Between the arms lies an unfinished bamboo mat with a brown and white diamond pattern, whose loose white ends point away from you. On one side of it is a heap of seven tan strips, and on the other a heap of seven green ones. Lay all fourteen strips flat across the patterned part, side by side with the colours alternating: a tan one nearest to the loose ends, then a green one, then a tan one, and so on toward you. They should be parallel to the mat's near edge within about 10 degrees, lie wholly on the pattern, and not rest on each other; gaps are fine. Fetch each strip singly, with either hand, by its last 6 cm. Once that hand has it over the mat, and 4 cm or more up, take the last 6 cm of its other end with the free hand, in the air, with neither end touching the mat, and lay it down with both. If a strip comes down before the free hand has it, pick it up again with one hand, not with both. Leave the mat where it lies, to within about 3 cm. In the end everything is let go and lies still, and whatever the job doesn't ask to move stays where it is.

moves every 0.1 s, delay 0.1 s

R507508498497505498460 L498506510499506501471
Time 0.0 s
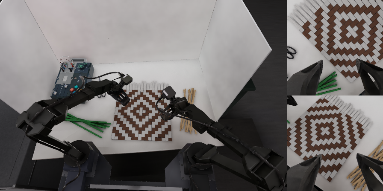C558 R528693354467580550580496560063 L468705372517596521572503431063

R513515497495509497460 L496511520497511502471
R527533493489519494466 L492520543495521505483
R539547490483527492486 L490526561494529507500
R548556488479532492495 L487531571494533508500
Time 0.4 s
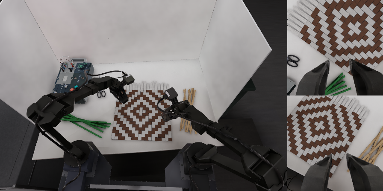C558 R537704351484589543592498538023 L466714385513599509548502412040

R552560487477535493500 L487532573494534509500
R553561486476536496500 L487530572496534509500
R552561485475536499500 L487529570498533510500
R548556486477535502500 L491517552500524507500
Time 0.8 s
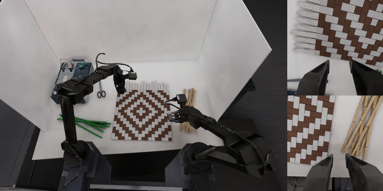C558 R554723347501598521600499502023 L462726406503600499511499401040

R543553486479534504500 L494508536501515504500
R529536490486523504500 L497497521502507501500
R517521495492514503500 L499493513502502500500
R506508501498505502500 L499490509
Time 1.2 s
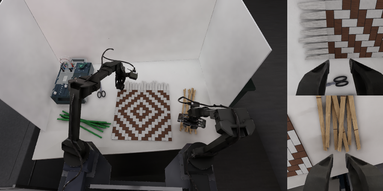C558 R566738342500600499595500470023 L460731413499600497498497400040

R502502502 L500490508
R500499504 L499490508503500499500
R500499503 L499489508503500499500
R500499503 L499490506
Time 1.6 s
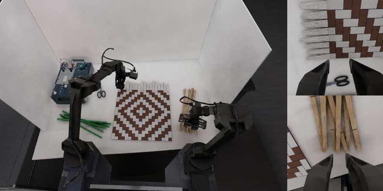C558 R566739342499600499595500469023 L460730414499600498498498400040

R500499503 L499492504
R500499503 L501492503
R500499502 L501493502
L501495502
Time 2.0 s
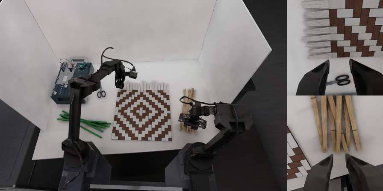C558 R566738343499600500595500469023 L460730414499600499498499400040

L501496501
hold
hold
hold
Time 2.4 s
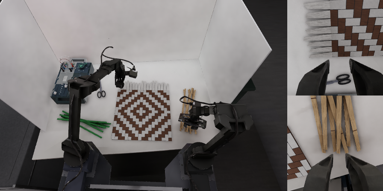C558 R566738343499600500595500469023 L460729415499600500498500400040

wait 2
R500504501
R501508502
R501516501
R502520502
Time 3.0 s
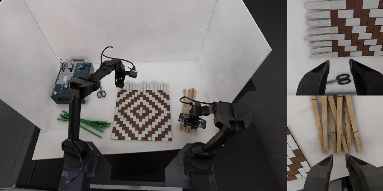C558 R566742344499600501595501469023 L460729415499600500498500400040

R501519501
R501517500
R500511499
R500507499
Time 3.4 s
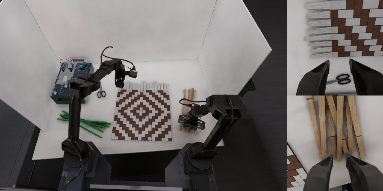C558 R566746344499600501595501469023 L460729415499600500498500400040

R500504499
R500503498
R500502499
R500501498
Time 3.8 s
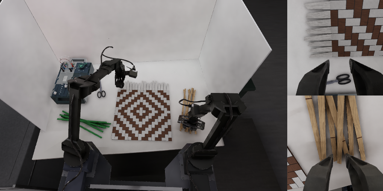C558 R566747344499600501595501470023 L460728415499600500498500400040

hold
R500501498
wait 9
R500501500
hold
hold
hold
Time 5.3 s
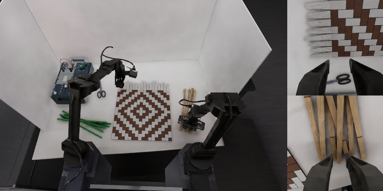C558 R566747344499600500595501469023 L460728415499600500498500400040

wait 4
R500500500500500499478
R500500500500500499478
R500498500500500500490
R499496499500499500493
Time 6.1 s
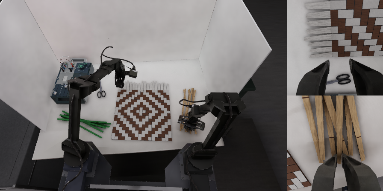C558 R567747344500600500595500469008 L460728415499600500498500400040

R500486500500500500493
R500476501500500500493
R498468504501498500493
R497465507501495500493
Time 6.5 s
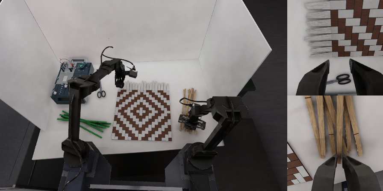C558 R567741344500600499595500468008 L460728415499600500498500400040

R492470519501487500493 L499501499499499499500
R487476528501479500493
R480486542501469500493
R475492552501462500493
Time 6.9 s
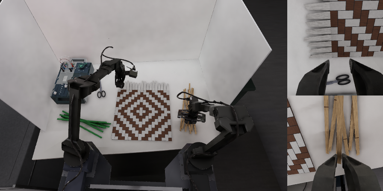C558 R562733354500600499600500498008 L461728415500600499498499400040

R472497557500458500493
R470499559500457500493
R470499560500457500493
R470498561501457500493
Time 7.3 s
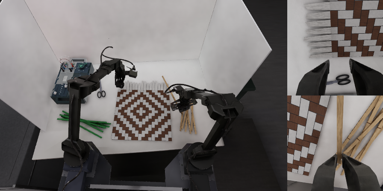C558 R552733375500600499586501551008 L460728415500600499499499400040

R470498561501456500493
R470497562501456500493
R470496561501457500493
R469496560501457501493
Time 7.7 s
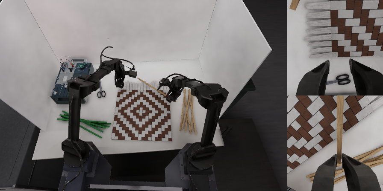C558 R543734395500600498546501589008 L460728415500600499499499400040

R472496556501461501493
R474496550501466501493
R480496537501476501493 L500504500
R484496527502483501493 L500509500
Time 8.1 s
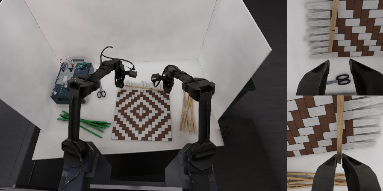C558 R536735409500600497511502599008 L460728415500600499499499400040

R490495516502491501493 L500517499
R493495509502496500493 L499524499
R495494505 L499527497499500501486
R496493504 L498526496498500501486
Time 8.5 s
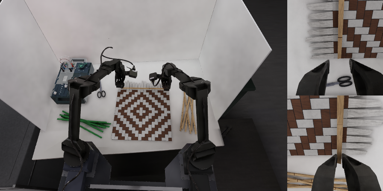C558 R535736412501600497504503600008 L461731416501600501499501400034

R496492503 L498520495498500501492
R495491504 L498515495
R496492503 L499512495
R496493502 L499512495
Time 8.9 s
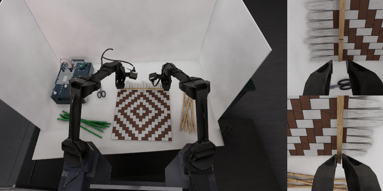C558 R534736412501600498504502600008 L461733416501600502499502400027

R498493502 L499512495
R499494503 L498512495497500501500
R499494503 L499509496
R500495502 L499505498
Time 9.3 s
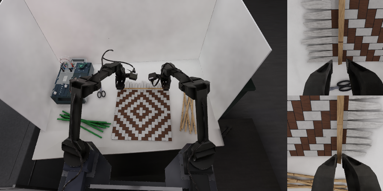C558 R534736413501600498503502600008 L460736415500600500499500400027

R500496501 L500502499
R499497501
hold
hold
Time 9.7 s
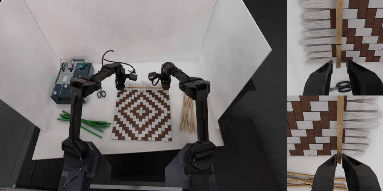C558 R534735413500600499503501600008 L460736415500600500499500400027

hold
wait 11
L500500501500500500474
L500500501501500500474
L500500500500500500487
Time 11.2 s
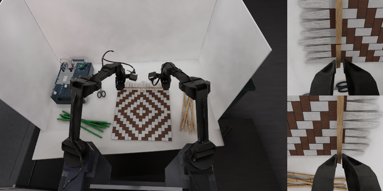C558 R534735413500600499503501600008 L460737415500600499499499400008

L500500500500500500493
R500505500 L500503501500500501493
R499509501 L500507501500500502493
R499518501 L499514501501500503493
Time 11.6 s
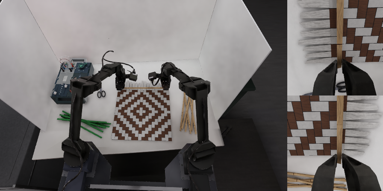C558 R533735413500600499503501600008 L460738415499600499499499400008

R500527500500501498493 L499518501501500504493
R501533499 L500521500500501504493
R502534499499501497493 L501522500500501505493
R503530498498501498493 L502517500501500504493
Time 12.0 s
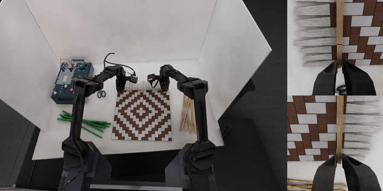C558 R532743414502600501502499600008 L459745415494600499499499400008

R503525498 L503513500501500503493
R502516499 L502506502
R503511498 L503503501
R503508499 L502500502
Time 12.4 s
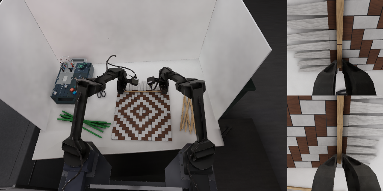C558 R533746414503600500502500600008 L459748415492600499499499400008

R503508498 L502500501
R503508499 L502500501
R502508498 L502500501
R502506499 L502499501
R502503499 L502500500
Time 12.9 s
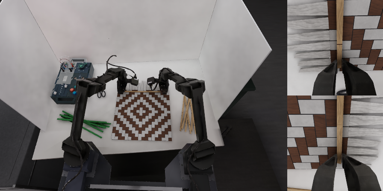C558 R533748414503600500503500600008 L459748415491600500499500400008

R501502499
R501502499 L502500500
R502501500
hold
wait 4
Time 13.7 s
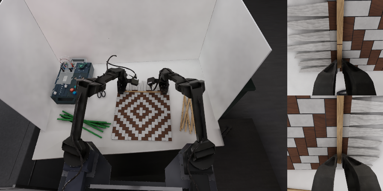C558 R533748413503600499503501600008 L459748415492600500499500400008

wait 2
R500500500500500499514 L500500500500500500514
R500499500500500499509 L500498500500500500509
R500492500501499500506 L500491500500501500506
R499483501 L499482500
R499473500 L498471500500500500500
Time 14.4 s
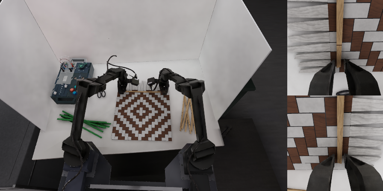C558 R533748413503600499504501600017 L459747414491600499499499400016

R499462500 L498462501501498500500
R498456498 L497465498502492499500
R499457493501499501500 L496472494502487499500
R499462490501499502524 L491483486501480499506
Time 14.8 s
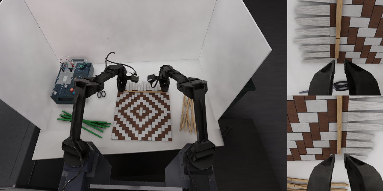C558 R534737412503600499504501600017 L460738414492600499508500400016

R499468489501499502524 L489490480500474500506
R499478489501499502514 L486493475500466499500
R499486488 L484494472501461499500
R499490492 L481494469501457499500
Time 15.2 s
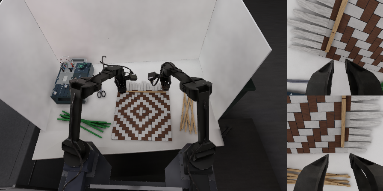C558 R534731409501600498505502600040 L458737405494600496546499411022

R498492495 L479494468501455499500
R499493498 L478495467501454500500
R498493498 L478495467502454500500
R497493499 L479496467502454500500
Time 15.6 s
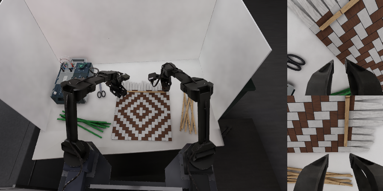C558 R534730408501600498505502600040 L453736393498600495591500458022

R497493500 L478497466501454500500
R498494500 L478498465501454500500
R499497499 L479499465501454500500
L479499464501454500500
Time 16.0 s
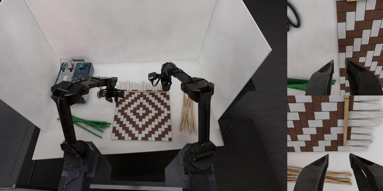C558 R534729408501600499504501600040 L449736383501600496600499509022

L479499464501454501500
L478500463501454501500
L479501462500454501500
L479502462499455501500
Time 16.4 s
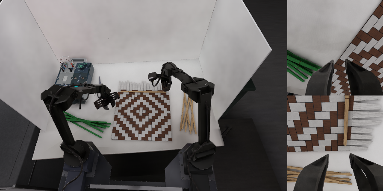C558 R534729408501600499504501600040 L444735372503600499577498563022

L479502462499455502500
L480502463499459502500
L481503466499463502500
L483504470498470502500
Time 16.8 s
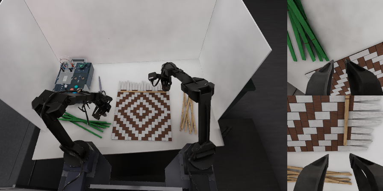C558 R534729408501600499504501600040 L440735362503600502533497594022

L485505474498475502500
L487505479498483502500
L488505482498489502500
L490504486497495501500
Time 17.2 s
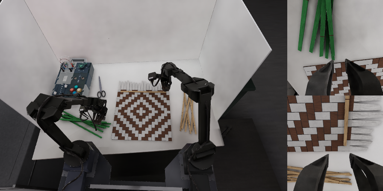C558 R534729408501600499504501600040 L437735357502600503508497600022

L491504488497498501500
L492504490497499501500
L493505490497500501500
L493505490497500502500
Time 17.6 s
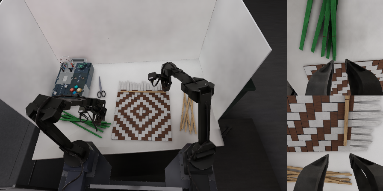C558 R534729408501600499504501600040 L437735357502600503507497600022

L493505490497500502500
L494504493
L496503495
L498502497
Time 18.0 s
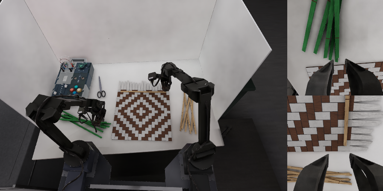C558 R534729408501600499504501600040 L435736356501600501507498600022

L499502498
hold
hold
hold
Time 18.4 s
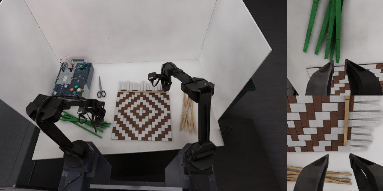C558 R534729408501600499504501600040 L435736355500600501507499600022

hold
L499505499
L498509499
L498515500
L497519500
L498518501
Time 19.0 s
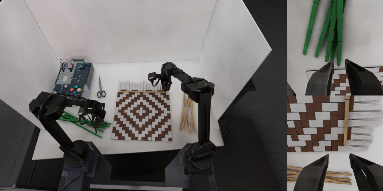C558 R534729408501600499504501600040 L434741355500600500507500600022

L499515501
L500509500
L500505501
L500502501
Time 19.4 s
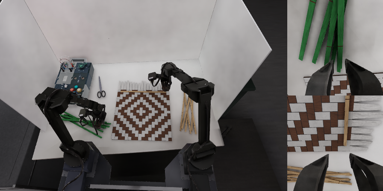C558 R534729408501600499504501600040 L434744355500600500507500600022

hold
hold
hold
L500500501500500500478
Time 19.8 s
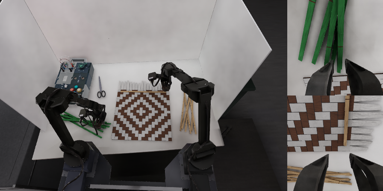C558 R534729408501600499504501600040 L434745355500600500507500600022

L500500500500500500478
L500498501500500500490
L500496501500500500493
L500488500500500500493
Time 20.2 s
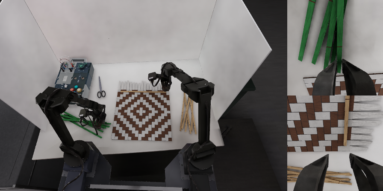C558 R534729408501600499504501600040 L434744354500600499507501600008

L500479502501500500493
L501471503501501500493
L501468504501502500493
R500500501 L503473508501508500493
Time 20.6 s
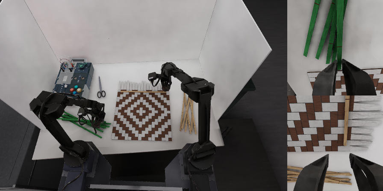C558 R534729408501600499504501600040 L434737354500600499507501600008

R499500501500500501500 L505477513501512499493
L508485518502519499493
L510491522502524499493
L512495526502531499493
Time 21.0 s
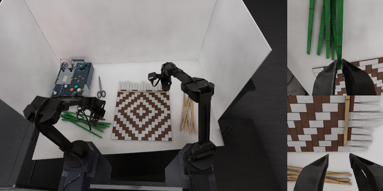C558 R533729407501600499503501600040 L435732357500600499528501596008

L514497529502536499493
L516498531501540500493
L519497534502545500492
L520496537503548499491
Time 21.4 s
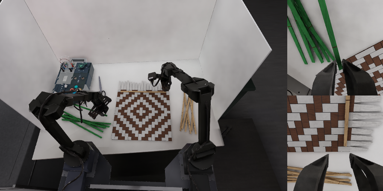C558 R533729407500600499503501600040 L438733365500600497566502575012

L520495538503549499489
L522495538504551499486
L523494540505553499483
L525492543506557499480
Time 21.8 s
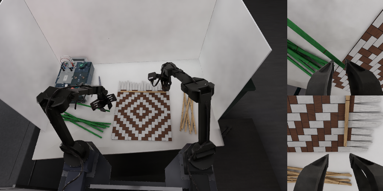C558 R533729408500600499503501600040 L441734372501600493591502542024

L527491547507565498477
L529489550509581497476
L531488555510597496476
L535488564510614495490
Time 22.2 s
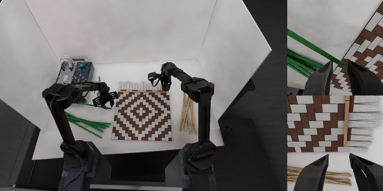C558 R533729408500600499503501600040 L443735375501600490590503543025

L539488573510629495490
L544488583509646494490
L549488593509661493490
L553489602509677493490
L556490602506659495483
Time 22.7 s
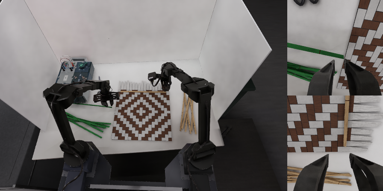C558 R533729408500600499503501600040 L448733386500600497594499465000

L542494578503613498500
L531493559502578498500
L500500500500500500500
L500500500500500500500
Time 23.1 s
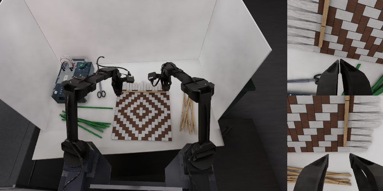C558 R533729408500600499503501600040 L455736400498600495531496405000

L502496505501508499500
L507490514503511498500
L505491510503502499500
L505490509503500499500
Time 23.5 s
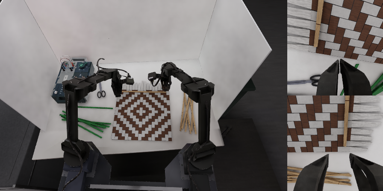C558 R533729408500600499503501600040 L455736400498600494524495403000

L504491508503500499500
L504491508503500499500
L504492507503500499500
L503493505
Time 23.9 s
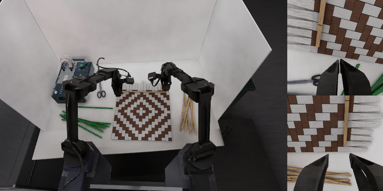C558 R533729408500600499503501600040 L455736402498600495524496403000

L503494503
L502495502
L502495503
L502496502
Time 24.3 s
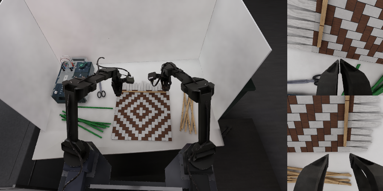C558 R533729408500600499503501600040 L455735402498600496524497403000

L501498500
hold
hold
hold
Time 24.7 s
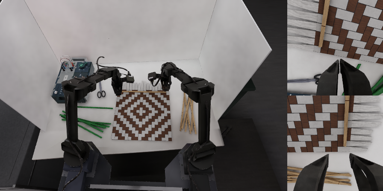C558 R533729408500600499503501600040 L455734403499600497524498403000

hold
L500501498499498500522
L499501498500495500522
L498502497500488499515
R500500499 L497502494500482499500
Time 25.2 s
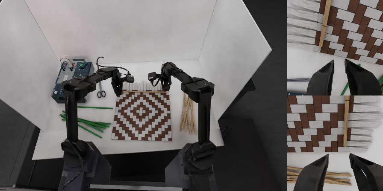C558 R533729408500600499503501600040 L456734403499600498530498405021

L494503491499473499500
L491504490499467499500
L489504488499460499500
L487504488499456499500
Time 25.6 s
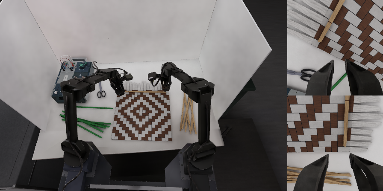C558 R533729408500600499503501600040 L456734400502600498563498423021

L486505487499454499500
L486504487500453499500
L486505487500453500500
L486505487500453500500
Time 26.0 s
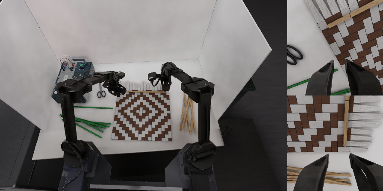C558 R533729408500600499503501600040 L453735397504600500596497471021

L486506486499454500500
L485505486499454500500
L485505487499454500500
L484506486498453500500
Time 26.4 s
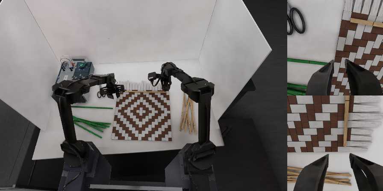C558 R533729408500600499503501600040 L451735393504600503595495530021

L485507486498454500500
L484508485498454500500
L485507485498455501500
L485507484497455501500
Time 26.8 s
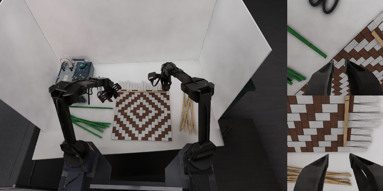C558 R533729408500600499503501600040 L448736390503600505562494578021

L486507485497459500500
L486507486497464500500
L487507488497471501500
L488507489497477501500
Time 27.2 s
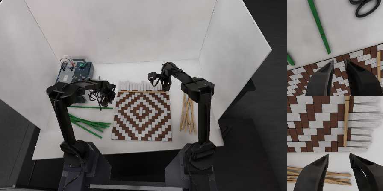C558 R533729408500600499503501600040 L445737387502600505517495598021

L490507490497486501500
L491506491497491501500
L492506493497496501500
L492506494498498501500
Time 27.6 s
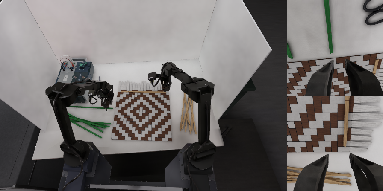C558 R533729408500600499503501600040 L445737386502600505508495600021

L492506493497499501500
L493506493497499501500
L494505495
L496505495
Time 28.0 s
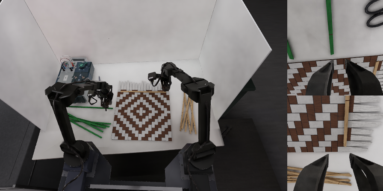C558 R533729408500600499503501600040 L443737386502600504506496600021

L498504497
L499504497
L499503498
L500502499
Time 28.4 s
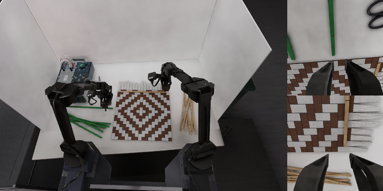C558 R533729408500600499503501600040 L443738385502600503506497600021

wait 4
L499501499
R500500501 L499502498500499501500
R501500501 L497503495
L496505493499498501500
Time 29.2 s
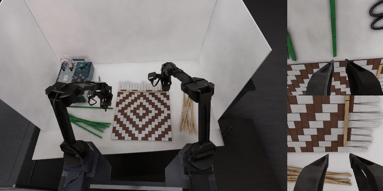C558 R533729408500600499503501600040 L442739384501600502506498600021

L497504494
R500500501 L497503496499498500500
L498502498
L498501499
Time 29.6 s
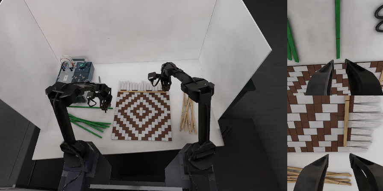C558 R533729408500600499503501600040 L441740382500600501505499600021

hold
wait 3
L500504501
L501509501
L500515500
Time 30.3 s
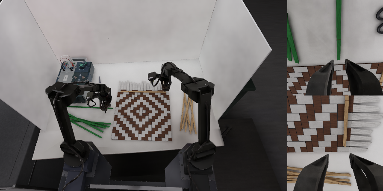C558 R533728408500600500503500600040 L441741382500600501504499600021

L500519500
L500518500
L500516501
L500511500
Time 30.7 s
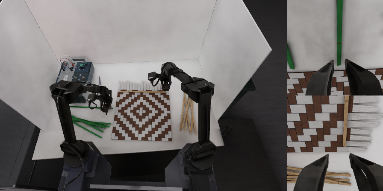C558 R533728408500600500503500600040 L441747382500600501504499600021

L500506500
L500502501
hold
hold
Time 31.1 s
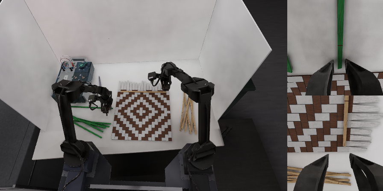C558 R533728408500600500503500600040 L441749382500600501504499600021

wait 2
L500500501500500500479
L500499501500500500479
L501498501500500500491
L500497501500500500493
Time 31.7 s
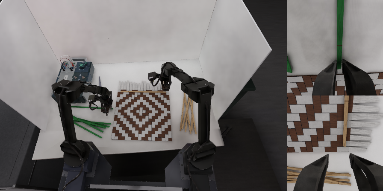C558 R533728408500600500503500600040 L441749382500600501504499600008

R500500500501499500500 L500491502500500500493
L501485502500501500493
L510481502
L519480502
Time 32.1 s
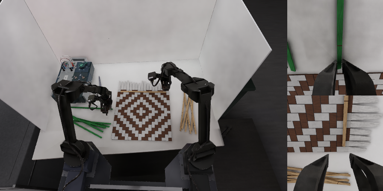C558 R533728408500600500503500600040 L441747381500600498503502600008

L543485497
L564489492503502499493
L577485489503503499493
L578480487502503500493
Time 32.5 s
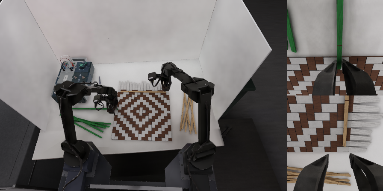C558 R533729408500600500503500600040 L457744378500600499502501600008

L575474488502504500493
L574470488502505499493
R500498501 L556471493501510499493
L538473499501514499493
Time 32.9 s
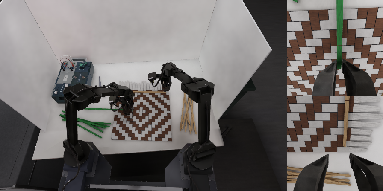C558 R533729408500600500503500600040 L481737373499600499507501600008

L517481507501519499493
L507487511502524499493
L500490516502531498493
L495493519502535498493
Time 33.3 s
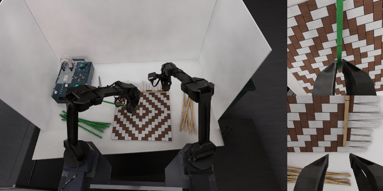C558 R533729408500600500503500600040 L483733375500600499542501591008

L490494522501538499493
L488495523501541499493
L487496523501543499493
L485497523501543499493
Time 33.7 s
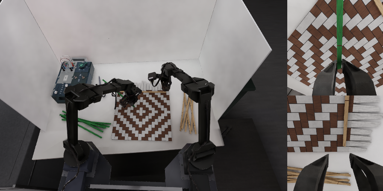C558 R533729408500600500503500600040 L479733381500600499578501562008

L484496523501542499493
L483496524501542499493
L482496524501542499493
L483496524501543499493
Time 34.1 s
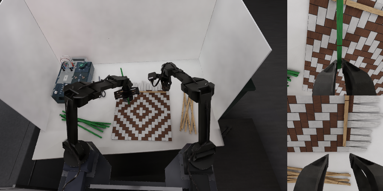C558 R533729408500600500503500600040 L472733387500600498599500512008

L483495524502543499493
L485495525502543499493
L486495525502543499493
L487495525502543499493
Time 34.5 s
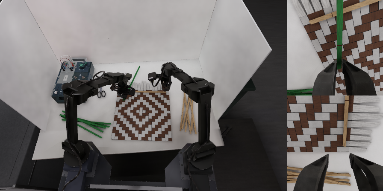C558 R533729408500600500503500600040 L465733394499600498590500457008

L489495525501543499493
L491494525501542499493
L494495524502542499493
L496495525502541499493
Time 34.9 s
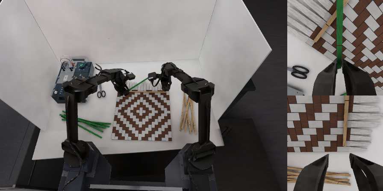C558 R533729408500600500503500600040 L460733400499600498554499416008

L500494523502537499493
L502494521502533499493
L503494519502526499493
L503495516502522499493
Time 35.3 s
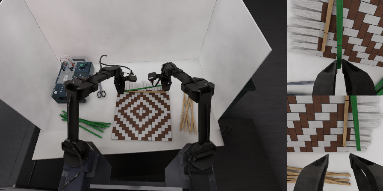C558 R533729408500600500503500600040 L459733406498600498511498401008

R500504500 L503497513502515499493
R500508500 L503497511502510499493
R501516500 L503497508502505499493
R500524499 L504497507502503499493
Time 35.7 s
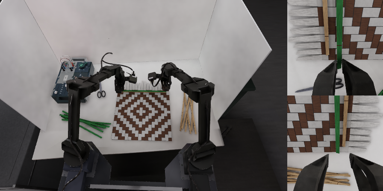C558 R533729408500600502503498600040 L459735408498600498500498400008

R501526498498500499486 L503495506
R501525497498500499486 L503495507
R501518497498500499492 L503494506
R501514497 L504493507503500498493
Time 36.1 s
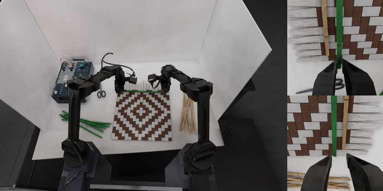C558 R533734409500600502502498600027 L459735408498600498499498400008

R501510497 L504493506
R501510496 L503493506
R501510497 L503493505
R500509497 L503493504
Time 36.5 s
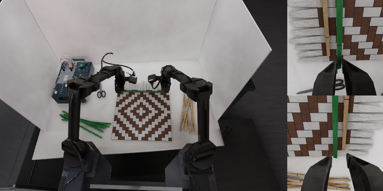C558 R533735409500600502502498600027 L460735408499600499499499400008

R501508497 L502495503
R500505498 L501495503
R501502499 L501496502
L501496502
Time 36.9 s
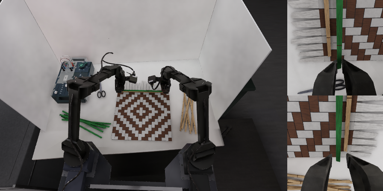C558 R533737408500600500502500600027 L460735409500600499499499400008

L500497501
hold
hold
hold
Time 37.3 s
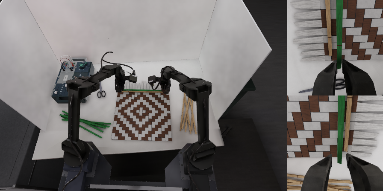C558 R533737408501600500502500600027 L460734409500600500499500400008

hold
hold
R500500501500500500474 L500501499
R500500500500500500474
R500500500500500500486
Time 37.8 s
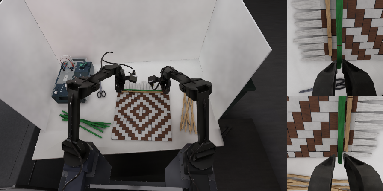C558 R533737408501600500502500600008 L460734409500600500498500400008

R499500501500500500493
R500503501500500500493 L500506500
R500507500500500499493 L500510500499500501493
R500514500500500497493 L501519499
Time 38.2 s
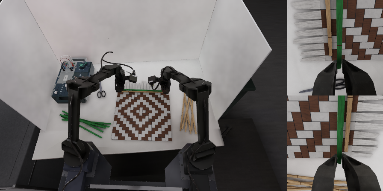C558 R533738408501600500502499600008 L460734410500600501498501400008

R501518501500500495493 L501529499499500503493
R501522500499501495493 L501535498499500503493
R500522501500500495493 L500536499499500503493
R500516502500500496493 L498531499
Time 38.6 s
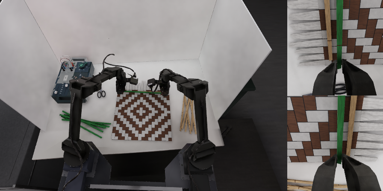C558 R534746407507600499503501600008 L461742410498600501497501400008

R499511503501499497493 L499525499
R499505503 L499518498
R500502502 L499513498
R499500502 L499511497
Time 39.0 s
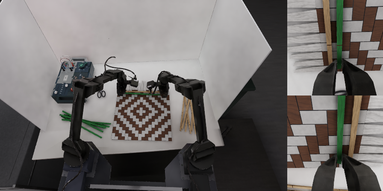C558 R534748408509600500503500600008 L461745410498600501497501400008

R500499502 L499510497
R499499502 L499510497
R498499501 L499509497
L499507497
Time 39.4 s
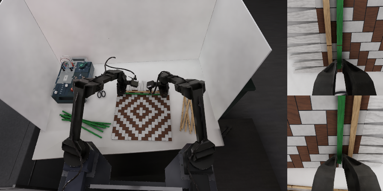C558 R534748408509600500503500600008 L460747410497600500498500400008

L499504498
L500503498
L500503498
hold
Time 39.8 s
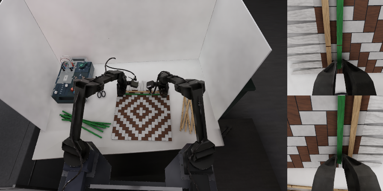C558 R534748408509600500503500600008 L460747410497600500498500400008

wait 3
R500500500500501500514 L500501499500500501514
R500499500499501500509 L501500499500500501509
R500491500500500500506 L501492499500500500506
R500483499 L501484500
R501473498500503500500 L501473500
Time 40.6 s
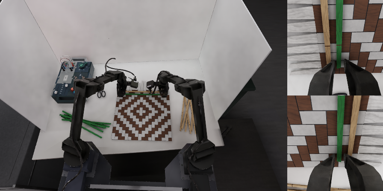C558 R534747408510600499503501600017 L460748409496600498499498400017

R502464497501505501500 L502461502
R506468486501514501500 L502454500503500498500
R510476476501522502500 L502453496502500498500
R517486463501533502506 L501459492502500498523
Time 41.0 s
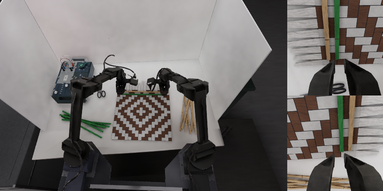C558 R536738402509600497522501598017 L459736408496600499499499400021

R522492455501541502506 L500466489501501498523
R525494451502546502500 L501477489501501497514
R526496448502547502500 L501485489501501497500
R525497447502547503500 L501490492
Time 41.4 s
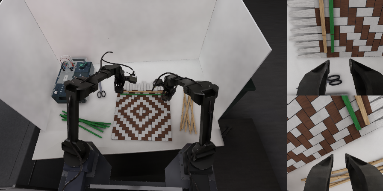C558 R542737387505600496565500576022 L459730405498600498499498400040

R525498446502547502500 L501492496
R526500446502547502500 L501492499
R526501446502547501500 L501491500
R525503447502546501500 L501491500
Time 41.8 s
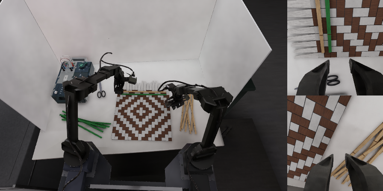C558 R550736370501600497596500526022 L459730404499600498499498400040

R525506447502545500500 L501494500
R522507453502539500500 L500497499
R519508459501533500500
R513506472500521500500
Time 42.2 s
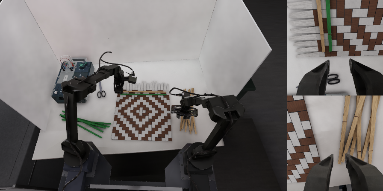C558 R558737355500600500597500476022 L459728404499600500498500400040

R509505481500512500500
R505504487499506500500
R503504490499503500500
R502503493
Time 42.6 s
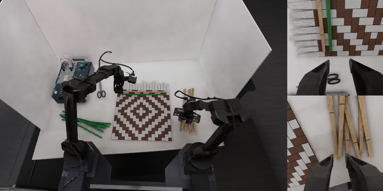C558 R559738351499600501595501467022 L459728404499600500498500400040

R502503494
R502503494
R502503494
R502502494
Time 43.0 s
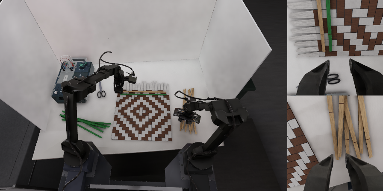C558 R559738351499600501594501467022 L459728404499600500498500400040

R502502497
R501501498
hold
hold
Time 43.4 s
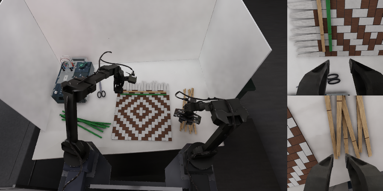C558 R560739350500600501594501466022 L459728404499600500498500400040

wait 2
R500505499
R500510499
R500517499
R500520499
R500519499
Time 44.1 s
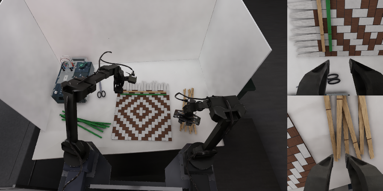C558 R560743350499600501594501466022 L459728404499600500498500400040

R500516499
R500511499
R500507499
R500504499
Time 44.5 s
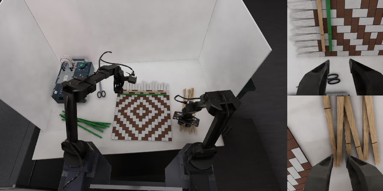C558 R560747350499600501594501466022 L459728404499600500498500400040

R500502499
hold
hold
hold
R500500499499500499478
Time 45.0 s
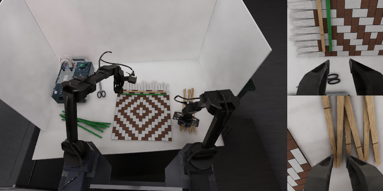C558 R560748350500600500594500466016 L459728404499600500498500400040

R500500500499500499478
R500498500499500500490
R500496500500500500493
R499485501501500500493
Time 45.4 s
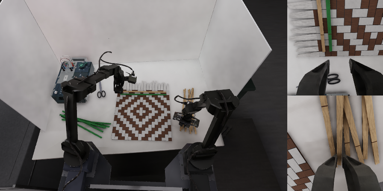C558 R560747349500600499594499465008 L459728404499600500498500400040

R499475503501499500493
R498466505501497500493
R497463507501495500493
R492467517502487500493
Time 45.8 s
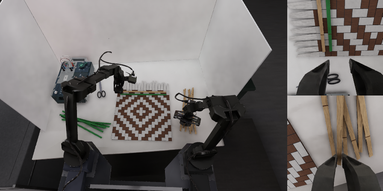C558 R560737349501600498595499469008 L459728404499600500498500400040

R488473525502480501493
R482484535502469501493
R478490542502463501493
R475495546501458500493
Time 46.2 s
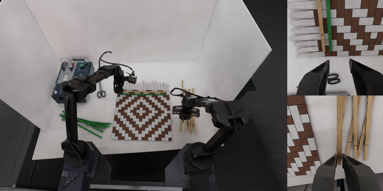C558 R555733360500600498600500507008 L459728404499600500498500400040

R474497548501456500493
R474497549501456500493
R474497549502456501493
R474497549501456501493
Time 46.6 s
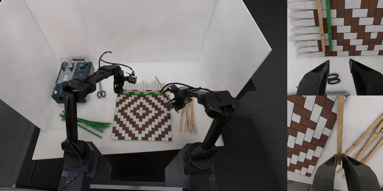C558 R547733375501600498581501559008 L459728404499600500498500400040

R473496550502456500493
R472496549502457500493
R472494550502456501493
R473495546501459501493
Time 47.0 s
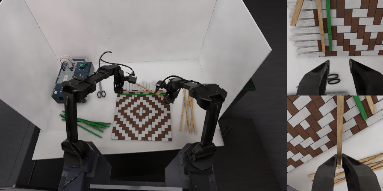C558 R540734389501600498544502590008 L459728404499600500498500400040

R476495542502463501493
R480496533502473501493 L501502500
R483496526502480501493 L500506500
R488496517502489501493 L501513500
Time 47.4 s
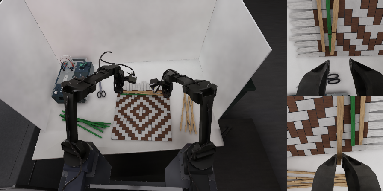C558 R535735400501600498508502600008 L459728404500600500498500400040

R491496511502494501493 L500521500
R493495506502498501493 L500526498499500501486
R494493506 L499526496498500501486
R493493505 L499518497498500501492
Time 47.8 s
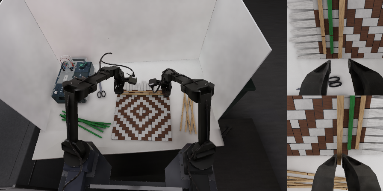C558 R534736401501600497504503600008 L460733405500600501498501400027

R493492505 L499513496
R493491505502499501493 L500510497
R493491505 L499510497
R495493504 L500509497
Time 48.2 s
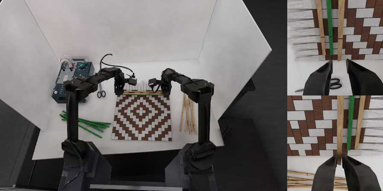C558 R534736401501600498504502600008 L460734404500600501498501400027

R497495503 L500509497
R499496502 L500506498
R499496502 L500504498
R499497502 L500502499
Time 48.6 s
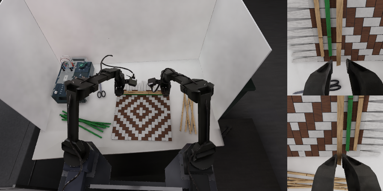C558 R533735402501600498504502600008 L459736404499600500498500400027

R500497501
R499497501
R500498500
hold
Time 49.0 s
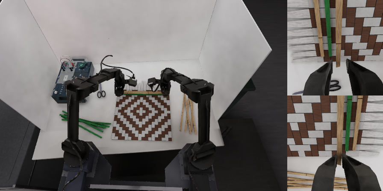C558 R533735402501600499504501600008 L459736404499600500498500400027

hold
hold
hold
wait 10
L500501500500500500474
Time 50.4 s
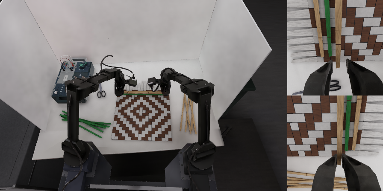C558 R533734402500600499503501600008 L459736404499600500498500400020

L500500501501500500474
R500501500 L500500501501500500487
L500501499500500500493
R500506500 L500503500500500500493
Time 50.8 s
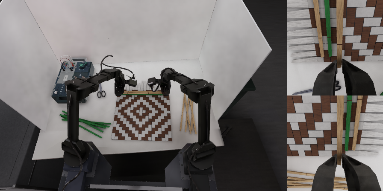C558 R533734402500600499503501600008 L459736404499600500498500400008

R500510500500500499493 L500507500500500501493
R499518500500500498493 L499515500500500503493
R499527499500500497493 L498520499500500504493
R499534499499501496493 L499522500500500504493
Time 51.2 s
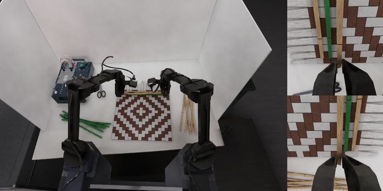C558 R532737402502600500502500600008 L459740404497600500499500400008

R500535499499501496493 L499522500500500504493
R500530499499500497493 L499518501500500504493
R500523501 L500513503501500503493
R501515501 L501505504
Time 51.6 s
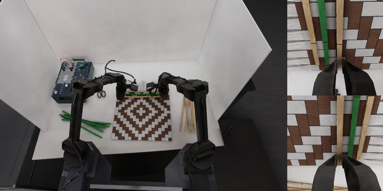C558 R532746402505600499502500600008 L459747402492600499499499400008

R500510501 L501501505
R500507501 L501500504
R500507501 L501500504
R500507500 L501499504
R500507500 L501500504
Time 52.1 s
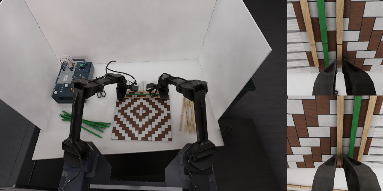C558 R532747402505600500502500600008 L459748403491600500499499400008

R500504501 L501499503
R500502501 L500499503
R500502500 L500498502
R500502499
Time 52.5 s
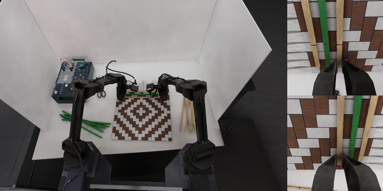C558 R532748402506600500502500600008 L459748403491600500499500400008

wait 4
R501500500500501500514 L501499500500500500514
R500499500500501500509 L500499500500500500509
R500492499500500500506 L500490500500500500506
R500485500 L500482500
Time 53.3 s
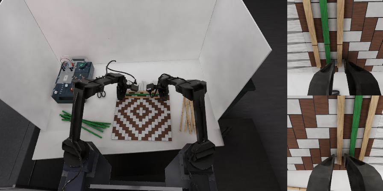C558 R532749402506600499503501600017 L459748403491600500499500400016

R500473501 L499471500500499500500
R499462502 L500463500501498499500
R499456499 L498468496502492499500
R500456495502500502500 L495475492502486499500
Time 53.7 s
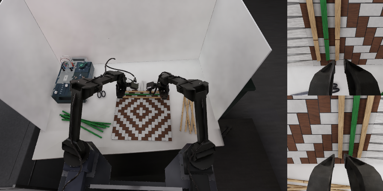C558 R533739401506600499504501600017 L459738403492600499505500400016

R501462492501500503524 L492486483501477500506
R501468490501499504524 L489492478500471500506
R502479488501499504514 L486495471500464499500
R502487488501499503500 L483496468501459499500
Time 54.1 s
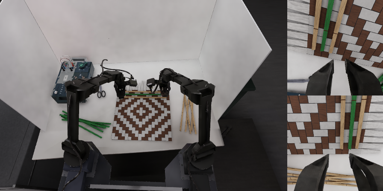C558 R532731398503600499503501600040 L458737396493600497536500407022

R503492493 L481496468501456499500
R503493496 L480497466501454499500
R502494499 L481497465501454499500
R502494500 L481498464501453500500
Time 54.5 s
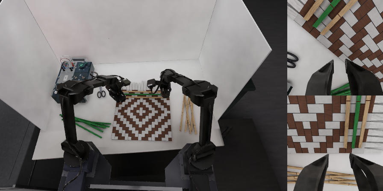C558 R532730396502600499503501600040 L453736385497600496581500442022

R502495500 L481498464501454500500
R502495500 L481499463501454500500
R502495501 L480499464501454500500
R501497500 L480501463501453501500
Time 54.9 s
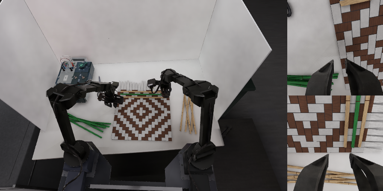C558 R533729396501600499502501600040 L448735374500600497600500497022

L480501462501453501500
L480501462501454501500
L480502461500454501500
L480503461499454501500
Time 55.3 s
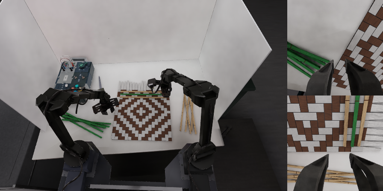C558 R533729396501600500502500600040 L443735363502600500584499554022

L481504462499457502500
L482504463499460502500
L483506467499467502500
L485506471498473502500
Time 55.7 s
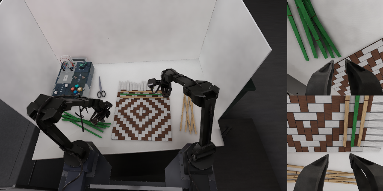C558 R533729396501600500502500600040 L439735353502600502546498589022

L487506477498480502500
L489506481498486502500
L491506485497493501500
L492505488497497501500
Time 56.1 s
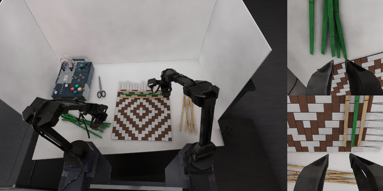C558 R533729396501600500503500600040 L437736350501600502528497596022

L494504490497499501500
L494504490497500502500
L494505490497500502500
L494505490497500502500
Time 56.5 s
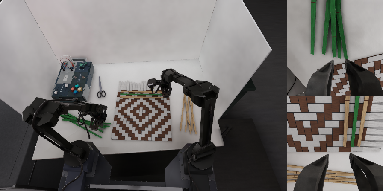C558 R533729396501600500503500600040 L436736349501600502527498596022

L496504492
L497503495
L498502496
L498501497
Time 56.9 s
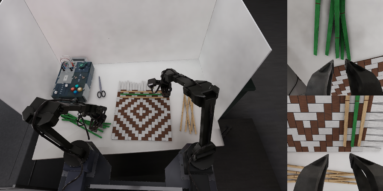C558 R533729396501600500503500600040 L436737348500600501527499596022

L499501498
hold
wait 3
L500505500
L500509501
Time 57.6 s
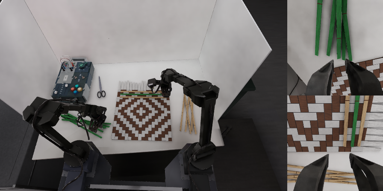C558 R533729396501600500503500600040 L435737347500600500527500596022

L499515501
L499519500
L499517501
L500515501
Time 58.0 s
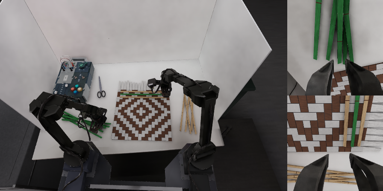C558 R533729396501600500503500600040 L435743347500600500526500596022

L500510500
L501506500
hold
hold
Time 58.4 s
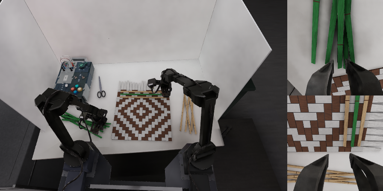C558 R533729396501600500503500600040 L435746347499600500526500597022

hold
hold
L500499500500501499478
L500499500500500499478
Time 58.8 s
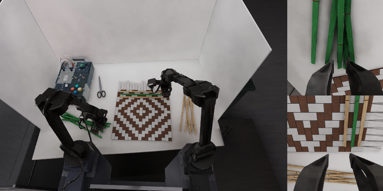C558 R533729396501600500503500600040 L435746347500600500527500596010

L500498501501500500491
L500496501501500500493
L500486501501500500493
R500500500500501501500 L501478501501500500493
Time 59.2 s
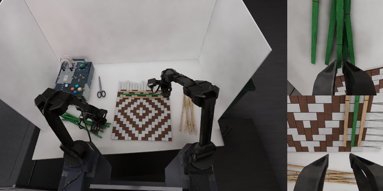C558 R533729396501600500503500600040 L435744347500600500527500596008

L511471500
L522468498
L546472497
L565476499501503499493
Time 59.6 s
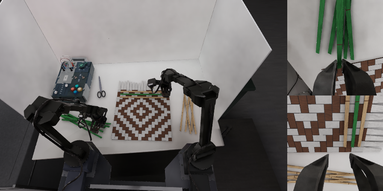C558 R533729396500600499503501600040 L440735345499600499523501597008

L575485497501507499493
L578491496501510499493
L566496499501516499493
L555498502501521499493
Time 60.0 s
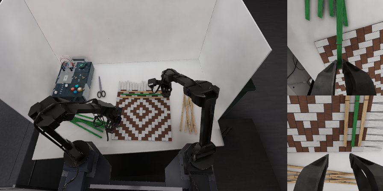C558 R533729396500600499503501600040 L465732343500600499534501594008

L532498511501527499493
L517498517501533499493
L506497524501538499493
L500497530501540499493
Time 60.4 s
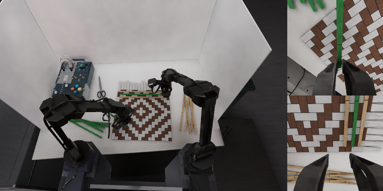C558 R533729396500600499503501600040 L472732346500600499568501573008

L496496535501542499493
L495496537501542498493
L493497539501542499493
L492496540501542499493
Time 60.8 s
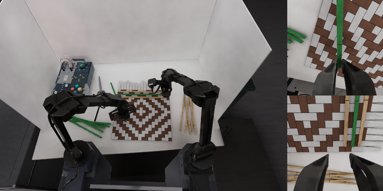C558 R533729396500600499503501600040 L469733356499600499596501527008

L492496540501543498493
L491496540501543498493
L491496540501542498493
L492495541502542498493
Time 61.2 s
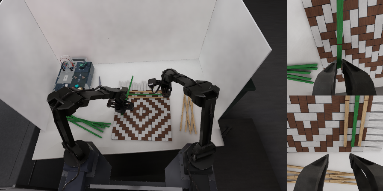C558 R533729396500600499503501600040 L464733367499600498596501471008

L493495541502542498493
L494494541502542498493
L496494541502542498493
L497494541502542498493
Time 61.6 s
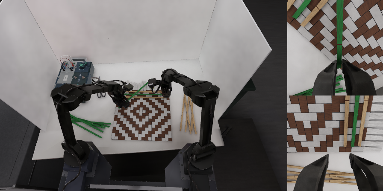C558 R533729396500600499503501600040 L460733379499600498566499425008

L499494541502540498493
L502493541502538498493
L503493537503533498493
L504493533503528498493
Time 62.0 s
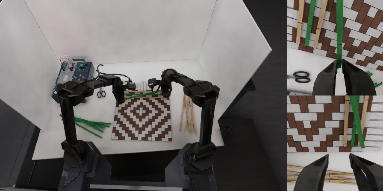C558 R533729396500600499503501600040 L459734390498600497522498402008

R500501500 L504494527503521498493
R500502500 L504495523502516498493
R500509501 L503495518502509498493
R501517499 L504496514503505498493
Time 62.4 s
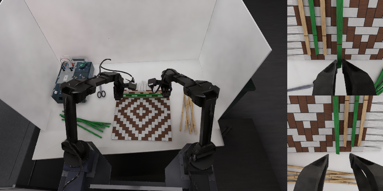C558 R533729397500600500503500600040 L459735395498600497500497400008

R501523499499500500486 L504495510503502498493
R501527497498500499486 L504494509503501498493
R501521496498500499492 L504493509503500499493
R501514497 L504492509503500498493
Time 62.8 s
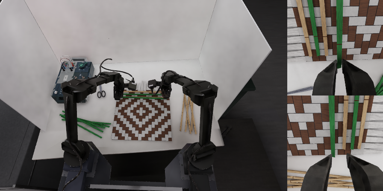C558 R533734397500600501503499600027 L459735395498600497498497400008

R500510497 L505492509503500498493
R501510496 L505492509503500498493
R501509496 L503492508
R501508496 L502494505
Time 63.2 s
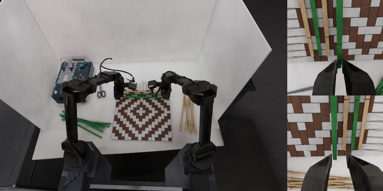C558 R533735397500600501503499600027 L459735397499600499498499400008

R500507497 L501495504
R500504498 L501496502
R500502499 L500497501
L500497501
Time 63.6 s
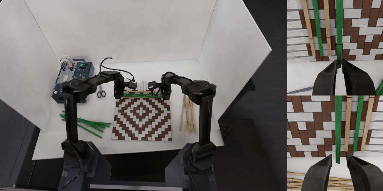C558 R533736396500600500503500600027 L460734397500600499498499400008

L500497501
L500498501
hold
hold
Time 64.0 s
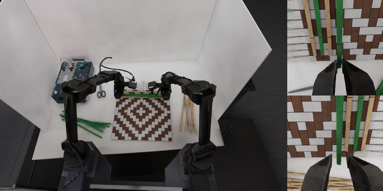C558 R533736396500600500503500600027 L460734398500600500498500400008

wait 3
R500500500500500500474
R500500500500500500474
R500500500500500500486
R500500500500499500494
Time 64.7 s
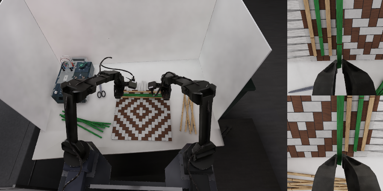C558 R533736396500600500503500600007 L460734398500600500498500400008

R499504500500500499494 L500505500
R499508500500500498494 L499509500500500501493
R499515500500500496494 L499519500500500503493
R499519501499500494494 L499528499499500504493
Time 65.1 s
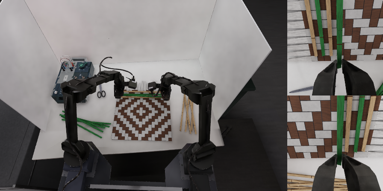C558 R533740396503600500504500600007 L460736398499600501497501400008

R499521501499499493494 L499535498498499504493
R499521502500499493494 L499535498499499504493
R499516503501499494494 L499528499499499503493
R500513503501499496494 L499523500500499503493
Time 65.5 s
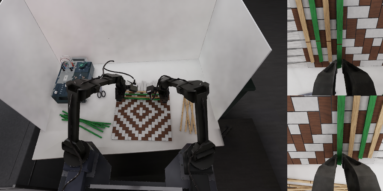C558 R533747395510599498504501600007 L460744398496600501497501400008

R500507503 L499516500
R499502503 L500511499
R499499503 L500508499
R499499503 L499507499
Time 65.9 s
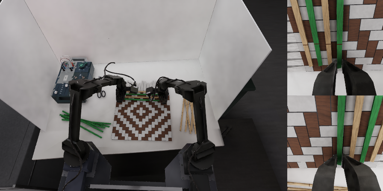C558 R533748396512599499504501600007 L459746398495600501497501400008

R499499503 L499507499
R499500502 L499507499
R499499502 L499506498
L500504499
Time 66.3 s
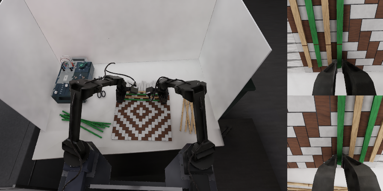C558 R533748396512599499503500600007 L459747398494600501498501400008

L500502499
hold
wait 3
R500499501500500500514 L499501499499500500514
R500499500500500500510 L500500499499500500509
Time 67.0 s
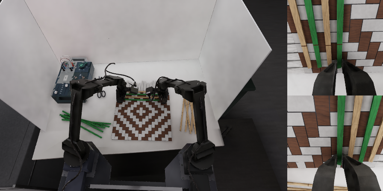C558 R533748396512599499503500600009 L459748398494600501498501400009

R500491500500500500507 L500493499500501500506
R499482501 L500484501
R502472498501503500500 L501473502
R504463496502505501500 L501462501
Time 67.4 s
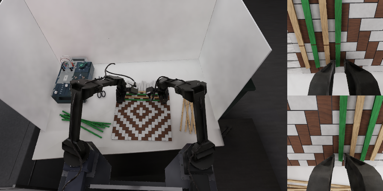C558 R534745395513599498504502600017 L459746397493600499499499400017

R516469481502516502500 L502457499501500498500
R527478466501526503500 L502456494501501497500
R541487452501538503505 L501462491501501496524
R548493444502544504505 L501468488501501496524
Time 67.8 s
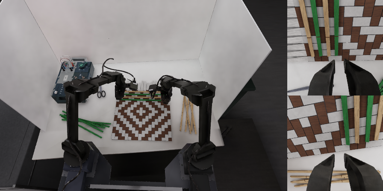C558 R543737383509599495539501592019 L459732396496600500499500400032

R551496439502546504500 L500480487500500496513
R551498439503546504500 L500488487500500497500
R551501437503547503500 L499493491
R550504436503547502500 L499495495
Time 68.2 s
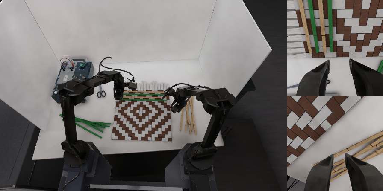C558 R559736365503600496579500561021 L460729393498600499499499400040

R549507437503546502500 L500495497
R547509438503544502500 L499495498
R537509450502535501500 L500495498
R527508461501527500500 L500494498
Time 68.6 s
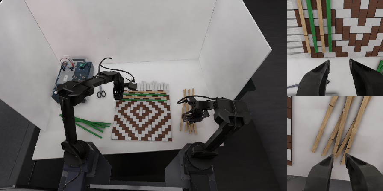C558 R576738345500600500600500509021 L459729392498600499499499400040

R513506475500514500500 L500496499
R505504486500506500500 L500497500
R501503491
R500503493
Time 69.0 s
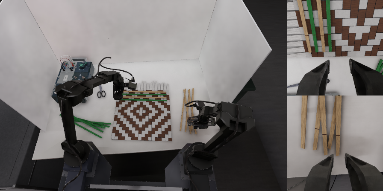C558 R579739342501600501600499501021 L460728392499600500498500400040

R499503493
R499503493
R499502494
R500501496
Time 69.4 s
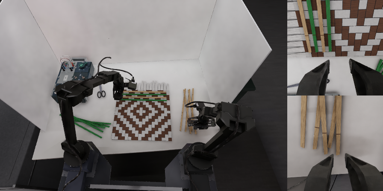C558 R578739341500600500600500501021 L460728392499600500498500400040

R500501498
hold
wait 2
R500505500
R500510499
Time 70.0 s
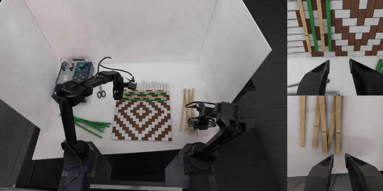C558 R578740341500600500600500500021 L459728392499600500499500400040

R501516499
R501519499
R501518499
R500516499
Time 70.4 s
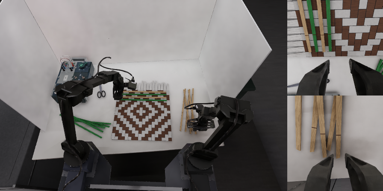C558 R579746340500600500600500500021 L459728392499600500499500400040

R500511500
R500506499
R500503500
hold
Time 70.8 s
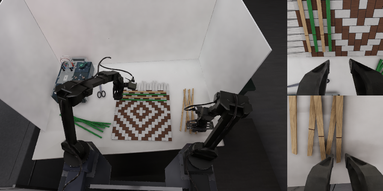C558 R579748340500600500600500500021 L459728392499600500499500400040

hold
hold
hold
R500500499499500500479
R500500500500499500479
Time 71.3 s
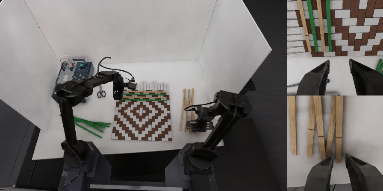C558 R579748340500600500600500500009 L459728392499600500499500400040

R500498500500499500491
R500495501500500500493
R500485500500500500493
R501474502501499500493
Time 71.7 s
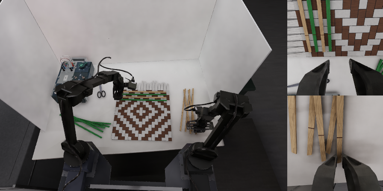C558 R579747340500600499600500500008 L459728392499600500499500400040

R498466505501497500493
R495462507501495500493
R484467520501484500493
R475473533501474500493
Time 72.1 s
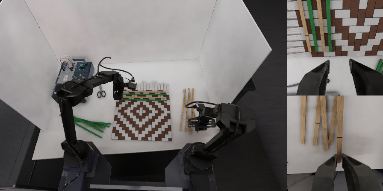C558 R577736341500600498600500506008 L459728392499600500499500400040

R463484545501464500493
R455491553502458500493
R451496556501455501493
R450497557501454501493
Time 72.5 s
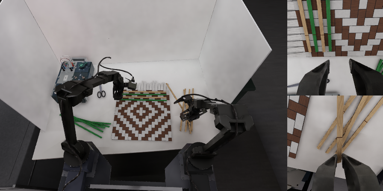C558 R563733356500600498586501552008 L459728392499600500499500400040

R451497558501455501493
R449497558502455501493
R449497557502456501493
R448497556502456501493
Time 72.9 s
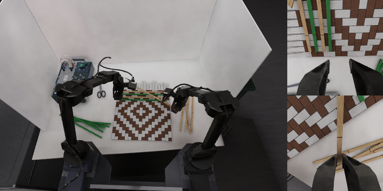C558 R548733375500600498545501589008 L459728392499600500499500400040

R455497549501463501493 L499502499
R461497542502469501493 L500502500
R474498527502480501493 L500509500
R483498517502489501493 L500517500
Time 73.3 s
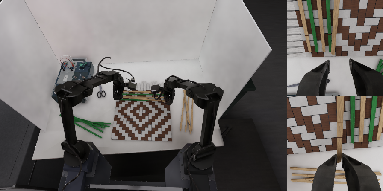C558 R535735388501600498507502600008 L460729393499600501499501400040

R490497510501495501493 L500523499499500499486
R493495507502497501493 L498526497499500500486
R494494506 L498520498499500500492
R494494505 L497514498
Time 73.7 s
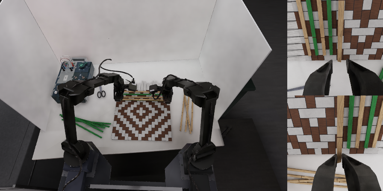C558 R535736389501600498505502600008 L460733393500600502498502400026

R493493505 L497509497
R494494504 L497508497
R495494504 L497508497
R496495503 L497508497
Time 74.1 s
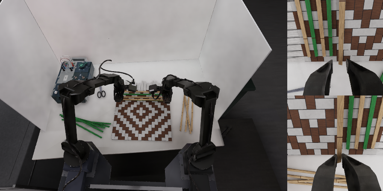C558 R534735390501600499503501600008 L460735393500600501498501400026

R497495503 L498506498
R499496502 L499504498
R499497501
R500498501
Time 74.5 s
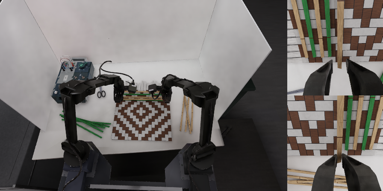C558 R533735390500600499503501600008 L459736392500600500498500400026

R500497501
hold
hold
hold
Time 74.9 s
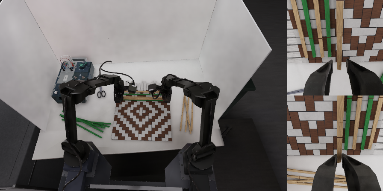C558 R533734390500600500503500600008 L459736392500600500498500400026

hold
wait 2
L500500500500500500474
L500500501500500500474
R501501500 L500500500500500500488
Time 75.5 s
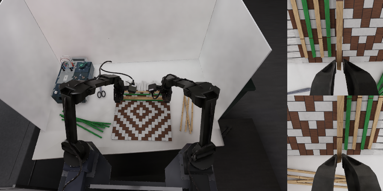C558 R533734390500600500503500600008 L459736392500600500498500400007

L500500500500500500494
R500505500 L500504500500500501494
R500510499499501499493 L499507500500500502494
R500519499 L500514500500500505494
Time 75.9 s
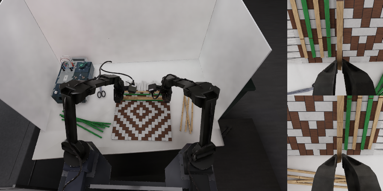C558 R533735390500600500503500600008 L459738392498600500498500400007

R501528500499500497493 L501519501500500506494
R502533499499500497493 L503521501500500507494
R502534500499501497493 L503520503501501507494
R503528500 L503516503502501506494
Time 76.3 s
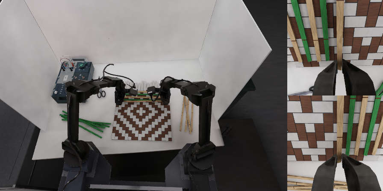C558 R532743390502600500502500600008 L458745391491600499499499400007

R502523499499501498493 L503511504502501504494
R502515501 L504505504
R503510500 L504501504
R503507500 L504499504
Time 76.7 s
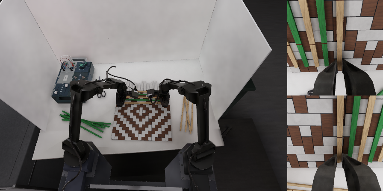C558 R532747390503600499502500600008 L458748391488599499499499400007

R503506500 L504499503
R503506499 L504499504
R503506500 L504499504
R503505499 L504499502
R502503500 L503499502
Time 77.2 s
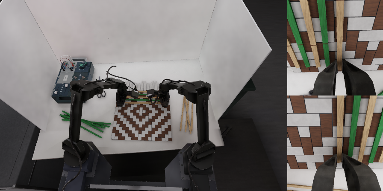C558 R532748390504600499503501600008 L458748392487599500498500400007

R502502499 L503498501
R502502499 L502499501
L502499500
R501502499 L502499500
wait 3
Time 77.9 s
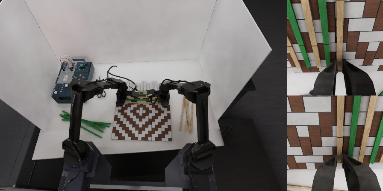C558 R533749390504600499503501600008 L459748392487599500498500400007

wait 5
R500499499500500500514 L500499501500500500514
R500499499500500500509 L500498500500500500510
R499492500500500500506 L500489501500500500507
R499485500 L498481501
R499473500 L497471501500498500500
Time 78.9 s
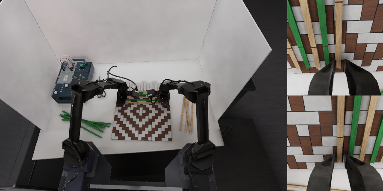C558 R533748390505600497503502600017 L459746391487599499498499400017

R498463502 L498466501501497499500
R497458499 L495471496501491499500
R497458495502499502500 L492479492501485499500
R496462492502499503524 L486489483500476500505
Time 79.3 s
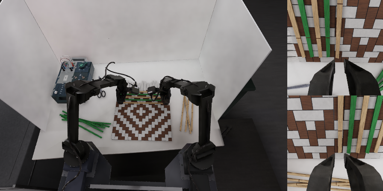C558 R534737389504600498504502600017 L460737390489599500508500400017

R497469490502499503524 L483495478500469499505
R497480488501498503514 L479498473500462499500
R497488489501498503500 L476499471500457498500
R497493492 L474499468500454498500
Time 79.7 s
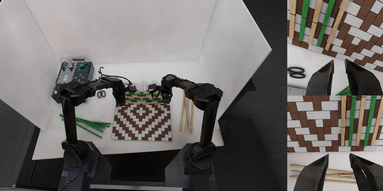C558 R533730386501600498505502600040 L456736382491600495550500413021

R497494496 L474499468501453499500
R497495498 L475500467501453499500
R497495498 L475501466501453499500
R497495499 L475501465501453499500
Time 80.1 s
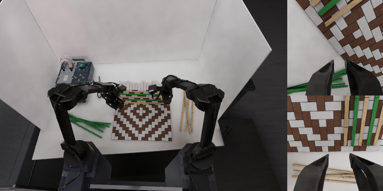C558 R534730385501600498505502600040 L450735371497600494590500456021

R497495500 L474502465501453500500
R497497499 L475502465501453500500
R498499499 L475503465501453501500
L475503464501454501500
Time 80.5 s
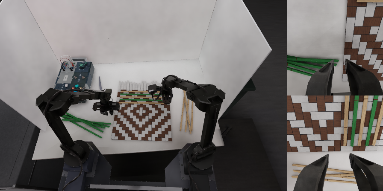C558 R533729385500600499504501600040 L443735360501600497599499515021

L475503464501454501500
L475504464500455501500
L476505464499455502500
L479507467499461502500
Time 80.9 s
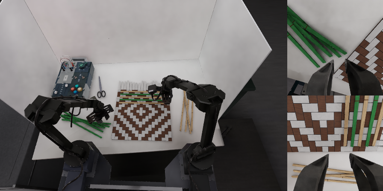C558 R533729385500600499503501600040 L436735349502600501570498571021

L481508470498467502500
L484508476498476502500
L485508479498482502500
L489507485498490502500
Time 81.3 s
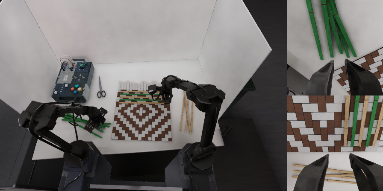C558 R533729384500600499503501600040 L433736344502600502548497588021

L491506488497495501500
L493504490497498501500
L493504490497499501500
L494504490497500501500
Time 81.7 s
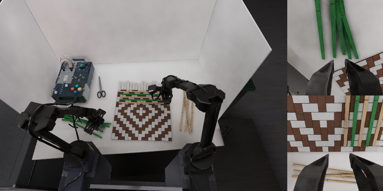C558 R533729384500600499503501600040 L433736344501600503544497590021

L494505490496500501500
L495504493497500501500
L497503495
L498502497
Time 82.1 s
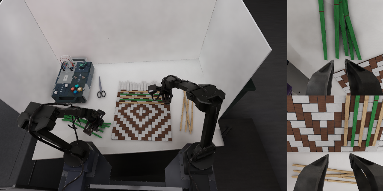C558 R533729384500600499503501600040 L431737342501600501544499590021

L498501498
hold
hold
hold
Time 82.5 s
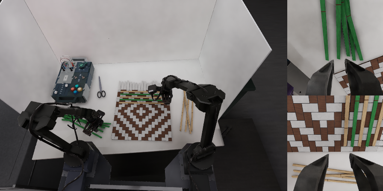C558 R533729384500600499503501600040 L431737341501600500544500590021

hold
L500505501
L500510501
L500516501
L500519501
L500518500
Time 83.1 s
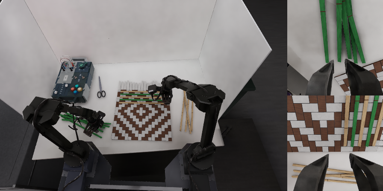C558 R533729384500600499503501600040 L431742341500600500545500589021

L500516501
L500510501
L500506501
L501502501
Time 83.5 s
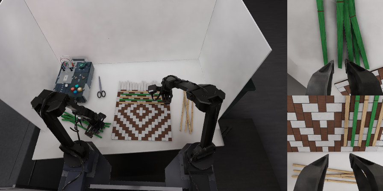C558 R533729384500600499503501600040 L431746341500600500545500589021

hold
hold
hold
L501499501501499500479
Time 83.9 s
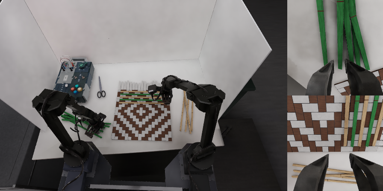C558 R533729384500600499503501600040 L431747341500600500544500590021

L501499500500499500479
L501498500500500500491
L500496500500500500493
L500486501501500500493
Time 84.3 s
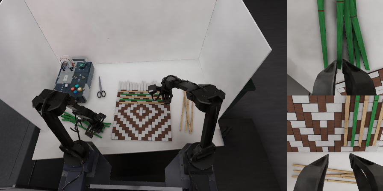C558 R533729384500600499503501600040 L431746341500600499544500590008

L500477501501500500493
L511469500
L521467499
L545471500
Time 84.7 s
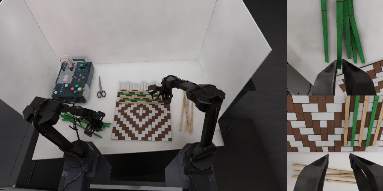C558 R533729384500600499503501600040 L433738340500600499542501591008

L562476504
L574485503501503500493
L577492503501503499493
L567497504501504499493
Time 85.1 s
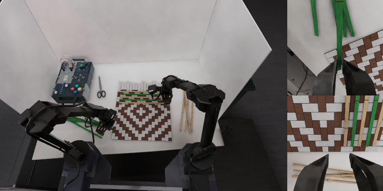C558 R533729384500600499503501600040 L456732340500600499542501591008

L557498505501504500493
L535498510501509500493
L518498513501514500493
L505498518501521499493
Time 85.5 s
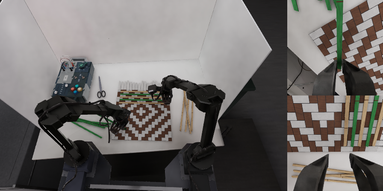C558 R533729384500600499503501600040 L469732341500600499552501585008

L501497524501526499493
L497497529501533499493
L496497530501538499493
L495497532501540499493
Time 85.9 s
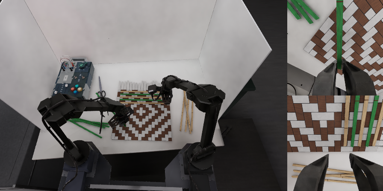C558 R533729384500600499503501600040 L468732348500600499582501557008

L494497532501541499493
L493497533501541499493
L493497533501542499493
L493497533501541499493
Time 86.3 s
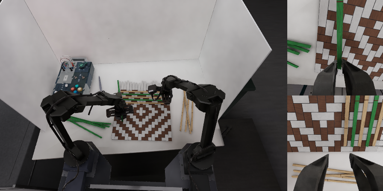C558 R533729384500600499503501600040 L465733357499600498600501505008

L493496533502542499493
L493496534502542498493
L493496535502542499493
L495495535502541499493
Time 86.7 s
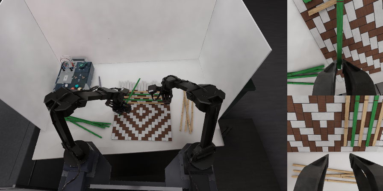C558 R533729384500600499503501600040 L461733366499600498587500451008

L496495535502541499493
L498495535502542498493
L498495535502542498493
L500495533502539499493
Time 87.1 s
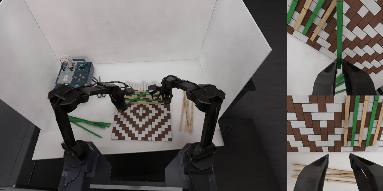C558 R533729384500600499503501600040 L459733375499600498548499412008

L502494531502536499493
L502495528502530499493
L502496524502525499493
R500503500 L501497520502517498493
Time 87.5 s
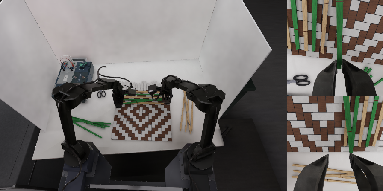C558 R533729384500600499503501600040 L459733382498600498508498400008

R500507500 L502497517502512498493
R500514500 L503496514502505498493
R501522499 L502498510
R501523497499500499486 L502496509
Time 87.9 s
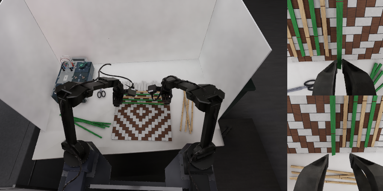C558 R532732385499600501503499600037 L459735384499600498498497400008

R501520497498500499486 L502495509503499499493
R501514497498500499492 L503494509503499499493
R501509497 L503494509503499499493
R501506498 L503494508
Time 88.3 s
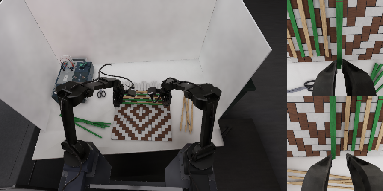C558 R532735385500600501503499600027 L459735384498600498498498400008

R501505498 L502494508
R502505498 L503494507
R501505498 L502495505
R501503498 L501496504
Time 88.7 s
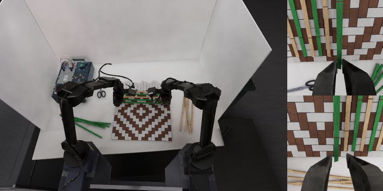C558 R533736385500600500502500600027 L459734386499600499498499400008

R501502499 L500496503
L500497502
L499498500
L500497501
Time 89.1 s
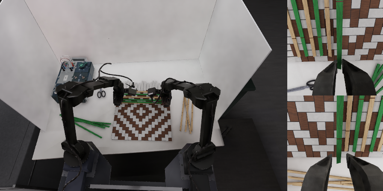C558 R533736385500600499502501600027 L459734386499600500498500400008

L500498501
hold
hold
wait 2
R500500500500501500474
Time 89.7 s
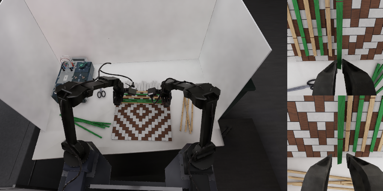C558 R533736385500600499503501600020 L459734386499600500498500400008

R500500500500501500474
R500500499500500500486
R500501500500500500494
R499504500500500499494 L500505500
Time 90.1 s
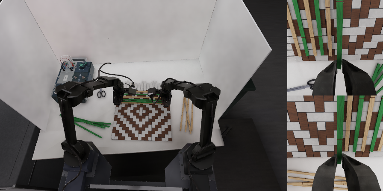C558 R533737385500600499503501600007 L459734386499600500498500400008

R500507500500500498494 L500510500
R500514500500500497494 L500519499500500502493
R499519500500500495494 L499528498499500503493
R499522499499499494494 L499533497498500504493
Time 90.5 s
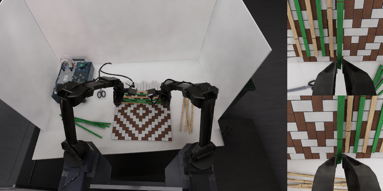C558 R533741384504600499504500600007 L460737387499600502498502400008

R499521502500499494494 L499534497498500504493
R499517502500499496494 L499529497499499504493
R499512503501499497494 L499523498
R499506503 L499515499
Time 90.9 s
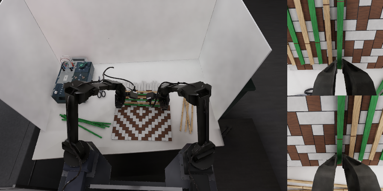C558 R533748384509600499504501600008 L460745387495600501498501400008

R498502503 L499511498
R499500503 L499507498
R498499502 L499506498
L499507497
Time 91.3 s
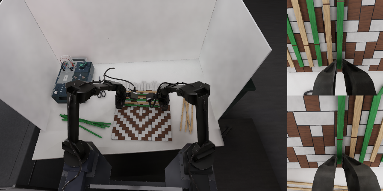C558 R533748384510599499504501600008 L460746387495600502498501400008

R499499502 L499506498
R499500502 L498506497
R499499502 L499504498
R499500502 L499502498
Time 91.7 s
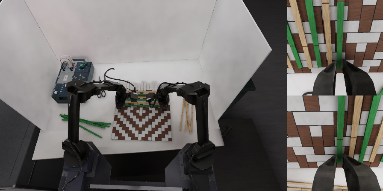C558 R533748385510599499503500600008 L459747387494600501499501400008

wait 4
R499499500500500500514 L500500499499501500514
R500498500500500500510 L500500499499501500509
R499490500500500500506 L500493499499500500506
R500482500 L500484501
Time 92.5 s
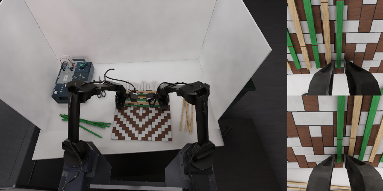C558 R533748384511599498504502600017 L459748386493600499499499400017

R501471499501502501500 L501473501
R503464497501505501500 L503462504
R514470486501516502500 L503457500502501498500
R525479473501527502500 L502456496502501497500
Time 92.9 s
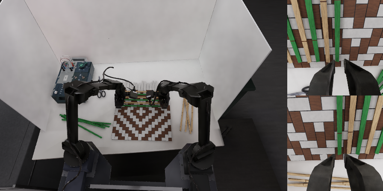C558 R533739383510599498510501599016 L459740385493600498500498400017

R536488462501538502506 L502462492502501496523
R542492457502545503506 L501469489501501496523
R545496453502547503500 L500480488501501496513
R545498452502548503500 L499488488500501497500
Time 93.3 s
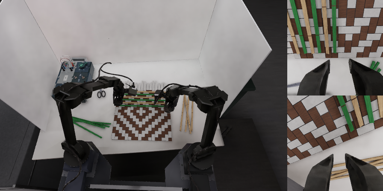C558 R546737369505600495558501582021 L459730383497600500499500400039

R544501451503547502500 L499494492
R545503451503547502500 L500495495
R543506451503546501500 L500495497
R542507453502545501500 L500495498
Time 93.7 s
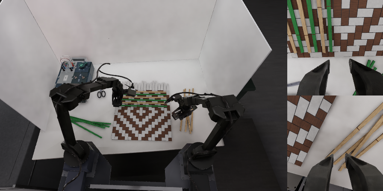C558 R561737353501600498593500536021 L459729381498600499499499400039

R532507461502535501500 L500495499
R524507470501526500500 L501495498
R513505481500514500500 L501496499
R506503489500506500500 L501498500
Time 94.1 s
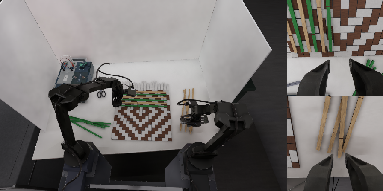C558 R570739344500600500600500502021 L459728381499600500499499400039

R503502492
R502501494
R502502494
R501502494
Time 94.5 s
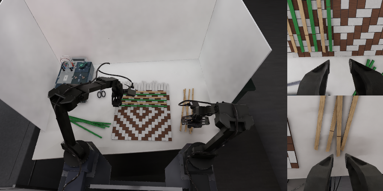C558 R570739343500600501600500501021 L459728381499600500498500400039

R501502494
R501501497
R501500498
hold
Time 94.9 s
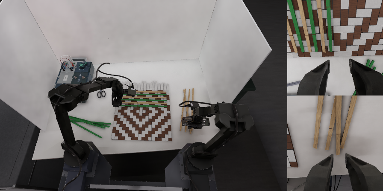C558 R570739342500600500600500500021 L459728381499600500498500400039

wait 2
R499505499
R500509499
R499516498
R499521497
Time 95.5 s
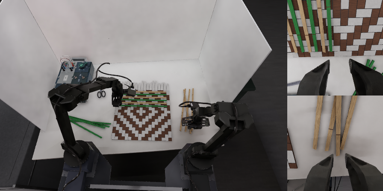C558 R570741342500600501600500500021 L459728381499600500498500400039

R499520497
R499517498
R500512498
R500508498
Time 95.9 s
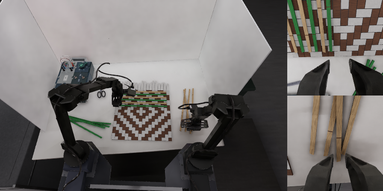C558 R570747342500600501600500500021 L459728381499600500498500400039

R500504499
R500502498
R499502498
R499502498
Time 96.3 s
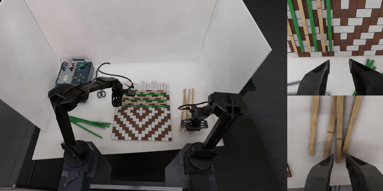C558 R570748342500600501600500500021 L459728381499600500498500400039

R500501499
R499501499
hold
hold
hold
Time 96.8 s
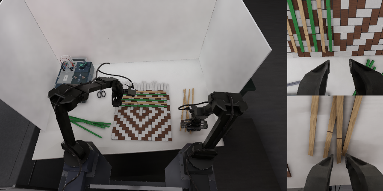C558 R570748341500600500600500500021 L459728381499600500498500400039

hold
hold
R500500500500500500478
R500499500500500500478
R500497500500501500490
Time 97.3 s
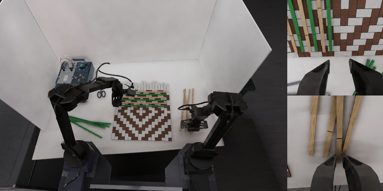C558 R570748341500600500600500500008 L459728381499600500498500400039

R500495500500500500493
R501485501500500500493
R500475502500500500493 L500500500
R498467503500497500493
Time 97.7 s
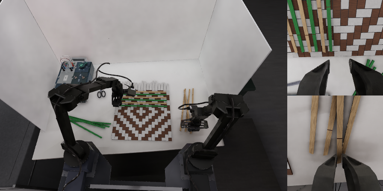C558 R570743340500600498600500499008 L459728381499600500498500400039

R496463506501495500493
R487468517502484500493
R478474527502475500493
R468484535501465501493
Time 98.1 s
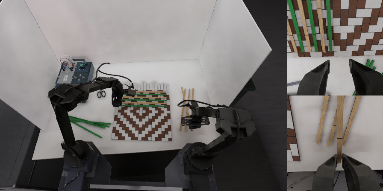C558 R567734343500600498599500515008 L459728381499600500498500400039

R463491542502459501493
R460496545502456501493
R458497545501455501493
R458497544501456500493
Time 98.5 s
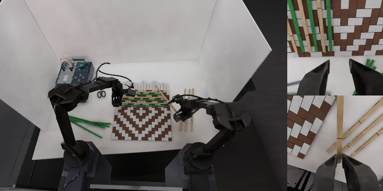C558 R554733356500600498578501563008 L459728381499600500498500400039

R457497545501456501493
R458497545502456501493
R458498544502456501493
R463499539502463501493 L500501500
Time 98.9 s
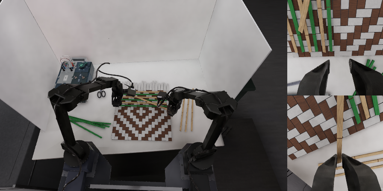C558 R539733371501600498527502596008 L459728381499600500498500400039

R468499534501469501493 L500503499
R479499524501481501493 L500510500
R486499516502489501493 L500518499
R492498510502495501493 L499524499500500500487
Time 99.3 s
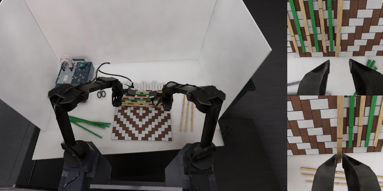C558 R534735377501600497506502600008 L459730382500600501498501400036

R494497508502497501493 L499528496499500500487
R494495507 L498522496498500500492
R495495507 L498515496
R495495507 L498510496
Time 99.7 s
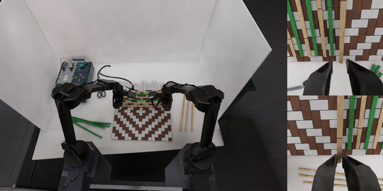C558 R533736377501600497505503600008 L460734381501600502498502400026

R495495508 L497508497
R497496505 L497507497
R497497503 L497507497
R499498501 L497506498
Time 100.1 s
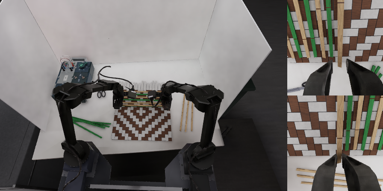C558 R532735379501600499504501600008 L459735381500600501498501400026

R499497501 L498504498
L499502499
hold
hold
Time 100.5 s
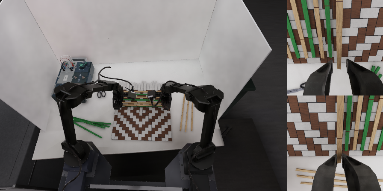C558 R532734379500600499503501600008 L459736381500600500498500400026

hold
hold
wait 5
R500501500 L500500500500500500474
L500500500500500500474
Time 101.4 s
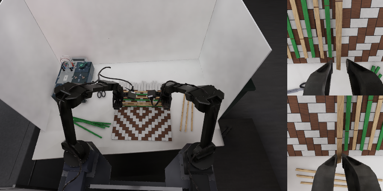C558 R532734379500600499503501600008 L459736381500600500498500400013

L500501500500500500487
L500501501500500500494
R500506500 L501503501500500501494
R501509500 L501507500500500502494
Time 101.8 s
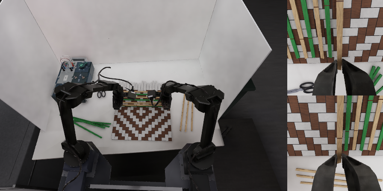C558 R532734379500600499503501600008 L459737381500600500498500400007

R501519500500501499493 L501513501501500505494
R502527499 L503517501501500506494
R504532497499501497493 L504519502501501506494
R504533497498501497493 L505519502501501506494
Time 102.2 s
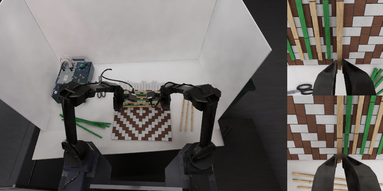C558 R531741379501600501502499600008 L458744380493600500499499400007

R504528496498501497493 L505515502501501505494
R504522497 L504511503501501504494
R503514499 L504505504501501502494
R503509499 L504501504
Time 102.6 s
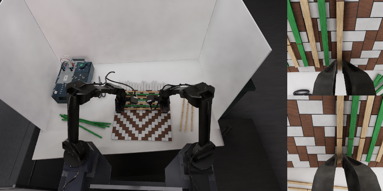C558 R531747379503600500502500600008 L458748380488599499499499400007

R502505499 L504499504
R503505499 L504499504
R503504500 L504498504
R502504500 L504498503
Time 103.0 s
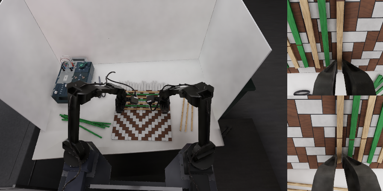C558 R532748379503600500502500600008 L458748380488599499499499400007

R502502499 L503498502
R502501499 L503498502
R502501499 L502499502
hold
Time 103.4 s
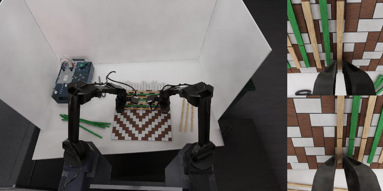C558 R532748379503600499503500600008 L459748381488599500498500400007

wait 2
R500500499500500500514 L501500500500500500514
R499499500500500500509 L501499500501500500510
R499493499500500500506 L501491499500501500506
R499486500 L500482499
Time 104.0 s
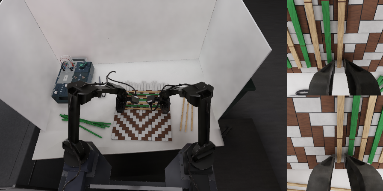C558 R532748379504600499503501600017 L459747381488599500499500400017

R499474501 L499472499500499500500
R498464502 L499465500501498499500
R498460498 L497470497501492499500
R497459495502500502500 L495478494501486499500
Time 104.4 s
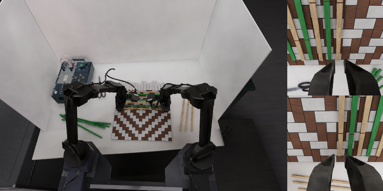C558 R533738378504600498504502600017 L459738380489599500506500400016

R498465492502499503524 L490488488500478499506
R498470489501499503524 L486494485500472499506
R498481489501499502514 L482496483500464499500
R498488489501499502500 L480497481500458499500
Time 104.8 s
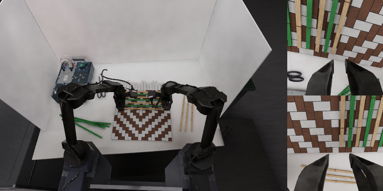C558 R533730375502600498505501600040 L457736376490599497536500407022

R497494492 L479497480501455498500
R497496495 L478498479501453498500
R496496498 L478498479501453499500
R496495499 L478499478501453499500
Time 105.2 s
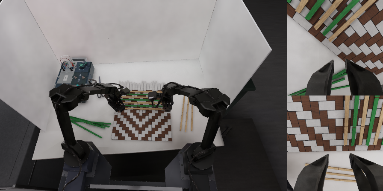C558 R533730373501600498505502600040 L452736370495600494581500442022

R496496500 L478499478502454499500
R496496500 L479499478502454499500
R498497500 L479500477502454500500
R498498500 L479500476501453500500
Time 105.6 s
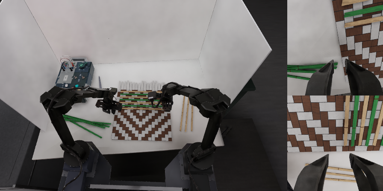C558 R533729373501600499504501600040 L446735363500600496600500505022

L479500476501454500500
L478500476501454501500
L478501476501454501500
L478502476500454501500
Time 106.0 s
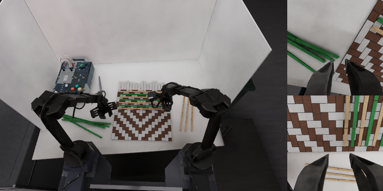C558 R532729373501600499504501600040 L440735357502600499580499560022

L479504476500457502500
L480506476499459502500
L483508479499467502500
L484509481499473502500
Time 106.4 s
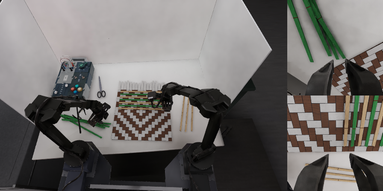C558 R532729373501600499504501600040 L436736352502600501546498589022

L487508484499481502500
L489507485498487501500
L491505488498493501500
L493504489497496501500
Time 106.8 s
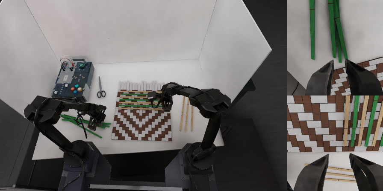C558 R532729373501600499504501600040 L434738350501600502529498596022

L494504491497498501500
L494503491
L494504491
L495503491
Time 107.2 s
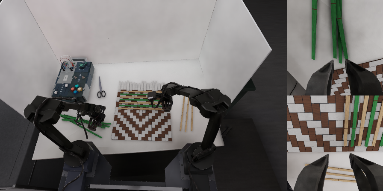C558 R532729373501600499504501600040 L433738350501600502528498596022

L496503493
L497503494
L498502497
L499501497
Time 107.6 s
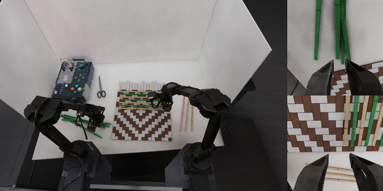C558 R532729373501600499504501600040 L432738348500600500527500596022

hold
hold
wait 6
L500505501
L500509501
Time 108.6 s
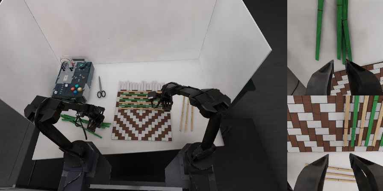C558 R532729373501600499504501600040 L432739348500600500527500596022

L500515501
L500519500
L500519500
L500516500
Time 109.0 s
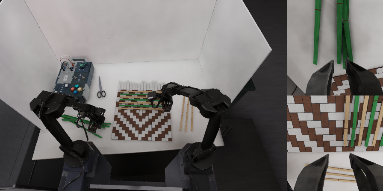C558 R532729373501600499504501600040 L432745348500600500527500596022

L500510500
L500506500
L500503500
hold
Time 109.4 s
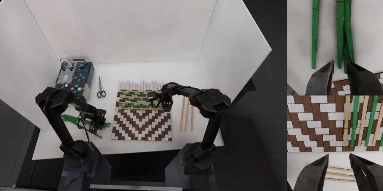C558 R532729373501600499504501600040 L432747348500600500527500596022

hold
hold
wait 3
L500500500500500500478
L500500500500500500478
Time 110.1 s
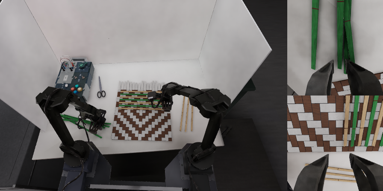C558 R532729373501600499504501600040 L432747348500600500527500596010

L500498500500500500491
L500496500500500500493
L500485500501500500493
L500475502501500500493
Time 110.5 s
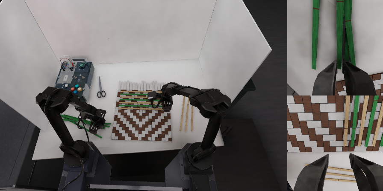C558 R532729373501600499504501600040 L432746348500600499528500596008

L510467500
L520464498
L544469497
L563474498502503499493
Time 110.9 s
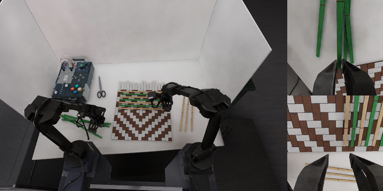C558 R532729373501600499504501600040 L438736346500600498524502597008

L575484498502504499493
L577491497502504499493
L570496498501508500493
L564497498501512500493
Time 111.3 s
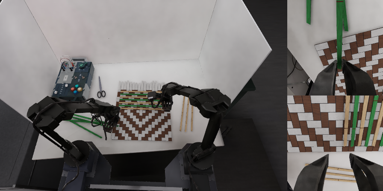C558 R532729373501600499504501600040 L465732344500600499530501595008

L542497503501519499493
L524497507501524499493
L508498513501530499493
L503497515501534499493
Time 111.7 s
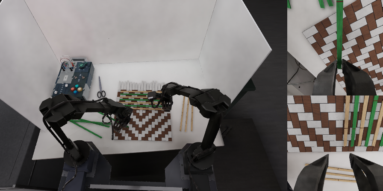C558 R532729373501600499504501600040 L472732345500600499555501584008

L498497519501538499493
L496497522501541499493
L494497523502542499493
L493496524502542499493
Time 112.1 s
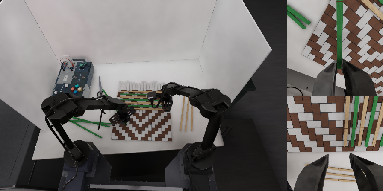C558 R532729373501600499504501600040 L469733350500600499592501539008

L492496524502542499493
L491496524501543499493
L490496524501542499493
L491496525501542498493
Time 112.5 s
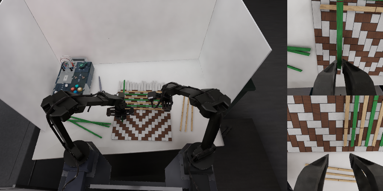C558 R532729373501600499504501600040 L464733356499600498599501484008

L492496525502542498493
L493495526502542498493
L494496525502542499493
L494495525502542499493
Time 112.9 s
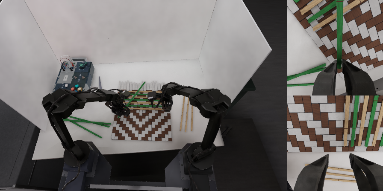C558 R532729373501600499504501600040 L460733362499600498580500439008

L497496525502542498493
L499495526502542498493
L501495525502539499493
L503495523502536499493
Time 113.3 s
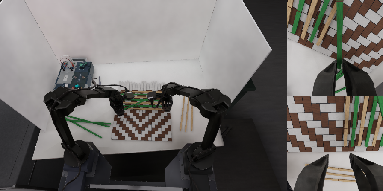C558 R532729373501600499504501600040 L458733368499600498537499407008

L504496521502529499493
L504496519502524498493
R500503500 L504497516502517498493
R500506501 L504498514502512499493
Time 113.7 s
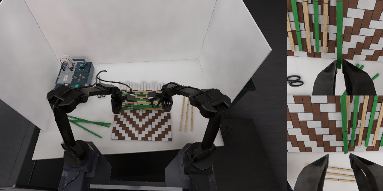C558 R532729373501600500504500600040 L458733372499600498504498400008

R501514500 L504499510502506499493
R501521499 L504499508502503499493
R501523498499500500486 L504497508503501499493
R501521497498500500486 L505496508
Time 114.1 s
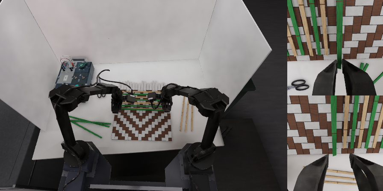C558 R532734374500600501503499600031 L458735373498600498498498400008

R501515497498500499492 L504495508
R502509498 L504495507
R502506498 L504495507
R501505498 L504496506
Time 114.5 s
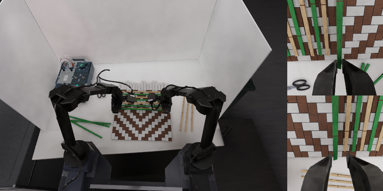C558 R532735373500600500503500600027 L458734374499600499498499400008

R501505498 L503497504
R501503499 L503497503
L502498501
L501498500
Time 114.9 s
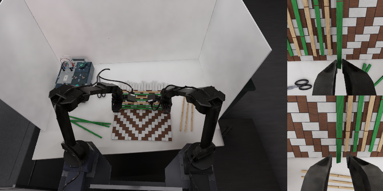C558 R532736373501600499503501600027 L458734375499600500498500400008

hold
hold
hold
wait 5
R500500500500500500474
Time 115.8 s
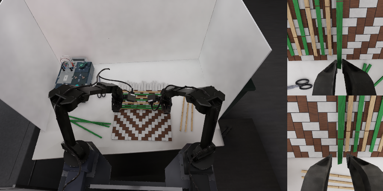C558 R532737373501600499503501600020 L459734375499600500498500400008

R500500500500500500474
R500500500500500501487
R500500500500500501494 L500501500
R500504500500500499494 L500505500
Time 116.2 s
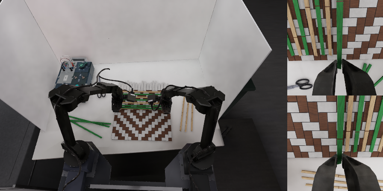C558 R532737373500600499503501600007 L459734375499600500498500400008

R500507500500500498494 L501510500
R500514500500500496494 L500519499499500502493
R498519500500500495494 L499527499499499504493
R497521501500499494494 L497532498498499504493
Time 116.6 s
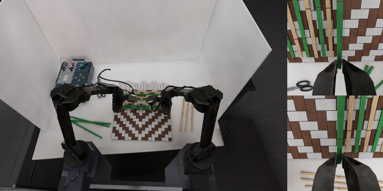C558 R533741372504600499504501600007 L459737375498600501497501400008

R498521502500499494494 L497533500499499504493
R498517504501499496494 L498527501499500503493
R498513503501499497494 L498521501
R497506504 L498513501
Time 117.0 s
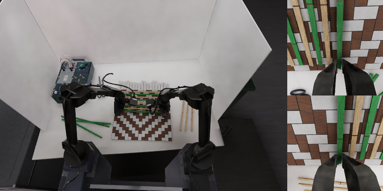C558 R533748372510599498504502600007 L459746375495600501497501400008

R497502503 L497508500
R498500503 L498506500
R497500503 L498505500
R497499503 L498505500
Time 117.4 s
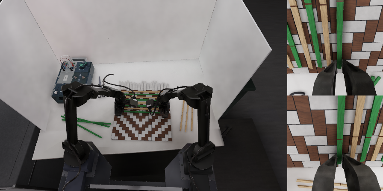C558 R533748372511599498504501600007 L459746375495600501497501400008

R497499502 L497505500
R498500501 L497504500
R498499502 L498502500
R498499502 L498502500
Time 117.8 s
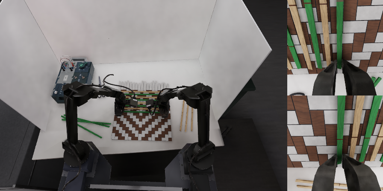C558 R533748373511599499503501600007 L459747375495600501497500400008

R498499501
L499501499
hold
L499501498
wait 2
R500499500500500500514 L500500499500500501514
R500499500500500500510 L500499499500500501509
R500490500500500500507 L501492500500500500506
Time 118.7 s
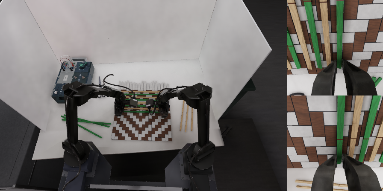C558 R532748373511599499503501600017 L459748375494600500498500400017

R502482500 L501485500
R504473500500502500500 L502473501
R505467499501504500500 L502463502
R514473492500514501500 L502460498
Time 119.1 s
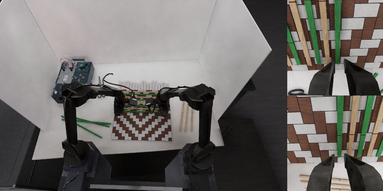C558 R532740372510599499508500600017 L458740374493600499498499400017

R522481487500524501500 L502460494502500497500
R535491479500535502505 L502465491501500496523
R543496475500543502505 L502470489501501496523
R546499472501547502500 L501481489501501496514
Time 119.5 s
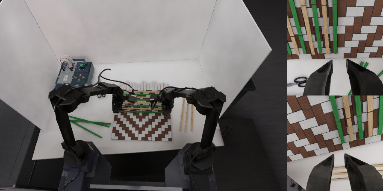C558 R542736366507600496549500587021 L458730372497600500498500400038

R546500471501548502500 L501489489501500497500
R545500471502547502500 L500494491
R545501470502547502500 L501496495
R544505469502547502500 L501496498
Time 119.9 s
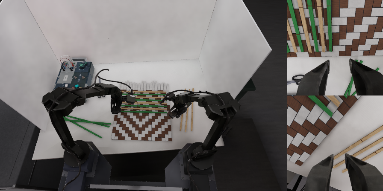C558 R555736358502600496586500551021 L458729369498600499499499400040

R544508469502548501500 L502496499
R541510471502544500500 L502496500
R537511472501540500500 L502496500
R527510478500528500500 L502497499
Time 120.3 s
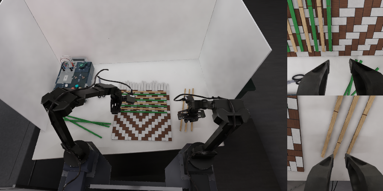C558 R569738350500600499600500499021 L458728369499600500499500400040

R519508483500519500500 L501499499
R510505489500509500500
R505503491499504500500
R503502493
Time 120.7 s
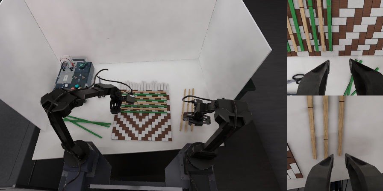C558 R573740347500600501599500483021 L458728369499600500499500400040

R502502493
R502502493
R502502493
R502502495
R502502496
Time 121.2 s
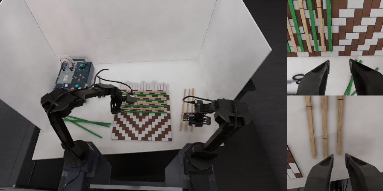C558 R573740346500600500598500482021 L458728369499600500499500400040

R501501498
hold
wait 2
R500505500
R500510500
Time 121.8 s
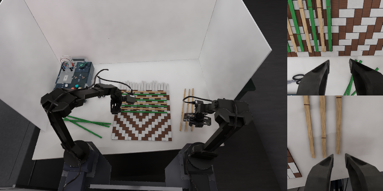C558 R573740346500600500598500482021 L458728369499600500499500400040

R500516500
R500520500
R500519499
R501516499
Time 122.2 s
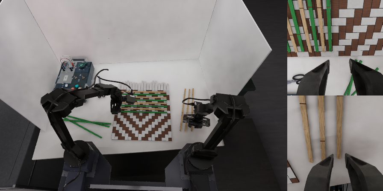C558 R573747346500600499598500482021 L458728369499600500499500400040

R501510500
R500506500
R500503499
hold
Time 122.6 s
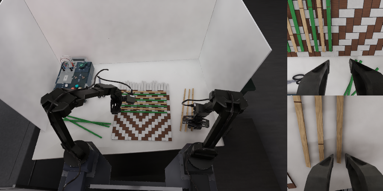C558 R574749346500600499598500482021 L458728369499600500499500400040

hold
hold
R500501499500500500479
R500500499500501500479
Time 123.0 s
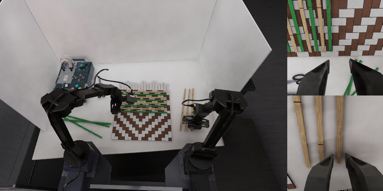C558 R574749346500600500598500482010 L458728369499600500499500400040

R500498500500500500491
R500496499500500500493
R500484500500500500493 L500500500499500499500
R500473501501499500493
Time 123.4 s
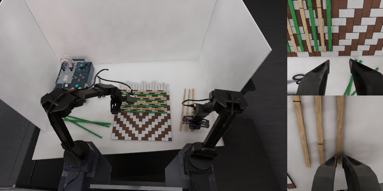C558 R574748345500600499598500482008 L459728369499600500499500400040

R498465503501497500493
R496461504501495500493
R488466508501486500493
R481472514501477500493
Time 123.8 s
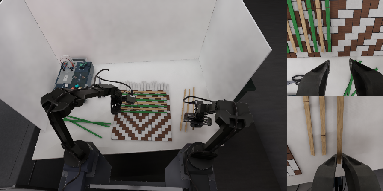C558 R573736345500600498599500486008 L459728369500600500498500400040

R471483521502466500493
R465491524502460500493 L499500502
R461495526502456501493 L500499502
R460497526501455501493
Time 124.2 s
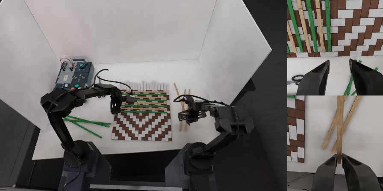C558 R562733350500600498595500532008 L458728369500600499498499400040

R459497526501455501493
R458497526501455501493
R458497526502455501493
R458497526502455501493
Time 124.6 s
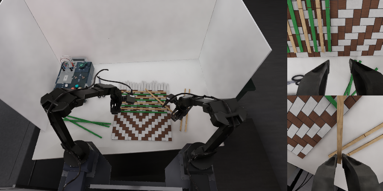C558 R549733358500600498563501577008 L458728369500600499498499400040

R459498525501457501493
R459498524501458501493
R465498520502466501493 L500501501
R471500516502473501493 L501503501
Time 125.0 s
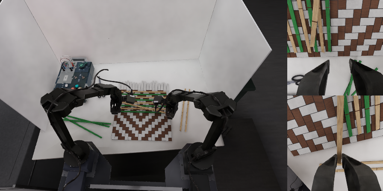C558 R537733364501600498519502598008 L458728369500600499498499400040

R481500512502484501493 L501511501
R488500509501491501493 L500519500
R493499507501496501493 L499524499500500501486
R494498506 L498525497499500501486
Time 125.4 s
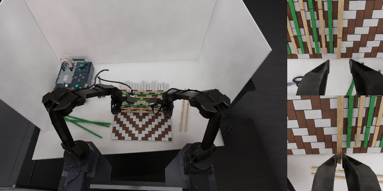C558 R534735366501600498505502600008 L459731371501600502498502400034

R494497506 L497519494498500501492
R494496506 L497514492
R494496506 L496510492
R495497503 L496509492497500502500
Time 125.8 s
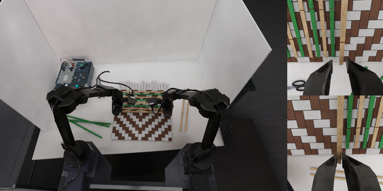C558 R533735367500600498505502600008 L460734371501600502498502400027

R497498502 L496508492497500502500
R498498501 L496508492
L497505494
L498503496
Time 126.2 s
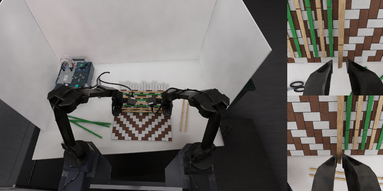C558 R532734367500600499504501600008 L459736370500600500498500400027

R499499501 L499502498
hold
hold
hold
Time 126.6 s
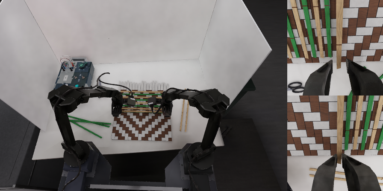C558 R532734367500600499504501600008 L458736369500600500498500400027

hold
L501500500500500500474
L501500499500500500474
L501500500500500500487
L500500500500500500494
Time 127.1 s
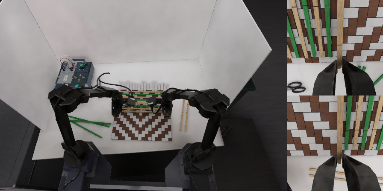C558 R532734367500600499503501600008 L458736369499600500498500400007

R500505500 L500503500500500500494
R500509501500500499493 L500507500500500501494
R499518500 L500514499500500503494
R500526499500500498493 L500519499500500505494
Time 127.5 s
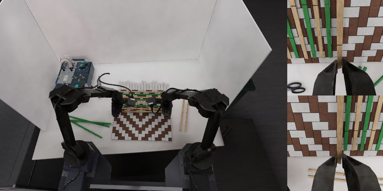C558 R532736368500600500503500600008 L458739369498600500499500400007

R501530499499501497493 L501521500500501506494
R502531498499501497493 L501521501500501506494
R503526498499501497493 L503516503501501504494
R503520499 L503511504502502503494
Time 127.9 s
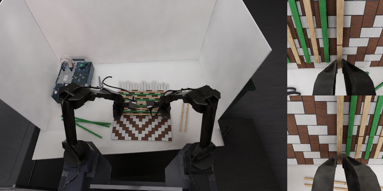C558 R531745368503600500502500600008 L457746368491600499500499400007

R503513499 L503506503
R503507499 L504501504
R503505498 L504499504
R503504498 L504499504
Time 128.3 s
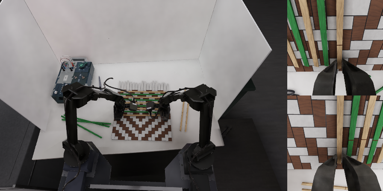C558 R531747368503600500502500600008 L457748368489599500499500400007

R504504498 L504499503
R504504499 L504499503
R503503499 L503499503
R502502499 L503499503
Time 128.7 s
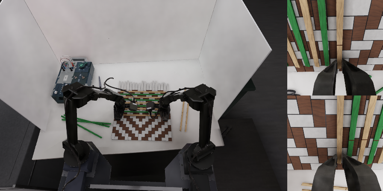C558 R531748368503600500502500600008 L457748369489599500499500400007

R502501499 L503499501
R501501499 L502499501
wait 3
R500500499500500500514 L501499500500500500514
R500499500500500500509 L501499500500499500510
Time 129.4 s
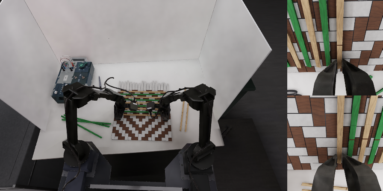C558 R532748367504600500503500600009 L458748369489599501498500400009

R500492499500500500506 L500490500500499500506
R500485500 L498482500
R500473500 L498472501500498500500
R498465501 L498467501500497499500
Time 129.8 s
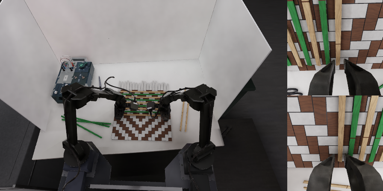C558 R532745367504600498503501600017 L458744369489599500498500400016

R499461498 L497473500501491499500
R498461494501500502500 L496479501501486499500
R499466491501499503524 L493489498501477499506
R500472488501499503524 L491493497501472499506
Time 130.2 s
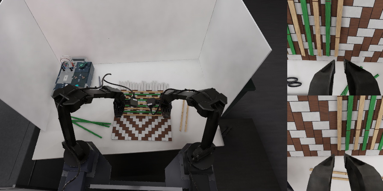C558 R532733366503600499504501600026 L459736368490599498512500401018

R499483487500499502514 L488497495501464499500
R499491487 L485498492500458499500
R498495491500498502500 L483499491500454499500
R499497493 L483499490500453499500
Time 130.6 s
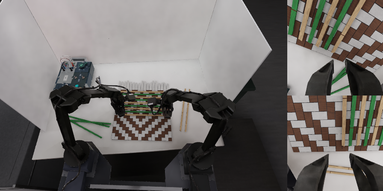C558 R532729362501600499504501600040 L457736366493600495557500418022

R499497496 L483499490501452499500
R499498498 L483500490501452499500
R499498498 L484499490501452499500
R499497499 L484499490502452499500
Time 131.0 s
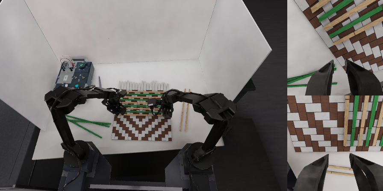C558 R532729362500600499504501600040 L453736363499600494596500470022

R500498499 L483500489501452500500
L483500489501452500500
L483500490501452501500
L484500490501452501500
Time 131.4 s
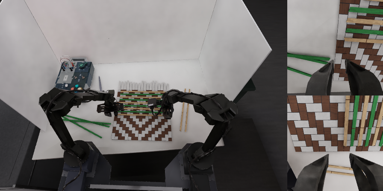C558 R532729362500600499503501600040 L450735361502600496597499522022

L483501488501453501500
L483501488501453501500
L483501488500453502500
L483501488500453502500
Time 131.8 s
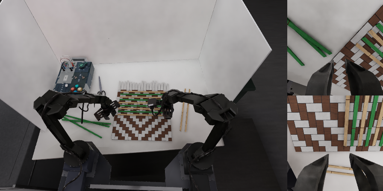C558 R532729362500600499503501600040 L447735358503600499563499578022

L484504488500458502500
L484507488499462502500
L485509489499469502500
L486510490499474502500
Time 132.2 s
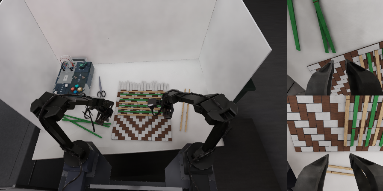C558 R532729362500600499503501600040 L444736356502600501526498596022

L488509491498482502500
L489509491498488501500
L490508491497493502500
L491507491497495502500
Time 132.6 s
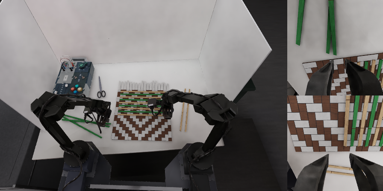C558 R532729361500600499503501600040 L443737356502600503511497599022

L492506491497497502500
L492505492497499501500
L492505491497499501500
L492505491497499501500
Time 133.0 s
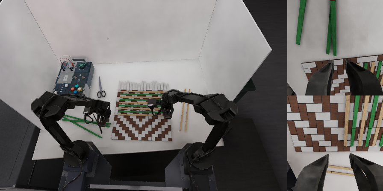C558 R532729361500600499503501600040 L442738355501600502509498600022

L493504494497498501500
L496503496
L498501498
hold
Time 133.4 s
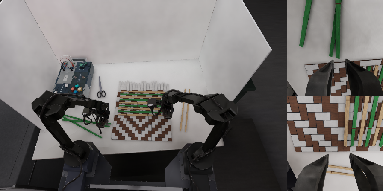C558 R532729361500600499503501600040 L441739354501600501508499600022

hold
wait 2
L499505500
L500509500
L499515501
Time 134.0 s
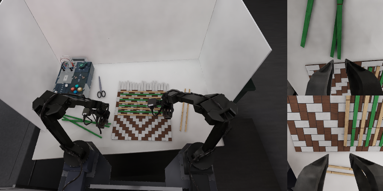C558 R532729361500600499503501600040 L441740354501600500508500600022

L499519501
L500519501
L500516501
L501510501
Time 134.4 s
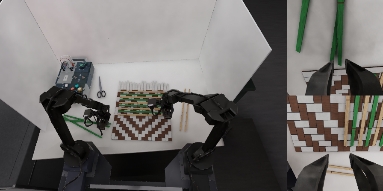C558 R532729361500600499503501600040 L440746354500600500508500600022

L501505501
L501502501
hold
hold
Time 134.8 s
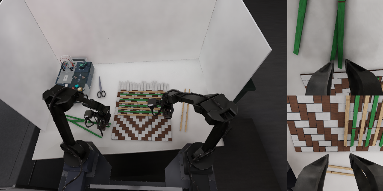C558 R532729361500600499503501600040 L440748354500600499508500600022

hold
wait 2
L501500501501501500478
L500499501500501500478
L500497500500500500490
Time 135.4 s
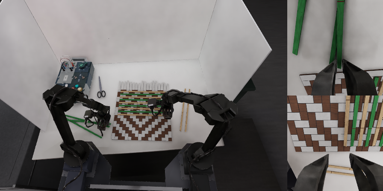C558 R532729361500600499503501600040 L441748354501600500508500600008

L500495500500500500493
L501485501501500500493
L501474502501500500493
L512466501
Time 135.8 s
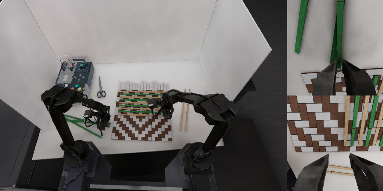C558 R532729361500600499503501600040 L440744354500600500508500600008

L523462499
L548467497501503500493
L566472498502504499493
L575483496502510499493
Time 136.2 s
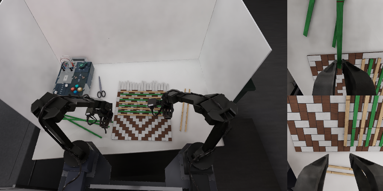C558 R532729361500600499503501600040 L453734351500600498507502600008

L577490496502514499493
L559495499502520499493
L542497500501525499493
L521497505501531499493
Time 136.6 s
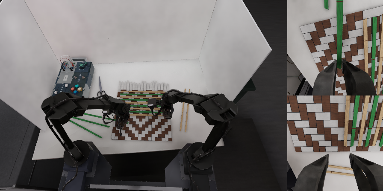C558 R532729361500600499503501600040 L473732349500600499530501595008

L510497507501536499493
L503497508501540499493
L498497510501542499493
L494497512501542499493
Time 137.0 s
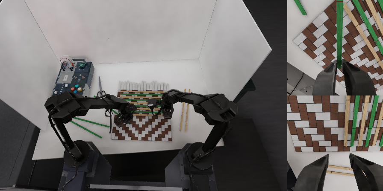C558 R532729361500600499503501600040 L474732350500600499577501564008

L492497514501542499493
L490497514502542499493
L487497514502542499493
L485497512501542499493
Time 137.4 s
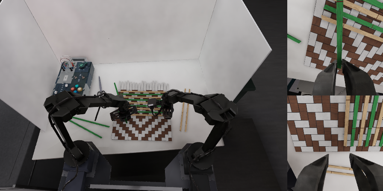C558 R532729361500600499503501600040 L470732353499600499598501520008

L484496512501542499493
L485496512501542498493
L486495513502542498493
L487495512502542498493
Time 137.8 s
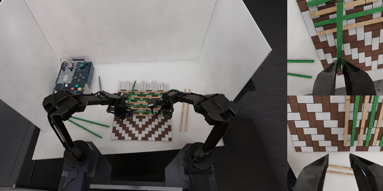C558 R532729361500600499503501600040 L464733356499600498594500465008

L488494512502542498493
L490494513502542498493
L492495514502542498493
L495495513502540498493
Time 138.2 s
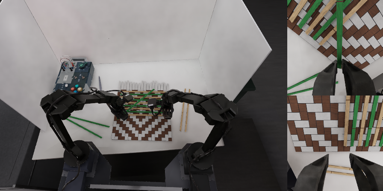C558 R532729361500600499503501600040 L459733358499600498555499416008

L498495513502539498493
L500495513502534499493
L503495514502530499493
L503497513502524499493
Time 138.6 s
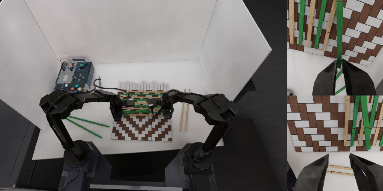C558 R532729361500600499503501600040 L458733360498600498518499402008

L503498512502519498493
R500506500 L503500510502513498493
R500511500 L503501510502508498493
R500519500 L504501508502503499493
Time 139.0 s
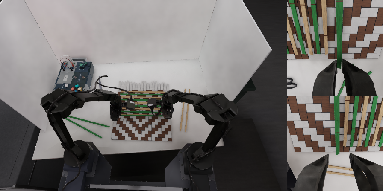C558 R532729362500600500503500600040 L458734361499600498498498400008

R501524498 L504500508
R501521498499500499486 L504498508
R502515498499501499486 L504498507
R501509498499501499492 L504497507
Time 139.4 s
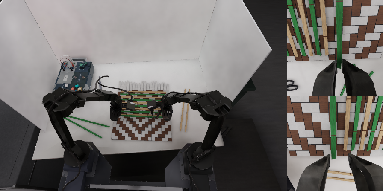C558 R532735362500600500502500600027 L458734361498600498497498400008

R500505498 L504497508
R501504498 L503497506
R500503497 L502498503
R500503498 L501499502
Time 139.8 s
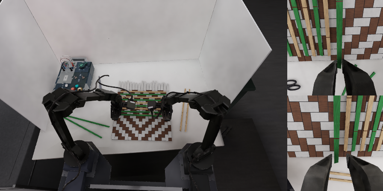C558 R532736362500600500503500600027 L459734363499600500498500400008

R501503498
R501502498
R500501499
R500501499
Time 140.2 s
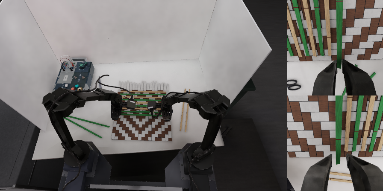C558 R532737362501600499503501600027 L459734363499600500498500400008

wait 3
R500500500501500501474
R500500501501500501474
R500500501500500500486
R500500500500500500494 L499501500
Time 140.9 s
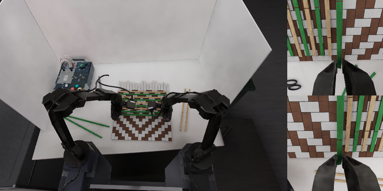C558 R532737362500600500503500600007 L459734363499600500498500400008

R500503500500500499494 L500505500
R500507500500500498494 L500509500
R499514500500500496494 L499518499
R499519500500500494494 L499525499499500502493
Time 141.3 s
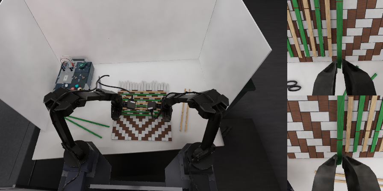C558 R532740361503600499504501600007 L459737364499600501497501400008

R498522501500499493494 L499528499
R499521502500499493494 L499529498499499503493
R500517503500499495494 L500523499
R500513503500499496494 L501518499
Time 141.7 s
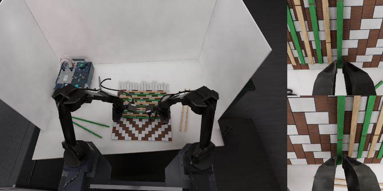C558 R532746361510599499504501600007 L459745364497600500498500400008

R500507503 L501510499
R500503502 L500505499
R500501502 L500502499
R500500502 L500502499
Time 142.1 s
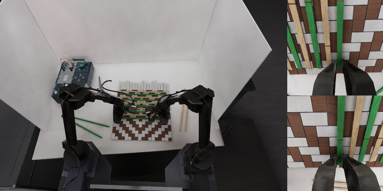C558 R532748361512599499504501600007 L459747364497600500498500400008

L500502499
R499500502
hold
hold
hold
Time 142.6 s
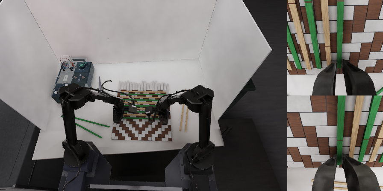C558 R532748361512599499503501600007 L459748364497600500498500400008

hold
R500499501501500500514 L500499499500501500514
R499499501501500500510 L500499499500501500509
R500490500500500500507 L500492499500501500506
R500482500 L500485499
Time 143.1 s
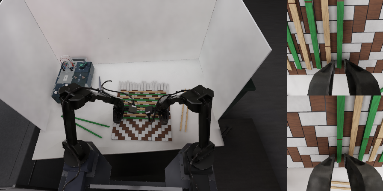C558 R532747361513599498504501600017 L458747363496600500498499400017

R501472500501502501500 L500473499
R501466501501504502500 L501465500
R508472497501514502500 L500461496
R515479493501523502500 L500461492501501498500
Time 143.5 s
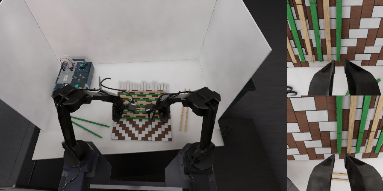C558 R532739361512599498510501600017 L458738363496600500499500400017

R525489488501535503505 L500466488501501498523
R530494486502542503505 L500473485500501498523
R533497484502546503500 L500484484499502498514
R533498484503547503500 L500492485
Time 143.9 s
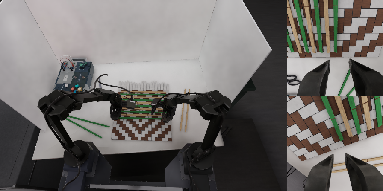C558 R541737356508600494555500584021 L458729361499600501500501400039

R533499483503548503500 L499496488
R532499484503547503500 L500498491
R533502483503547502500 L500498493
R533504483504547501500 L500499494
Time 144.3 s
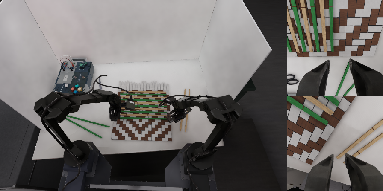C558 R552737351502600495592500539021 L458729359499600500499500400040

R531507484504544501500 L500499495
R529509484503541501500 L500498495
R522508487502532500500 L500498495
R517507490502523500500 L500499496
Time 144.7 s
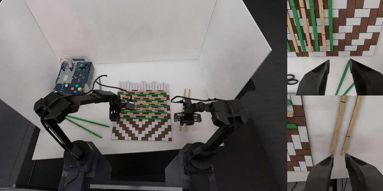C558 R562739346500600499599500486021 L458728358499600500499500400040

R509504494501512500500 L500500498
R506502496501505500500
R503501496
R502501496
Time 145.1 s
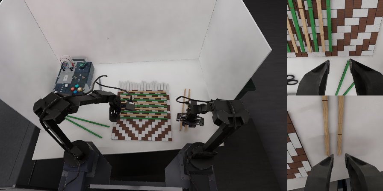C558 R564740346500600500598500480021 L458728358499600500498500400040

R502501497
R502501498
R502500498
hold
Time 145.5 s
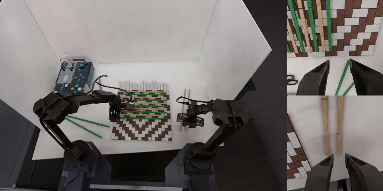C558 R564740345500600500598500479021 L458728358499600500498500400040

hold
hold
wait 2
R500505500
R500510500
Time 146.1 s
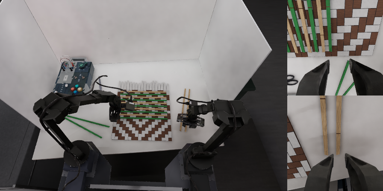C558 R564740345500600500598500479021 L458728358499600500498500400040

R500517499
R500521498499501500500
R500519498
R500517498
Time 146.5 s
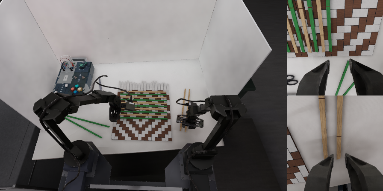C558 R564746345500600501598501478021 L458728358499600500498500400040

R500512498
R500508498
R500504498
R500503498
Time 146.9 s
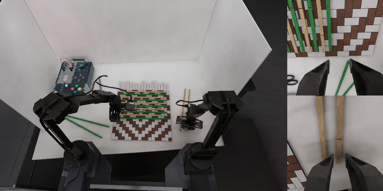C558 R564749345500600501598500478021 L458728358499600500498500400040

R500502498
R500502498
hold
hold
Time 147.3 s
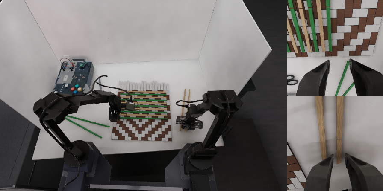C558 R564749345500600500598500478021 L458728358499600500498500400040

hold
hold
hold
R500500500500500500479
R500500500500500500479
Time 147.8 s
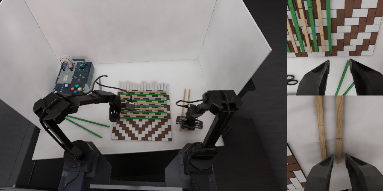C558 R564749345500600500598500478010 L458728358499600500498500400040

R500498500500500500490
R500495501500500500493
R500484500500500500493
R500473503501500500493 L500500500
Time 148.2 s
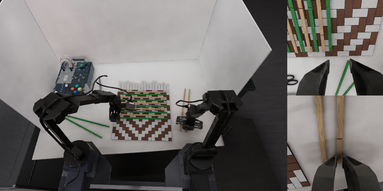C558 R564748344500600499597500477008 L458728358499600500498500400040

R498465502501498500493
R496461502501495500493
R490466505501486500493 L500500499
R485473509501477500493
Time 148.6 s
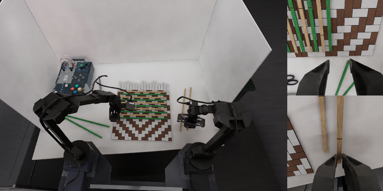C558 R564736344500600498598500482008 L458728358499600500498500400040

R477483513501467500493
R472491514501460501493
R469495515502456501493
R468497515501455501493
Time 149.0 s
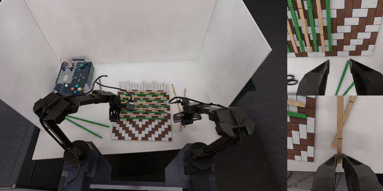C558 R556733347500600499596500527008 L458728358499600500498500400040

R468497516501455500493
R467498515501455500493
R467498515501455501493
R467498514501455501493
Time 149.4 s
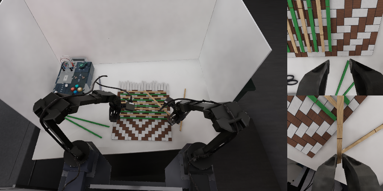C558 R546733350501600499567501574008 L458728357499600500498500400040

R467498514501456501493
R467498514501457501493
R471499512501464501493
R475500510501470501493 L501501501
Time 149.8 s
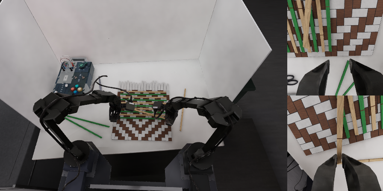C558 R536733354501600499522501598008 L458728357499600500498500400040

R482501507501481501493 L501508501
R488502505501489500493 L501516501
R492501505501494500493 L499522499499499500486
R494500505501496501493 L498526497499499501486
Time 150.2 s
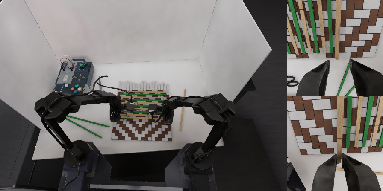C558 R533734355501600499506501600008 L459731358500600501498501400035

R494499505 L498519497499499501492
R495498504 L498513498
R495497504 L498507498
R495497504 L497506497
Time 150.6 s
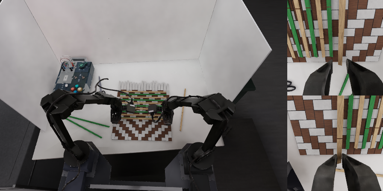C558 R533735355501600499504501600008 L459735358500600502498502400027

R495497504 L497505497
R496498503 L498504497
R497498501 L498504497
R498499500 L498504497
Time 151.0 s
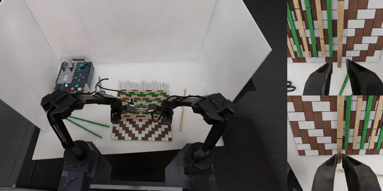C558 R532734356500600499504501600008 L459736358500600501498501400027

L498504497
L499502499
hold
hold
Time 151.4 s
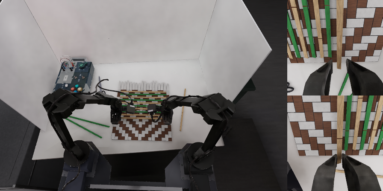C558 R532734356500600499503501600008 L458736358499600500498500400027

hold
L500500500500500500473
L500500501500500499473
L500501500500500500487
L500501500500500500494
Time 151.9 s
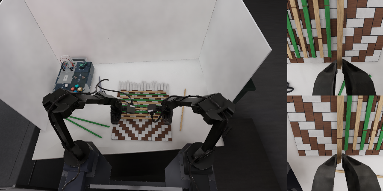C558 R532734356500600499503501600008 L458737358499600500498500400008

R500505500 L500504500499500501494
R500509500 L500507500500500501494
R500518500500501498493 L500513501500500503494
R502525500 L502517502501500504494
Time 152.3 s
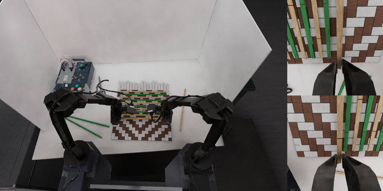C558 R531736356500600500502500600008 L458739357498600500499500400007

R503529498499501497493 L503519501501501505494
R503529499 L503519502501502505494
R502524499 L503515503501502504494
R503519498 L503511504501502503494
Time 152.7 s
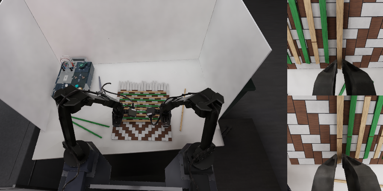C558 R531745356502600500502500600008 L457746357491600499500499400008

R503511499 L504506504
R503506499 L503502504
R503503499 L503500503
R503502498 L504499503
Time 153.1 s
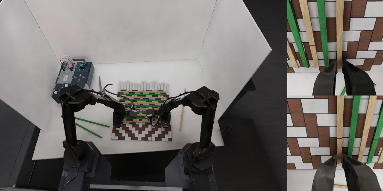C558 R531748356502600500502500600008 L457748357490599499499499400008

R502502499 L503499503
R503502499 L503499504
R502501499 L503499503
R502501499 L502499501
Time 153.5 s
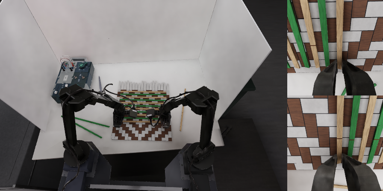C558 R531748356503600500503500600008 L458748357490599500498500400008

L503499501
L502499501
L502499501
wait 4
R500500500500500499514 L501499500500500500514
R500499500500500499509 L501499500500500500510
R499492499500499499506 L500490500500499500506
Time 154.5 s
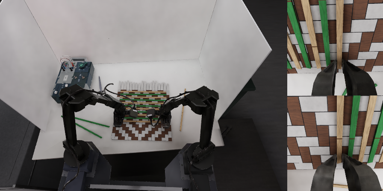C558 R532748356504600499504501600017 L459747357490599500497500400017

R499485500 L497482501
R499473501 L497473501500497500500
R497465502 L496469501500496500500
R497462498501499502500 L494474499501490499500
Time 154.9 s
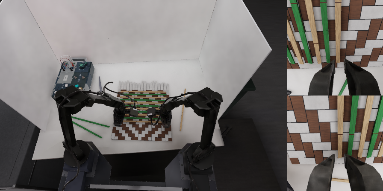C558 R533740355504600498505502600017 L459739357490599500500500400016

R496461495501499503500 L492481496501484499500
R496467492501499503524 L487490492500475499506
R497473489501498502524 L482496488499468499506
R498484488501498502514 L477499486499460499500
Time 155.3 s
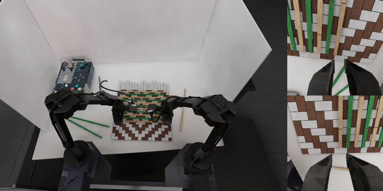C558 R532731353502600499505501600039 L457736355492600498524500403021

R497491489 L476500484500455499500
R498496492 L475501483501452499500
R498497496 L476501482501452499500
R498497499 L476501482500451499500
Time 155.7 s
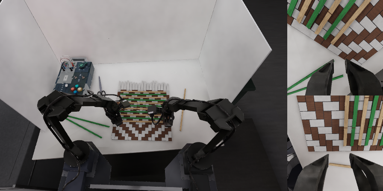C558 R532729350501600499504501600040 L451735350496600496572500431022

R497497500 L475501483500451499500
R497498500 L475501482500452500500
R498498500 L475501482501452500500
R498498500 L476502481501452500500
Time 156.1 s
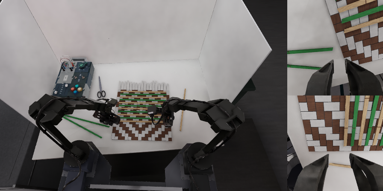C558 R532729350501600499504501600040 L445735345500600496599500483022

L476502480501452501500
L476502480500452501500
L475502479500452501500
L475505479500453501500
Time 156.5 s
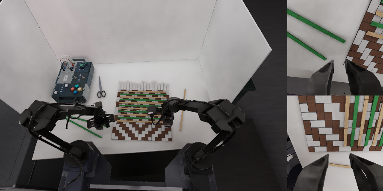C558 R532729350501600500503500600040 L439735340502600499591499542022

L476507479500454502500
L479510481499461502500
L481512482498467502500
L485512485498475501500
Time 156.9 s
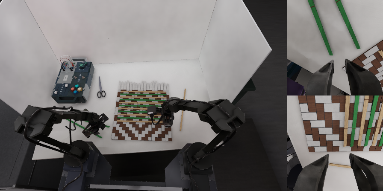C558 R532729350501600500503500600040 L433737336502600502560497580022

L487512485497481501500
L490509487497488501500
L492507488497493502500
L493505490497496501500
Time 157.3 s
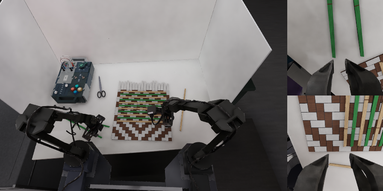C558 R532729350501600500503500600040 L431739335502600503546496589022

L493505489496498501500
L494505490496499501500
L494504489496499502500
L495503492497499501500
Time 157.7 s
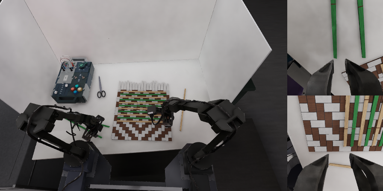C558 R532729350501600500503500600040 L431739334501600501546498589022

L497502496
L498501498
hold
hold
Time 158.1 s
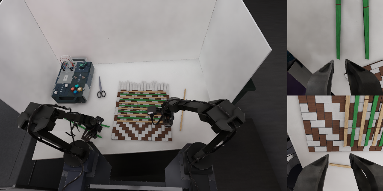C558 R532729350501600500503500600040 L430740333501600500545500589022

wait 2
L500505499
L500509500
L500515501
L501519501
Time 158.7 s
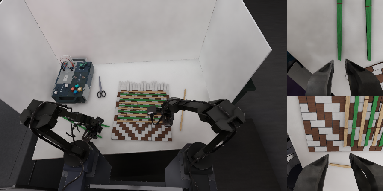C558 R532729350501600500503500600040 L430741332501600499545501589022

L500500500
L500500500500500500500
L500498500
L500496500
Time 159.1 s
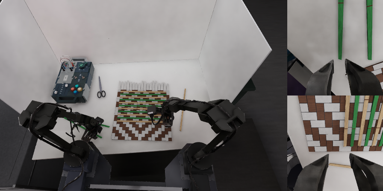C558 R532729350501600500503500600040 L430741332500600498544501590022

L500497501
L501498503
L501499503
L501499503
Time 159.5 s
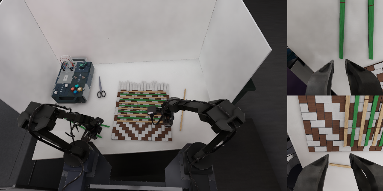C558 R532729350501600500503500600040 L430740331500600498544502590022

L500497504501500500530
L500496505501500500530
L498495511502499500518
L496495516502498500500
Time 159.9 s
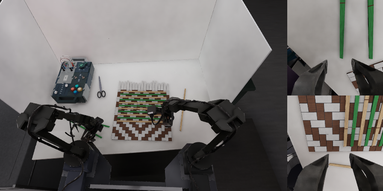C558 R532729350501600500503500600040 L429740332500600498545502590051

L495496520502497500500
L495497522502497500500
L497499517
L498500512
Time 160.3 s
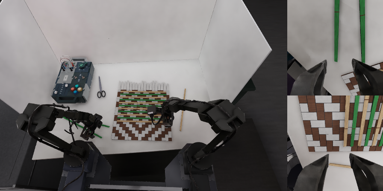C558 R532729350501600500503500600040 L427739337500600499541501591052

L500500508
L500500505
L500500505
L500499506
L500499505
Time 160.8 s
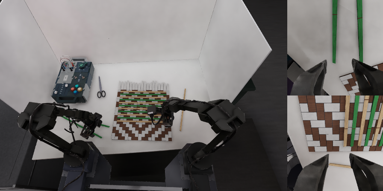C558 R532729350501600500503500600040 L427739338500600499541501591052

L500500504
hold
hold
hold
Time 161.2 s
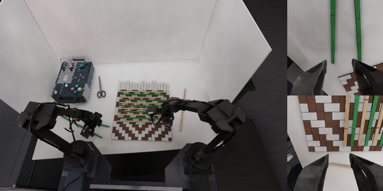C558 R532729350501600500503500600040 L427739339500600499541500591052

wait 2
L500505500
L501510500501500499500
L500518500
L500522498
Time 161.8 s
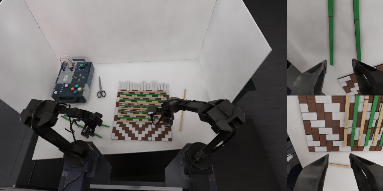C558 R532729350501600500503500600040 L427742340501600501542499591052

L499522496
L500518496
L500512496
L500507496
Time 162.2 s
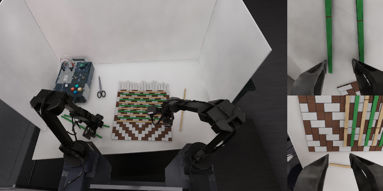C558 R532729350501600500503500600040 L427748340501600501542499591052

L500503497
L500501497
L500500497
L500500497
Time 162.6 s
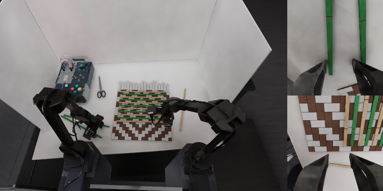C558 R532729350501600500503500600040 L427749340501600501542499591052

L500500497
L500500497
L500500498
L500500497
L500500498
hold
L500500499500499500460
L500500498500497500460
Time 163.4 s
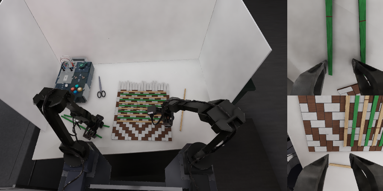C558 R532729350501600500503500600040 L427749340501600501541499591038

L500500499500496500462
L500500500500495500482
L500499500500496500493
L500499501500497500493
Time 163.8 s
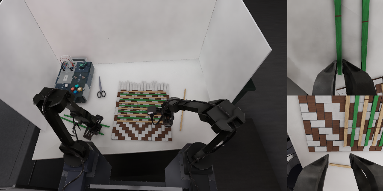C558 R532729350501600500503500600040 L427749340501600501537499593008

L500499500500499500493
hold
L500496501
L500492500
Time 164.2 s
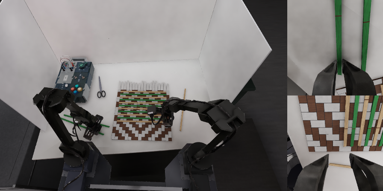C558 R532729350501600500503500600040 L427749339501600501536499593008

L500480501
L501470501
L518464501
L535463501
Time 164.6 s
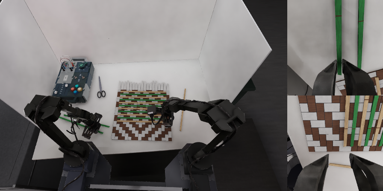C558 R532729350501600500503500600040 L430739339501600500533500594008

L556472503501503500493
L568479508501504500493
L574488509502509500493
L574494507501513500493
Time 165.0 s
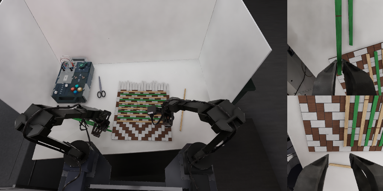C558 R532729350501600500503500600040 L449732339501600500536500593008

L555498507501519500493
L536498507501524500493
L518498509501531499493
L510498509501537499493
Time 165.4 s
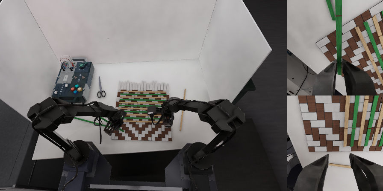C558 R532729350501600500503500600040 L462732340500600500561500579008

L507498509501541500493
L506499511501542500493
L505498513501542499493
L504498514501542499493
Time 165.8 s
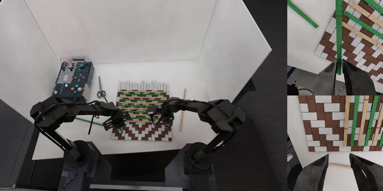C558 R532729350501600500503500600040 L463732341500600500594500535008

L504497515501542499493
L505498514501542499493
L505498514501542499493
L505498514501542499493
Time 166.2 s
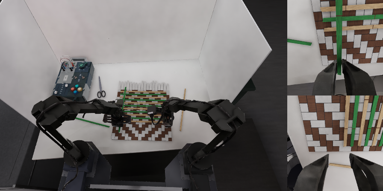C558 R532729350501600500503500600040 L463732343500600499598500481008

L504497515501542499493
L505498515501542499493
L505497515502542499493
L505497515502542499493
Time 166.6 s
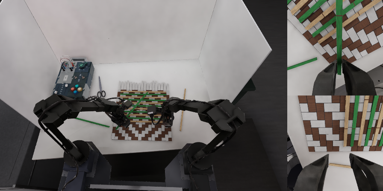C558 R532729350501600500503500600040 L463732346499600499573500432008

L505497515501542499493
L505497515501541499493
L505498515501537498493
L505498514501532498493
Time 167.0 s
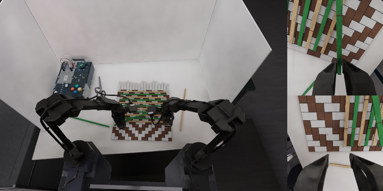C558 R532729350501600500503500600040 L462732348499600499528499404008

L505499513502525498493
R500501501 L505500511502520499493
R500507500 L506501510502513499493
R500512500 L506501509502507499493
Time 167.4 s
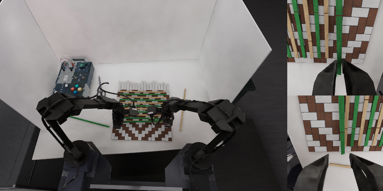C558 R531729350500600500503500600040 L462733349498600499501499400008

R501520499 L506501509502503498493
R503524497 L506500508
R503520497498500499486 L505499508
R503514497498500499486 L505499507
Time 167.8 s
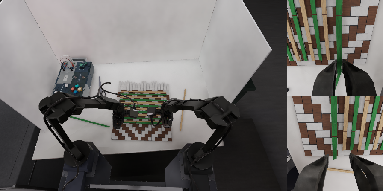C558 R531734351500600501503499600035 L462734350499600500498500400008

R503509497499501499492 L505498507
R503505497 L505497508
R503504497 L503498506
R504503496 L503499504
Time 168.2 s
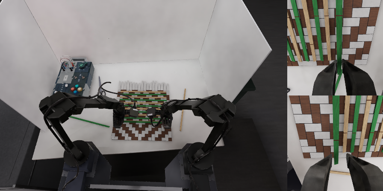C558 R531736351500600501503499600027 L463734351500600500498500400008

R503504497 L501499502
R503503497 L501500501
R503503498
R502502498
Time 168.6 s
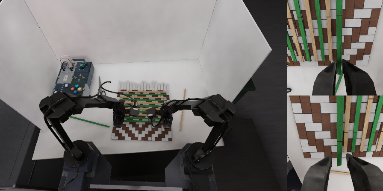C558 R531736351500600500503500600027 L464734352500600501498501400008

R501501499
hold
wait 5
R501500499499500500474
R500500500499500500474
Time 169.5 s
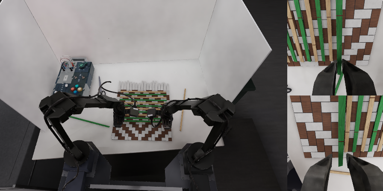C558 R531737350500600500503500600014 L464734352500600501498501400008

R500500500500500500486
R500501500500500500494 L499501499
R500504501500500499494 L499505499
R500507500500499498494 L500509500500500501493
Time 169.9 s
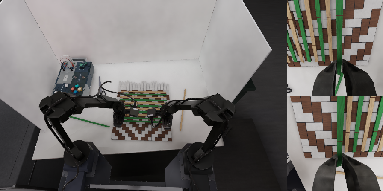C558 R531737350501600500503500600007 L464734352500600501498501400008

R499514500500500496494 L499517499500500503493
R498518499499500494494 L498523499500500503493
R498521501500500493494 L498526500500500504493
R498521502500499493494 L498527501500499503493
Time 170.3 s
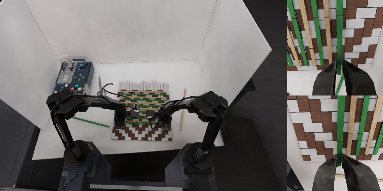C558 R531743350507600499504501600007 L463741352497600501497501400008

R499517502500499495494 L499522500500499503493
R499512502500499496494 L499516500
R499506502 L499509500
R499502502 L499503500
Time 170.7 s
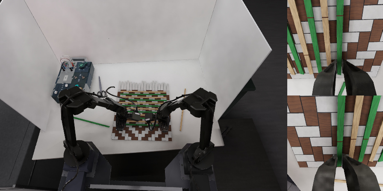C558 R531748350512599498504501600007 L463747352495600501497501400008

R499500503
R499500502
R499499502
R499499502
hold
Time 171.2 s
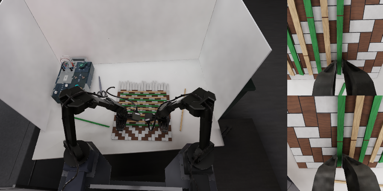C558 R531748350513599499503501600007 L463748352495600501498501400008

hold
hold
hold
R500499500500500500514 L500500499499500501514
R499499500501500501510 L500500499499500501509
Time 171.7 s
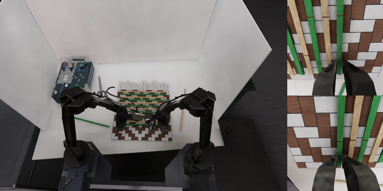C558 R531748350513599499503501600012 L463748352494600500498500400014

R499491501501500500507 L500493499500501500506
R500482500 L502485502
R501472500500502501500 L502473501
R501468500501504501500 L501466500
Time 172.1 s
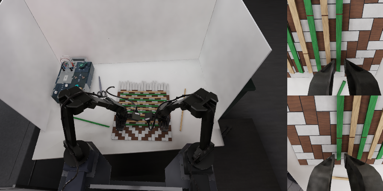C558 R532744350513599498505501600017 L463744352494600500498500400017

R506473499501514502500 L497462496500500498500
R511481498501523502500 L494462492
R518490497501535503506 L491467490500500497523
R524495495501542503506 L489473488500500497523
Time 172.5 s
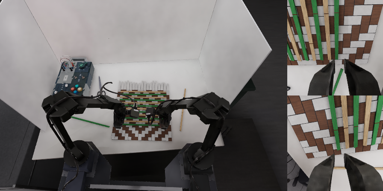C558 R534737350511599497529500596018 L462732350496600500498500400026

R526498495501546503500 L489483489500500497514
R526499495502547503500 L489492489500500497500
R525499495503547503500 L492497491
R525499495503547503500 L496498495
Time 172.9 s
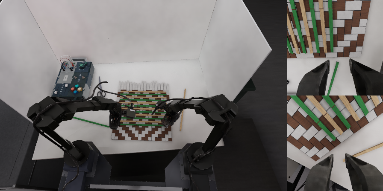C558 R543736348505600494577500563022 L458728347499600501498501400040

R525502495503546502500 L498499497
R526505495503547502500 L499499498
R525508495503544501500 L499499498
R523509495504541501500 L499499499
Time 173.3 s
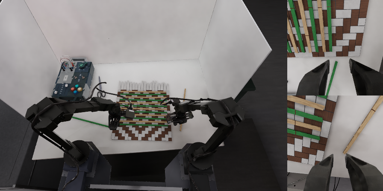C558 R551738347500600496599500510022 L458728346499600501498501400040

R517508496503531500500
R513507496502522500500
R508505497501511500500
R505503497500505500500
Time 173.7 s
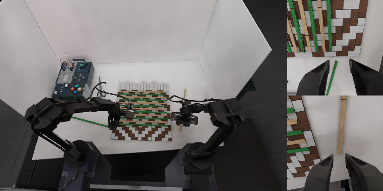C558 R556739347499600500598501479022 L458728346499600501498501400040

R503502497
R502502496
R502502496
R502502496
R502502496
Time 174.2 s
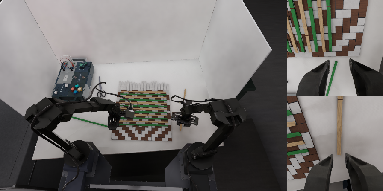C558 R556740347500600500598500478022 L458728346499600501498501400040

R501502498
hold
hold
hold
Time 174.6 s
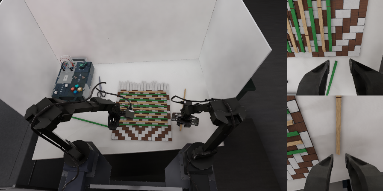C558 R556740346500600500598500478022 L458728346499600501498501400040

hold
R500504500
R500509499
R500515500
R500519500
R500518500
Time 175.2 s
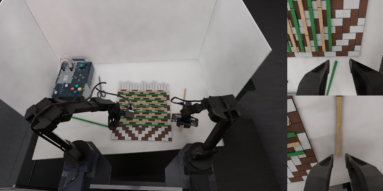C558 R556745346500600500598500478022 L458728346499600501498501400040

R500515499
R500510499
R500505500
R500502500
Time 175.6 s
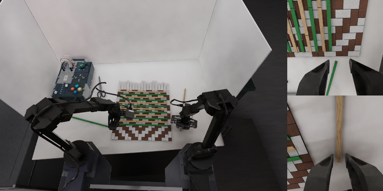C558 R556749346500600500598500478022 L458728346499600501498501400040

hold
hold
hold
R500500500500500500478
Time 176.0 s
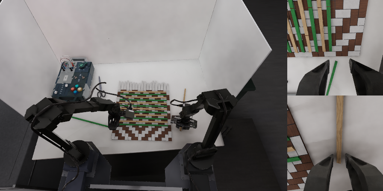C558 R556749346500600500598500478022 L458728346499600501498501400040

R500500500500500500478
R500498500500500500490
R500495500500500500493
R500484500500500500493
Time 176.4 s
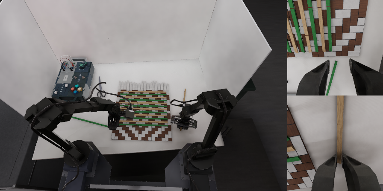C558 R556749346500600499598500478008 L458728346499600501498501400040

R500474501501500500493
R499465501501498500493
R497461502501495500493 L500499500
R492466501501486500493
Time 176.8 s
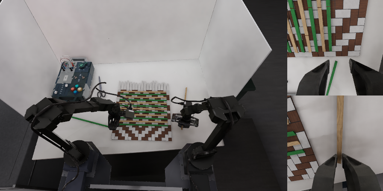C558 R557738345501600498598499480008 L458728346499600501498501400040

R487472502501478500493 L499500500
R480483505501467501493
R476490505501460501493
R474495506502456501493
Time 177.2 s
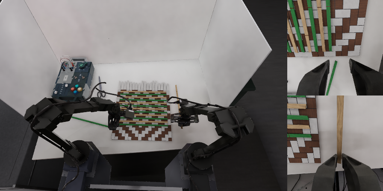C558 R553733344501600497599499513008 L458728346499600501498500400040

R473496505502455501493
R473497505502455501493
R473498504501455501493
R473498504501455501493
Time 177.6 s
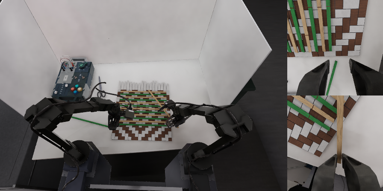C558 R545733344501600499577500564008 L458728346499600501498501400040

R473498503501455501493
R472498503501456501493
R472498504501456501493
R476500503500463501493 L500501500
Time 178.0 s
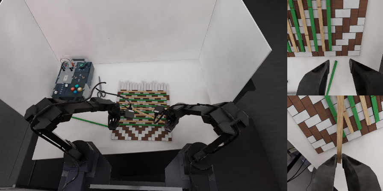C558 R536733344501600499527501596008 L458728346499600501498501400040

R479501503500470501493
R485501504501481501493 L501509500
R489502503501489501493 L500516500
R492501504501494501493 L500522499499500500486
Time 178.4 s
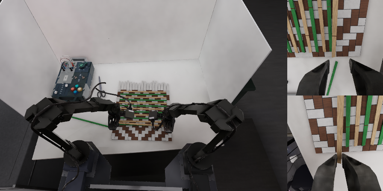C558 R533734343501600498507502600008 L458730347500600501498501400040

R493500504501496501493 L500524498498500500486
R493499504501497501493 L499517499499500500492
R493498504 L499511498
R493498504 L499506498
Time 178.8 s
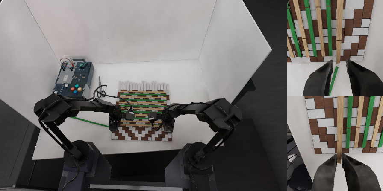C558 R533735343502600498505502600008 L458735347501600501498501400027

R493498504 L498504498
R495499503 L499503498
R497499502 L499503498
L498504498
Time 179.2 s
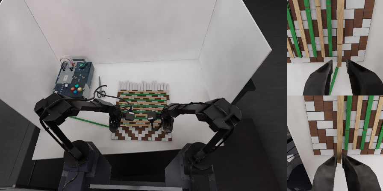C558 R532734344501600499503501600008 L458736347500600501498501400027

L499502498
L500501498
hold
hold
L500501500500500500474
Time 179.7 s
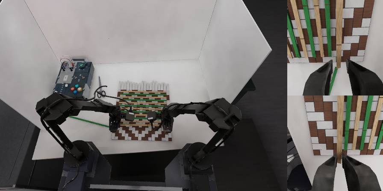C558 R532734344501600499503501600008 L458736346500600500498500400027

L500501500500500500474
L500501500500500500487
L500500500500500500493
R499505500 L500504500500500501493
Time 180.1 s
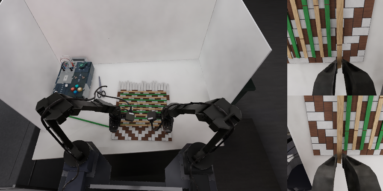C558 R532734344501600499503501600008 L458736346500600500498500400008

R500510499 L500507499500500501493
R500517500 L500513500500500502493
R501523499500501498493 L501518499500500503493
R502527498 L502520500500500504493
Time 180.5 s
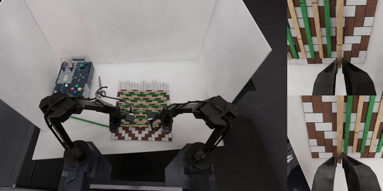C558 R531739345501600499502501600008 L457741346498600500499500400008

R503528498500501498493 L502521501500501504493
R503523499 L503516502
R504517498 L504512503
R503509498 L503506503
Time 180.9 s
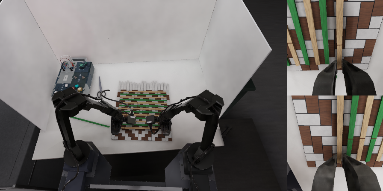C558 R531747345502600500502500600008 L457747345494600499499499400008

R503504499 L504502503
R504501498 L504500503
R503501498 L503499502
R503501498 L504499503
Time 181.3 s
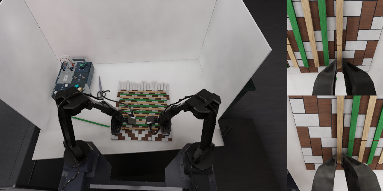C558 R531748345502600500502500600008 L457748346494600499499499400008

R503501498 L504499503
R503501498 L503499502
R503500499 L503499502
R502500499 L503499501
L502499501
L502499501
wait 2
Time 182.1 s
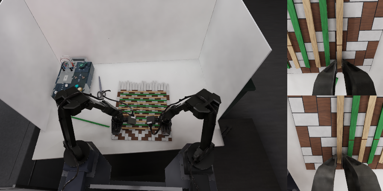C558 R531748345503600500503500600008 L457748346494600500498500400008

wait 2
R500499500500500499514 L500499500500500501514
R500499500500500499509 L500499500500500501509
R499492500500499500506 L500491500500500501506
R499485501 L498482501
R498474501 L498473501500497500500
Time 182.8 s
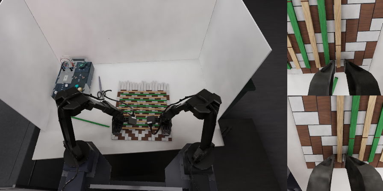C558 R532746344503600499504501600017 L458746346492600500497499400017

R499468500 L499468502501496499500
R499465496 L497474502501490499500
R498463494 L495481502501485499500
R498468491501499502524 L492490502500476500506
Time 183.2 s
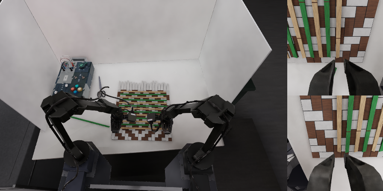C558 R532735344503600499505501600017 L458737346494600500505500400017

R497474488500498502524 L490496502500469500506
R498485489500499502514 L487498503500461499500
R497492489 L486499503500457499500
R497497493 L484499502500453499500
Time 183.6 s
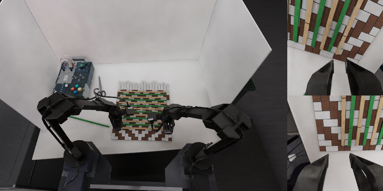C558 R532729339501600499504501600040 L456736347496600497553500415022

R497498496 L483500500500452500500
R497499499 L483500500500452500500
R497499500 L483500501501452500500
R497499500 L483500500501452500500
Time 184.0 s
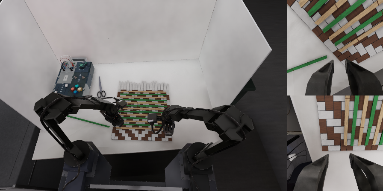C558 R532729339501600499504501600040 L452736348499600497591500459022

R497499500 L483501500501452500500
R498499501 L483501500500452500500
R498499501 L483500500500452500500
L483500499500452501500
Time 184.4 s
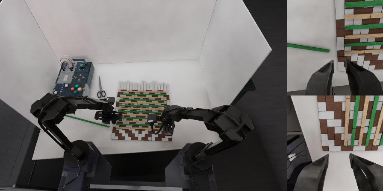C558 R532729338501600499504501600040 L449736349501600497600499510022

L483501499500452501500
L482501499500452501500
R499499502 L482501498500452501500
L483503498500455502500
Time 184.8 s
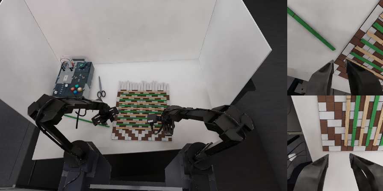C558 R532729338501600499503501600040 L444735350502600500572499569022

L484506498500457502500
L485509497499464502500
L485511497499470501500
L487512495498477501500
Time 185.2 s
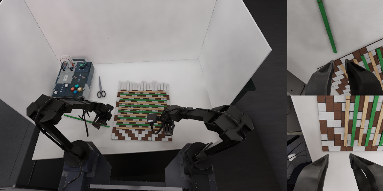C558 R531729339501600499503501600040 L442737351502600502540497592022

L489511494498483502500
L491509492497490502500
L492506493497495501500
L493505493497498501500
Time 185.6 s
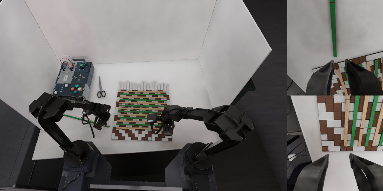C558 R531729339501600499503501600040 L441739352502600502527497596022

L492504493497497501500
L493504493498498502500
L492504493498498502500
L494503494
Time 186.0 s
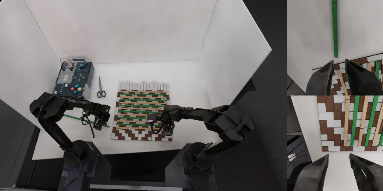C558 R531729339501600499503501600040 L440739351501600501526499596022

L497502497
L498501498
hold
hold
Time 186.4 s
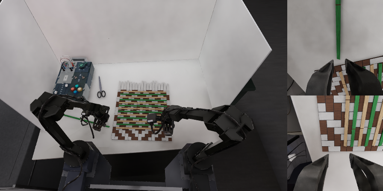C558 R531729339501600499503501600040 L439740350500600500526500597022

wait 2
L500505500
L500509500
L500515501
L501519501
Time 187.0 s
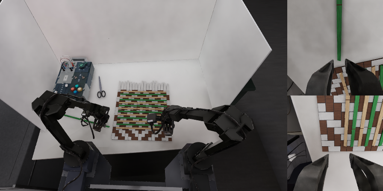C558 R531729339501600499503501600040 L439743350500600500525500597022

L500518501
L501515501
L501510502
L501506501
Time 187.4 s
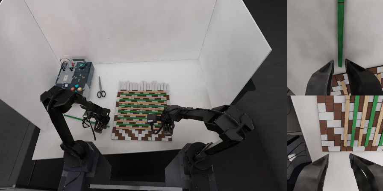C558 R531729339501600499503501600040 L439748349500600500526500597022

L501502502
L501500502
hold
L501500502
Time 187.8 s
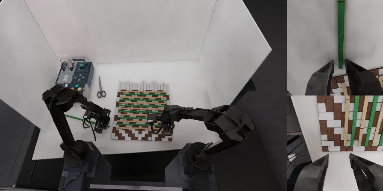C558 R531729339501600499503501600040 L439749349500600500525500597022

L501500502
L501500502
hold
hold
hold
L501499502
L501499502
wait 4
L500499500500500499478
L500499500500500499478
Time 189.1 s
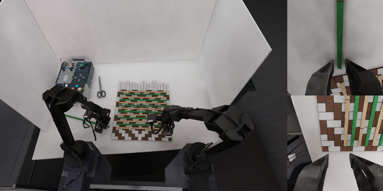C558 R531729339501600499503501600040 L439749350500600500526500597009

L500497500500499500490
L500495499500500500493
L500484500500500500493
L500474500500500500493
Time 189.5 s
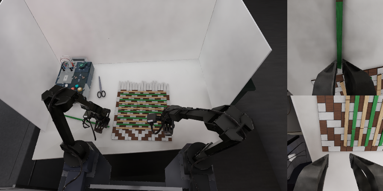C558 R531729339501600499503501600040 L439747350500600500525500597008

L512466498
L524462497
L548467494
L564474492500503500493
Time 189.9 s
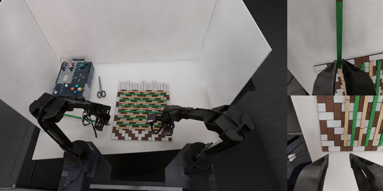C558 R531729339501600499503501600040 L446735349500600500522500598008

L573485491501507500493
L573492492501510499493
L553498493500516500493
L533500495499520500493
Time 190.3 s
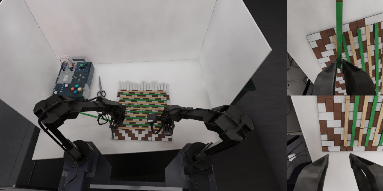C558 R531729339501600499503501600040 L469731346501600500533499594008

L514501496499527500493
L505500498500532500493
L499500497500538500493
L496500496500542500493
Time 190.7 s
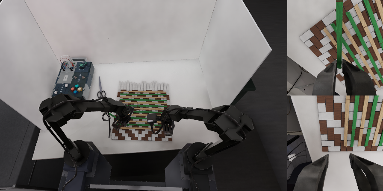C558 R531729339501600499503501600040 L472732346501600500571500571008

L492500495500544500493
L489500495500544500493
L487499496500543500493
L485499497500542500493
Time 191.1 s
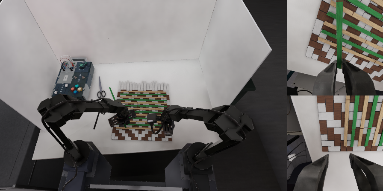C558 R531729339501600499503501600040 L469732344500600499596500528008

L485499497500543499493
L484499497500543499493
L484499497500542499493
L485499496500542499493
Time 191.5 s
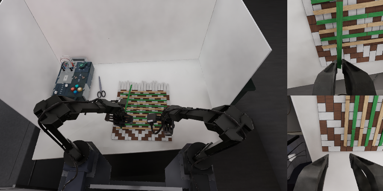C558 R531729339501600499503501600040 L464732343500600499596500473008

L486499496500542499493
L488499497501542499493
L490499497501542499493
L492500497500542499493
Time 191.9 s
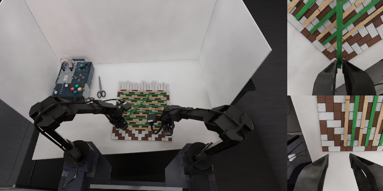C558 R531729339501600499503501600040 L460732342500600499568500426008

L494500496500541500493
L496499497500539500493
L498500497500534500493
L499500496500530500493
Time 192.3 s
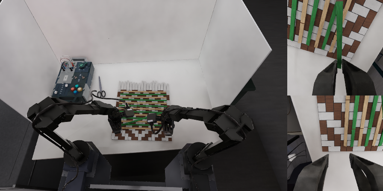C558 R531729339501600499503501600040 L458732341499600500524500403008

L500502496500523499493
R501502500 L500503496500518499493
R500509499 L501504497500511499493
R500516499 L500505497500506500493
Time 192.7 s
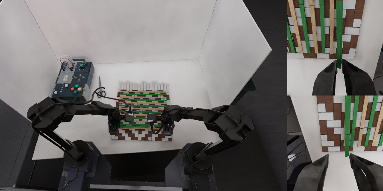C558 R531729339500600500503500600040 L458732341500600500501500400008

R502521498499500500486 L500505496
R502523497499500500486 L499505495
R502516497499500500492 L500504495
R503510497 L499503495
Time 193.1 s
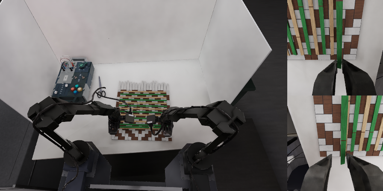C558 R530735339499600501503499600027 L458733342500600501500501400008

R503505498 L500503495
R504504497 L500503495
R504503497 L500502496
R504502498 L500501498
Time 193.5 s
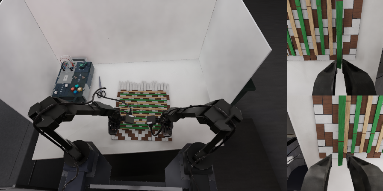C558 R530736339499600500503500600027 L458733341500600500498500400008

R503502498
R502501498
hold
hold
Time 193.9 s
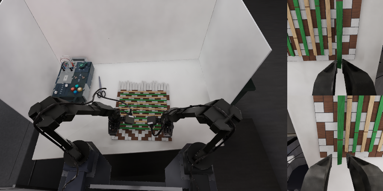C558 R531736339500600500503500600027 L458734341500600500498500400008

hold
hold
R499500501500500500474
R499500501500500500474
R500501500500500500486 L500501500
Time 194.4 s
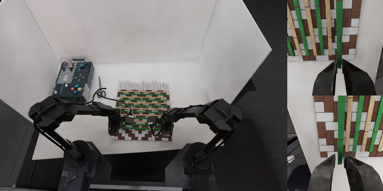C558 R531736339500600499503501600007 L458734340500600500498500400008

R500501500500500500494
R500504500500500499494 L499505500
R499507500500500498494 L499509500
R499514500500500496494 L499517500500500502493
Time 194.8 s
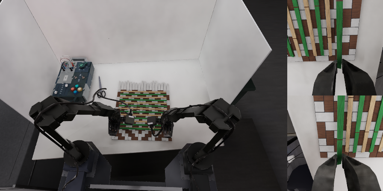C558 R531738339501600499503501600007 L458735341500600500498500400008

R499519500500500495494 L499523499
R498521501500500494494 L499527500500500503493
R498521502501500494494 L499527501
R498517502501500496494 L499522501500500503493
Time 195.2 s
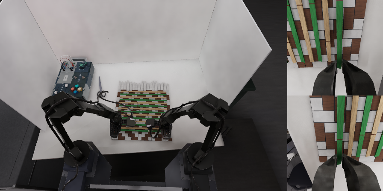C558 R531746338508600499503501600007 L458745340497600500498500400008

R499512502501500497494 L499516501
R500507502 L500509502
R499502502 L500504502
L500501502
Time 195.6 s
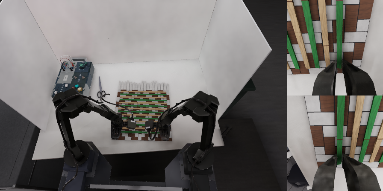C558 R531748338510599499503500600007 L458748340496600500498500400008

L500500502
R499499502 L500500502
R499499502 L500499503
hold
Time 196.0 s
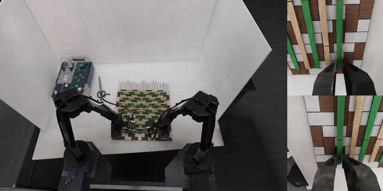C558 R531748338510599499503500600007 L458748340495600500497500400008

hold
hold
R499500501500500500514 L500500500500499500514
R499499500500500500510 L500499500500499500509
R500490500500499500507 L501490500500499500506
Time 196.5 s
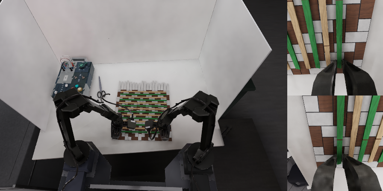C558 R531748338511599499503500600017 L457748340495600500497499400017

R500482500 L501481501
R501470500 L500469503
R503462500 L498461503
R510460500500500501523 L491459502501500498524
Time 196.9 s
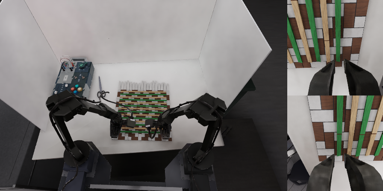C558 R532740338511599499503500600017 L456740340494600499498499400017

R518461500500500501523 L484461501501500499524
R522472499500500500514 L479472500500500499513
R523482497 L478481499
R518492496 L483491499
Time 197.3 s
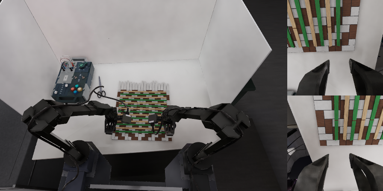C558 R538729339511599500504500600039 L450729341495600500497499400040

R514497497 L488496498
R508500498 L495499498
R504501498 L498500498
R502501498
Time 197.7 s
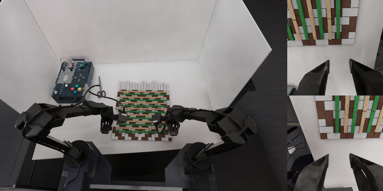C558 R541728339511599500504500600039 L448728341495600500498499400040

R502501498
R502501498
R502500499
R501500499
hold
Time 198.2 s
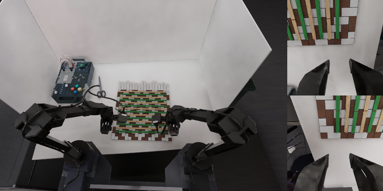C558 R541728338511599500503500600039 L447728341495600500498499400040

hold
hold
hold
hold
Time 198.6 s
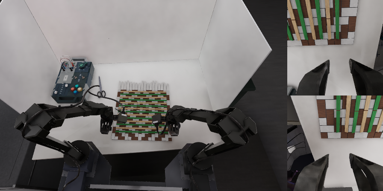C558 R541728338511599500503500600039 L447728341495600500498499400040

hold
hold
hold
hold
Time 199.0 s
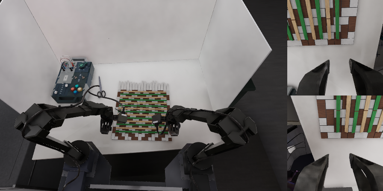C558 R541728338511599500503500600039 L447728341495600500498499400040

hold
hold
hold
hold
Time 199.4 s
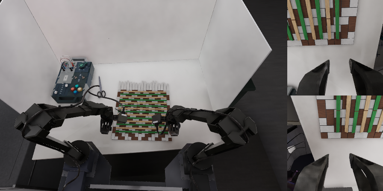C558 R541728338511599500503500600039 L447728341495600500498499400040

done
